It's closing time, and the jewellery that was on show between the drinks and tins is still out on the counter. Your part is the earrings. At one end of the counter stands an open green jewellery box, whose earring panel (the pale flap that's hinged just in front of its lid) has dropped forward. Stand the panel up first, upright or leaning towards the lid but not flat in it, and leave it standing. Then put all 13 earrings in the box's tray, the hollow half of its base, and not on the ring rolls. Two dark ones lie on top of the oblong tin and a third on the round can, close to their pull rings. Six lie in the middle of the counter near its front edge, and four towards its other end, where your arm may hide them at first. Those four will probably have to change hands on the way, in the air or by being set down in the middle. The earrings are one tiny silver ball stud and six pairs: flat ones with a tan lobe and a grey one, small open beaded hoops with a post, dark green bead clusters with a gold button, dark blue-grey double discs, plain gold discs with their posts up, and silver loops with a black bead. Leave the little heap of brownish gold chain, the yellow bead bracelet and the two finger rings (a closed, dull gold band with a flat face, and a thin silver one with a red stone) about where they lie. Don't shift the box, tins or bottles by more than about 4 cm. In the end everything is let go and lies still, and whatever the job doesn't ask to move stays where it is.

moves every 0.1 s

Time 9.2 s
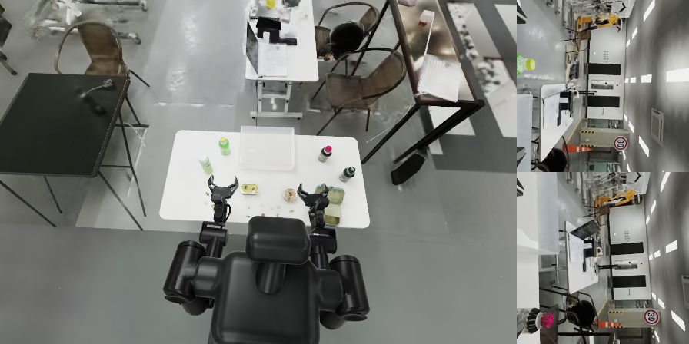C567 R572774359498505600600507502105e568749220 L466769367507491599600496493106e452751231

R504505492496501500495 L497506494492500501494
R508511484491501500495 L494512488484501501494
R514517473487502500488e525489474 L489514480478501502486e468488473
R517519468485503499490e533486471 L488516477474501503489e459487477
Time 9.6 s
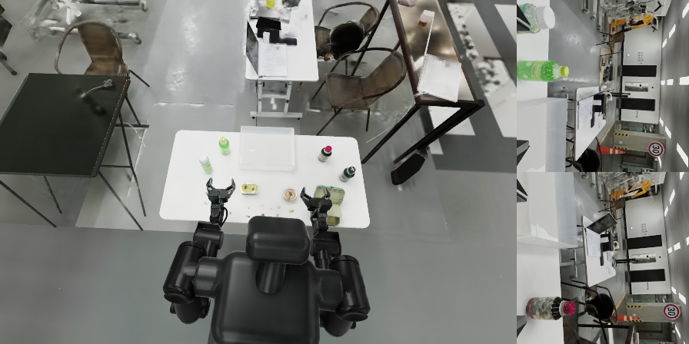C567 R577780351501519598600508497096e572746214 L462775362506518598600497494095e445748224

R512521465483501498485 L492515475474503503484
R512520465483502500490 L491515476474502502489
R516519465484503500486e526483479 L487514477474501503484e472496507
R517520466484503499490e531483483 L487512479475501503489e473500519
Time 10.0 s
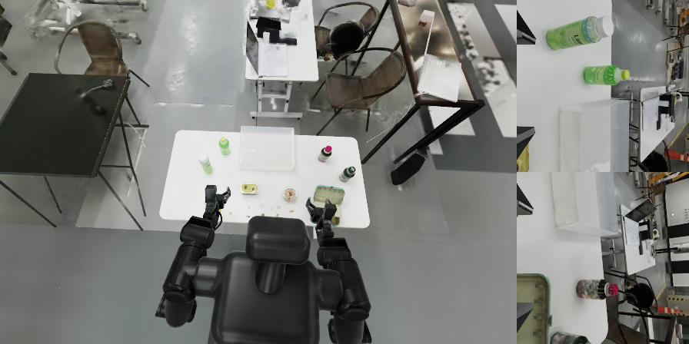C567 R582789337504543590599507492079e581741204 L458785350508557582600498493076e435746224

R515521466484501499485 L487512481475502504484
R515519466484502500490 L487512483475502503489
R517519466484503499486 L486510485476501503485
R517518467484503499490e515489493 L486510485476500503489
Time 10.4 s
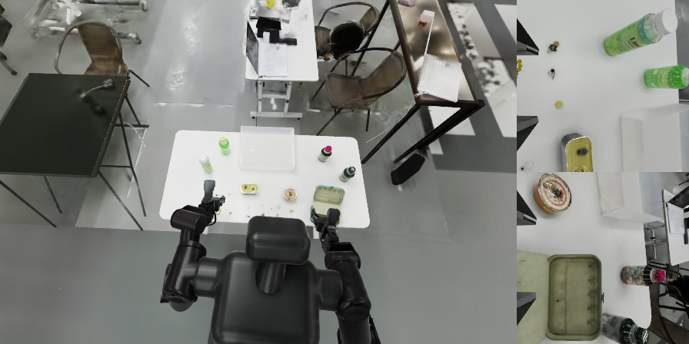C567 R587798323507564577599506487062e586736199 L454792340506584554599500490058e434750237

R518519467484502499486e516490495 L488512485475500502484e463494555
R518519468484502499490 L480518479470501503489e448484557
R517518469485503499487 L477520473465501504485e444477559
R516516472486502499491 L473521469461501504490e437467562
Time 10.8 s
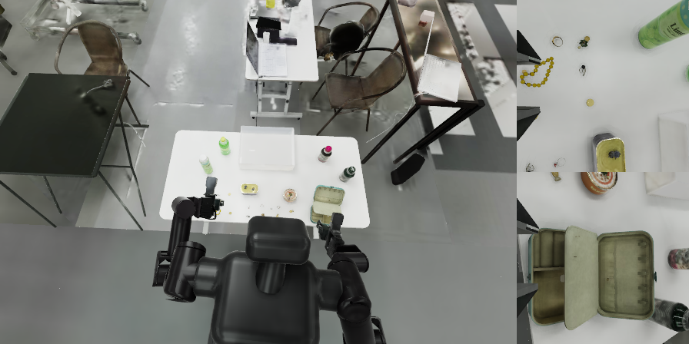C567 R593807309508580559599502483047e590734198 L454797335506595532599498488040e424747252

R512511480489502499492 L471518472463501505490e440463557
R510506488493502499495 L468515475467500506494e449463550
R505502496 L471510484479499506500e467473532
R502500500e504498500 L482505496493499505500
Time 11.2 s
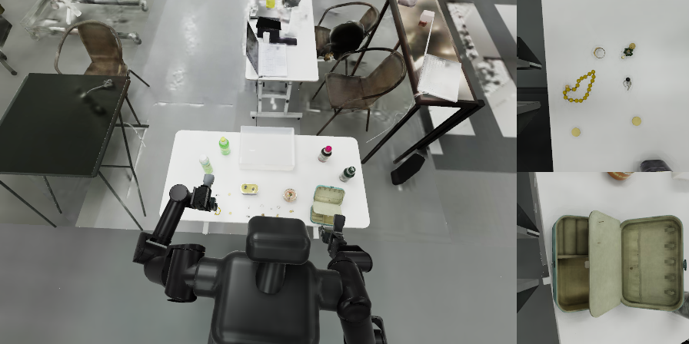C567 R595809304510585552598500481041e590734198 L446802328501600501599499488033e410738266

Re504498500 L498501499
hold
hold
hold
R504511509
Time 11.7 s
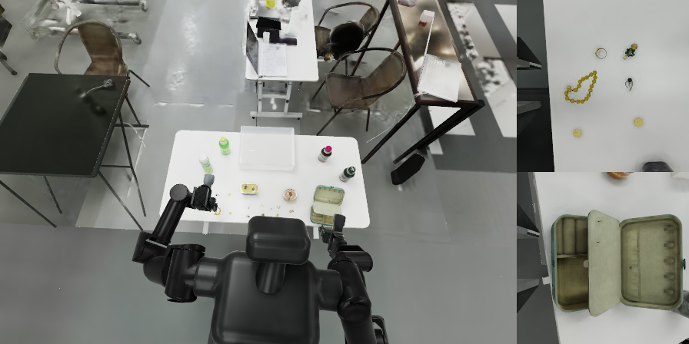C567 R596810304510585552598500481040e592734200 L446802328500600500599500488033e410737266

R507522519500499500500
R509526527
R509527530501499500500
R507516530
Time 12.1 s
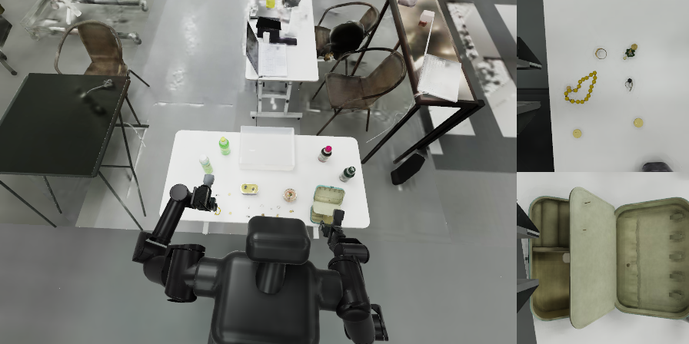C567 R599820314509585552598500482040e594739209 L446802328500600500599500488033e409737266

R505506528
R504494525
R503488521
R504480522
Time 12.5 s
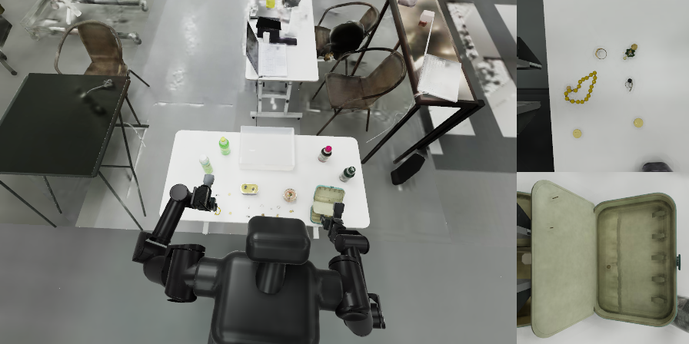C567 R600820321509585551598500482040e595741216 L446802328500600500599500488033e409737266

R505473525
R506473530496500501500
R506476532491500502500
R508478540488500501500
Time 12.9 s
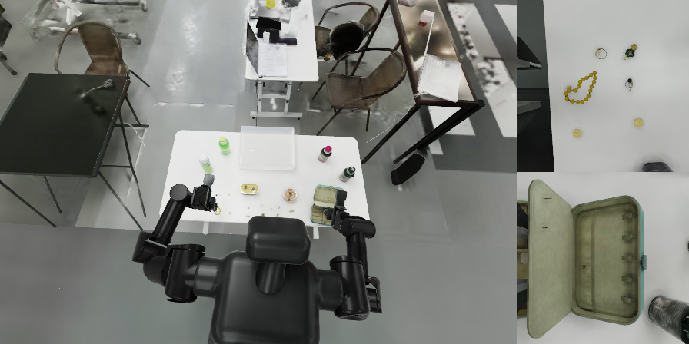C567 R602812330507591540599500483040e597743233 L446802328500600500599500488033e409737266

R507483541486500502500
R505486541488501503500
R504491537489501503500
R498492514490500502500e522478538
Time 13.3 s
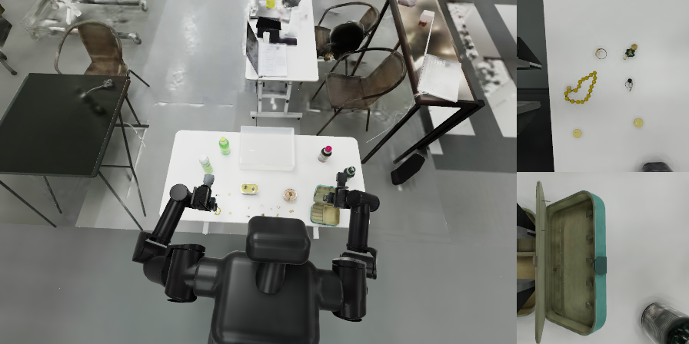C567 R603808342502597522598502482040e598741258 L446802328500600500599500488033e409737266

R500490491490500500500
R497491464487500500493
R490488449486500502493
R492491453488500501494
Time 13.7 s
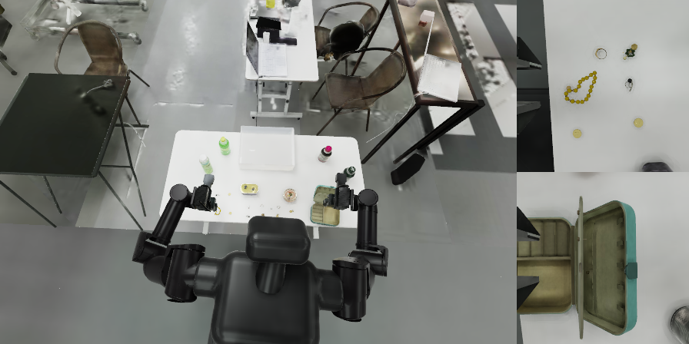C567 R600804333501600509598501482035e605737260 L446802328500600500599500488033e409737266

R494496461490500501500e522490483
R498501481495499500500e520489490
R504501493498498498500
hold
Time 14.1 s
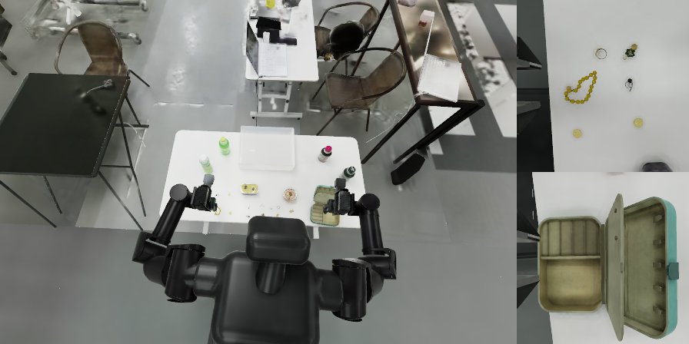C567 R599803323500600500598500482033e610734255 L446802328500600500599500488033e410737266

hold
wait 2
R485505500 L498505506500495500500
R469511500500502500500 L495510512500490500500
R447520498 L493518522500482499500e502499508
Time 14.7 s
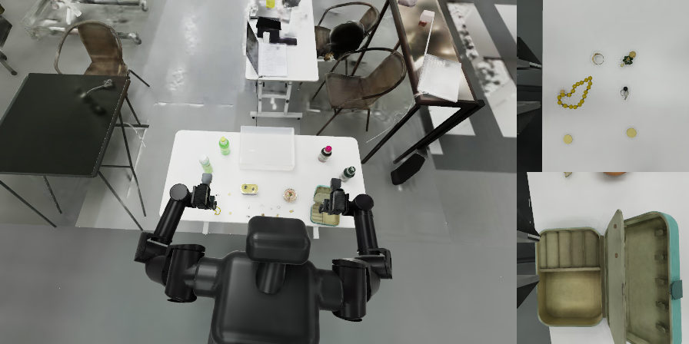C567 R591806324501600501598500480033e606737255 L444805332500600500600500499033e411738267

R435525498500502501500e482512498 L490524529500475499500e502498512
R428525498500503501500e481511501 L485526532500473501500
R433525497499501499500 L488528532500473500500
R429525498500502501500 L491528532500473499500
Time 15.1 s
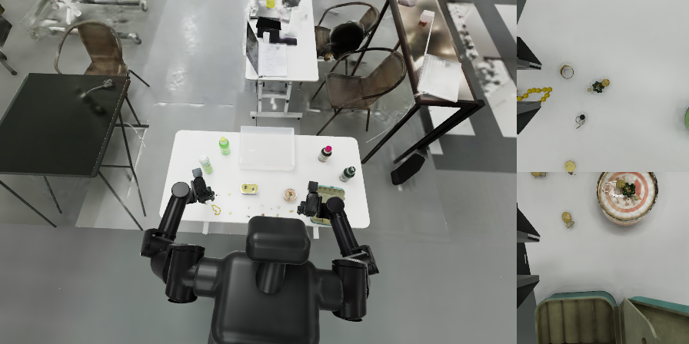C567 R564816325501600500597499475033e596743256 L439817345499600500592501538033e416739273

R429525499500503501500 L490527533500473499500
R433524497 L492524529500477499500e516500522
R436523498499502502500e469506512 L493520524500481499500e513498521
R455517500e482501512 L495514516500488500500
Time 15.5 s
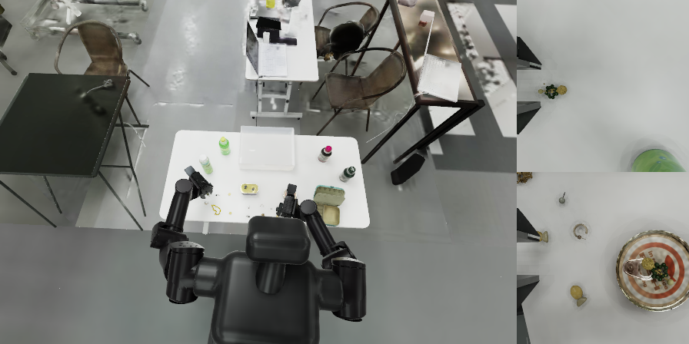C567 R539826325499600500596501471033e582747259 L435826355500600500576500565033e422740280

R473512500 L500510510500493500500
R489506501 L501505505500497500500
R494501500 L502502502
hold
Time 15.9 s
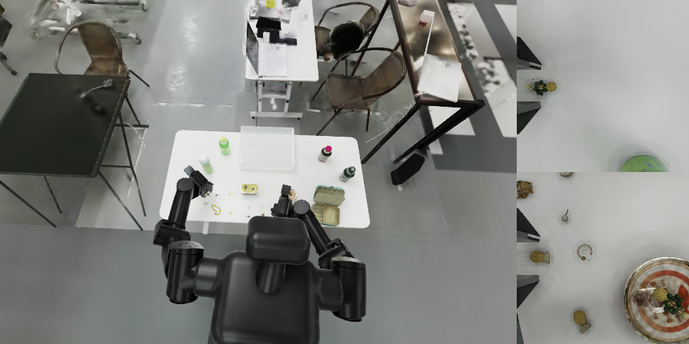C567 R534828325499600500596501472033e579747261 L434828357500600500573500568033e424740283

hold
hold
hold
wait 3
R500503501 L500503500
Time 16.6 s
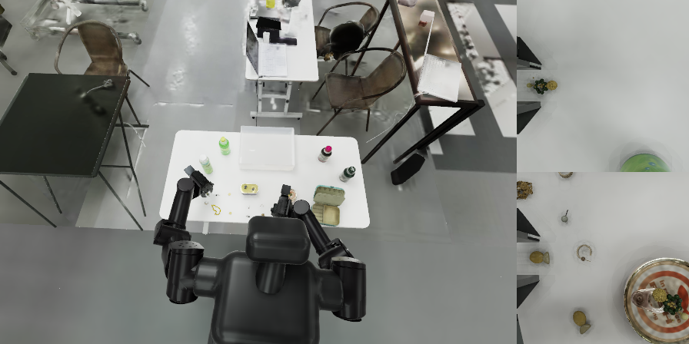C567 R534828325499600500596501472033e579747261 L435829357500600500573500568033e424740283

R500505502 L499505501
R500505501500501499500 L499505502
R500505501 L499505502
R499507500e508496508 L499506502
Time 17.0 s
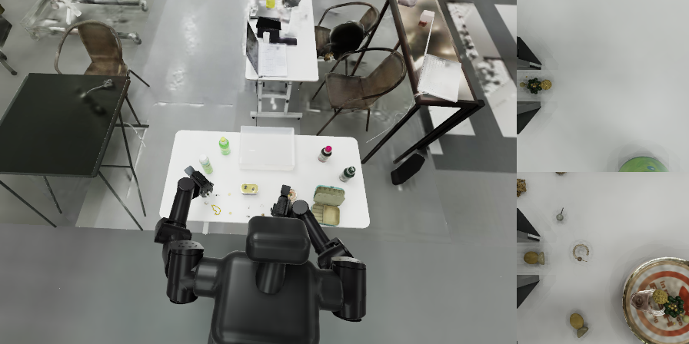C567 R534830325500600500596500471033e578747261 L434830358500600500573500568033e425739284

R500507501e510495509 L499506501
R504507502 L500506501
R502505501 L500505500
R502504500 L500504500
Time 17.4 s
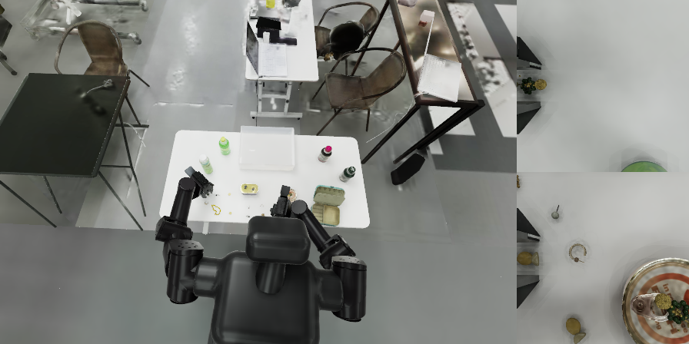C567 R534833326500600500596500471033e580746264 L434833358500600500573500568033e426739286

R500503500 L500503500
R500503500e506497505 L500503500
R500503500e507496506 L500503500
R504503501 L500503500
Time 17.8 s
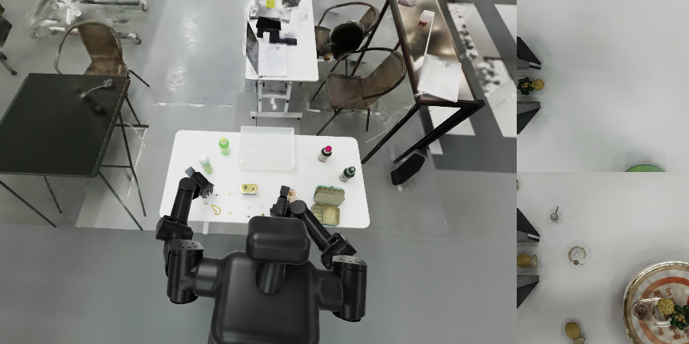C567 R533834326500600500596500471033e581745266 L434834358500600500573500568033e426738287

R500500500 L500500500
R500500500 L500500500
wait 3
L500501500
L500502500
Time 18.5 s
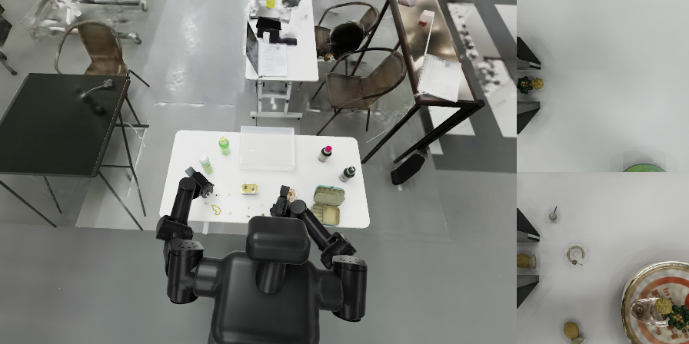C567 R533834326500600500596500471033e581745266 L434834359500600500573500568033e427738287

L500500500
L500500500
hold
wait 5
R500500500500500500467 L500500500500500500468
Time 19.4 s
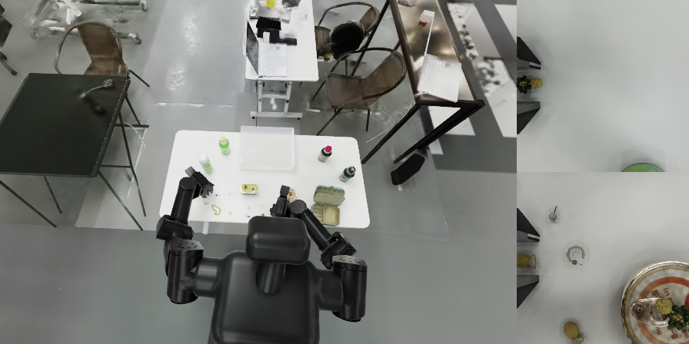C567 R534834326500600500596500471027e581745266 L434834359500600500573500568027e427738287

R500500500500500500467 L500500500500500500468
R499500499500500501480 L500499499500500500480
R500499500500500501488 L499499499500500500483
R501499500500500500488 L500499499500500500483
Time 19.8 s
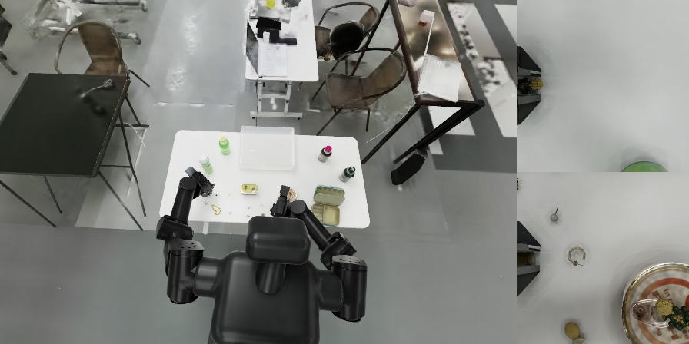C567 R533834326500600500596500471013e581745266 L435834359500600500573500568019e427738287

R501499500500500500488 L499499500500500500483
hold
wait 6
R508493500 L511492496500503500490
R515485499 L523485493500506500490
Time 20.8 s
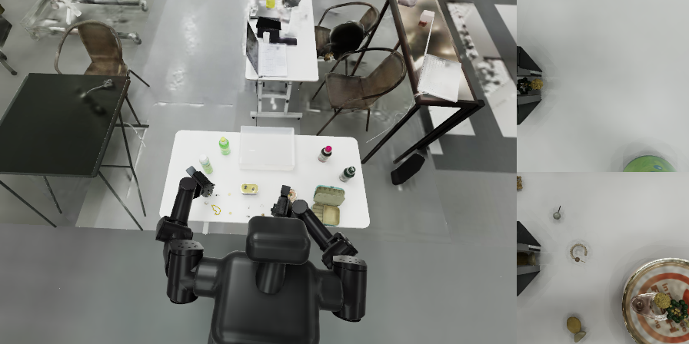C567 R535831326500600500596500471013e584744265 L437831358499600500575501566019e427739285

R533480499 L544486486501511499490
R545478497 L559489480501514499490
R555479498 L567494477500516499490
R555481497 L567496477500517499490
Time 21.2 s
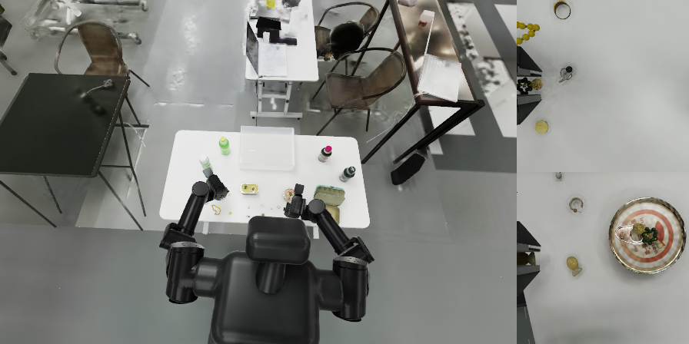C567 R553822324499600500596501471013e597741260 L459827350500600500586500550019e431745278

R556484497 L567497478500517500490
R557486497 L567498478500517500490
R557488497e538476491 L568499478500517499490
R558490497e535475492 L567499478500516499490
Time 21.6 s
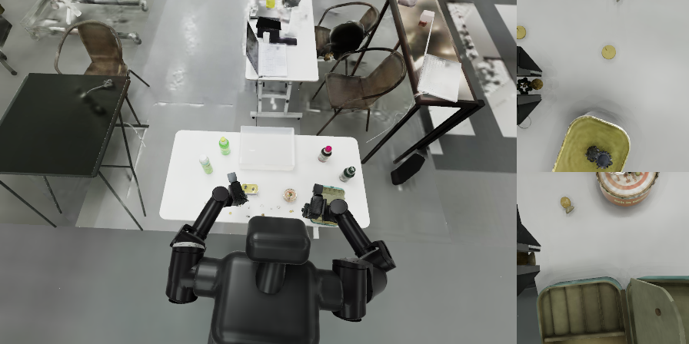C567 R572817322499600500596501471013e610734256 L482826342500600500595500531019e439748276

R559495497 L567500479500516499490
R559499497 L567500479500517499490e524499512
R558511496 L566503479500517500490e526496516
R555519496500502499490 L564505480501517501490
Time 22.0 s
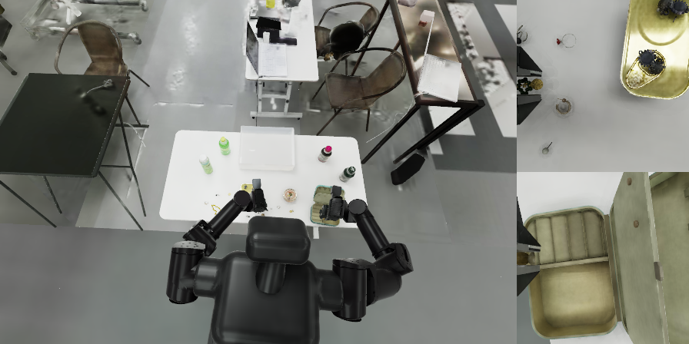C567 R597819320499600500596501471013e620726254 L511828331500600500600500505019e451747280

R538526497 L561508482500515500490
R526532498 L555510483500514500490
R509527498 L535511489500509500490e524490516
R502518499 L521511493500505500490e513491515
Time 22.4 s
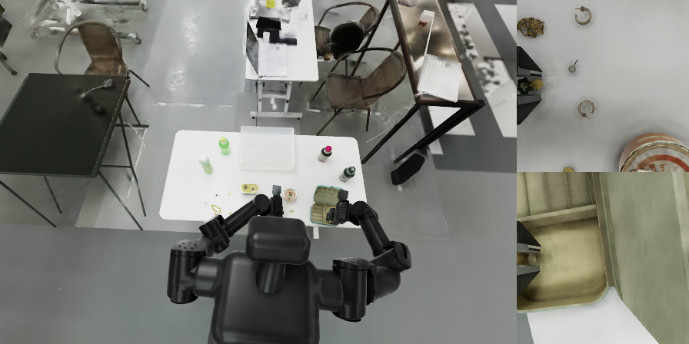C567 R607830319499600500595500470013e619726256 L530832324501600499599499490019e464745284

R499509501 L504508501501503502490
R499503501 L502502500
hold
hold
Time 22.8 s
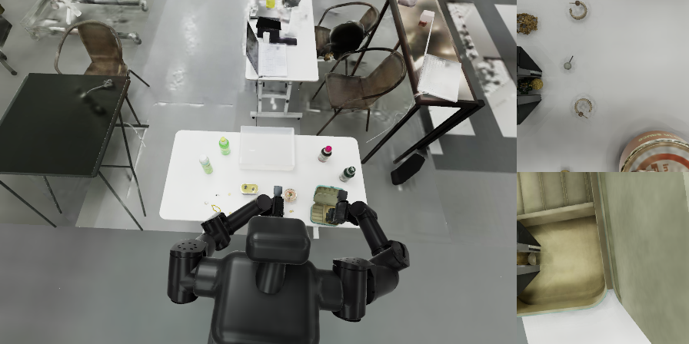C567 R607831319499600500595500470013e618727257 L531833324500600500599500488019e465744286

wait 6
R500500500500500500514 L500499500500500500514
R500499500500500500509 L500499501500500500509
R497487500500500500507 L489493504500503500507
R495474500 L478486508500507500500
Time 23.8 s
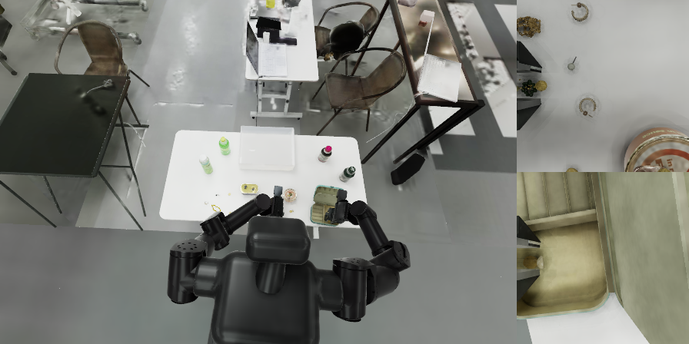C567 R606829319499600500595500470021e618726257 L530832324500600499599500485027e464744287

R478466501500498500500 L456486518501513500500e459491519
R461465501500496500500 L443489523501517500500e452484525
R444477502501495501507 L432493528502519502500
R438488503501495501507 L436493526502520501500
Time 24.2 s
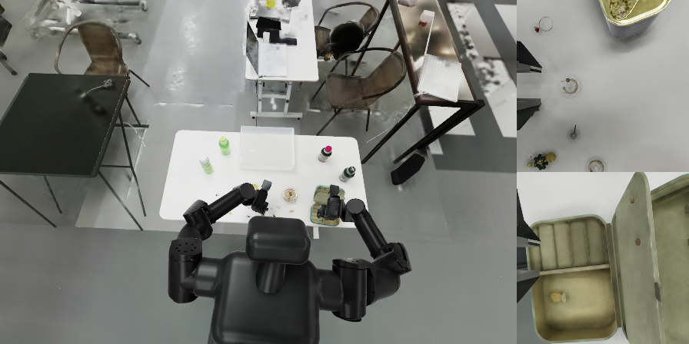C567 R589816320501600500597499474025e617728254 L506828332501600499591498460027e446737296

R432498501500495501508 L435494527502519501506
R433504501500495501505 L435496526501519501506
R433508502500495502500 L435497526501520501500
R434509502500495501500 L435497525502520502500
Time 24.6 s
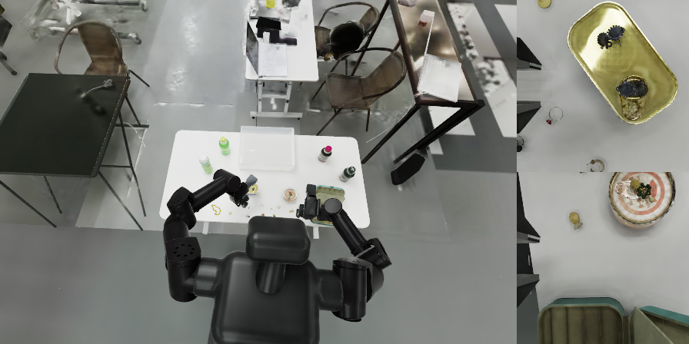C567 R563819322500600500598500480031e605736259 L481827343502600499576498435032e432727303

R435512502500495500500 L435497524502519502500
R436515502500495501500 L436499523501519501500
R443516502500496501500 L440500521501518502500
R448515502500496501500 L444501518501517502500
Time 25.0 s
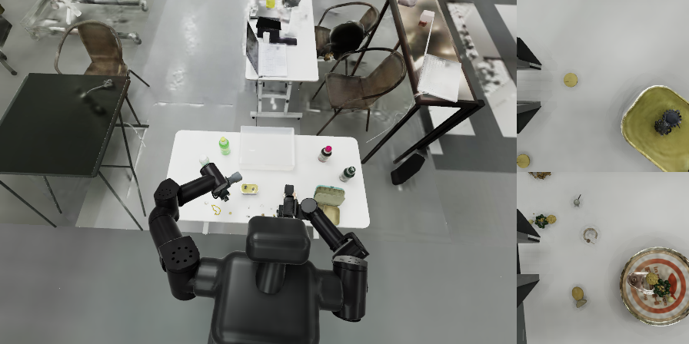C567 R539825323500600500599500486031e591742265 L457828352501600500555499417032e421717306

R464512501 L461502513500512501500
R477508500 L472502508500507501500
R492505500 L488501504500503501500
R496501500 L493500502
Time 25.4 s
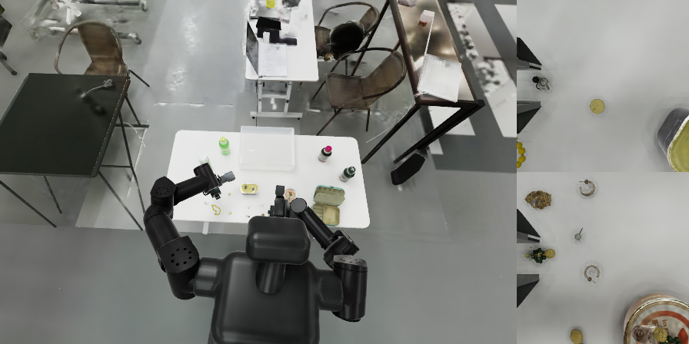C567 R531828323499600500599501488031e584744267 L448828355500600500547500412032e418714307

Le499503497
Le498503497
L501501498
hold
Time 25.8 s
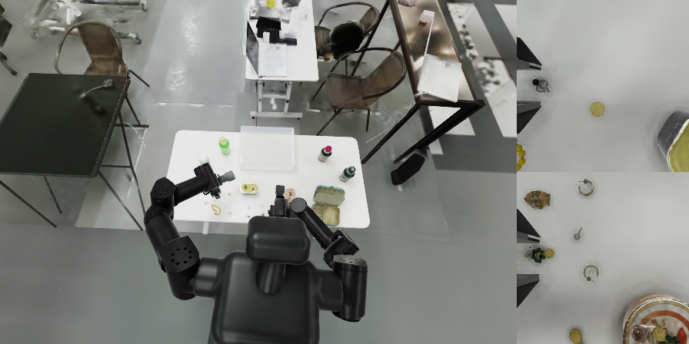C567 R531828324499600500599501488031e584744268 L448828355500600500547500412032e418715306

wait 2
R499505500 L501505500
R498509500 L501508501
R497509500 L502509501
R498507501 L501508500
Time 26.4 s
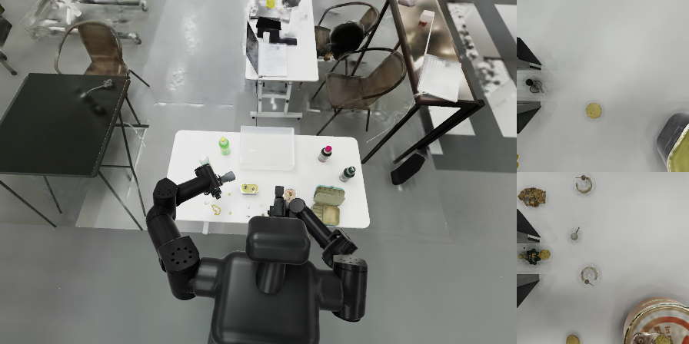C567 R530831324499600500599501488031e582744268 L448831356500600500548500412032e420716306

R498505501500499499500 L501507500
R499506500 L500507500
R499507500e502497506 L500507500
R500506500e504496506 L499507499
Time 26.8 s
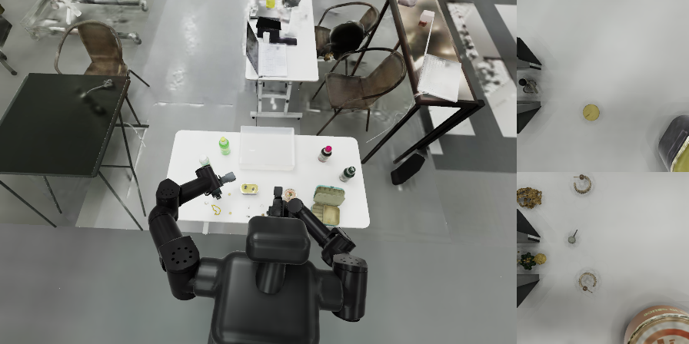C567 R529833324499600500599501488031e581743270 L448833356500600500548500412032e421717306

R503503501500500500469 L500504499500500499468
R502501500500500500469 L500502499500500499468
R501501499500500500481 L499501500500500500481
R501501499500500500483 L499501500500500500488
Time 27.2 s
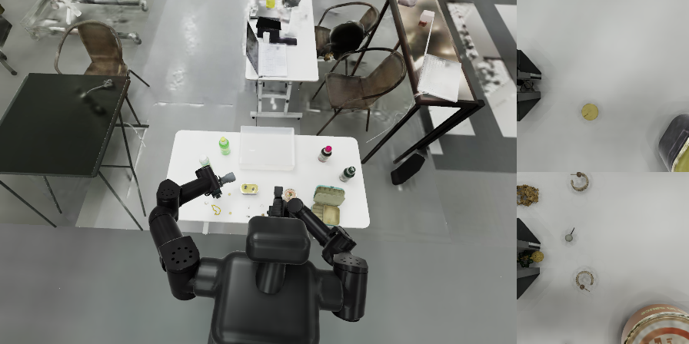C567 R529834324500600500599500488018e582743271 L448834356501600500547500412013e422718306

R501501499500500500483 L499500500500500500488
R501501499500500500483 L499500500500500501488
hold
hold
hold
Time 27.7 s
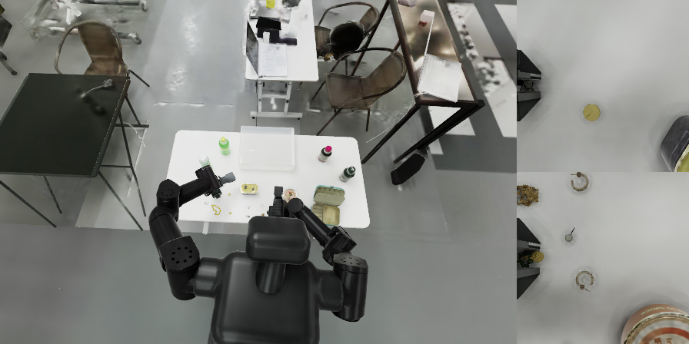C567 R529834324500600500599500488018e582743271 L448834356500600500548500412013e422718306

hold
R512493499 L511493496501497500490
R523486500 L522484492500493500490
R543482503500499500490 L544483486500487498490
R557481504 L557486482501482499490
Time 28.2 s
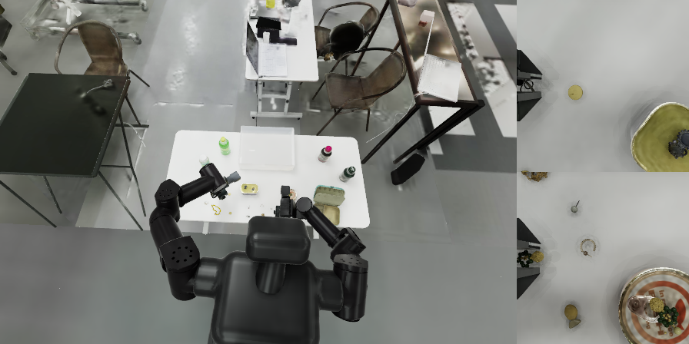C567 R538829323499600499599501490018e590741269 L456829353498600501558502418013e422718306

R566483505501499499490 L568491477499481498490
R565484505 L569494477499481497490
R565487504500498500490 L566497476499480498490
R566488505 L564500474498479498490
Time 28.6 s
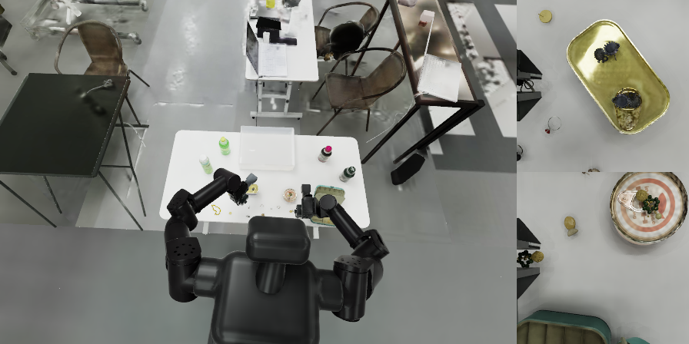C567 R564824323499600499600501492018e607733265 L483826344498600502578502438013e434730302

R567490507501499499490 L565502474498479497490
R568492506 L564504474499479498490
R568496505500499499490 L564506473499480499490
R568499506 L565508472498480498490
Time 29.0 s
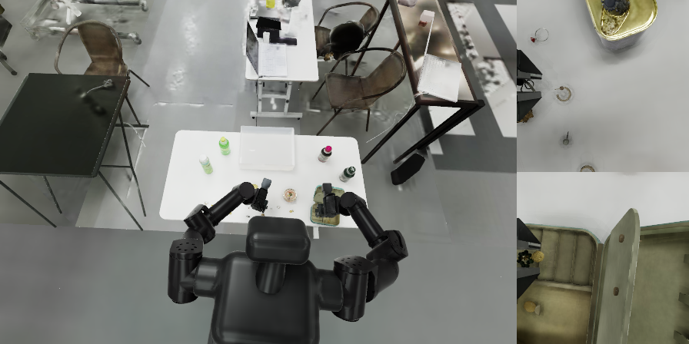C567 R591822324499600500600501495018e618724264 L509826334499600502593502464013e450741292

R559507505500499499490 L559510475498482498490
R551515504 L553513477498483499490
R529517501e496502505 L534514485499489500490
R513516502 L519514490499495500490
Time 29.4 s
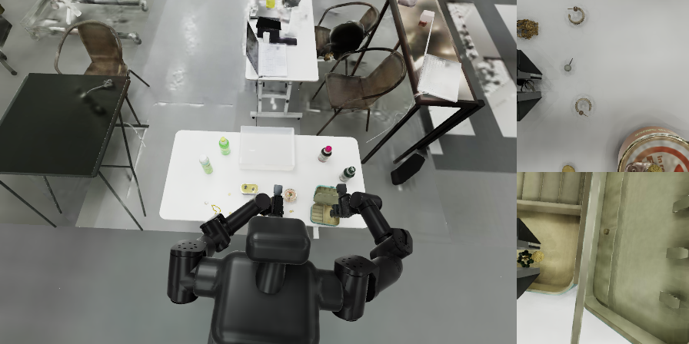C567 R613828325501600500600499496018e620721266 L530832325501600500599499487013e465744285

R498510501 L504510497e503497505
R498503500 L501503500
R498499502 L498500502
R498499501 L498500501
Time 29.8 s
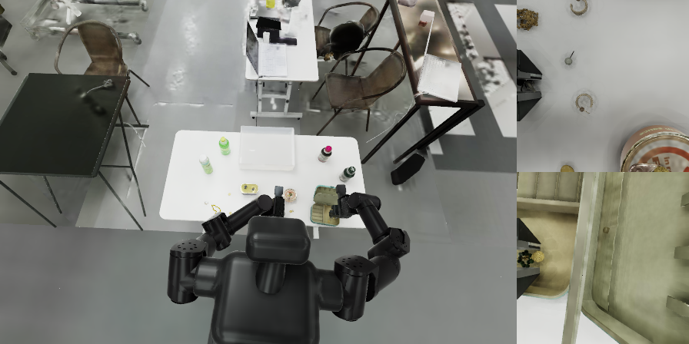C567 R612830325500600499600500496018e618722267 L532833324500600500599500488013e466744286

R498499501 L498500501
R499499502
R499499502
R499499501
hold
R499499501
R499499501
R499499501
R499500501
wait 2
R499499501500500500514 L500500500500500500514
R499499501500500500509 L500500500500500500509
R492489500500500500507 L493494504500500500508
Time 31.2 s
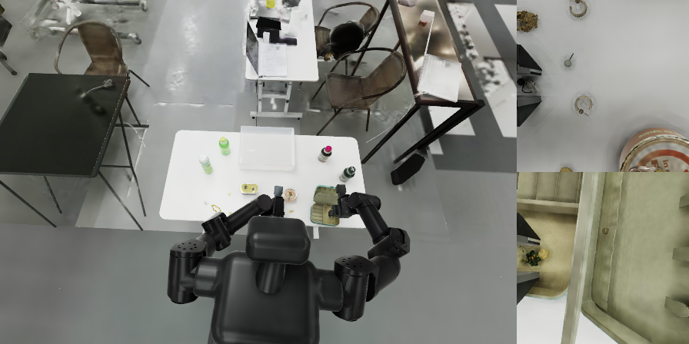C567 R612829325500600500600500496026e618722267 L531833324500600500599500488021e466744286

R485479500 L485487507
R465479500501502500500 L468487515e467497510
R448484498501503500500 L456490520e459494513
R435493496500502502500 L446494527502500501507
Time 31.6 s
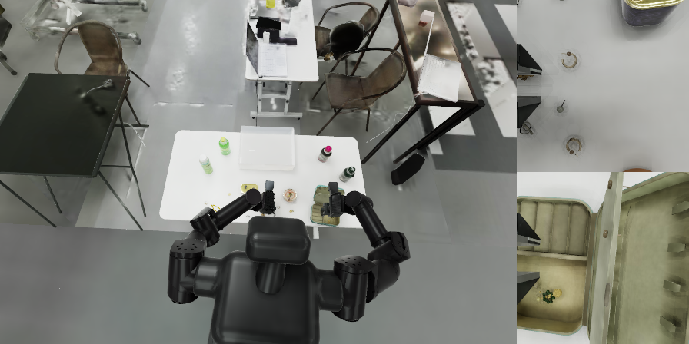C567 R596821325501600500600499492026e617725263 L517828331500600500599500488023e453742290

R434499496500503502500 L449495525501500500507
R433502496500503502506 L449496525500500500508
R433504495500503502506 L449496527501500500505
R433506496500503501500 L447498527
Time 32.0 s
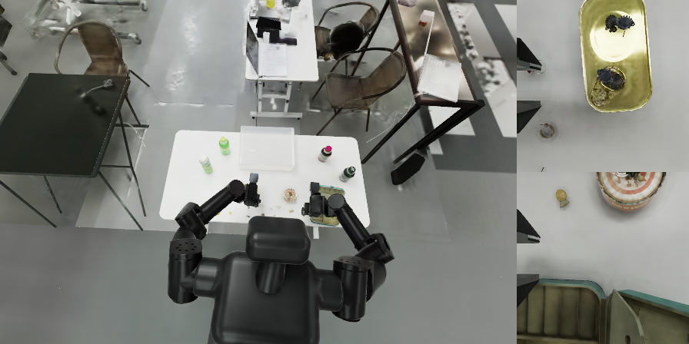C567 R571821325501600501599499487031e607734263 L497827341501600500599499487032e440738294

R432508494500502501500e462526499 L446500526
R431509494499502502500e459524500 L446501526
R432509495499503502500 L447501526
R440510496500503501500 L452501523
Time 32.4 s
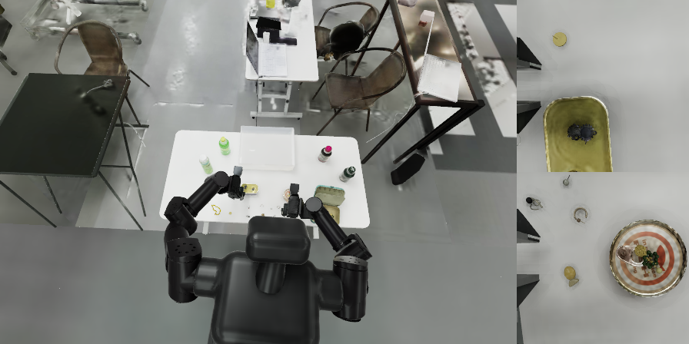C567 R548824325501600501598500483031e594742263 L478828350502600500599498487032e433733298

R445511495500502501500 L459502519
R462509496 L472502513
R475507497499501500500 L481503509
R490504499 L492502504
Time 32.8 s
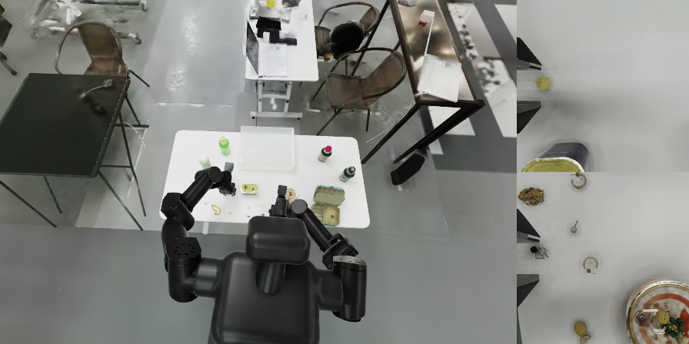C567 R531828324500600500598500480031e583745265 L466829357501600501599499488032e430729301

R496501499e501498503 L497500501
Re504498503
hold
hold
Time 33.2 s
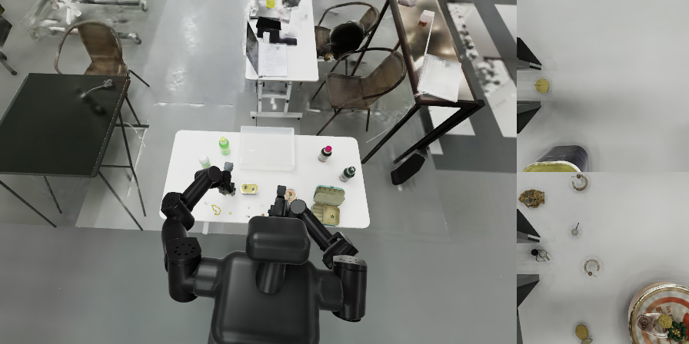C567 R531828324500600500598500480031e583745266 L466829357501600501599499488032e431729302

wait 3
R499504501 L500505501
R498508502 L501509502499499500500
R499509502 L501509503
R498507501 L501507504
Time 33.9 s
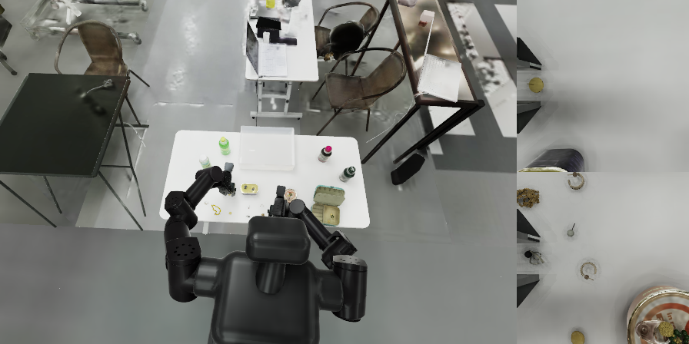C567 R530831324500600500598500480031e582744267 L466832357501600500599499489032e434729303

R499506501 L500505503
R499506501e503497507 L500505501
R500507500e503496507 L500507501
R503507501 L500506500
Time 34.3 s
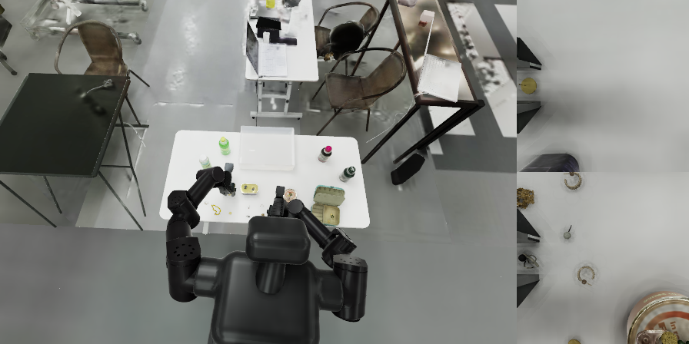C567 R530833325500600500598500480031e582744269 L466834358501600500599499489032e436728304

R502504500500500500468 L500503500500500501468
R501501500500500500468 L500501501500500501468
R500500500500500500481 L501501500500500500481
R500501499500500500488 L501500499500500500485
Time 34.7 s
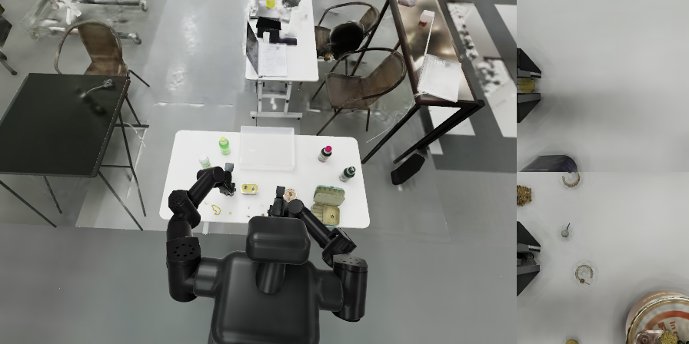C567 R530833325499600500598501480012e582743269 L466834358500600500599500489016e437728304

R500501499500500500488 L501500499500500500485
R501501499500500500488 L502501499500500499485
hold
hold
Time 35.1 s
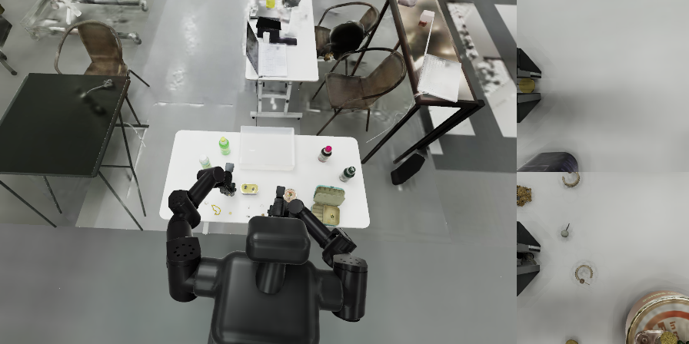C567 R530834325499600501598501480012e583743269 L466834358500600500599500489016e436729304

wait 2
R512493500 L504490498
R523486501 L508479495
R544482506 L527475488
R557482507 L543477480
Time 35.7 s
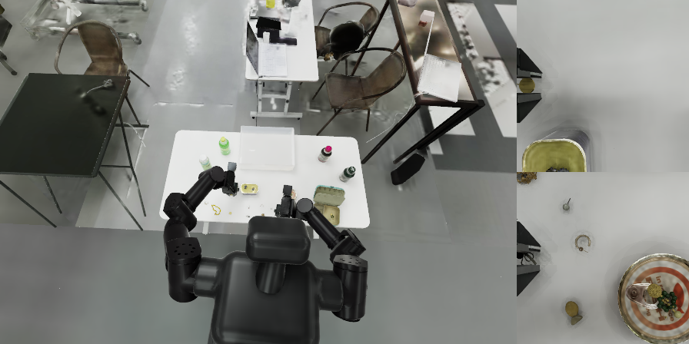C567 R538829325498600500598501481012e589742267 L470827356499600500599501490016e432730301

R567484509501500499490 L555486474
R566485509 L557493473
R566487510500499499490 L558498472
R566488510 L558500472
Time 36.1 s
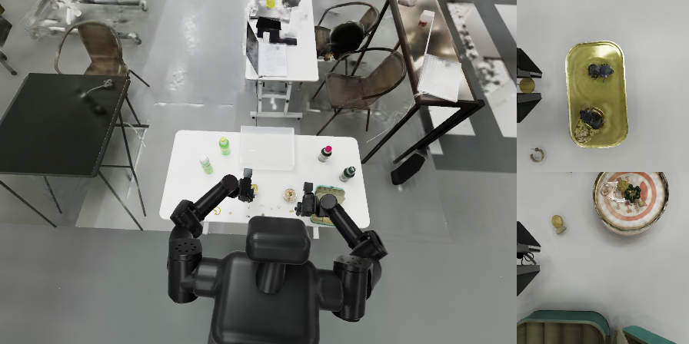C567 R568823326499600500598501482012e607733265 L494823344499600500599501490016e439737295

R567491510 L558503471
R569493510 L558505471
R569497510 L556509472
R568500510501500499490 L555512472
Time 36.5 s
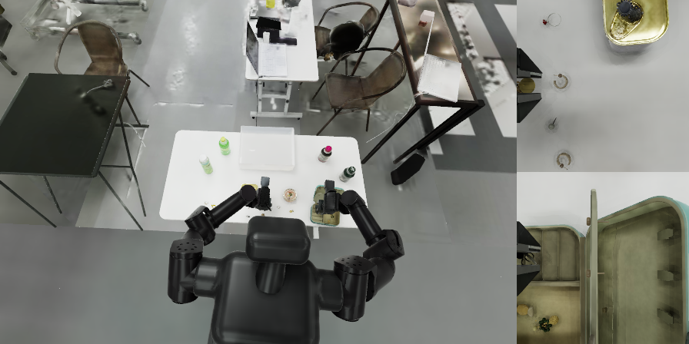C567 R595822329499600500598501483012e616725266 L517826333500600501599500489016e452742291

R560508508 L547515475
R552515507 L541516478
R530517504 L525516486
R512515503 L514514491
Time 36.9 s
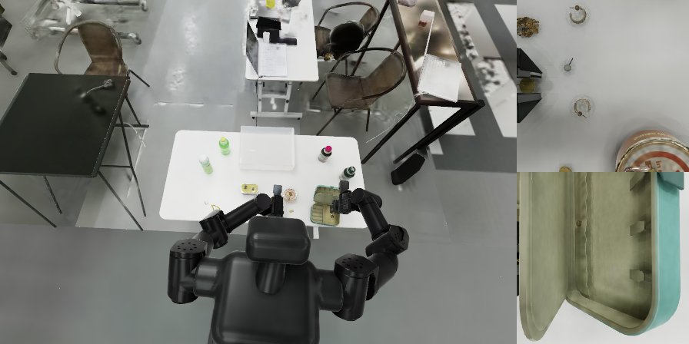C567 R613828330500600500598500483012e617722270 L530832325501600500599499489016e463743288

R500509502 L503508497e505495506
R500502501 L502501500e501496507
R499500502 L499499504
R500500502 L500499502
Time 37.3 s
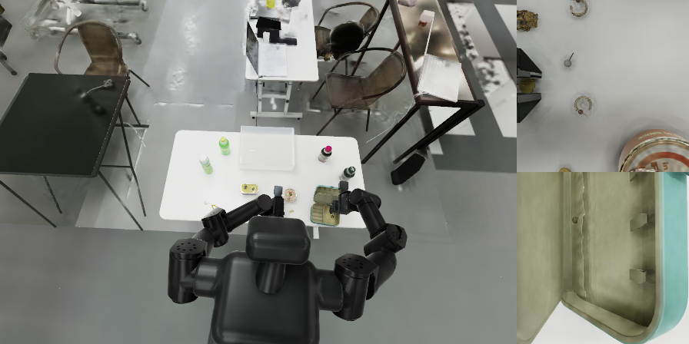C567 R613830330500600500598500483012e616722271 L531833324500600500599500489016e464742290

hold
R499499502
R499500501
hold
R499500501
R499500501
R498500501
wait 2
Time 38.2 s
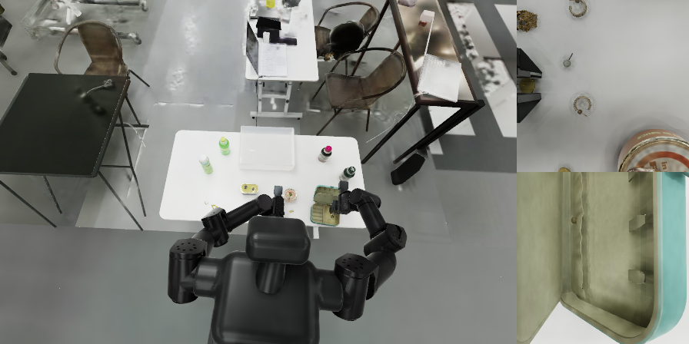C567 R613830330500600500598500483012e616722271 L531833325500600500599500489016e464742290

hold
R500499501500499500514 L500500500500500500514
R500499501500499500509 L500500500500500500509
R493489500500500500507 L494494500500500500507
R485479498 L488488500
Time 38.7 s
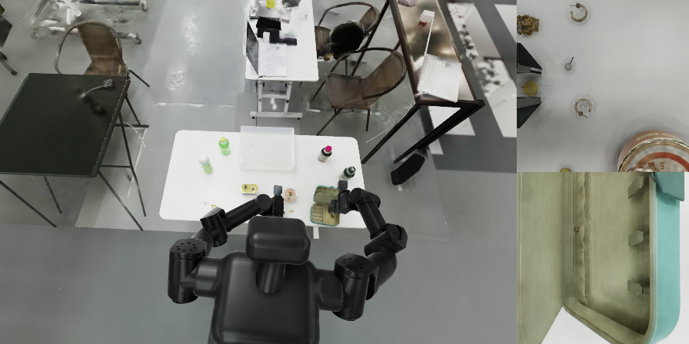C567 R610827331500600500599500483021e616722270 L530832325500600500599500489024e461742290

R465479496 L471488501e465501502
R448483494500498500500 L458490501e454499501
R436492491500497501508 L448494504501501501506
R435497492500498502508 L450494502500501501506
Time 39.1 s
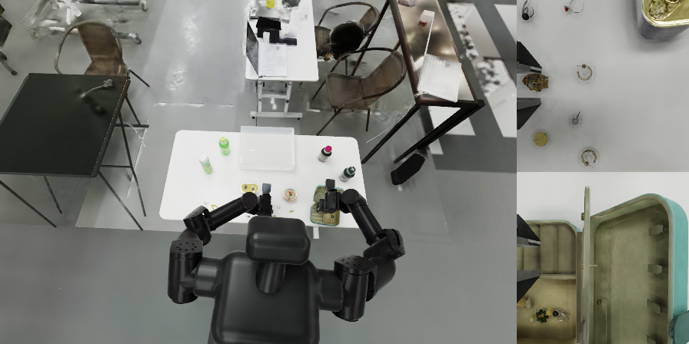C567 R590821329501600500599499484025e614726266 L513828326500600500599500488027e444742290

R434502491500498502509 L449497501500500500506
R434503492500498501505 L449498501
R433505491e468525497 L448499500
R433507491e465525498 L449500501
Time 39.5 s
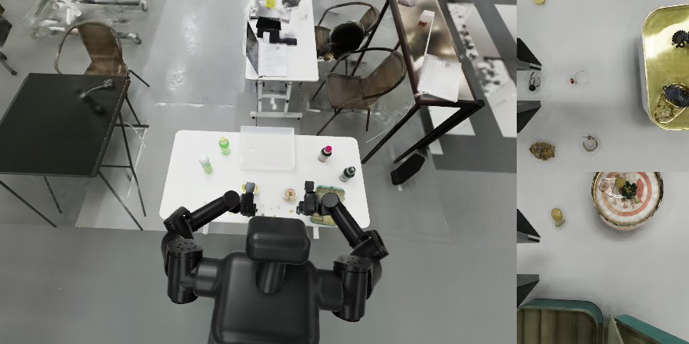C567 R564822327501600500599499486031e604735265 L492827327501600500599499488031e428739287

R432508492500499502500 L449501501
R434509492 L450501501
R440510491500498501500 L457502501
R446510491 L464503501
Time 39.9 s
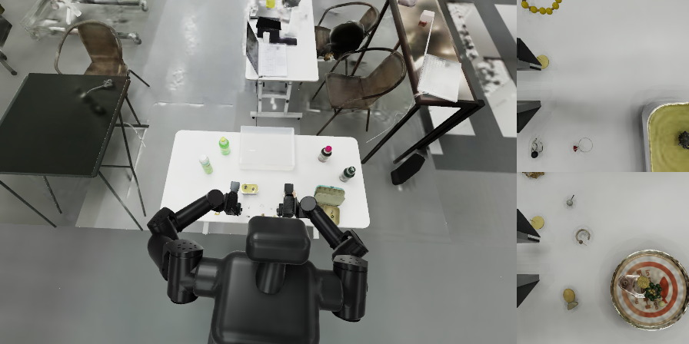C567 R542825325500600501599501487031e591741267 L475827328501600500599499488031e417734285

R463508494 L476503500
R476507495499499500500 L484503500
R491505498 L493502500
R496501500 L496501500
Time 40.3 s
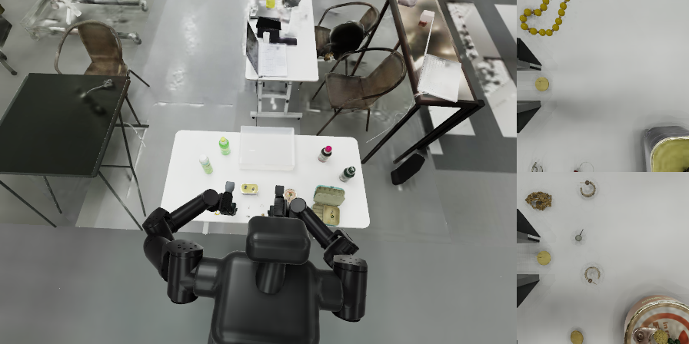C567 R530828323499600500599501488031e584744268 L468828329501600500599499488031e413732284

hold
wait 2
R501505502 L499505501
R500509503 L499509502
R499508503 L501509502
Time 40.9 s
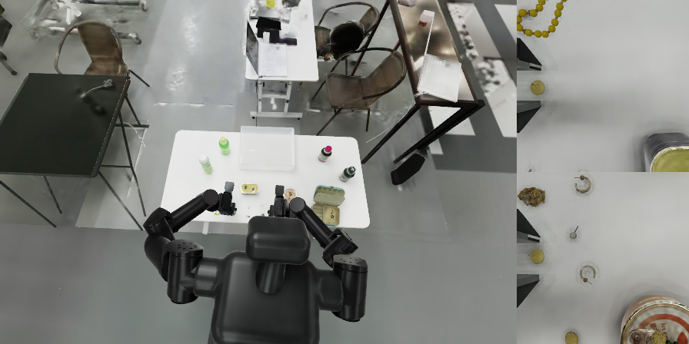C567 R531830324500600500599500488031e583743269 L468831329500600500599500489031e414732285

R499507502 L501507502
R499506502 L501506502
R499506501 L501506501
R499506501e502497506 L502506500
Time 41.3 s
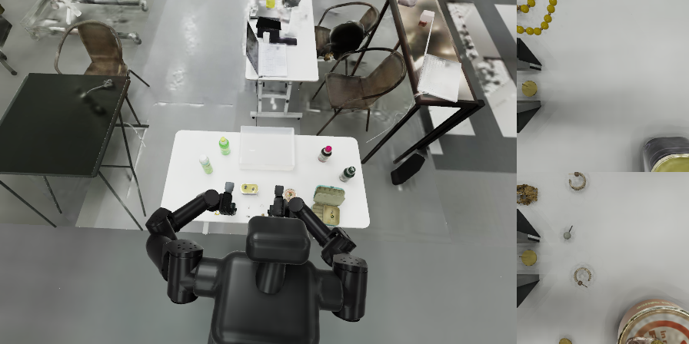C567 R530833325499600500599501488031e582743270 L467833330500600500599500488031e415733285

R500506500e503496506 L501506500
R503503500500499499469 L502503501500500501469
R502501500500499500468 L501501501500500501469
R500501499500500500481 L502501499500500500481
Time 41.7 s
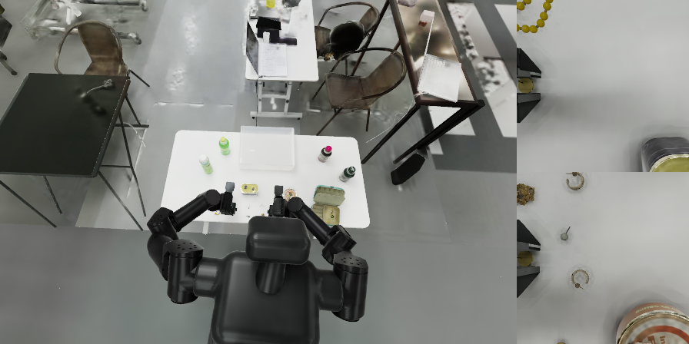C567 R530834325500600500599500489015e582742272 L468834330500600500599500488016e416733286

R501501498500500500486 L500501498500500500485
R501501499500500500486 L500501498500500500485
R501501498500500500486 L501502498500500500485
L501502498
L501501498
L500501498
L500502498
L501502498
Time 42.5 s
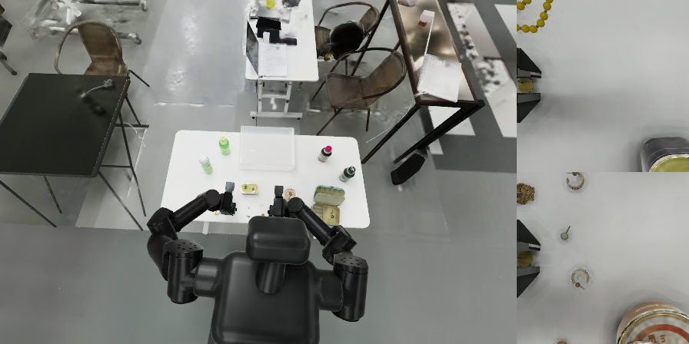C567 R530834325500600501599500488015e583742271 L468834330500600500599500489016e416734285

L501501498
L500501498
L500502498
R511493500 L507495498
R521485500 L512488497
R540478504500499500490 L531484498
R553475504 L545485498
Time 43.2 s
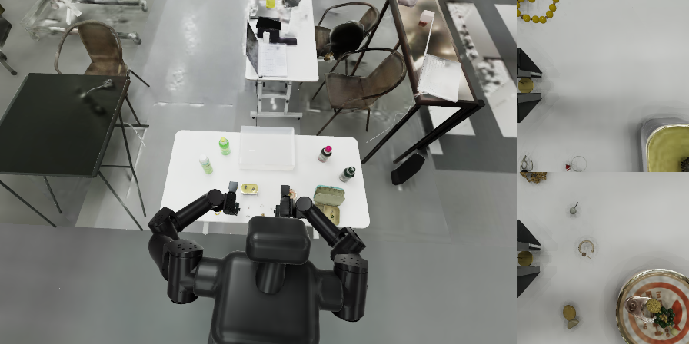C567 R541828324499600499600501490015e592740269 L474830329498600500599502489016e419735286

R563477506501499499490 L556488497
R563479505 L556492497
R562482506501499500490 L556495497
R564484506501498500490 L555497497
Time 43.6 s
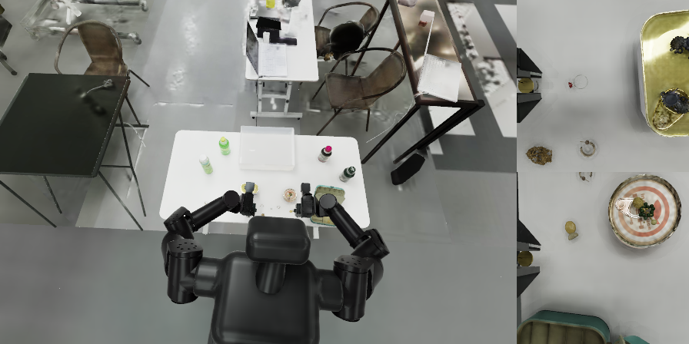C567 R566821324499600499600501493015e608732265 L496827327499600500599501489016e432740288

R564486507 L555500497
R565488507501499499490 L554501497
R566495507 L553504497
R566501507501499499490 L552506498
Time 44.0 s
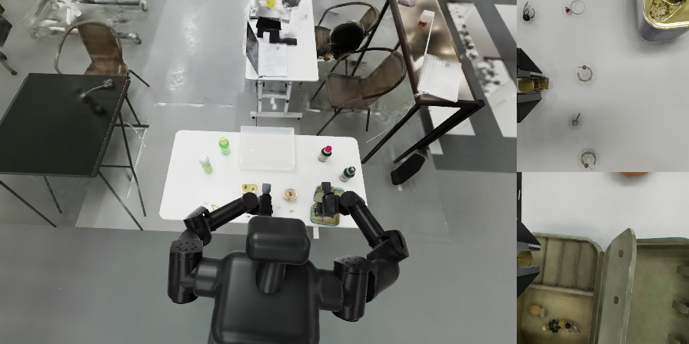C567 R592819324499600500600501495015e618724264 L518828326499600500599501489016e449742290

R555512506 L544509498
R544522504 L536511498
R522522501 L521512499
R507517502 L511510500
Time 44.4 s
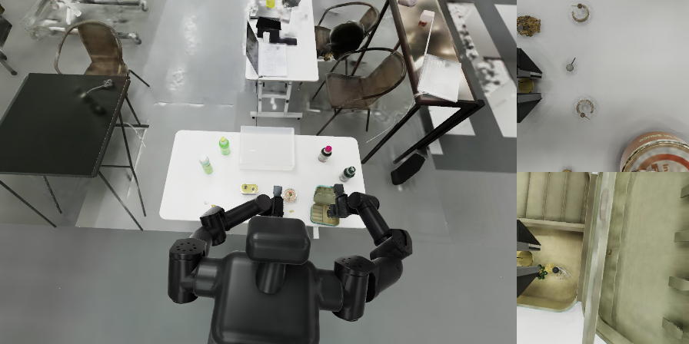C567 R608827324500600500600500496015e620721265 L530833324500600500599500489016e462741291

R498509503 L503506501
R498502503 L502501501
R499499504 Le500497504
R499499503
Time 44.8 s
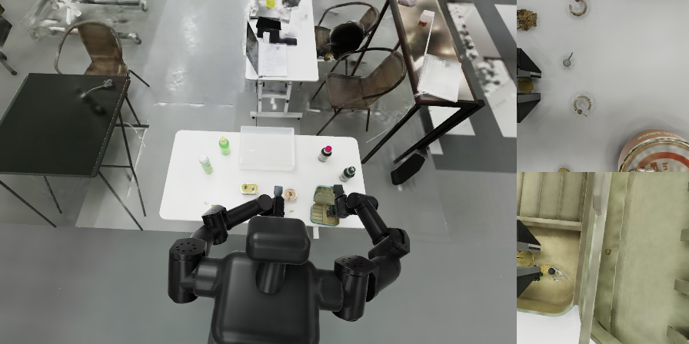C567 R608829324500600500600500496015e619722266 L531834325500600500599500489016e464741292

R498499503
R498499503
R498499503
R498499503
R498499503
R499499502
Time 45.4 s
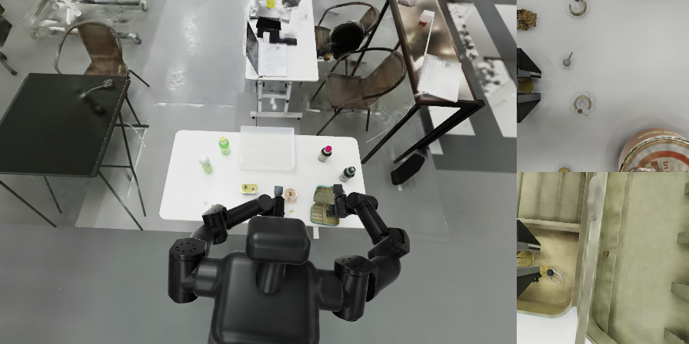C567 R608829325500600500600500496015e618722266 L531834325500600500599500488016e464740292

hold
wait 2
R500499501500499500514 L498500500500500500514
R500499501500499500509 L498500500500500500509
R493486499500500500507 L495494500500498500507
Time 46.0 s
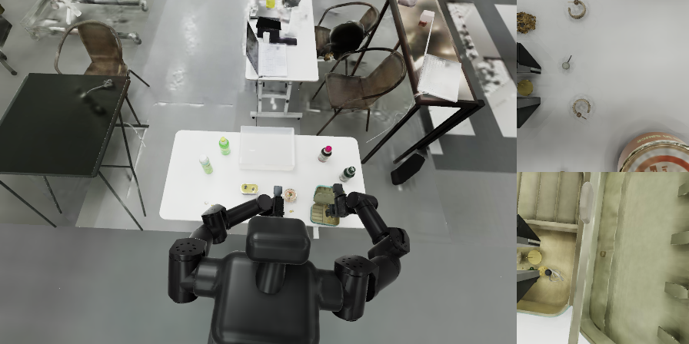C567 R607827325500600500600500496023e619722266 L530833325500600500599500489024e462741292

R487473498 L493487499500495500500
R465472499 L483486499500486500500
R444478497500501500500 L473487498500479499500e463509486
R428491495500501502507 L466492496499477499507e460508483
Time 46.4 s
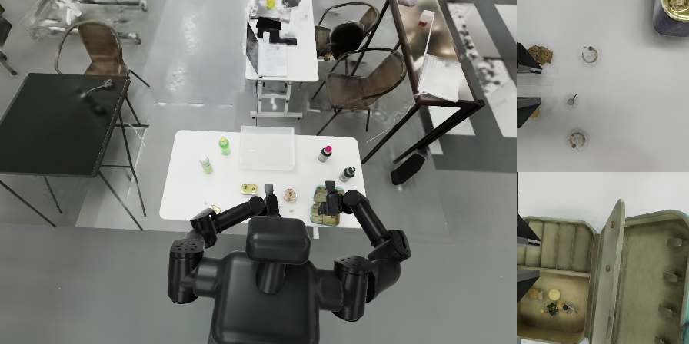C567 R591817325501600500600499494025e618724264 L521828326499600500599501512025e451744287

R427501495500501502507 L465495496500477500507
R425507494500501502506 L466497495500476499506
R425510494 L465499495500475499500
R425513493499501501500e457529502 L466500496500476500500
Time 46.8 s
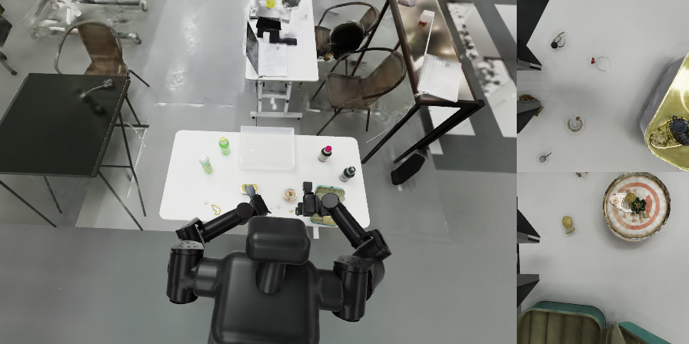C567 R562820325501600501600499491031e606734265 L506827325499600501589500547032e439746279

R425514494e453527503 L468501496499477499500e479501482
R430516494499502502500 L473502496499481499500e482500487
R437517494 L477502498500485500500
R455515494 L487502498500490499500
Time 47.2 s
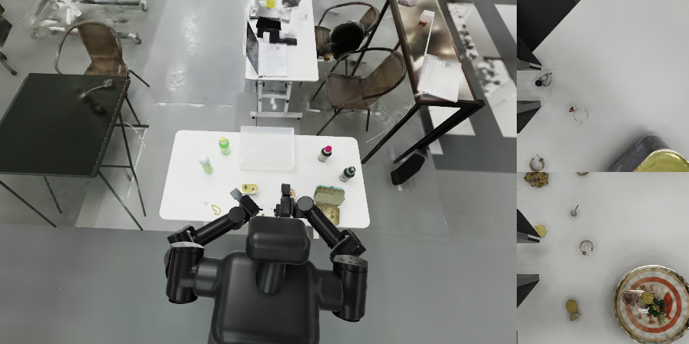C567 R536826324500600500599500489031e589742268 L495828325499600500574500568032e432747273

R470511496 L491503498500493500500
R488505500 L497501499500497500500
R496501500
L502499500
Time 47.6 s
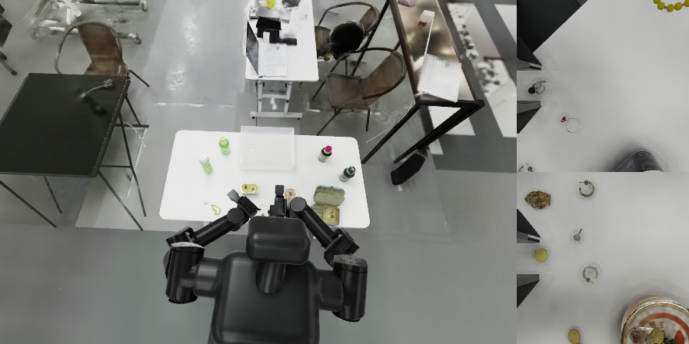C567 R531828324500600500599500490031e584743269 L493829325499600500571501571032e432747272

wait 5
R499505500500501500500 L500504500
R498509501 L500508500
R497509501 L499509500
R497507502 L500508500
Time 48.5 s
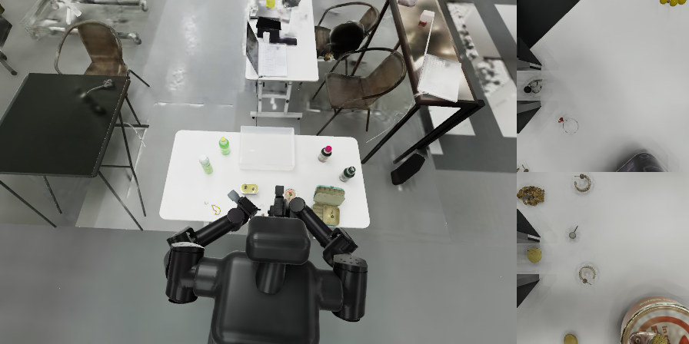C567 R531831324500600500599500489031e583743269 L493831325500600500571500571032e432747272

R497505501 L500506500
R498505500 L500506500
R498506500 L500507500e499498506
R499506500e502497505 L500506500e498497507
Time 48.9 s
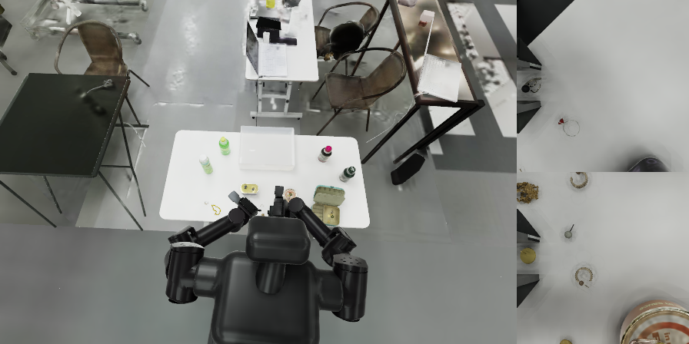C567 R530833324499600500599501488031e582743270 L494834324500600500571500571032e433747273

R498503500500500500469e503497505 L497503502500500500469
R501501501501500499469 L497501502500499500469
R501500500501500500481 L497501501500500501481
R500499499500500500485 L498502500500500501490
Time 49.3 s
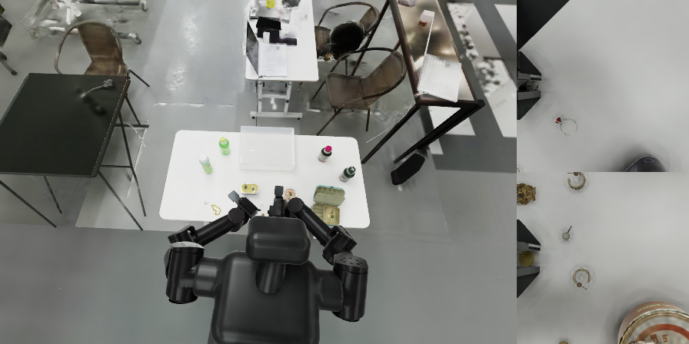C567 R530834325500600501599501488015e583742271 L494834325501600500571500571011e433747274

R500499498499500500485 L498502500500500501490
R499500498500500500485 L497502500500500501490
R499500499 L497502499
L497502499
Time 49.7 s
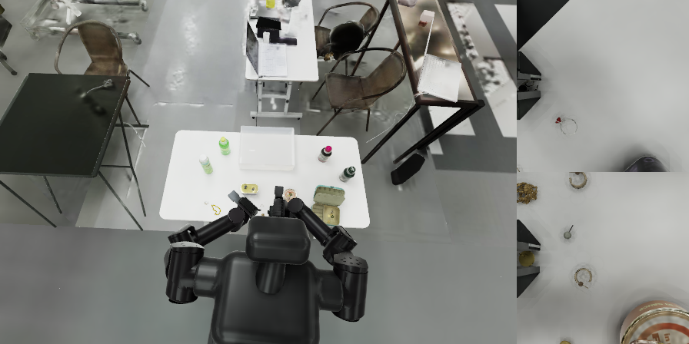C567 R530833324500600501599500488015e584742271 L494834325501600500571500571011e433747274

L498501500
L498501500
L498502500
L498502500
L497502500
L497502499
R514492500 L501495499500502501490
R528484499 L505488500500505501490
R553483500500499500490 L518485501500514500490
R566484498 L527486502501521500490
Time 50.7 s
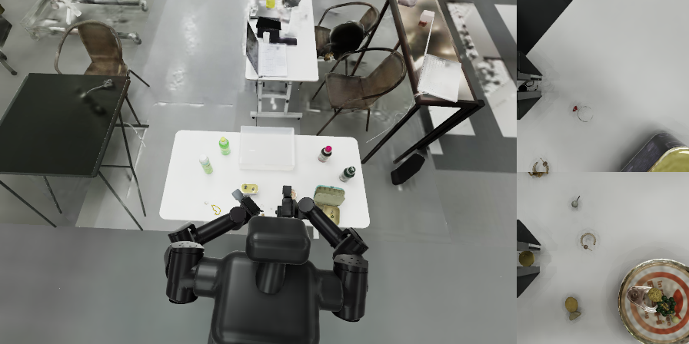C567 R544828323499600500599501490015e594739267 L499830324500600499580500560011e433746276

R576486499500499499490 L532490503501524500490
R574488498500498499490 L533495503501525500490
R574490499 L533499504501525500490
R574491499500499499490 L533501503500525501490
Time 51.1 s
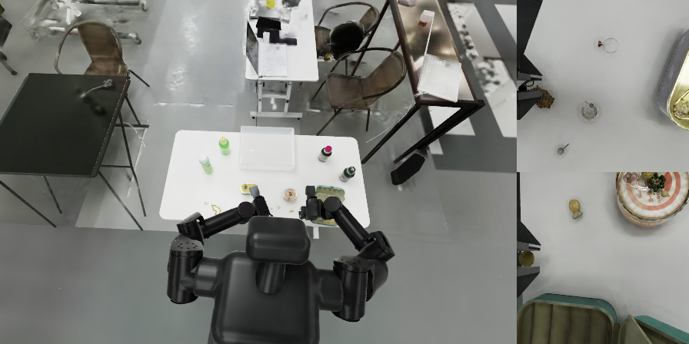C567 R573824321499600500600501493015e612730263 L513828323501600499596500527011e441744285

R576494499501498499490 L532504504500524501490
R577496500 L532505504501523500490e531487528
R572502498500499499490 L525507504501520501490e529487524
R566507499e511487499 L519508505502517502490
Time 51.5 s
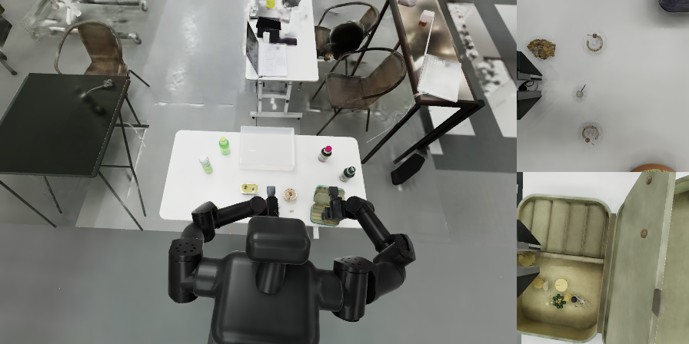C567 R599823320499600501600501495015e622721260 L524830323501600499600499498011e452740294

R543513498e502497501 L511509505501510501490
R522515499 L506509503500505501490
R506510499 L500506503
R501503500 L500501502
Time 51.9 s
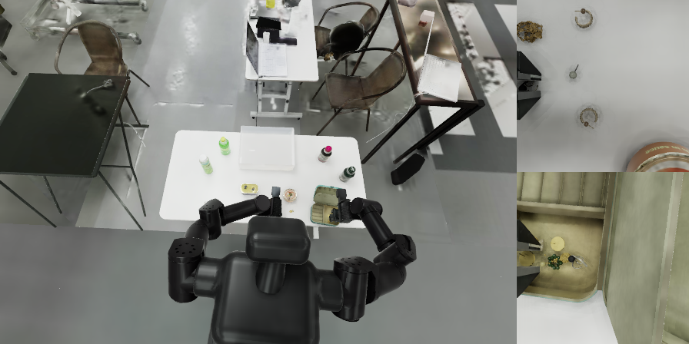C567 R611828319500600500600500495015e622721260 L528834323500600499599500488011e459738296

L499500502
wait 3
R500500500500499500514 L499500501501500500514
R500500500500499500509 L499500501501500500509
R492489500500499500507 L496494504500500500508
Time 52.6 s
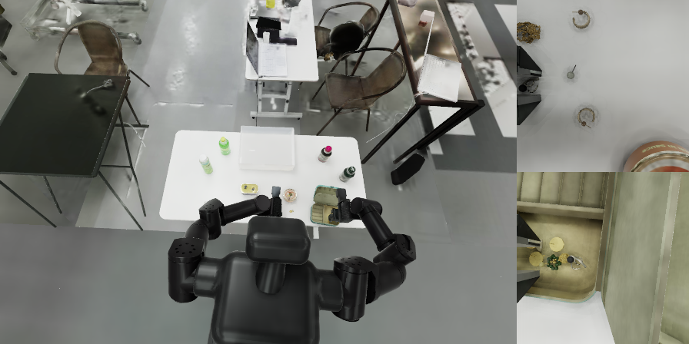C567 R611828319499600500600501496024e622721261 L528833324500600500599500488019e458738296

R485478501 L491490507
R465479502 L482484518500500500505
R447484501500498500500 L475481526
R433493500500497501506 L469480533501499500507
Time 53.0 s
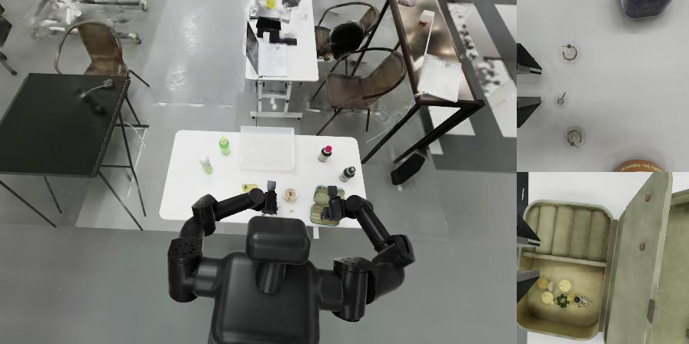C567 R595820320501600500600499497025e620723260 L520827331500600499599500488024e452735300

R433498501500497501506 L468480533501499500505
R432502500500497502506 L467482534501500500507
R431504500500497502500 L468483534501500500505
R432506498500497501500 L466484535
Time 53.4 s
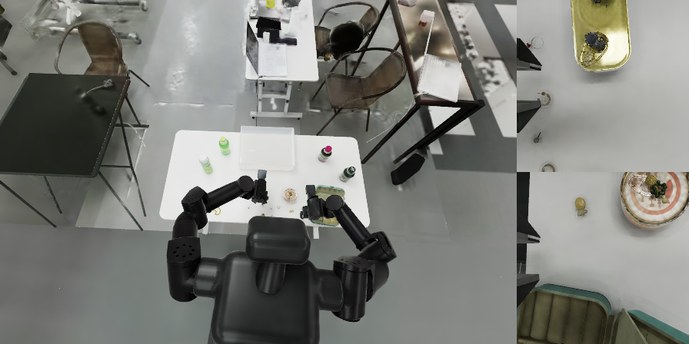C567 R568821321501600501600499501031e609732263 L507820344500600500599500487031e444729305

R432507499500497501500e460525508 L466485535
R432509499499497501500e456523509 L466487535
R432510499 L467488534
R440510500500498501500 L471491529
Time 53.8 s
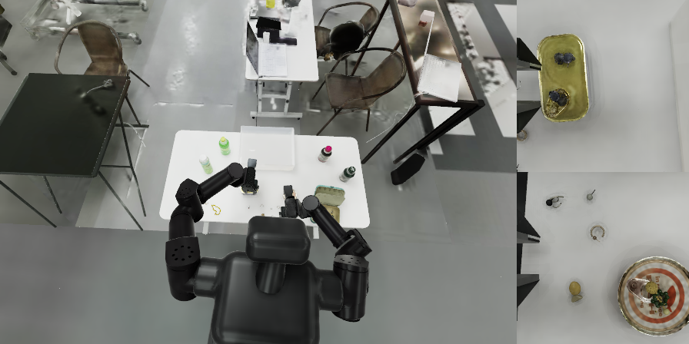C567 R542825322500600500600500504031e593740267 L495816357500600500599500487031e441723310

R446510500 L475495524
R462508500500498500500 L484500515
R475506500 L490503510
R490503501 L497502503
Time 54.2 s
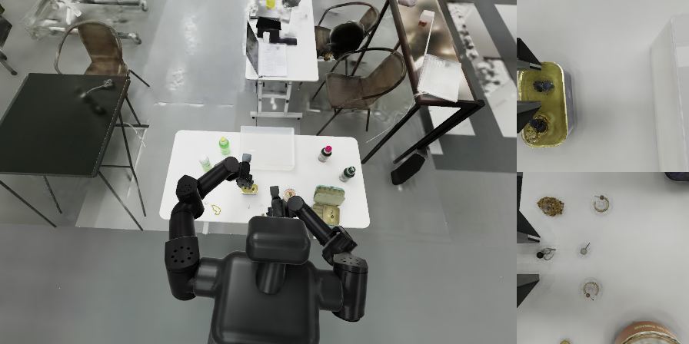C567 R528828322500600500600500506031e582743271 L489816363500600500599500488031e442720312

R497501500 L498501501
hold
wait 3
R500502502 L501502501
R499504504 L501504503
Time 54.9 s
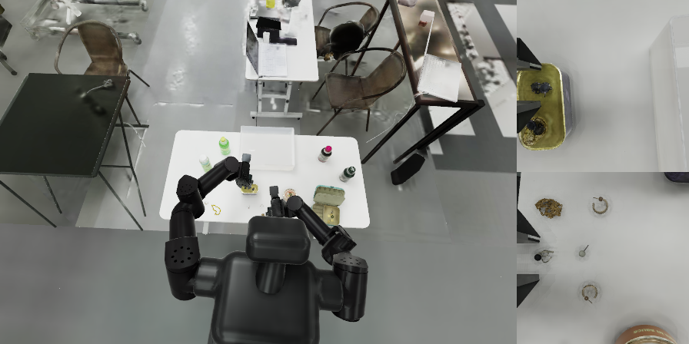C567 R528829323500600500600500506031e582742271 L489816363500600500599500488031e443720312

R498505504499500501500 L502505503
R498505504 L501505503
R499506504 L501506502
R499504502 L500504502
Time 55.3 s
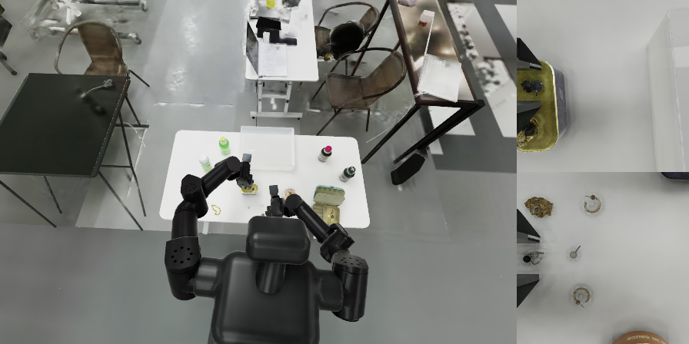C567 R527831324499600500600501506031e580742274 L490819364500600500599500488031e446720313

R499504501e502496506 L500504500
R500505501e503496506 L500505500
R503504501 L501505500
R502503500 L500504500
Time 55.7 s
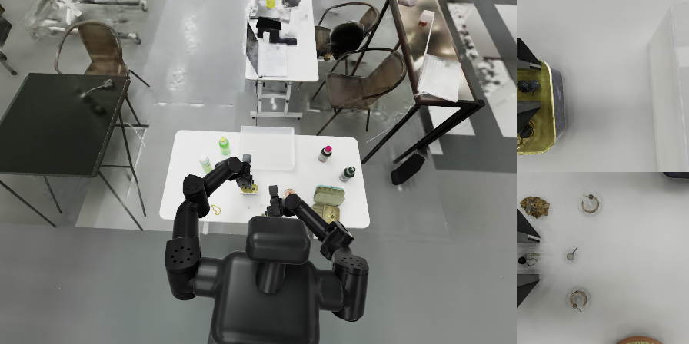C567 R527833325499600500600501506031e580741275 L490821364500600500599500488031e448720313

R501502500 L500503500
L500503500
L501503500
L500504500
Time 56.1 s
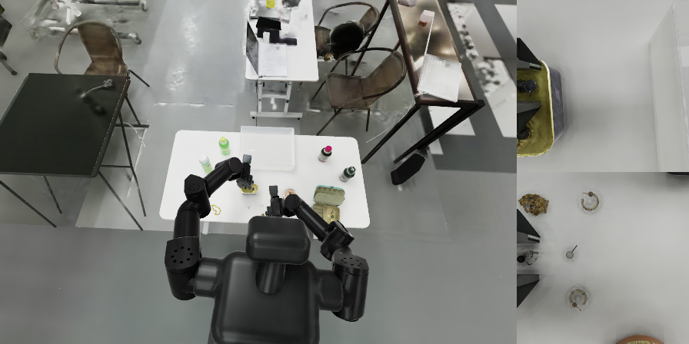C567 R527833325499600500600501506031e580741275 L490822364500600500599500488032e449720313

L500504500
L500500500
L500500500
hold
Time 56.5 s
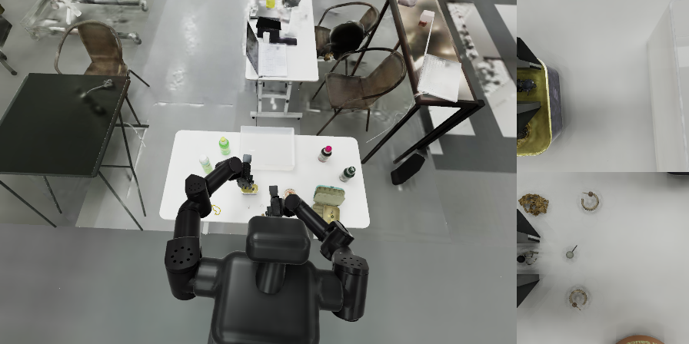C567 R527833325499600500600501506031e580741275 L490822365500600500599500488032e450720313

hold
hold
hold
R500501500
R500503500
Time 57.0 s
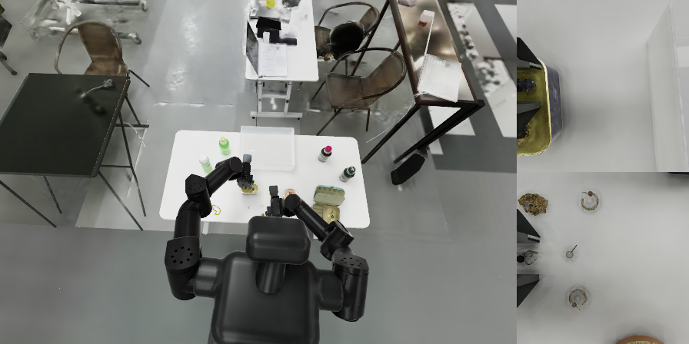C567 R527833325499600500600501506031e580741276 L490822365500600500599500488032e450720313

R500502500500500499469 L500500500500500500468
R499500500500500499469 L500500500500500500468
R499500499500500500481 L499501499500500500480
R500501499500500500490 L499501499500500500490
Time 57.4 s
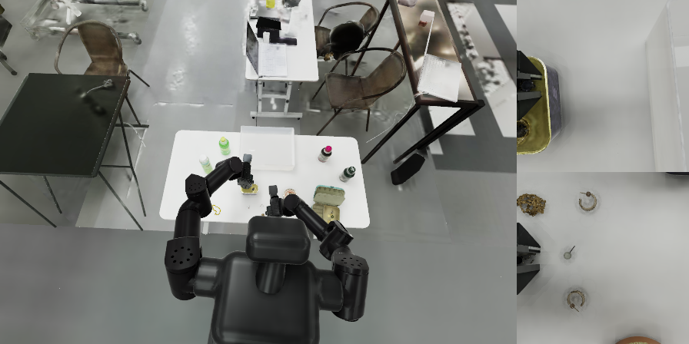C567 R527834325500600500600500506011e580741276 L490821365500600501599500488012e450720313

R500501499500500500490 L500501499500500500490
R500501499500500500490 L500501499500500500490
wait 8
R512492499 L502494496
R524484499 L505487493
R545479500 L518486483
R558477500 L528488474
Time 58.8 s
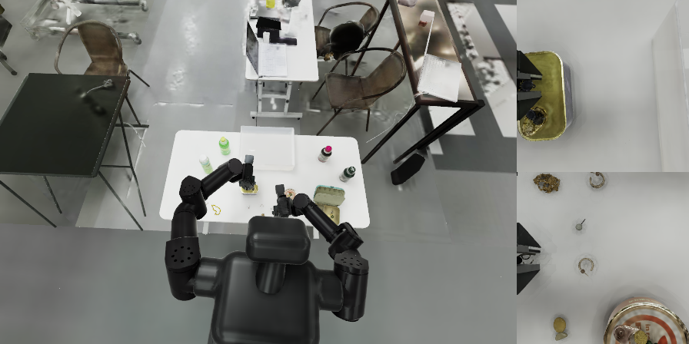C567 R539827324499600500600501506011e590739272 L494817360498600501599502488012e445722311

R567479501 L535497465
R567481501501499500490 L536503463
R566484500 L536508462
R568485500 L537509462
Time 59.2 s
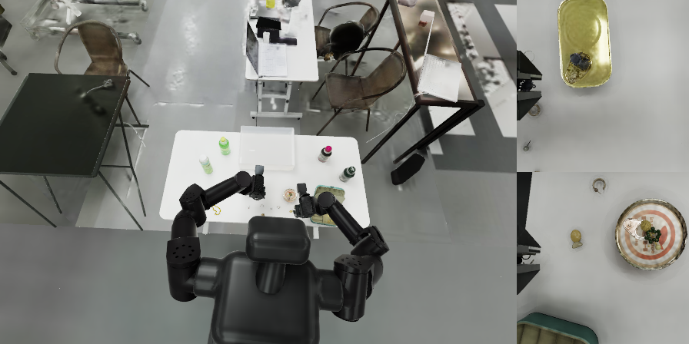C567 R565820323499600500600501508011e608731267 L507819346499600501599501489012e444729305

R568488500 L536512463
R569490501500500498490 L535515463
R569496502 L534518464
R569501502500500499490 L533519465
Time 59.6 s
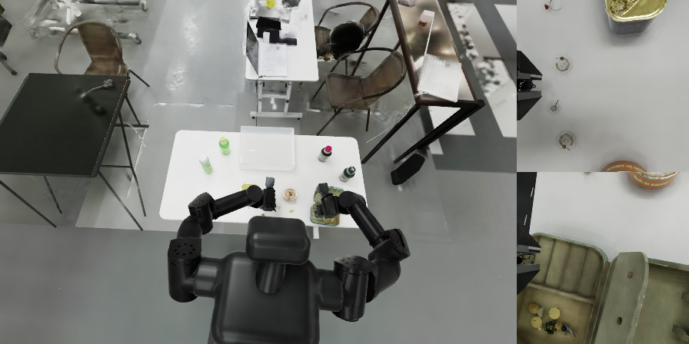C567 R592818322499600500600501508011e619722264 L521825332500600501599501488012e451735300

R560512500 L525520472
R550522500500500499490 L519521479
R527523498 L510517488
R512519498 L505512493
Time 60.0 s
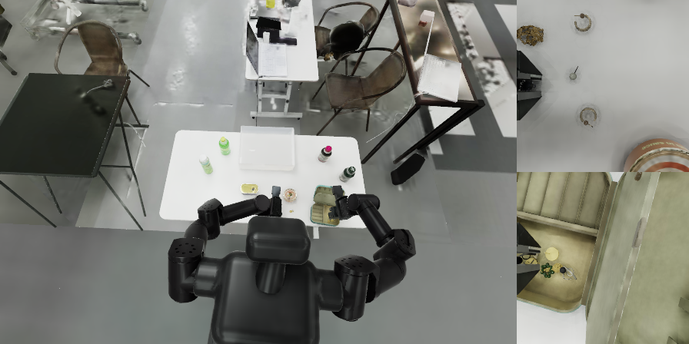C567 R609825322500600500600500509011e622719264 L528832324500600501599500488012e457738296

R501511500 L501506499
R499503500
hold
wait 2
R500499501500500500514 L500499501500500499514
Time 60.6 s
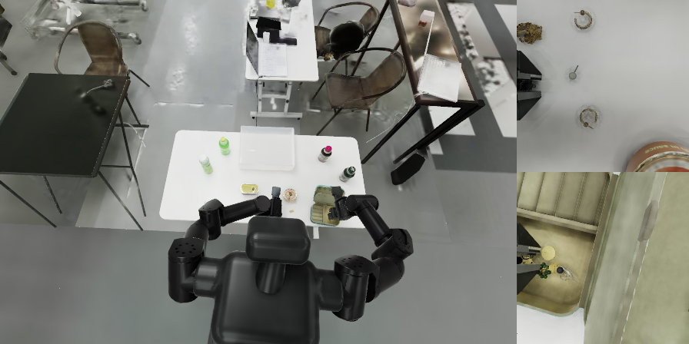C567 R609828322500600500600500509011e621720265 L528834324500600500599500488012e458738296

R500499501500500500509 L500499501500500499509
R495487500500500500507 L497494504500501500507
R490475499 L495489507
R470473501501503500505 L488484518500503500500
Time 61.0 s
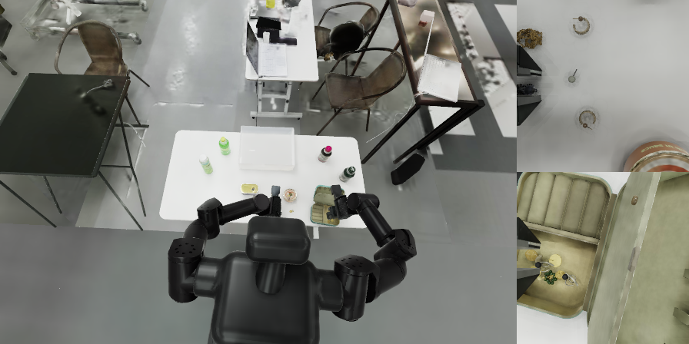C567 R607823322500600499600500508019e622719264 L527832324500600500599500487020e457738296

R451477500501505500505 L482481525500506499500
R435488498500505502507 L478479533501507499509
R433497498500506501505 L477479534501507500509
R432503497500506501507 L475481535501507500509
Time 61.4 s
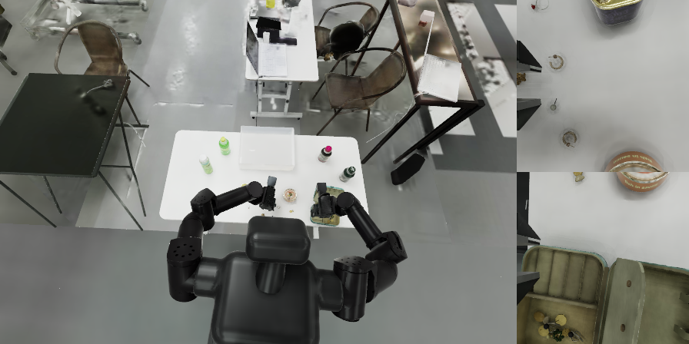C567 R582817323501600500600499498027e615727263 L518824336501600499597499475028e452731304

R432506497500506502506 L474482536501508500505
R432509497500506502500 L472483536501508501500
R431511496499505502500 L473484537501508501500
R430512495499505502500 L474487535501507501500
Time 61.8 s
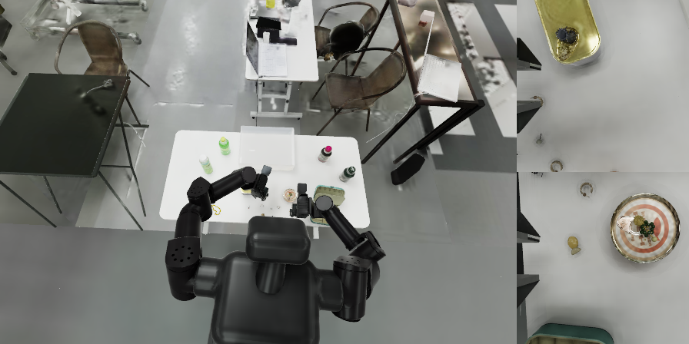C567 R555821324500600501599500488032e602737264 L508818349501600499593498463031e451723311

R432514496499506501500e454524501 L475488534501506501500
R439515495499505501500 L481491527501506501500
R444514495499505501500 L483494523501505501500
R462512497499503500500 L490499514500503500500
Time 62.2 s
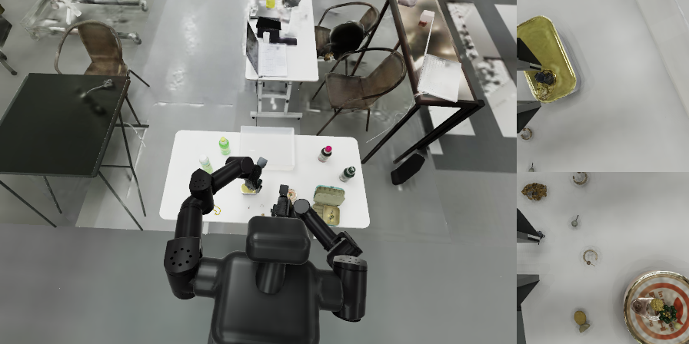C567 R534826324500600501598500481032e587744265 L502816358501600499590499456031e453717316

R474509496499501501500 L493502509
R490505499 L497501504
R496501500 L499500502
hold
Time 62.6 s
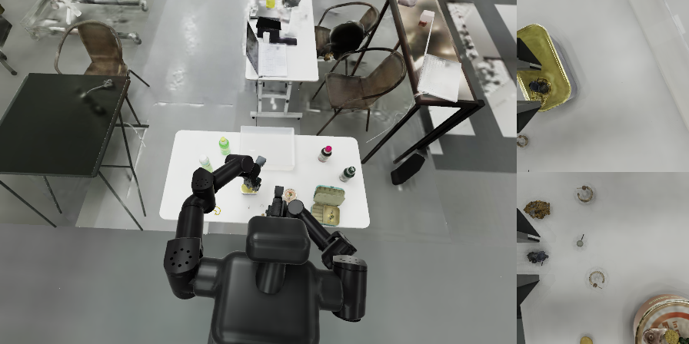C567 R527828323499600500598500480032e582745266 L500816361501600499590499456031e455715316

hold
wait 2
R500505499 L500503500501501501500
R499508499 L501507500
R499508499 L502508499
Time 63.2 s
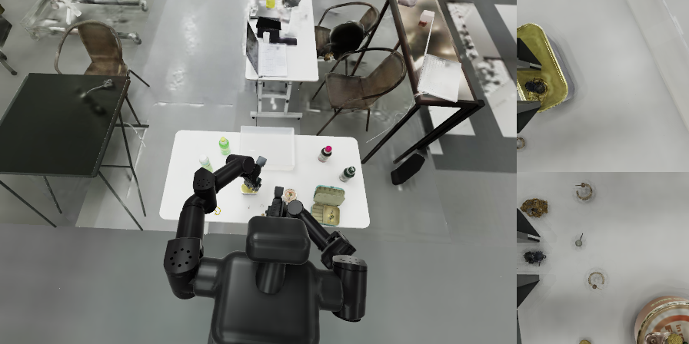C567 R527830323499600500598500480032e581745266 L500818361500600501589500455032e456716316

R499507500 L501508499
R499505499500501500500 L500506499
R500505499 L500506499
R500507499e504496507 L500507499
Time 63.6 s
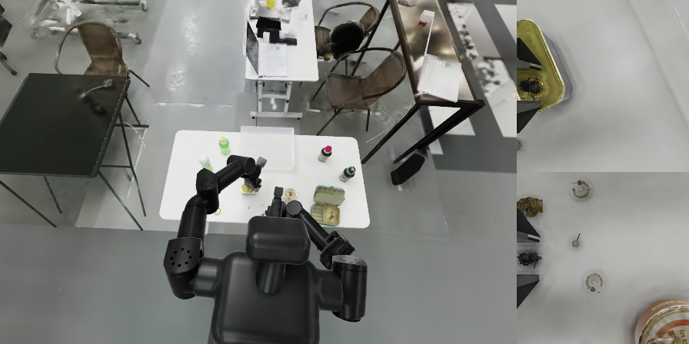C567 R527832323499600500598501479032e580745267 L500820361500600501589500455032e458716316

R500507499e505496508 L500506498
R503503501501499498468 L500504498500500500469
R502500500500500499468 L500502499500500500469
R501500499500500500480 L500501499500500500481
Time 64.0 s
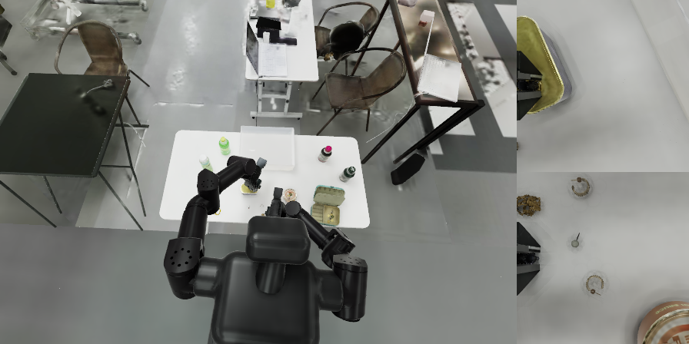C567 R527833323500600500598500479011e581744269 L501821361500600501589500455011e459716315

R501500500500500500490 L500501499500500500490
R501500500500500500490 L500501499499500500490
R501500499500500500490 L501501499499500500490
hold
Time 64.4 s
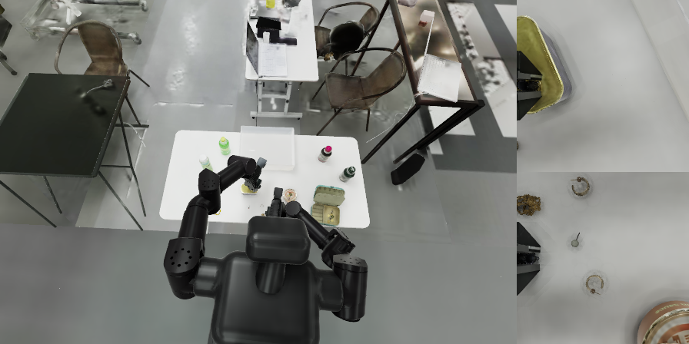C567 R527833323500600500598500479011e582744268 L501821361500600500589500455011e460716315

hold
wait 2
R511492501 L501494497
R523483503 L503488496500499500490
R544479507 L511488487500496499490
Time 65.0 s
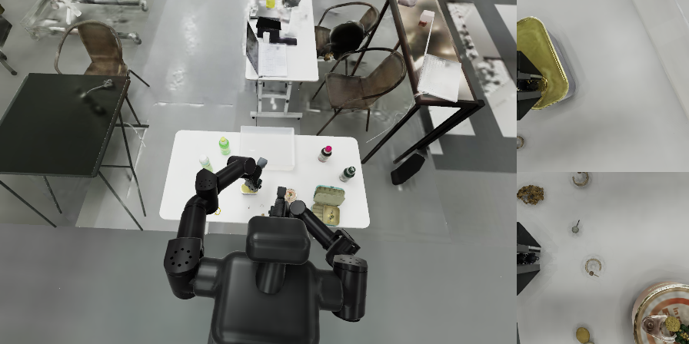C567 R531830323500600500598500479011e585743268 L501819360499600500589501455011e458716316

R557478508500499500490 L518490478500494499490
R566479510 L524499468500493498490
R566480511 L527505465500491498490
R567483512 L527512462499491499490
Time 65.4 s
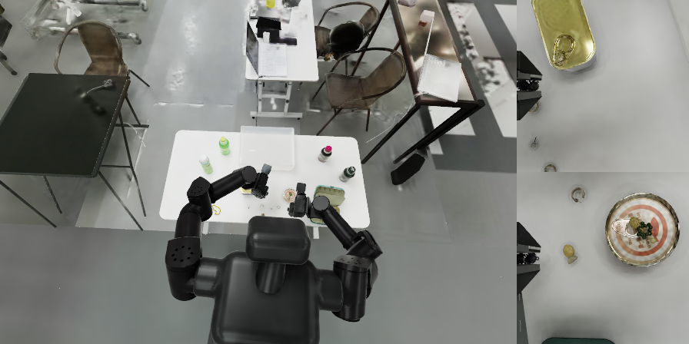C567 R558821325499600499598501481011e604735265 L510818348499600501595501467011e451725310

R568485511501499499490 L527514463499492499490
R568488511 L527516463499492499490
R569491511 L528517464499492499490
R570497511 L526518466499492499490
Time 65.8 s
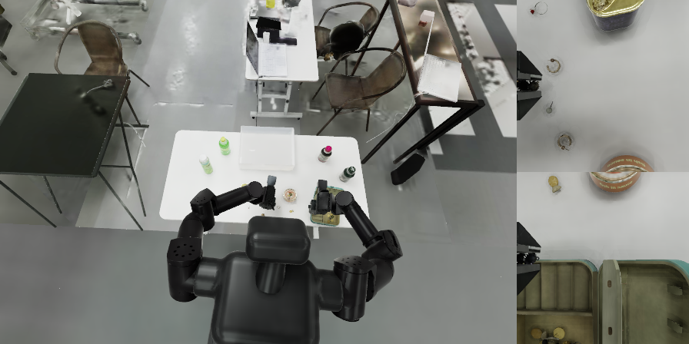C567 R585818328499600500598501483011e615726265 L520825334499600501598501480011e453733302

R570501511 L524518468499493499490
R559512509500500499490 L518517475499494499490
R549522508 L514516480499496499490
R526523503 L507513488
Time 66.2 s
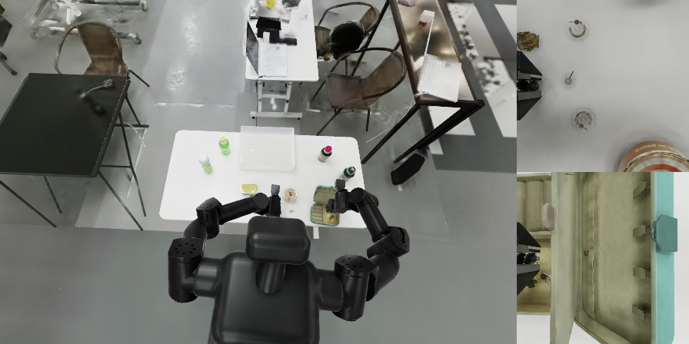C567 R608824330500600500599500483011e618722268 L527832325501600500599499487011e456738297

R510519502 L504510493500499500490
R500511501 L501505499
R499503501
hold
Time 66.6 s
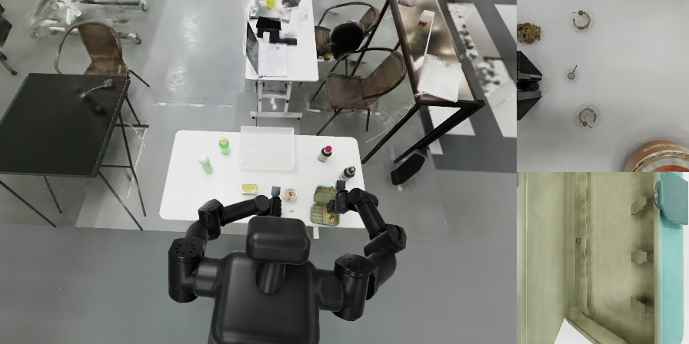C567 R609828331500600500598500483011e616722271 L528833324501600501599499487011e458739296

hold
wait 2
R500500500500500500514 L499500500500499501514
R500500500500500500509 L499500500500499501509
R495487499500500500507 L493492500499500500508
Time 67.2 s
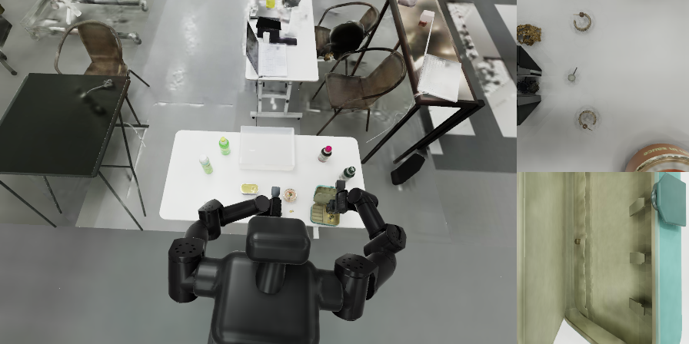C567 R608827331500600500598500483019e616722270 L527833324500600500599500488020e456739296

R490475498 L487484501
R470474497 L468480504500500500505
R451478494501498500500 L455479504
R437488491500497502508 L446482505501500500507
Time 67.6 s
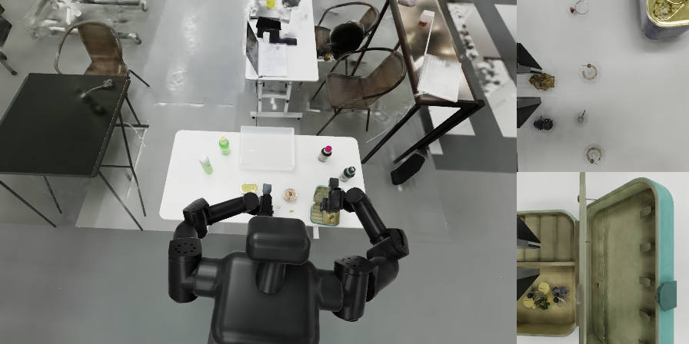C567 R594818330501600500599499483021e617724266 L513826325499600500599501488025e442737296

R434496490500498502508 L446484504501500499505
R433503490500498501510 L445487503500500499507
R432506490500498501506 L445488504500500500505
R432509490e467526499 L444488504
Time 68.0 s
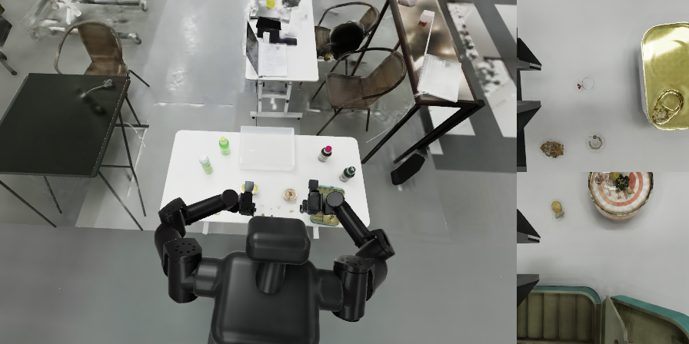C567 R572818328501600501599499485031e610731265 L493821327500600500599500488031e424732294

R432510489e464525500 L444488504
R432512490500498502500 L444489504
R433514490 L444490504
R440515490 L451491504
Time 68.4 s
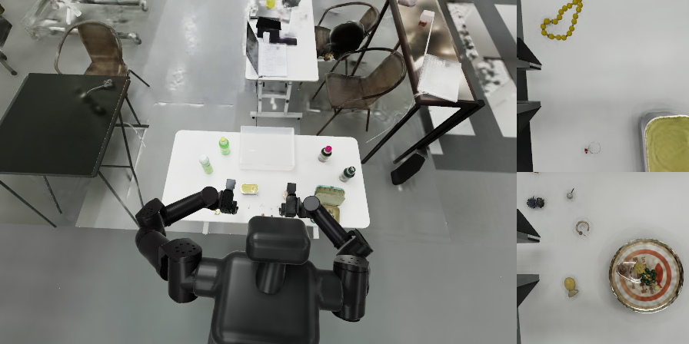C567 R542824325500600501599500487031e594740267 L468818328500600499599500488032e407723289

R446514490499498500500 L457492505
R463511493 L471494504
R475508496 L480495504
R491505500 L493497503
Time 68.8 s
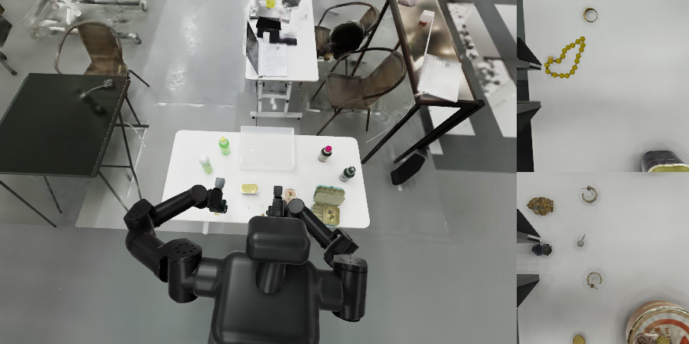C567 R528828323500600501599500488031e584743268 L457816329500600500599500488032e401718287

R496501499 L498497503
L500498502
L501498502
L501498502
L500498502
L500498502
L501498502
L501498502
L500498502
L500498502
L501498502
L501498502
L500498502
L500498502
L501498502
L501498502
L500498502
L500498502
L501498502
L501498502
L500498502
L500498502
L501498502
L501498502
R499504502 L500498502
R497508504 L500498502
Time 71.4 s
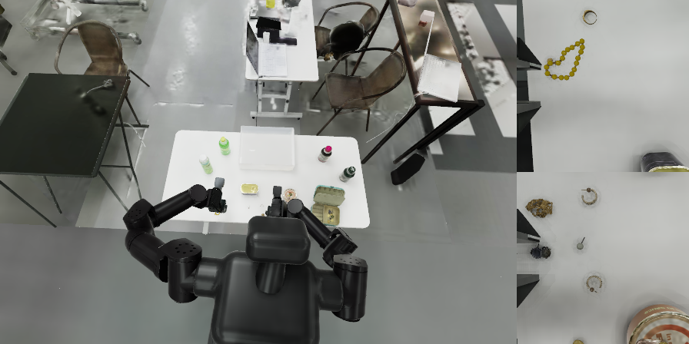C567 R528829323500600501599500488031e583743269 L456816329500600500599500488032e401718287

R496508504 L501498502
R496506503 L501498502
R497505502499500501500 L500498502
R497506501e500496508 L500498502
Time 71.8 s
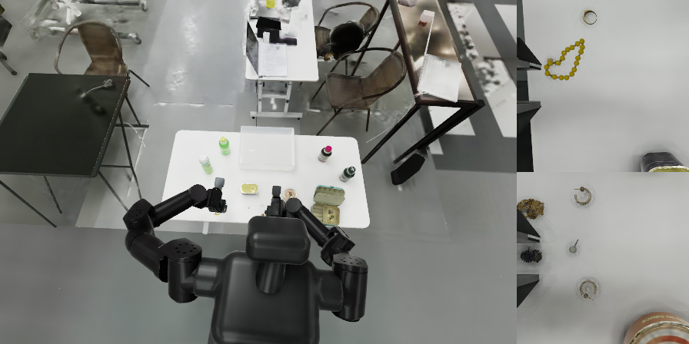C567 R527831324500600500599500488031e581743270 L456816329500600500599500488032e401718287

R498507501e501496508 L501498502
R501506501 L501498502
R501503501500500499469 L500498502
R500501500500500500469 L500498502
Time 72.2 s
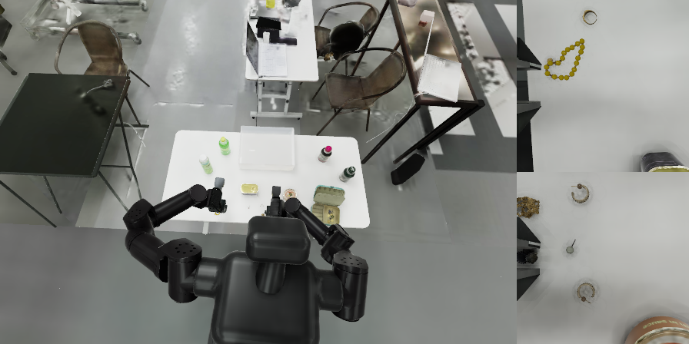C567 R526834324500600500599500488020e581742272 L456816329500600500599500488032e401718287

R499500500500500500481 L501498502
R499500500500500500490 L501498502
R499500500500500500490 L500498502
R499500500500499500490 L500498502
L501498502
L501498502
L500498502
L500498502
L501498502
L501498502
L500498502
L500498502
L501498502
L501498502
L500498502
L500498502
L501498502
L501498502
L500498502
L500498502
L501498502
L501498502
L500498502
L500498502
L501498502
L501498502
L500498502
L500498502
L501498502
R512492501500499500490 L501498502
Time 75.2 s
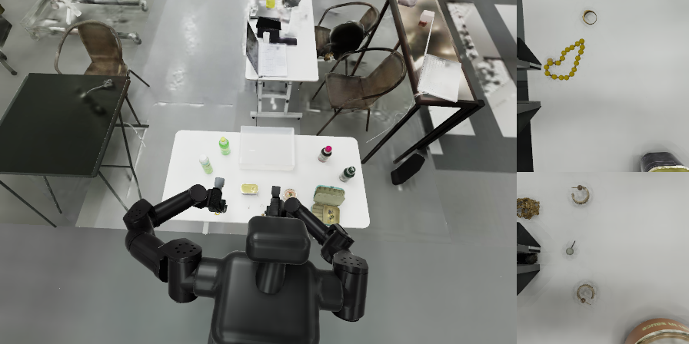C567 R526834324500600500599500488011e581742273 L456816329500600500599500488032e401718287

R524483502500497500490 L500498502
R546479505501494500490 L500498502
R560477506501491500490 L501498502
R569478508501491499490 L501498502
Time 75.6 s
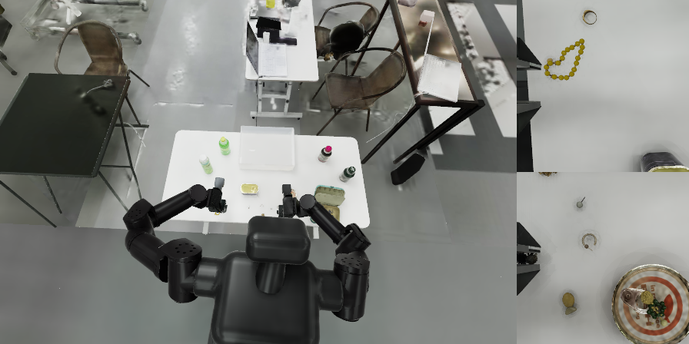C567 R545825324499600499600501500011e596737271 L456816329500600500599500488032e401718287

R568480509501491499490 L500498502
R569483509501491499490 L500498502
R570484510501491499490 L501498502
R571487509501491499490 L501498502
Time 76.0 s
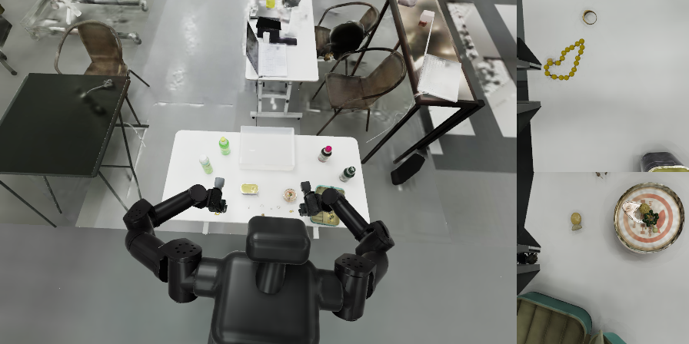C567 R572819326498600499599502515011e611726271 L456816329500600500599500488032e401718287

R570489509501491499490 L500498502
R570496506501490499490 L500498501
R569501506501490499490 L500498501
R559512504500492499490 L501498502
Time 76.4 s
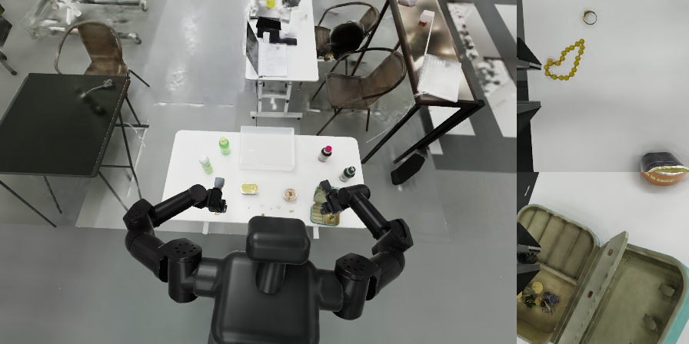C567 R599820328498600500596502529011e620717271 L456816329500600500599500488032e401718287

R550522504500493499490 L501498502
R529524500500496499490 L501498502
R513520499 L500498502
R501511500 L500498502
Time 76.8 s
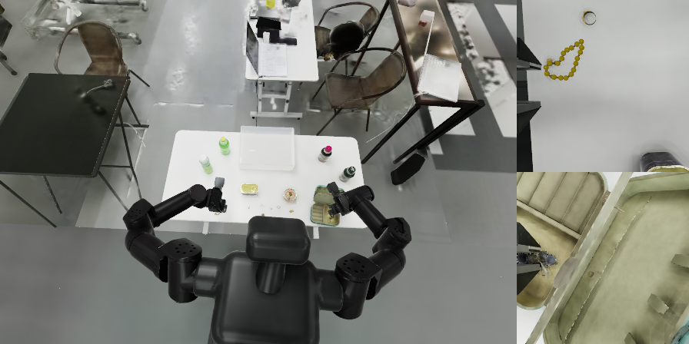C567 R610827328499600500594501534011e620716272 L456816329500600500599500488032e401718287

R500504499
hold
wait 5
R500500500500500500514
R500500500500500500509
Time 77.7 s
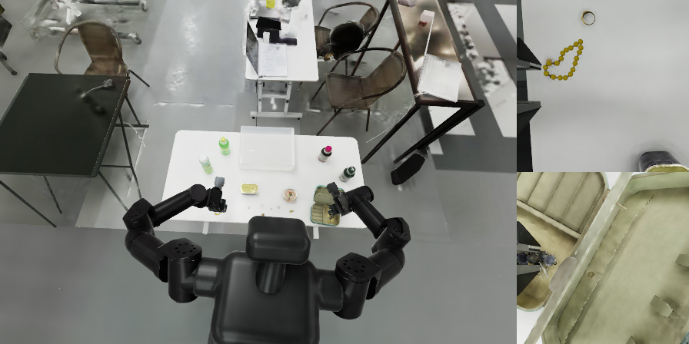C567 R610828328499600500594501534016e620716272 L456816330500600500599500488032e401717287

R495486502500503500507
R491472504500506500500
R474465516501519500505
R458466523501530500505
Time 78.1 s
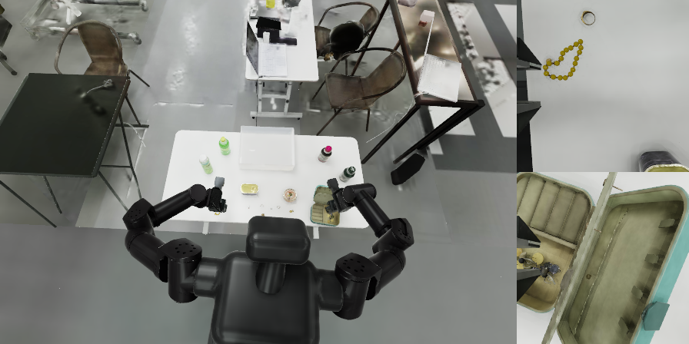C567 R604818331501600500599499516022e619717272 L456815330500600500599500488032e401717287

R444478527501536502509
R441486526500540502506e469535499
R438495524499542502506e463537496
R436500522498542502500e460537495
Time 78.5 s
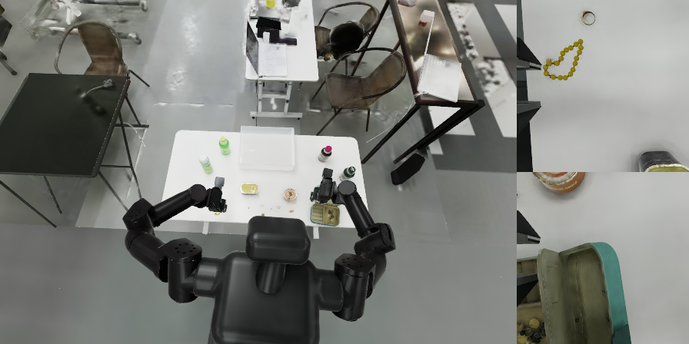C567 R582813343502600501592499462030e607729272 L456815330500600500599500488032e401717287

R438506519499537503500
R441506521500536502500
R445509520500533502500
R447512519500530502500
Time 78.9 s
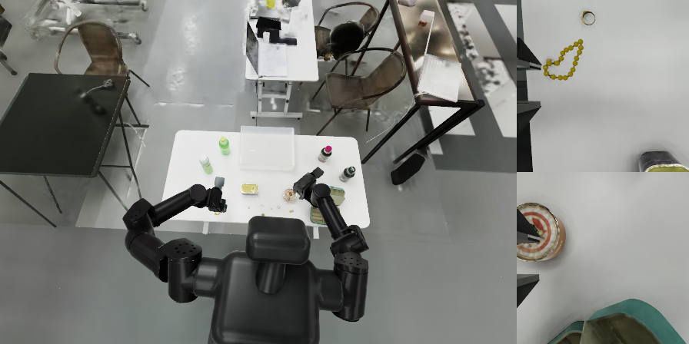C567 R561817353501600501561500421031e589739274 L456815330500600500599500488032e401717287

R465512512499521501500
R476511507499512501500e482498511
R492505505500506500500e497496508
R499500503
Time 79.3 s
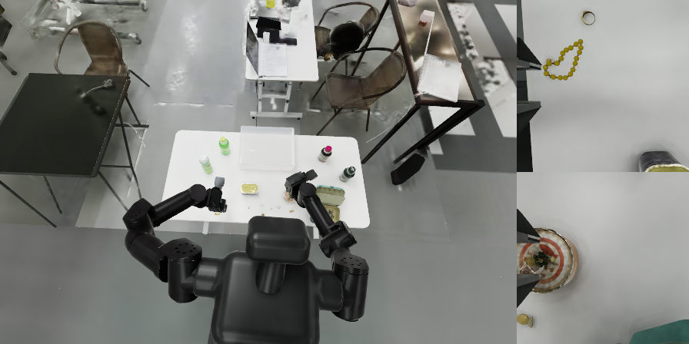C567 R552821355500600500547500412031e581740277 L456815330500600500599500488032e401717287

R501499502
hold
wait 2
R502504500
R503507500
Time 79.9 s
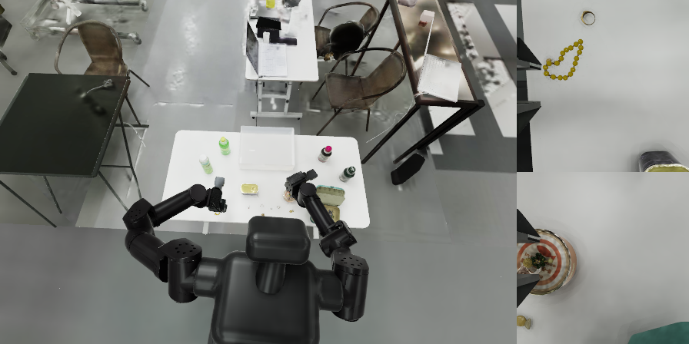C567 R553822356500600500547500412031e581739278 L456815330500600500599500488032e401717287

R503508499
R502507500
R501505500e507495505
R500505500e507495506
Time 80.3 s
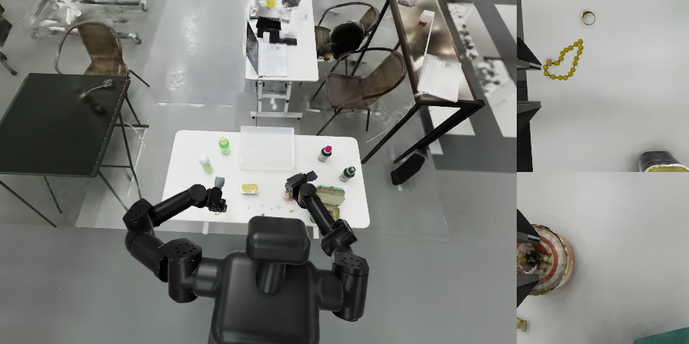C567 R553824355499600500547500412031e581739279 L456815330500600500599500488032e401717287

R504506502
R501505500
R499502500500499500469
R498500500501499501469
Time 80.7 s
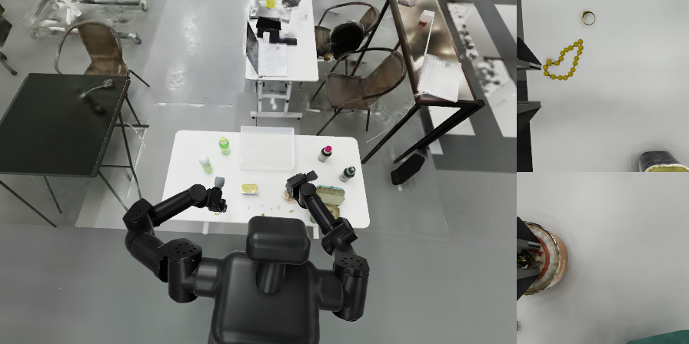C567 R554826356500600500547500412019e582738280 L456815330500600500599500488032e401717287

R499500500500500500481
R499501499500500500483
R500501499500500500483
R500500499500500500483
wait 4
R510491495500497500490
R519482490500494500490
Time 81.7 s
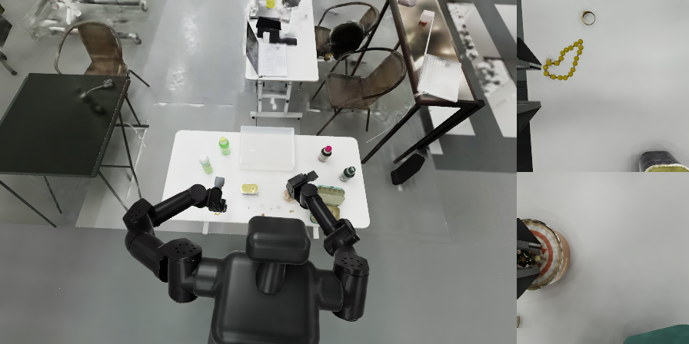C567 R556823354500600500550500414018e586738277 L456815330500600500599500488032e401717287

R538477483500489500490
R550476476500485500490
R561479473500484499490
R560482472500483499490
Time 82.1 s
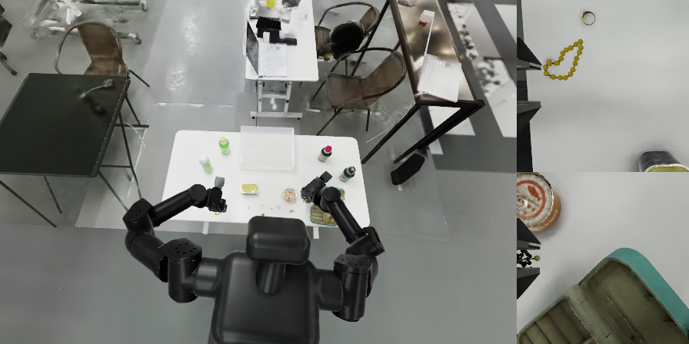C567 R575814344499600500569500427018e605733268 L456815330500600500599500488032e401717287

R561488472501482499490
R562493472501482499490e544468482
R562504471500483499490
R561513472499483499490
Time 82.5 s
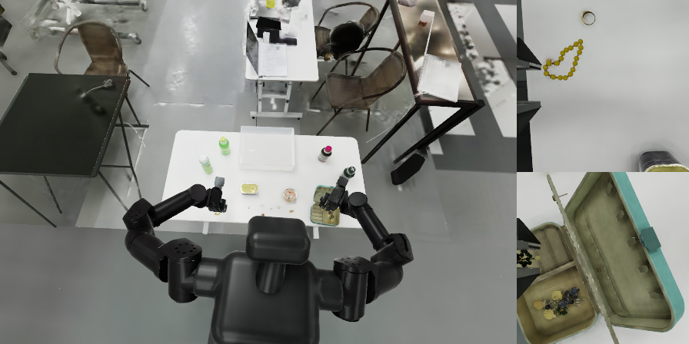C567 R598814331499600501586502448018e620722261 L456815330500600500599500488032e401717287

R547528478499488499490
R534537485499492499490
R514532491499495500490
R504522498
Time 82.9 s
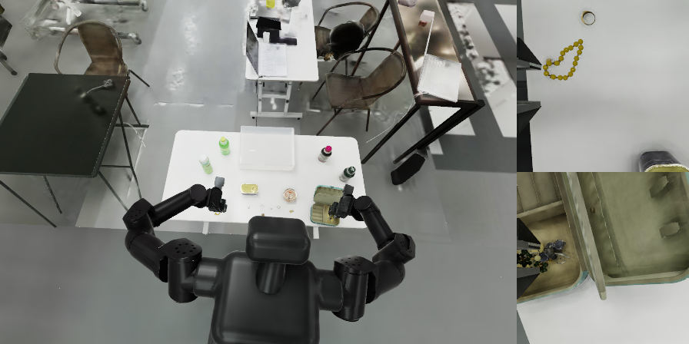C567 R610827325500600500591500458018e621721262 L456815330500600500599500488032e401717287

R498511501
R498503501
hold
hold
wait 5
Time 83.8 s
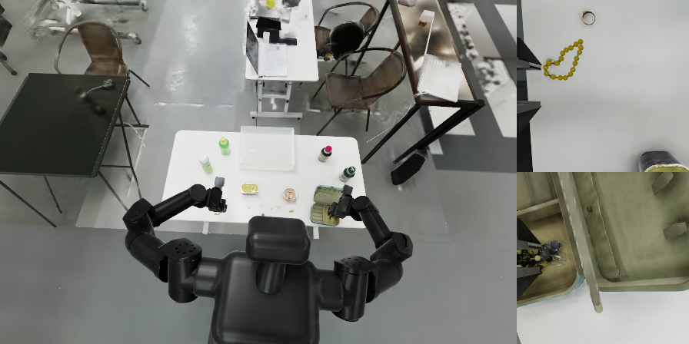C567 R610828326500600500591500458018e620722263 L456815330500600500599500488032e401717287

R500500500500500500514
R500500500500500500509
R494488500500500500507
R488476501
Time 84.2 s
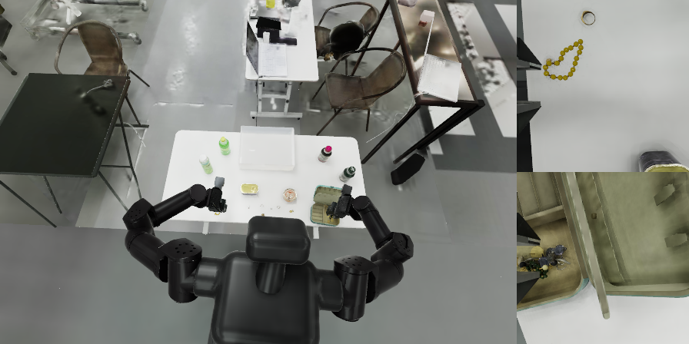C567 R608825326500600500591500458026e620722262 L456815330500600500599500488032e401717287

R467474505501501500500
R448477507501502500500
R432487506500501502500
R431494507500501501500
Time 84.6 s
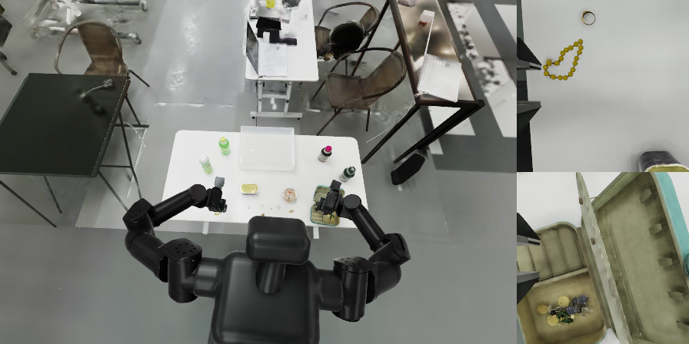C567 R588817329501600500589499455026e617725261 L456815330500600500599500488032e401717287

R430499507500502501505
R429503506500502502505
R429506506500501502505
R430506507500501501500
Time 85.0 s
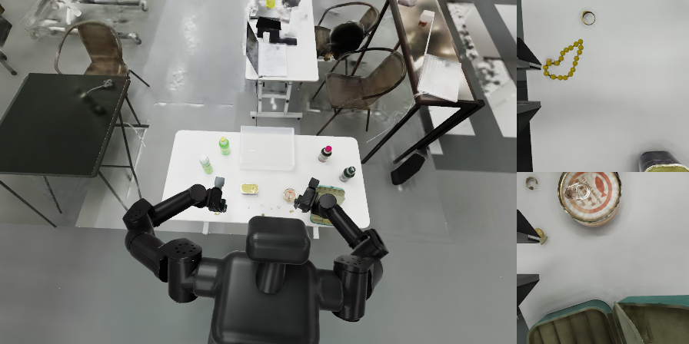C567 R564819332500600500588500452031e606734265 L456815330500600500599500488032e401717287

R431507508
R432509507500502501500
R433510507
R433511507500502500500
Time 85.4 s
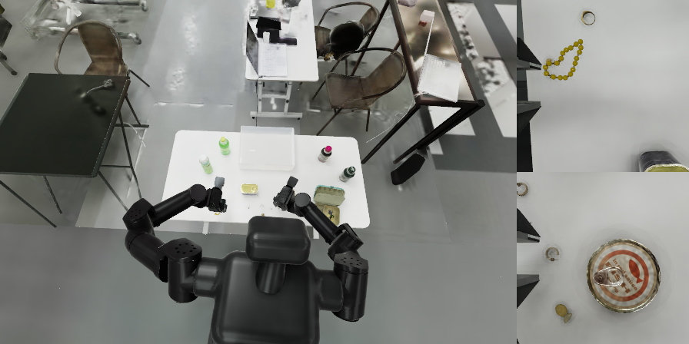C567 R534823337500600500586500449032e585740273 L456815330500600500599500488032e401717287

R438511507
R442511506500501501500
R461509505
R475506503
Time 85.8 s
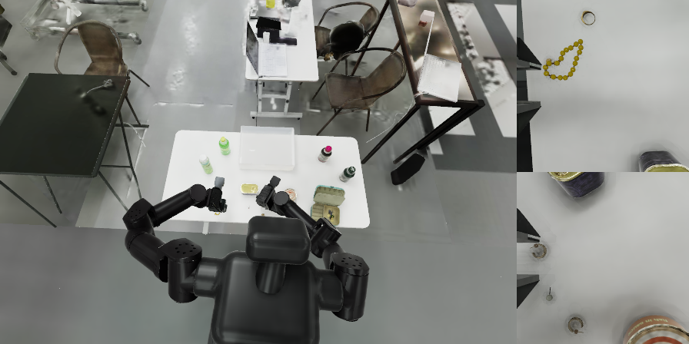C567 R514827339499600500585501448032e568740279 L456815330500600500599500488032e401717287

R491504502
R496501501e499496506
Re503497505
R503500501
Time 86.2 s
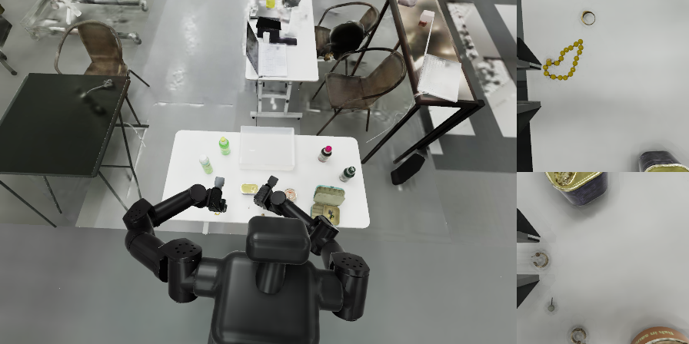C567 R512828340499600500585501448032e566739281 L456815330500600500599500488032e401717287

R502500500
hold
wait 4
R501505500500501500500
R500509500
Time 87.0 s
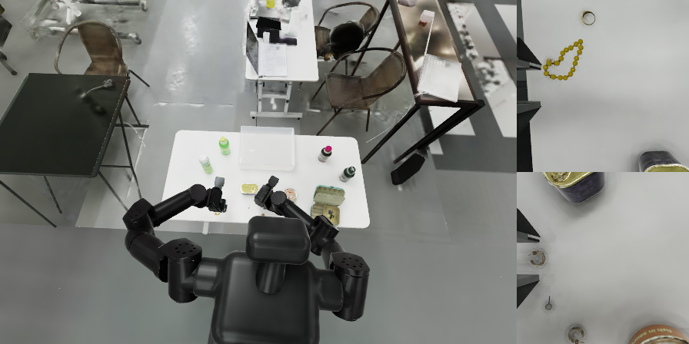C567 R512828340499600501585501448032e567739281 L456815330500600500599500488032e401717287

R500509500
R499507500
R500505501e499495508
R499505501e499494509
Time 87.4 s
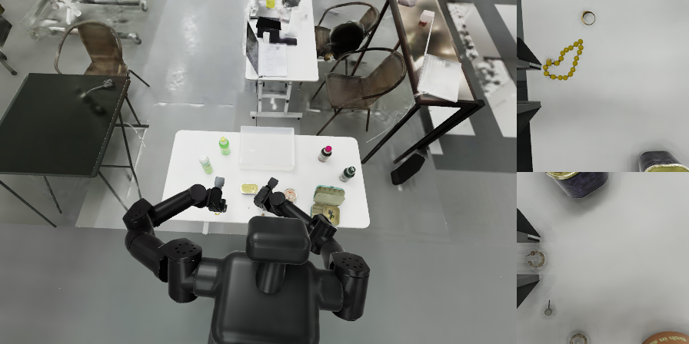C567 R511832339498600500585501447032e565739282 L456815330500600500599500488032e401717287

R503506503
R502506502
R499503501500500499468
R499500501500500500468
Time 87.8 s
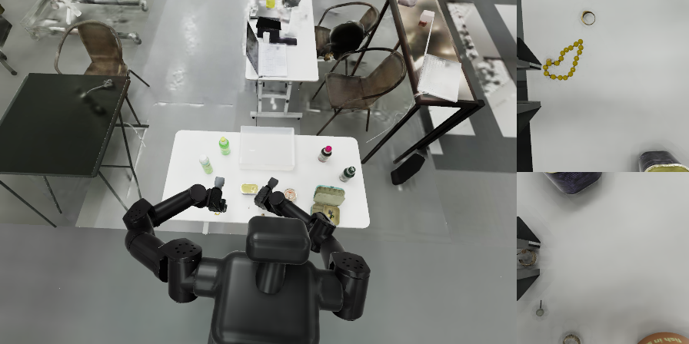C567 R512834340500600500585500447017e565738283 L456815330500600500599500488032e401717287

R499500500500500500480
R500500500500500500486
R500500500500500500486
R500500500500500500486
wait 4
R512493497
R524485495500498500490
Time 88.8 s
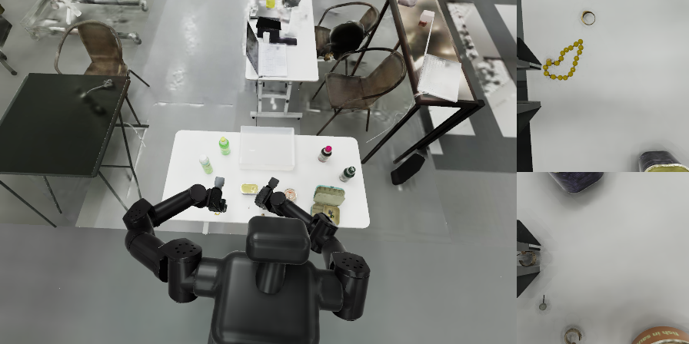C567 R513832339500600500585500448015e567738283 L456815330500600500599500488032e401717287

R546482492500497500490
R558480489500496500490
R567483488500496500490
R566484488500496500490
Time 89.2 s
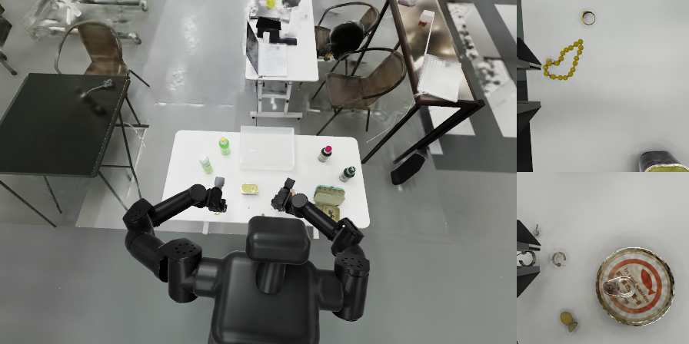C567 R537824334499600500588500453015e592737275 L456815330500600500599500488032e401717287

R568486488500496500490
R567487488501496500490
R569489488501496499490
R568490487500496499490
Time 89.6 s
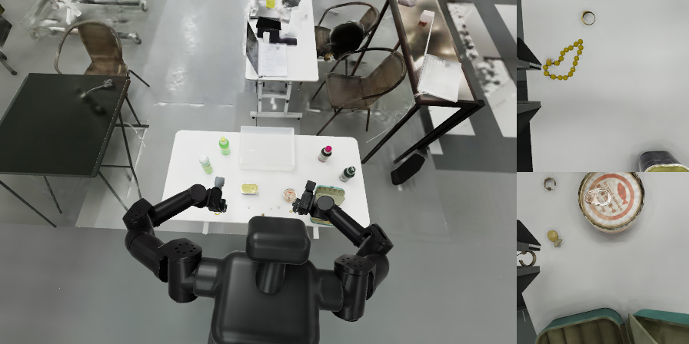C567 R564819328499600500591501460015e612728267 L456815330500600500599500488032e401717287

R569493488500496499490
R568495488500496500490
R569500487500496499490
R571504488500496498490
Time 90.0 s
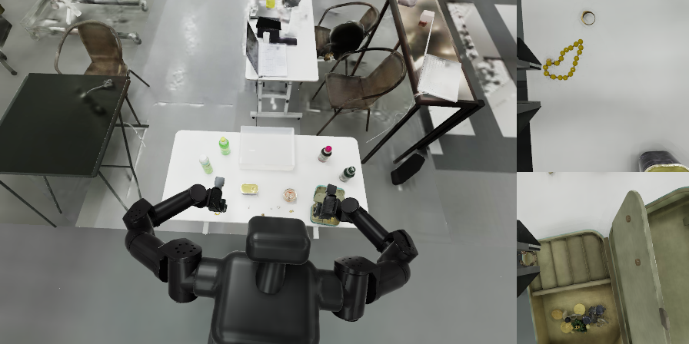C567 R591818321499600500594501467015e624718261 L456815330500600500599500488032e401717287

R562514489500497499490
R553523491500498499490
R531524492
R514520497
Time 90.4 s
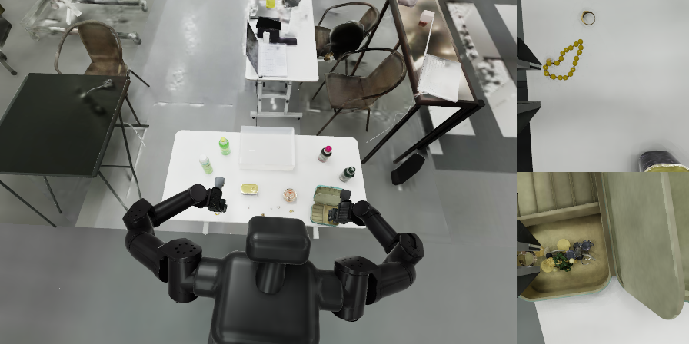C567 R609826318500600500595500469015e626715259 L456815330500600500599500488032e401717287

R501512500
R500504500
hold
hold
R500500501500499500514
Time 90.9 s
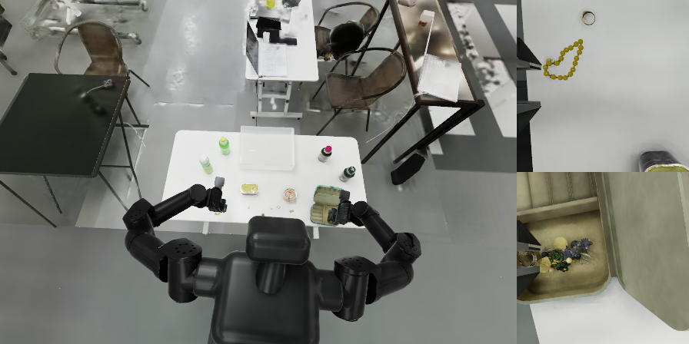C567 R609828318500600500595500469015e625716260 L456815330500600500599500488032e401717287

R500499501500499500509
R494487501500498500507
R489475502500497500500
R468473509501490500500
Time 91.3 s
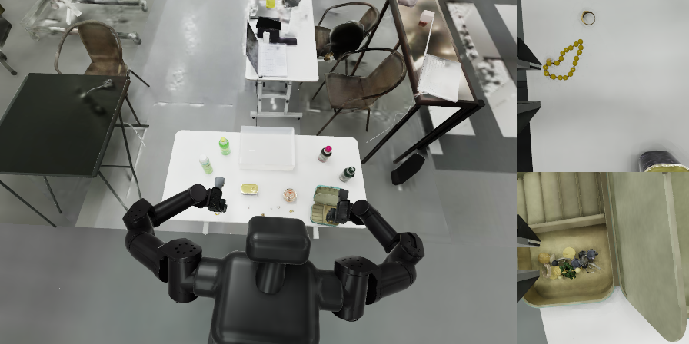C567 R606824317500600499596500472023e626715260 L456815330500600500599500488032e401717287

R449476513501484500500
R433485515501481502506
R432494515500480502506
R431501514500480501507
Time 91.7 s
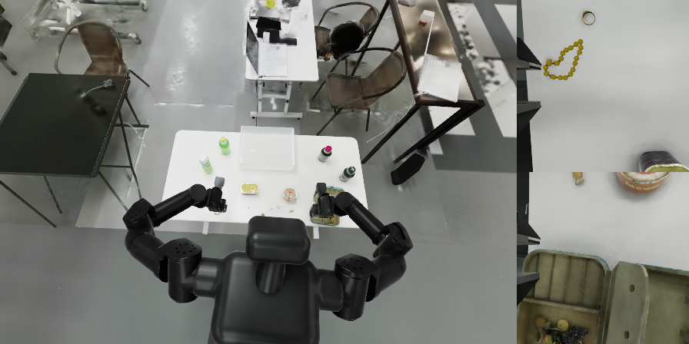C567 R580818323500600499600500501028e619719269 L456815330500600500599500488032e401717287

R432503515501480501500
R433507514500480501500
R434508515500480500500e450518531
R433510515500481500500e445515530
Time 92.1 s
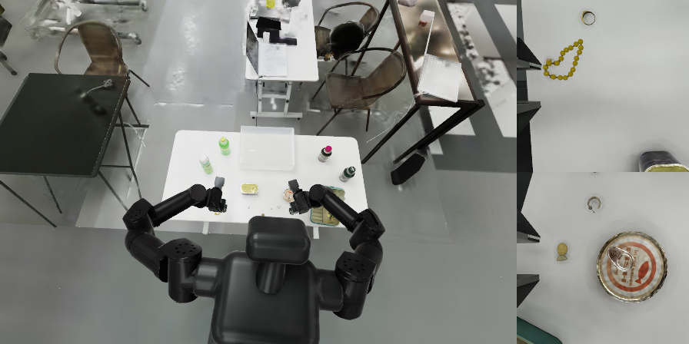C567 R558821329501600500596499527031e604726281 L456815330500600500599500488032e401717287

R430511514500482502500
R439512513500482501500
R445512511500484500500
R462509508501489499500
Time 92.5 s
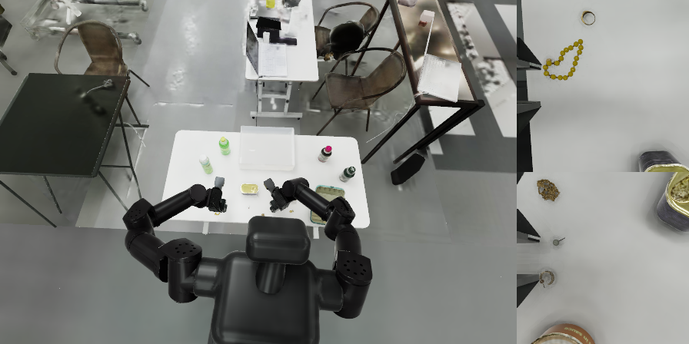C567 R530827334499600500586501551031e580727293 L456815330500600500599500488032e401717287

R476506505500493499500
R492504503500497499500
R497501502
hold
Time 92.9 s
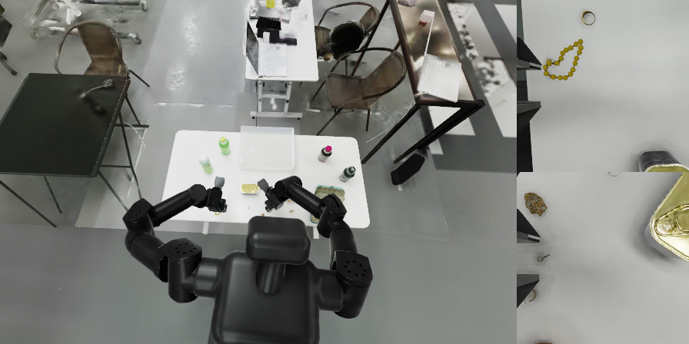C567 R526828335500600500584500555031e574726295 L456815330500600500599500488032e401717287

hold
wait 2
R499504502
R497507503
R497508502
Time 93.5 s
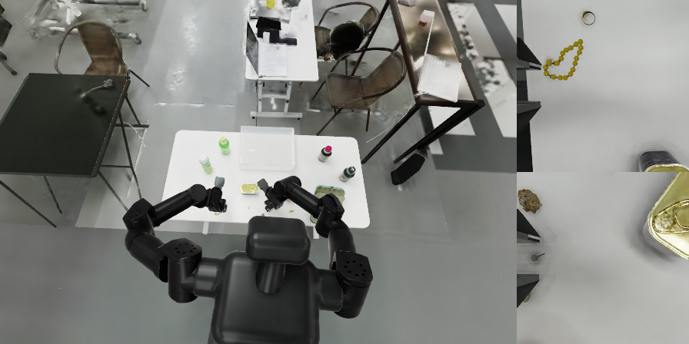C567 R526830336500600500584500555031e572726296 L456815330500600500599500488032e401717287

R498507502
R499505502
R499505501
R499507500
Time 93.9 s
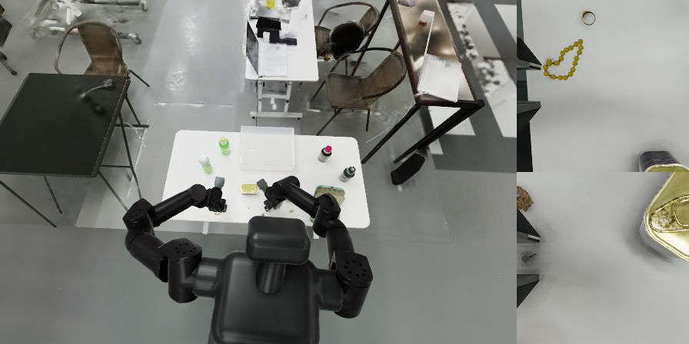C567 R525833337500600500584500555031e569726296 L456815330500600500599500488032e401717287

R500506499
R500503499500500501469
R500501499500500501469
R501501499500500500481
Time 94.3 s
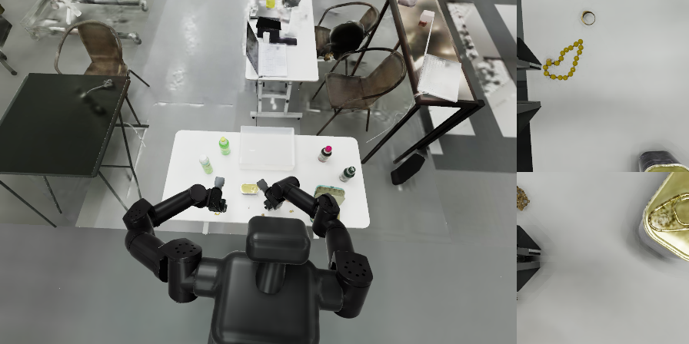C567 R525833337499600500584501555006e569726296 L456815330500600500599500488032e401717287

R501501499500500500495
R501501499500500500495
R501501499500500500495
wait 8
R512491497499497499495
R523482495499494499495
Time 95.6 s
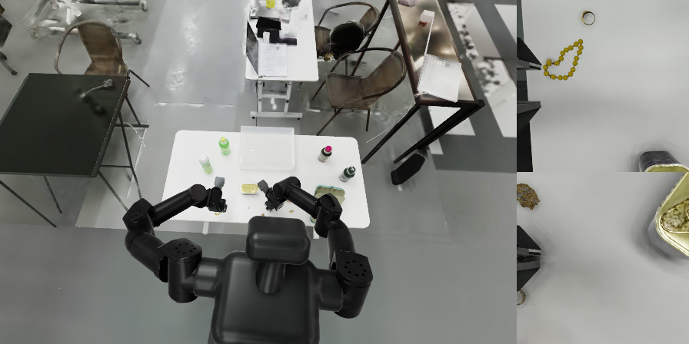C567 R526833335500600499583501556006e571726296 L456815330500600500599500488032e401717287

R542474497501490500495
R554471496501487501495
R564473495501486500495
R564474494501485499495
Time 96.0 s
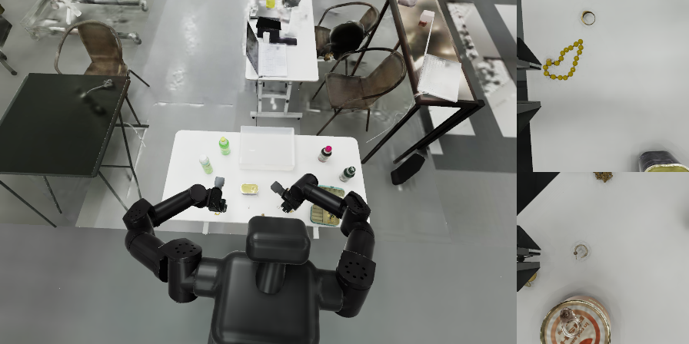C567 R550822332499600499570501572006e597718293 L456815330500600500599500488032e401717287

R566478493501484499495
R566480493501484499495
R567485492500485499495
R567488492500485500495
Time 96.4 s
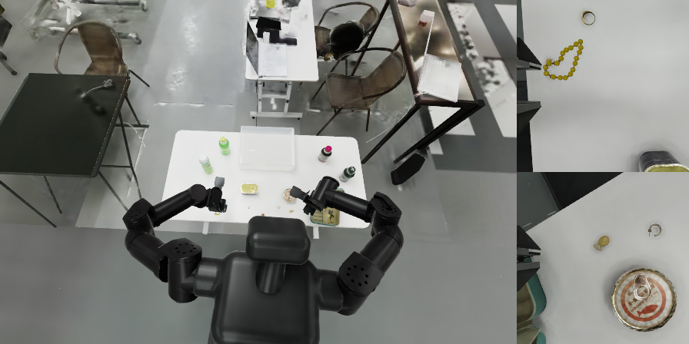C567 R573816328499600499553501585006e615706288 L456815330500600500599500488032e401717287

R568497491500485499495
R569505490500485499495
R555520491500488499495e516499478
R545533493500492499495e505513486
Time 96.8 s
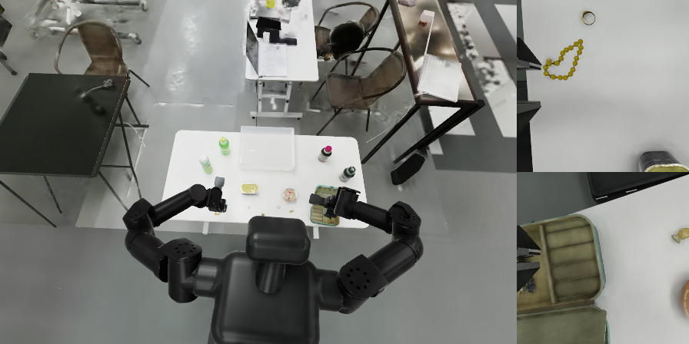C567 R599818325500600501533499594006e626698278 L456815330500600500599500488032e401717287

R521533492499496500495
R510525495
R499512500
R500504501
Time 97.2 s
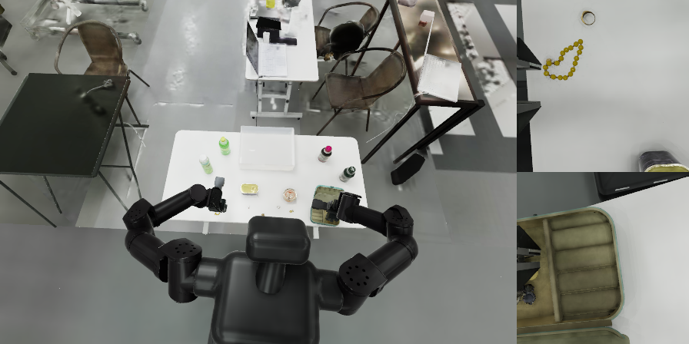C567 R604828322500600499530501596006e624704277 L456815330500600500599500488032e401717287

R500500503
R499499503
R498499503
R498499503
R499499502
R499499502
R499499503
R499499503
R499499502
R499499502
R499499503
R499499503
R499499502
R499499502
R499499503
R499499503
R499499502
R499499502
R499499503
R499499503
R499499502
R499499502
R499499503
R499499503500500500514
R499499502500500500513
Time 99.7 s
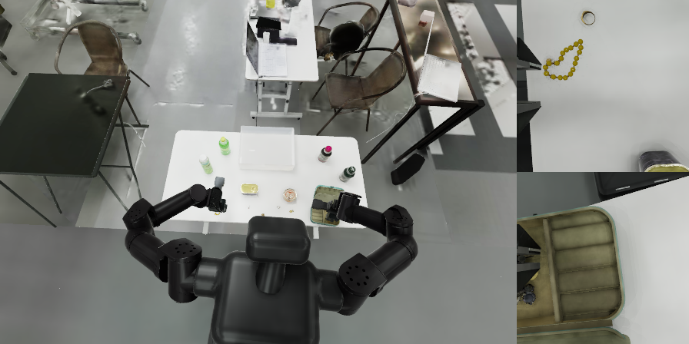C567 R604829322500600499530501596012e624703277 L456815330500600500599500488032e401717287

R495484503501501500511
R492470504501502500500
R472463511501509501506
R452463516501515501505
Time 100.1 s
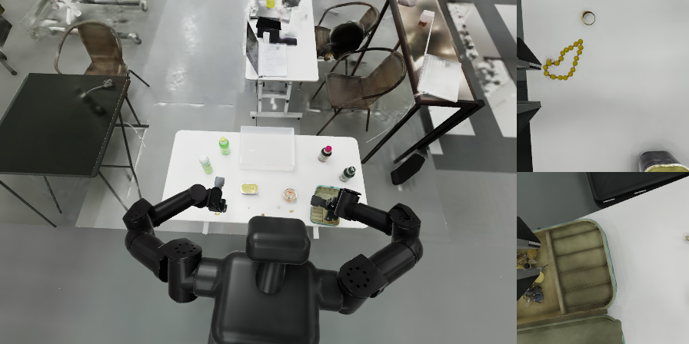C567 R598818322501600498540501592021e625701278 L456815330500600500599500488032e401717287

R434477520502517501509
R429491521502519501507
R427505516501520502507
R429511515500520502500e452546514
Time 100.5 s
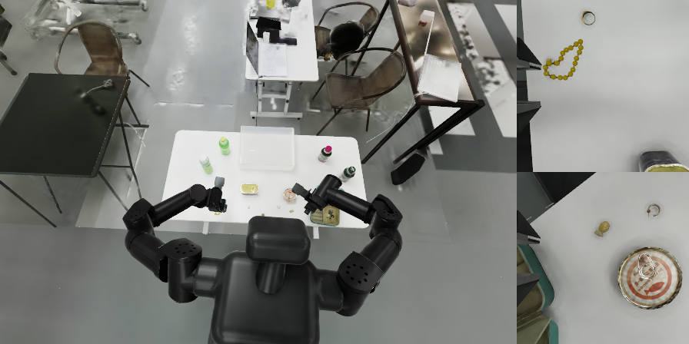C567 R572816331501600501564498577030e612710287 L456815330500600500599500488032e401717287

R430517513499520502500e446547510
R428520511499521503500
R435522509499519502500
R441522508499517502500
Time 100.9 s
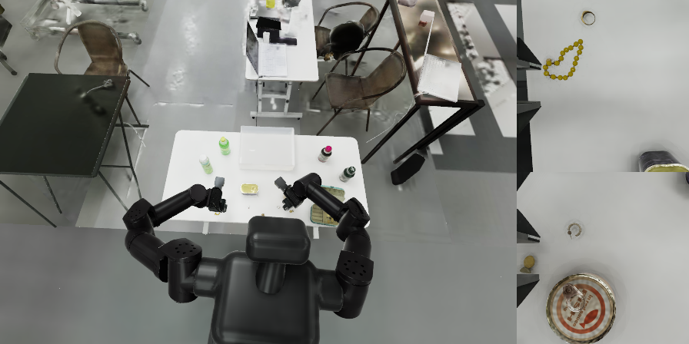C567 R547824337501600501583499556031e591725290 L456815330500600500599500488032e401717287

R458517505499512502500
R473511503499508501500
R488505503500504500500
R493500501
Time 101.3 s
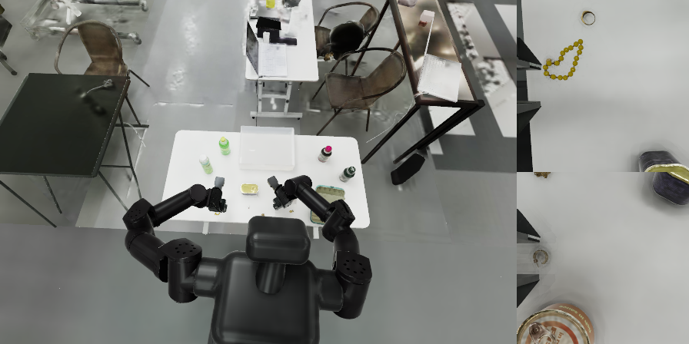C567 R537828338500600500588500548031e580729292 L456815330500600500599500488032e401717287

R498499501
hold
R499499501
R499499501
R499499502e501496504
R499498502e501496504
R502498503
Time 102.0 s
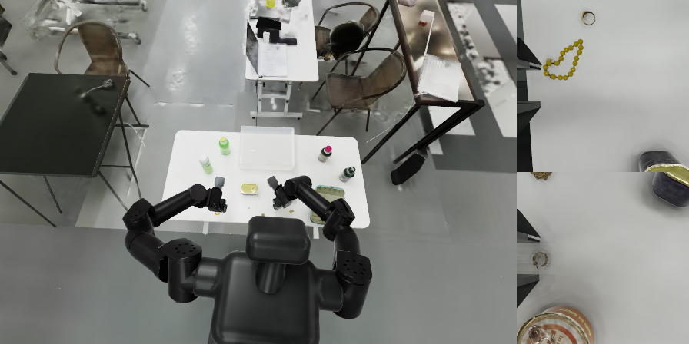C567 R537828338499600500588500548031e580728292 L456815330500600500599500488032e401717287

R501499502
R499499502
R499498502
R500498502
R499498502
R499498502
R499498502
R499498502
R499498502
hold
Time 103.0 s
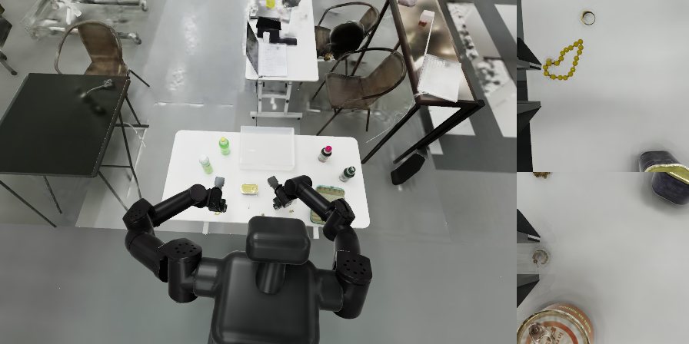C567 R537828338500600500588500548031e580728292 L456815330500600500599500488032e401717287

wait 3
R499505501
R499508502
R500509501
R500508501
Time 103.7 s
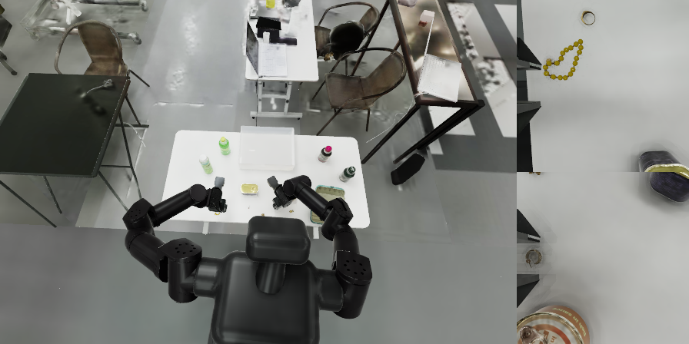C567 R537830339499600500588501548031e578728293 L456815330500600500599500488032e401717287

R500507500
R500507500
R501508500
R501507499
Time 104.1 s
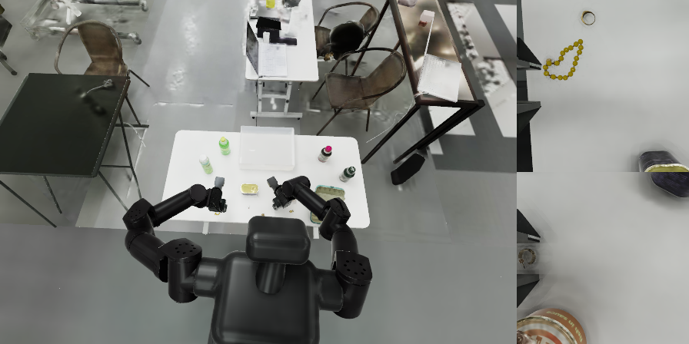C567 R537833339499600500588501548031e577728293 L456815330500600500599500488032e401717287

R500504499499500500469
R500502499499500500469
R501500501500500499481
R501501500500500499482
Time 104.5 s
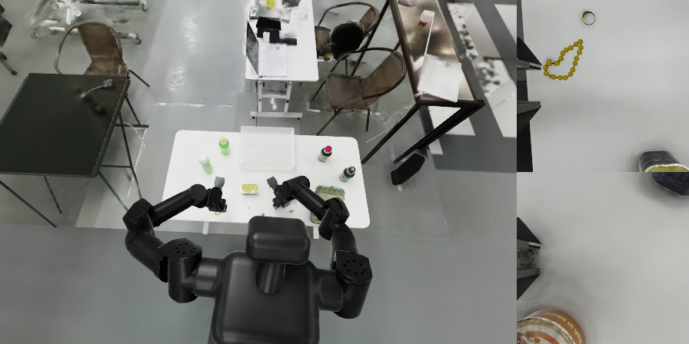C567 R537833339499600500588501547018e576728293 L456815330500600500599500488032e401717287

R500501500500500500482
R500501499500500500482
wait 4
R512490498500497500490
R524479497500493500490
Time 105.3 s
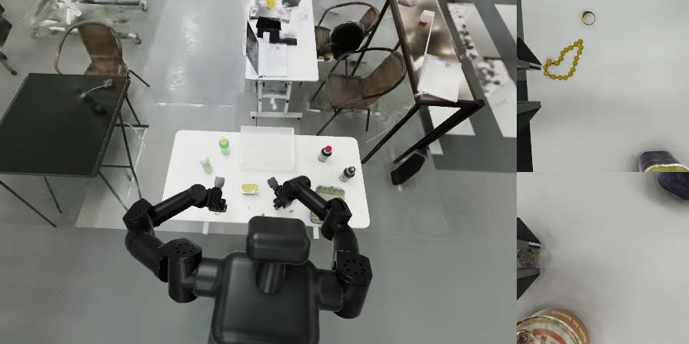C567 R539831338499600499586501551018e581727293 L456815330500600500599500488032e401717287

R546472497501487500490
R557469497501482500490
R569472495501480498490
R568474495501479499490
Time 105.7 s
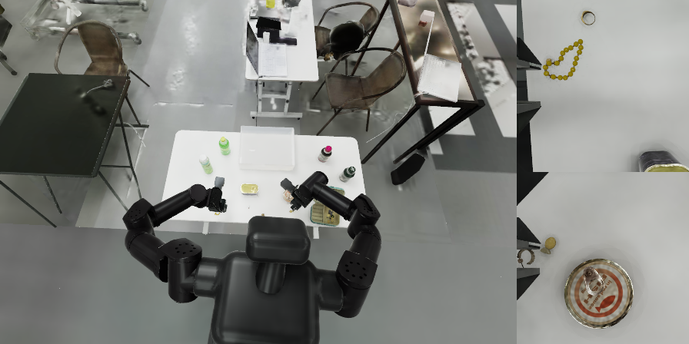C567 R561820335498600500570502571018e603717290 L456815330500600500599500488032e401717287

R570479494500479499490
R572482493500479498490
R573492492501479498490
R573501491500479499490
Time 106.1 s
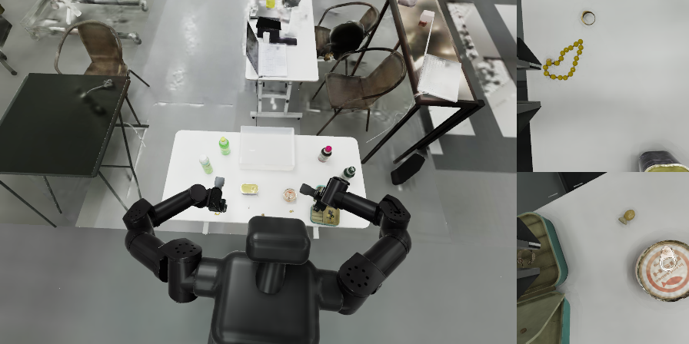C567 R586815333499600501548500588018e619703284 L456815330500600500599500488032e401717287

R560520489499484499490
R549535492500489498490
R527534493499494499490
R512528493e492519498
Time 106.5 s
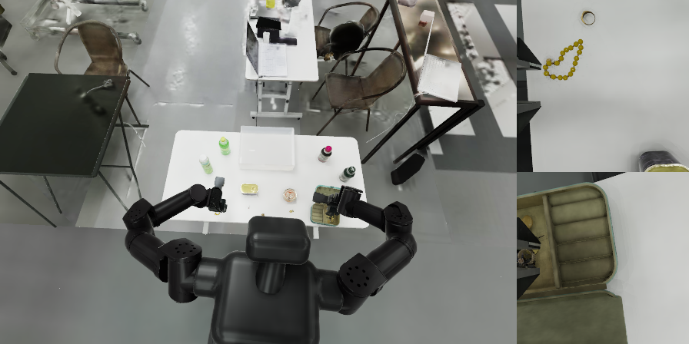C567 R605826330500600501530500595018e623703280 L456815330500600500599500488032e401717287

R501515498e495513499
R499506497
hold
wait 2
R500499501500500500514
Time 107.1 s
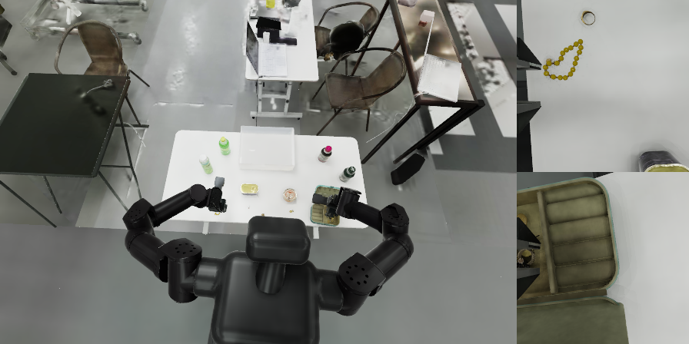C567 R605829329500600500530500595019e622706279 L456815330500600500599500488032e401717287

R500499500500499500509
R497485501500499500507
R495472501
R480465504500498500500
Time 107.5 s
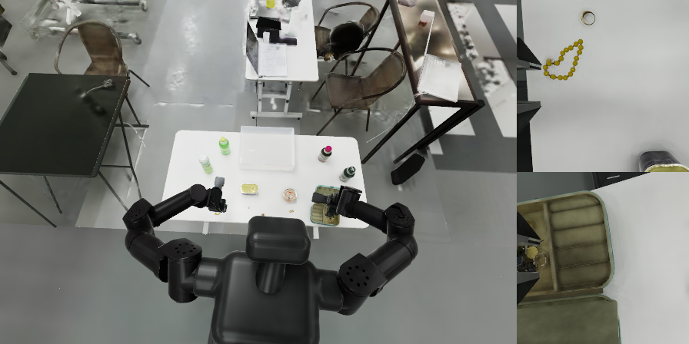C567 R603822329500600499530501596027e623703279 L456815330500600500599500488032e401717287

R463464503500496500500
R444480504501493501505
R436497506501492501505
R432512504500492501500
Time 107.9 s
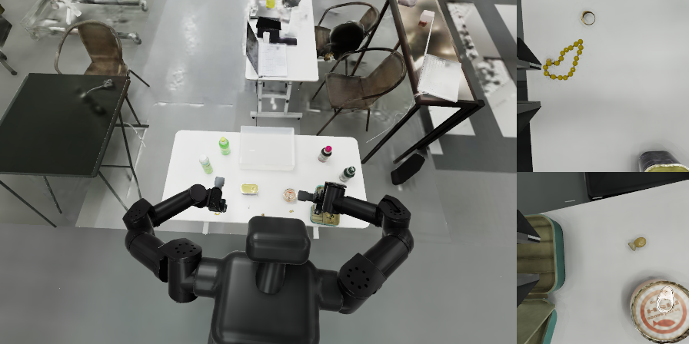C567 R582816331500600500521500598031e619703285 L456815330500600500599500488032e401717287

R434520502500493500500e462530521
R443525501499494500500e461532516
R448527498499494501500
R466522499500496500500
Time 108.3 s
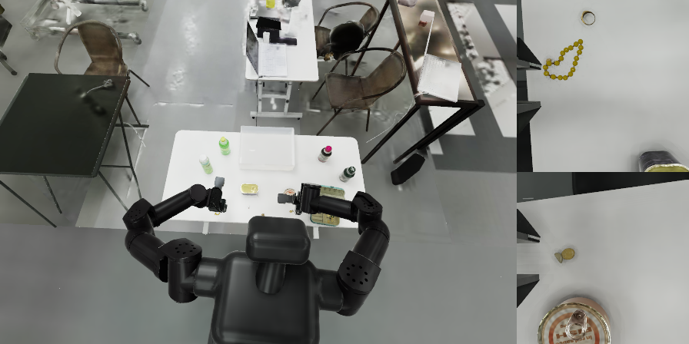C567 R560825332500600500513500599031e605713292 L456815330500600500599500488032e401717287

R478516499
R492508501
R497502501
hold
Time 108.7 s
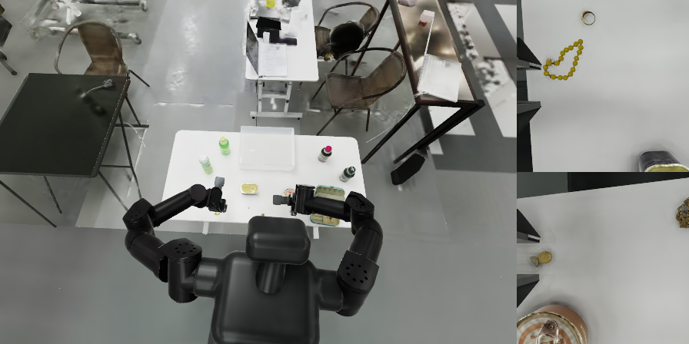C567 R556828332500600500512500599031e600716293 L456815330500600500599500488032e401717287

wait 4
R499505500
R498508500
R496509499
R497508499
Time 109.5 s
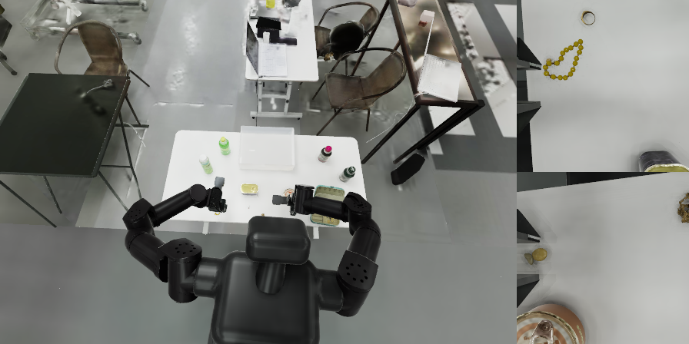C567 R555831333500600500512500599031e598717293 L456815330500600500599500488032e401717287

R498506499
R499506499
R499507499
R499507498
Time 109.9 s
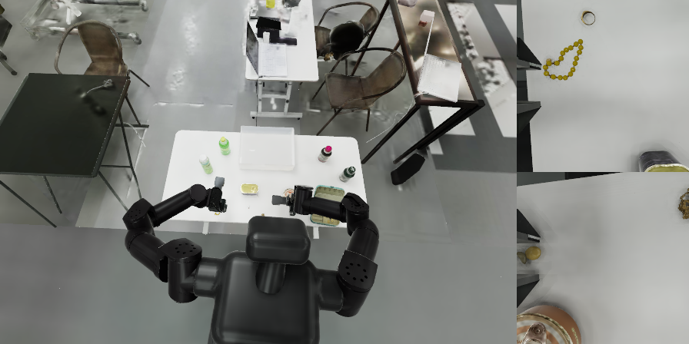C567 R555833333500600500512500599031e597718293 L456815330500600500599500488032e401717287

R500504498499499500469
R500502498499499500469
R501501498500500500481
R500501498500500500484
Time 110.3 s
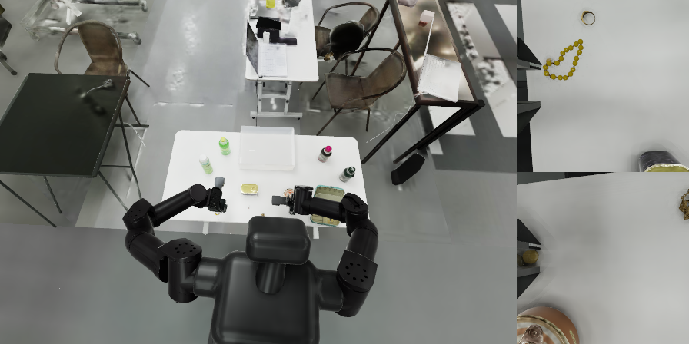C567 R555833333500600500512500599016e597719293 L456815330500600500599500488032e401717287

R500501498500500500484
R500501498499500500484
R500501498
R500501498
R500501498
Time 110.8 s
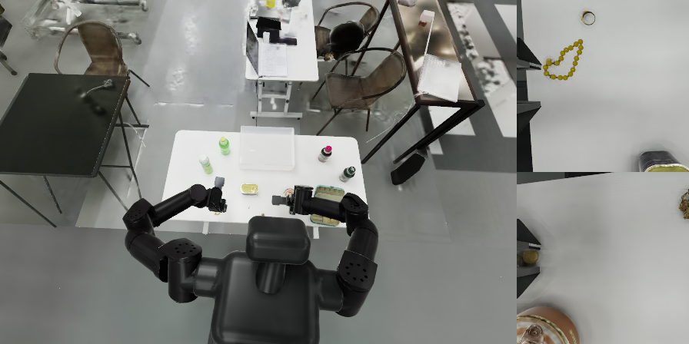C567 R555833333499600500512500599016e598718293 L456815330500600500599500488032e401717287

R500501498
R500501498
R500501498
R500501498
R500501498
R509489497
R518477496
R542474497501501499490
R559476495
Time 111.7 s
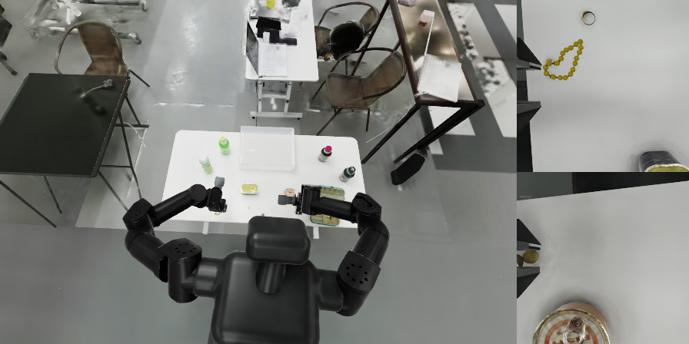C567 R562827332499600500512500599016e605714291 L456815330500600500599500488032e401717287

R571484492500502499490
R571489492
R572496491499503500490
R572500491499503500490
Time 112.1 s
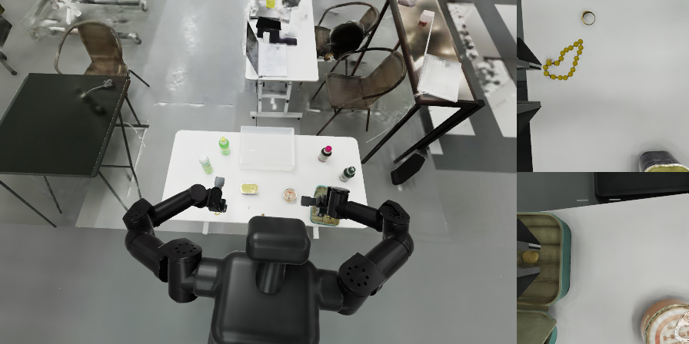C567 R593822328498600500514501599016e622704280 L456815330500600500599500488032e401717287

R568506493500503499490e520496474
R562511492e513502478
R539516492
R524516494
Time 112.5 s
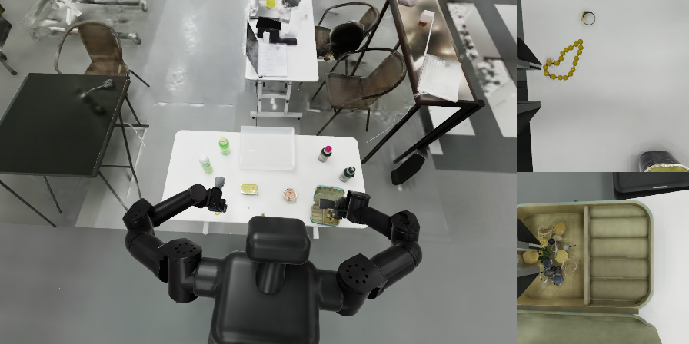C567 R614827325499600500516500599016e627704273 L456815330500600500599500488032e401717287

R507510498
R502504499
hold
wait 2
R499499500500500500514
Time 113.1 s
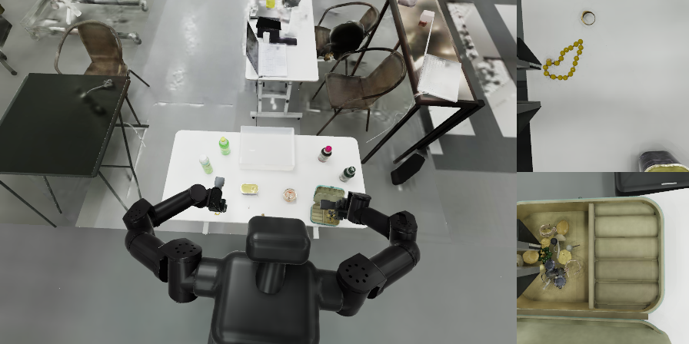C567 R615828325500600499517501599017e626705273 L456815330500600500599500488032e401717287

R499499500500500500509
R501487499500500500508
R504474499
R515466495501501500507
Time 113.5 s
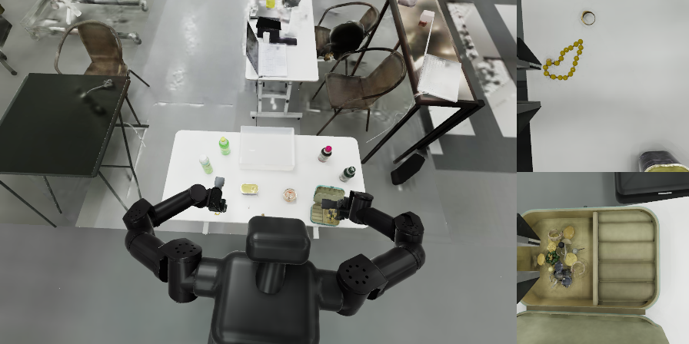C567 R616822324499600500516501599026e629701270 L456815330500600500599500488032e401717287

R523464489501501500507
R523475488500501499505
R517486491
R507495494
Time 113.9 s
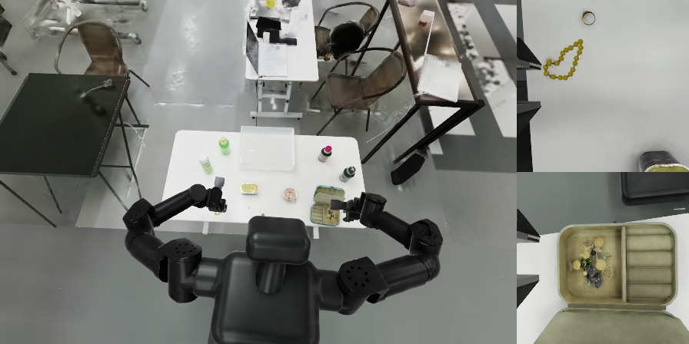C567 R624813320500600500517500598032e634695263 L456815330500600500599500488032e401717287

R503499497
hold
hold
hold
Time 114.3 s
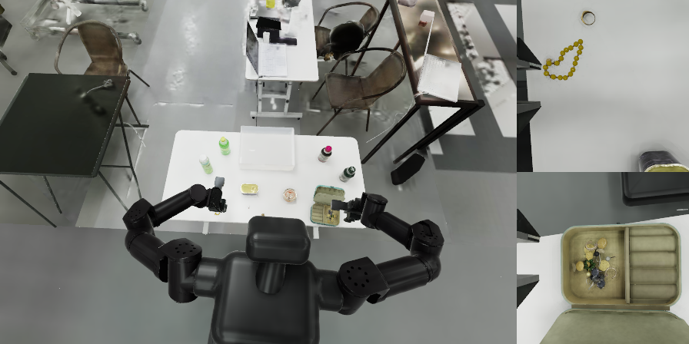C567 R624813320500600500517500598032e634694263 L456815330500600500599500488032e401717287

hold
hold
hold
hold
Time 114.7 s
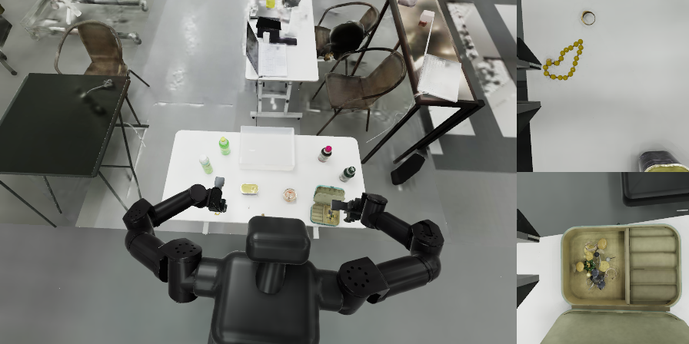C567 R624813320500600500517500598032e634694263 L456815330500600500599500488032e401717287

hold
hold
hold
hold
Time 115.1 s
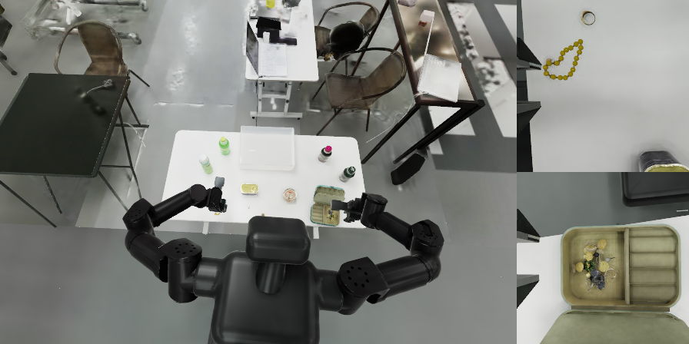C567 R624813320500600500517500598032e634694263 L456815330500600500599500488032e401717287

done
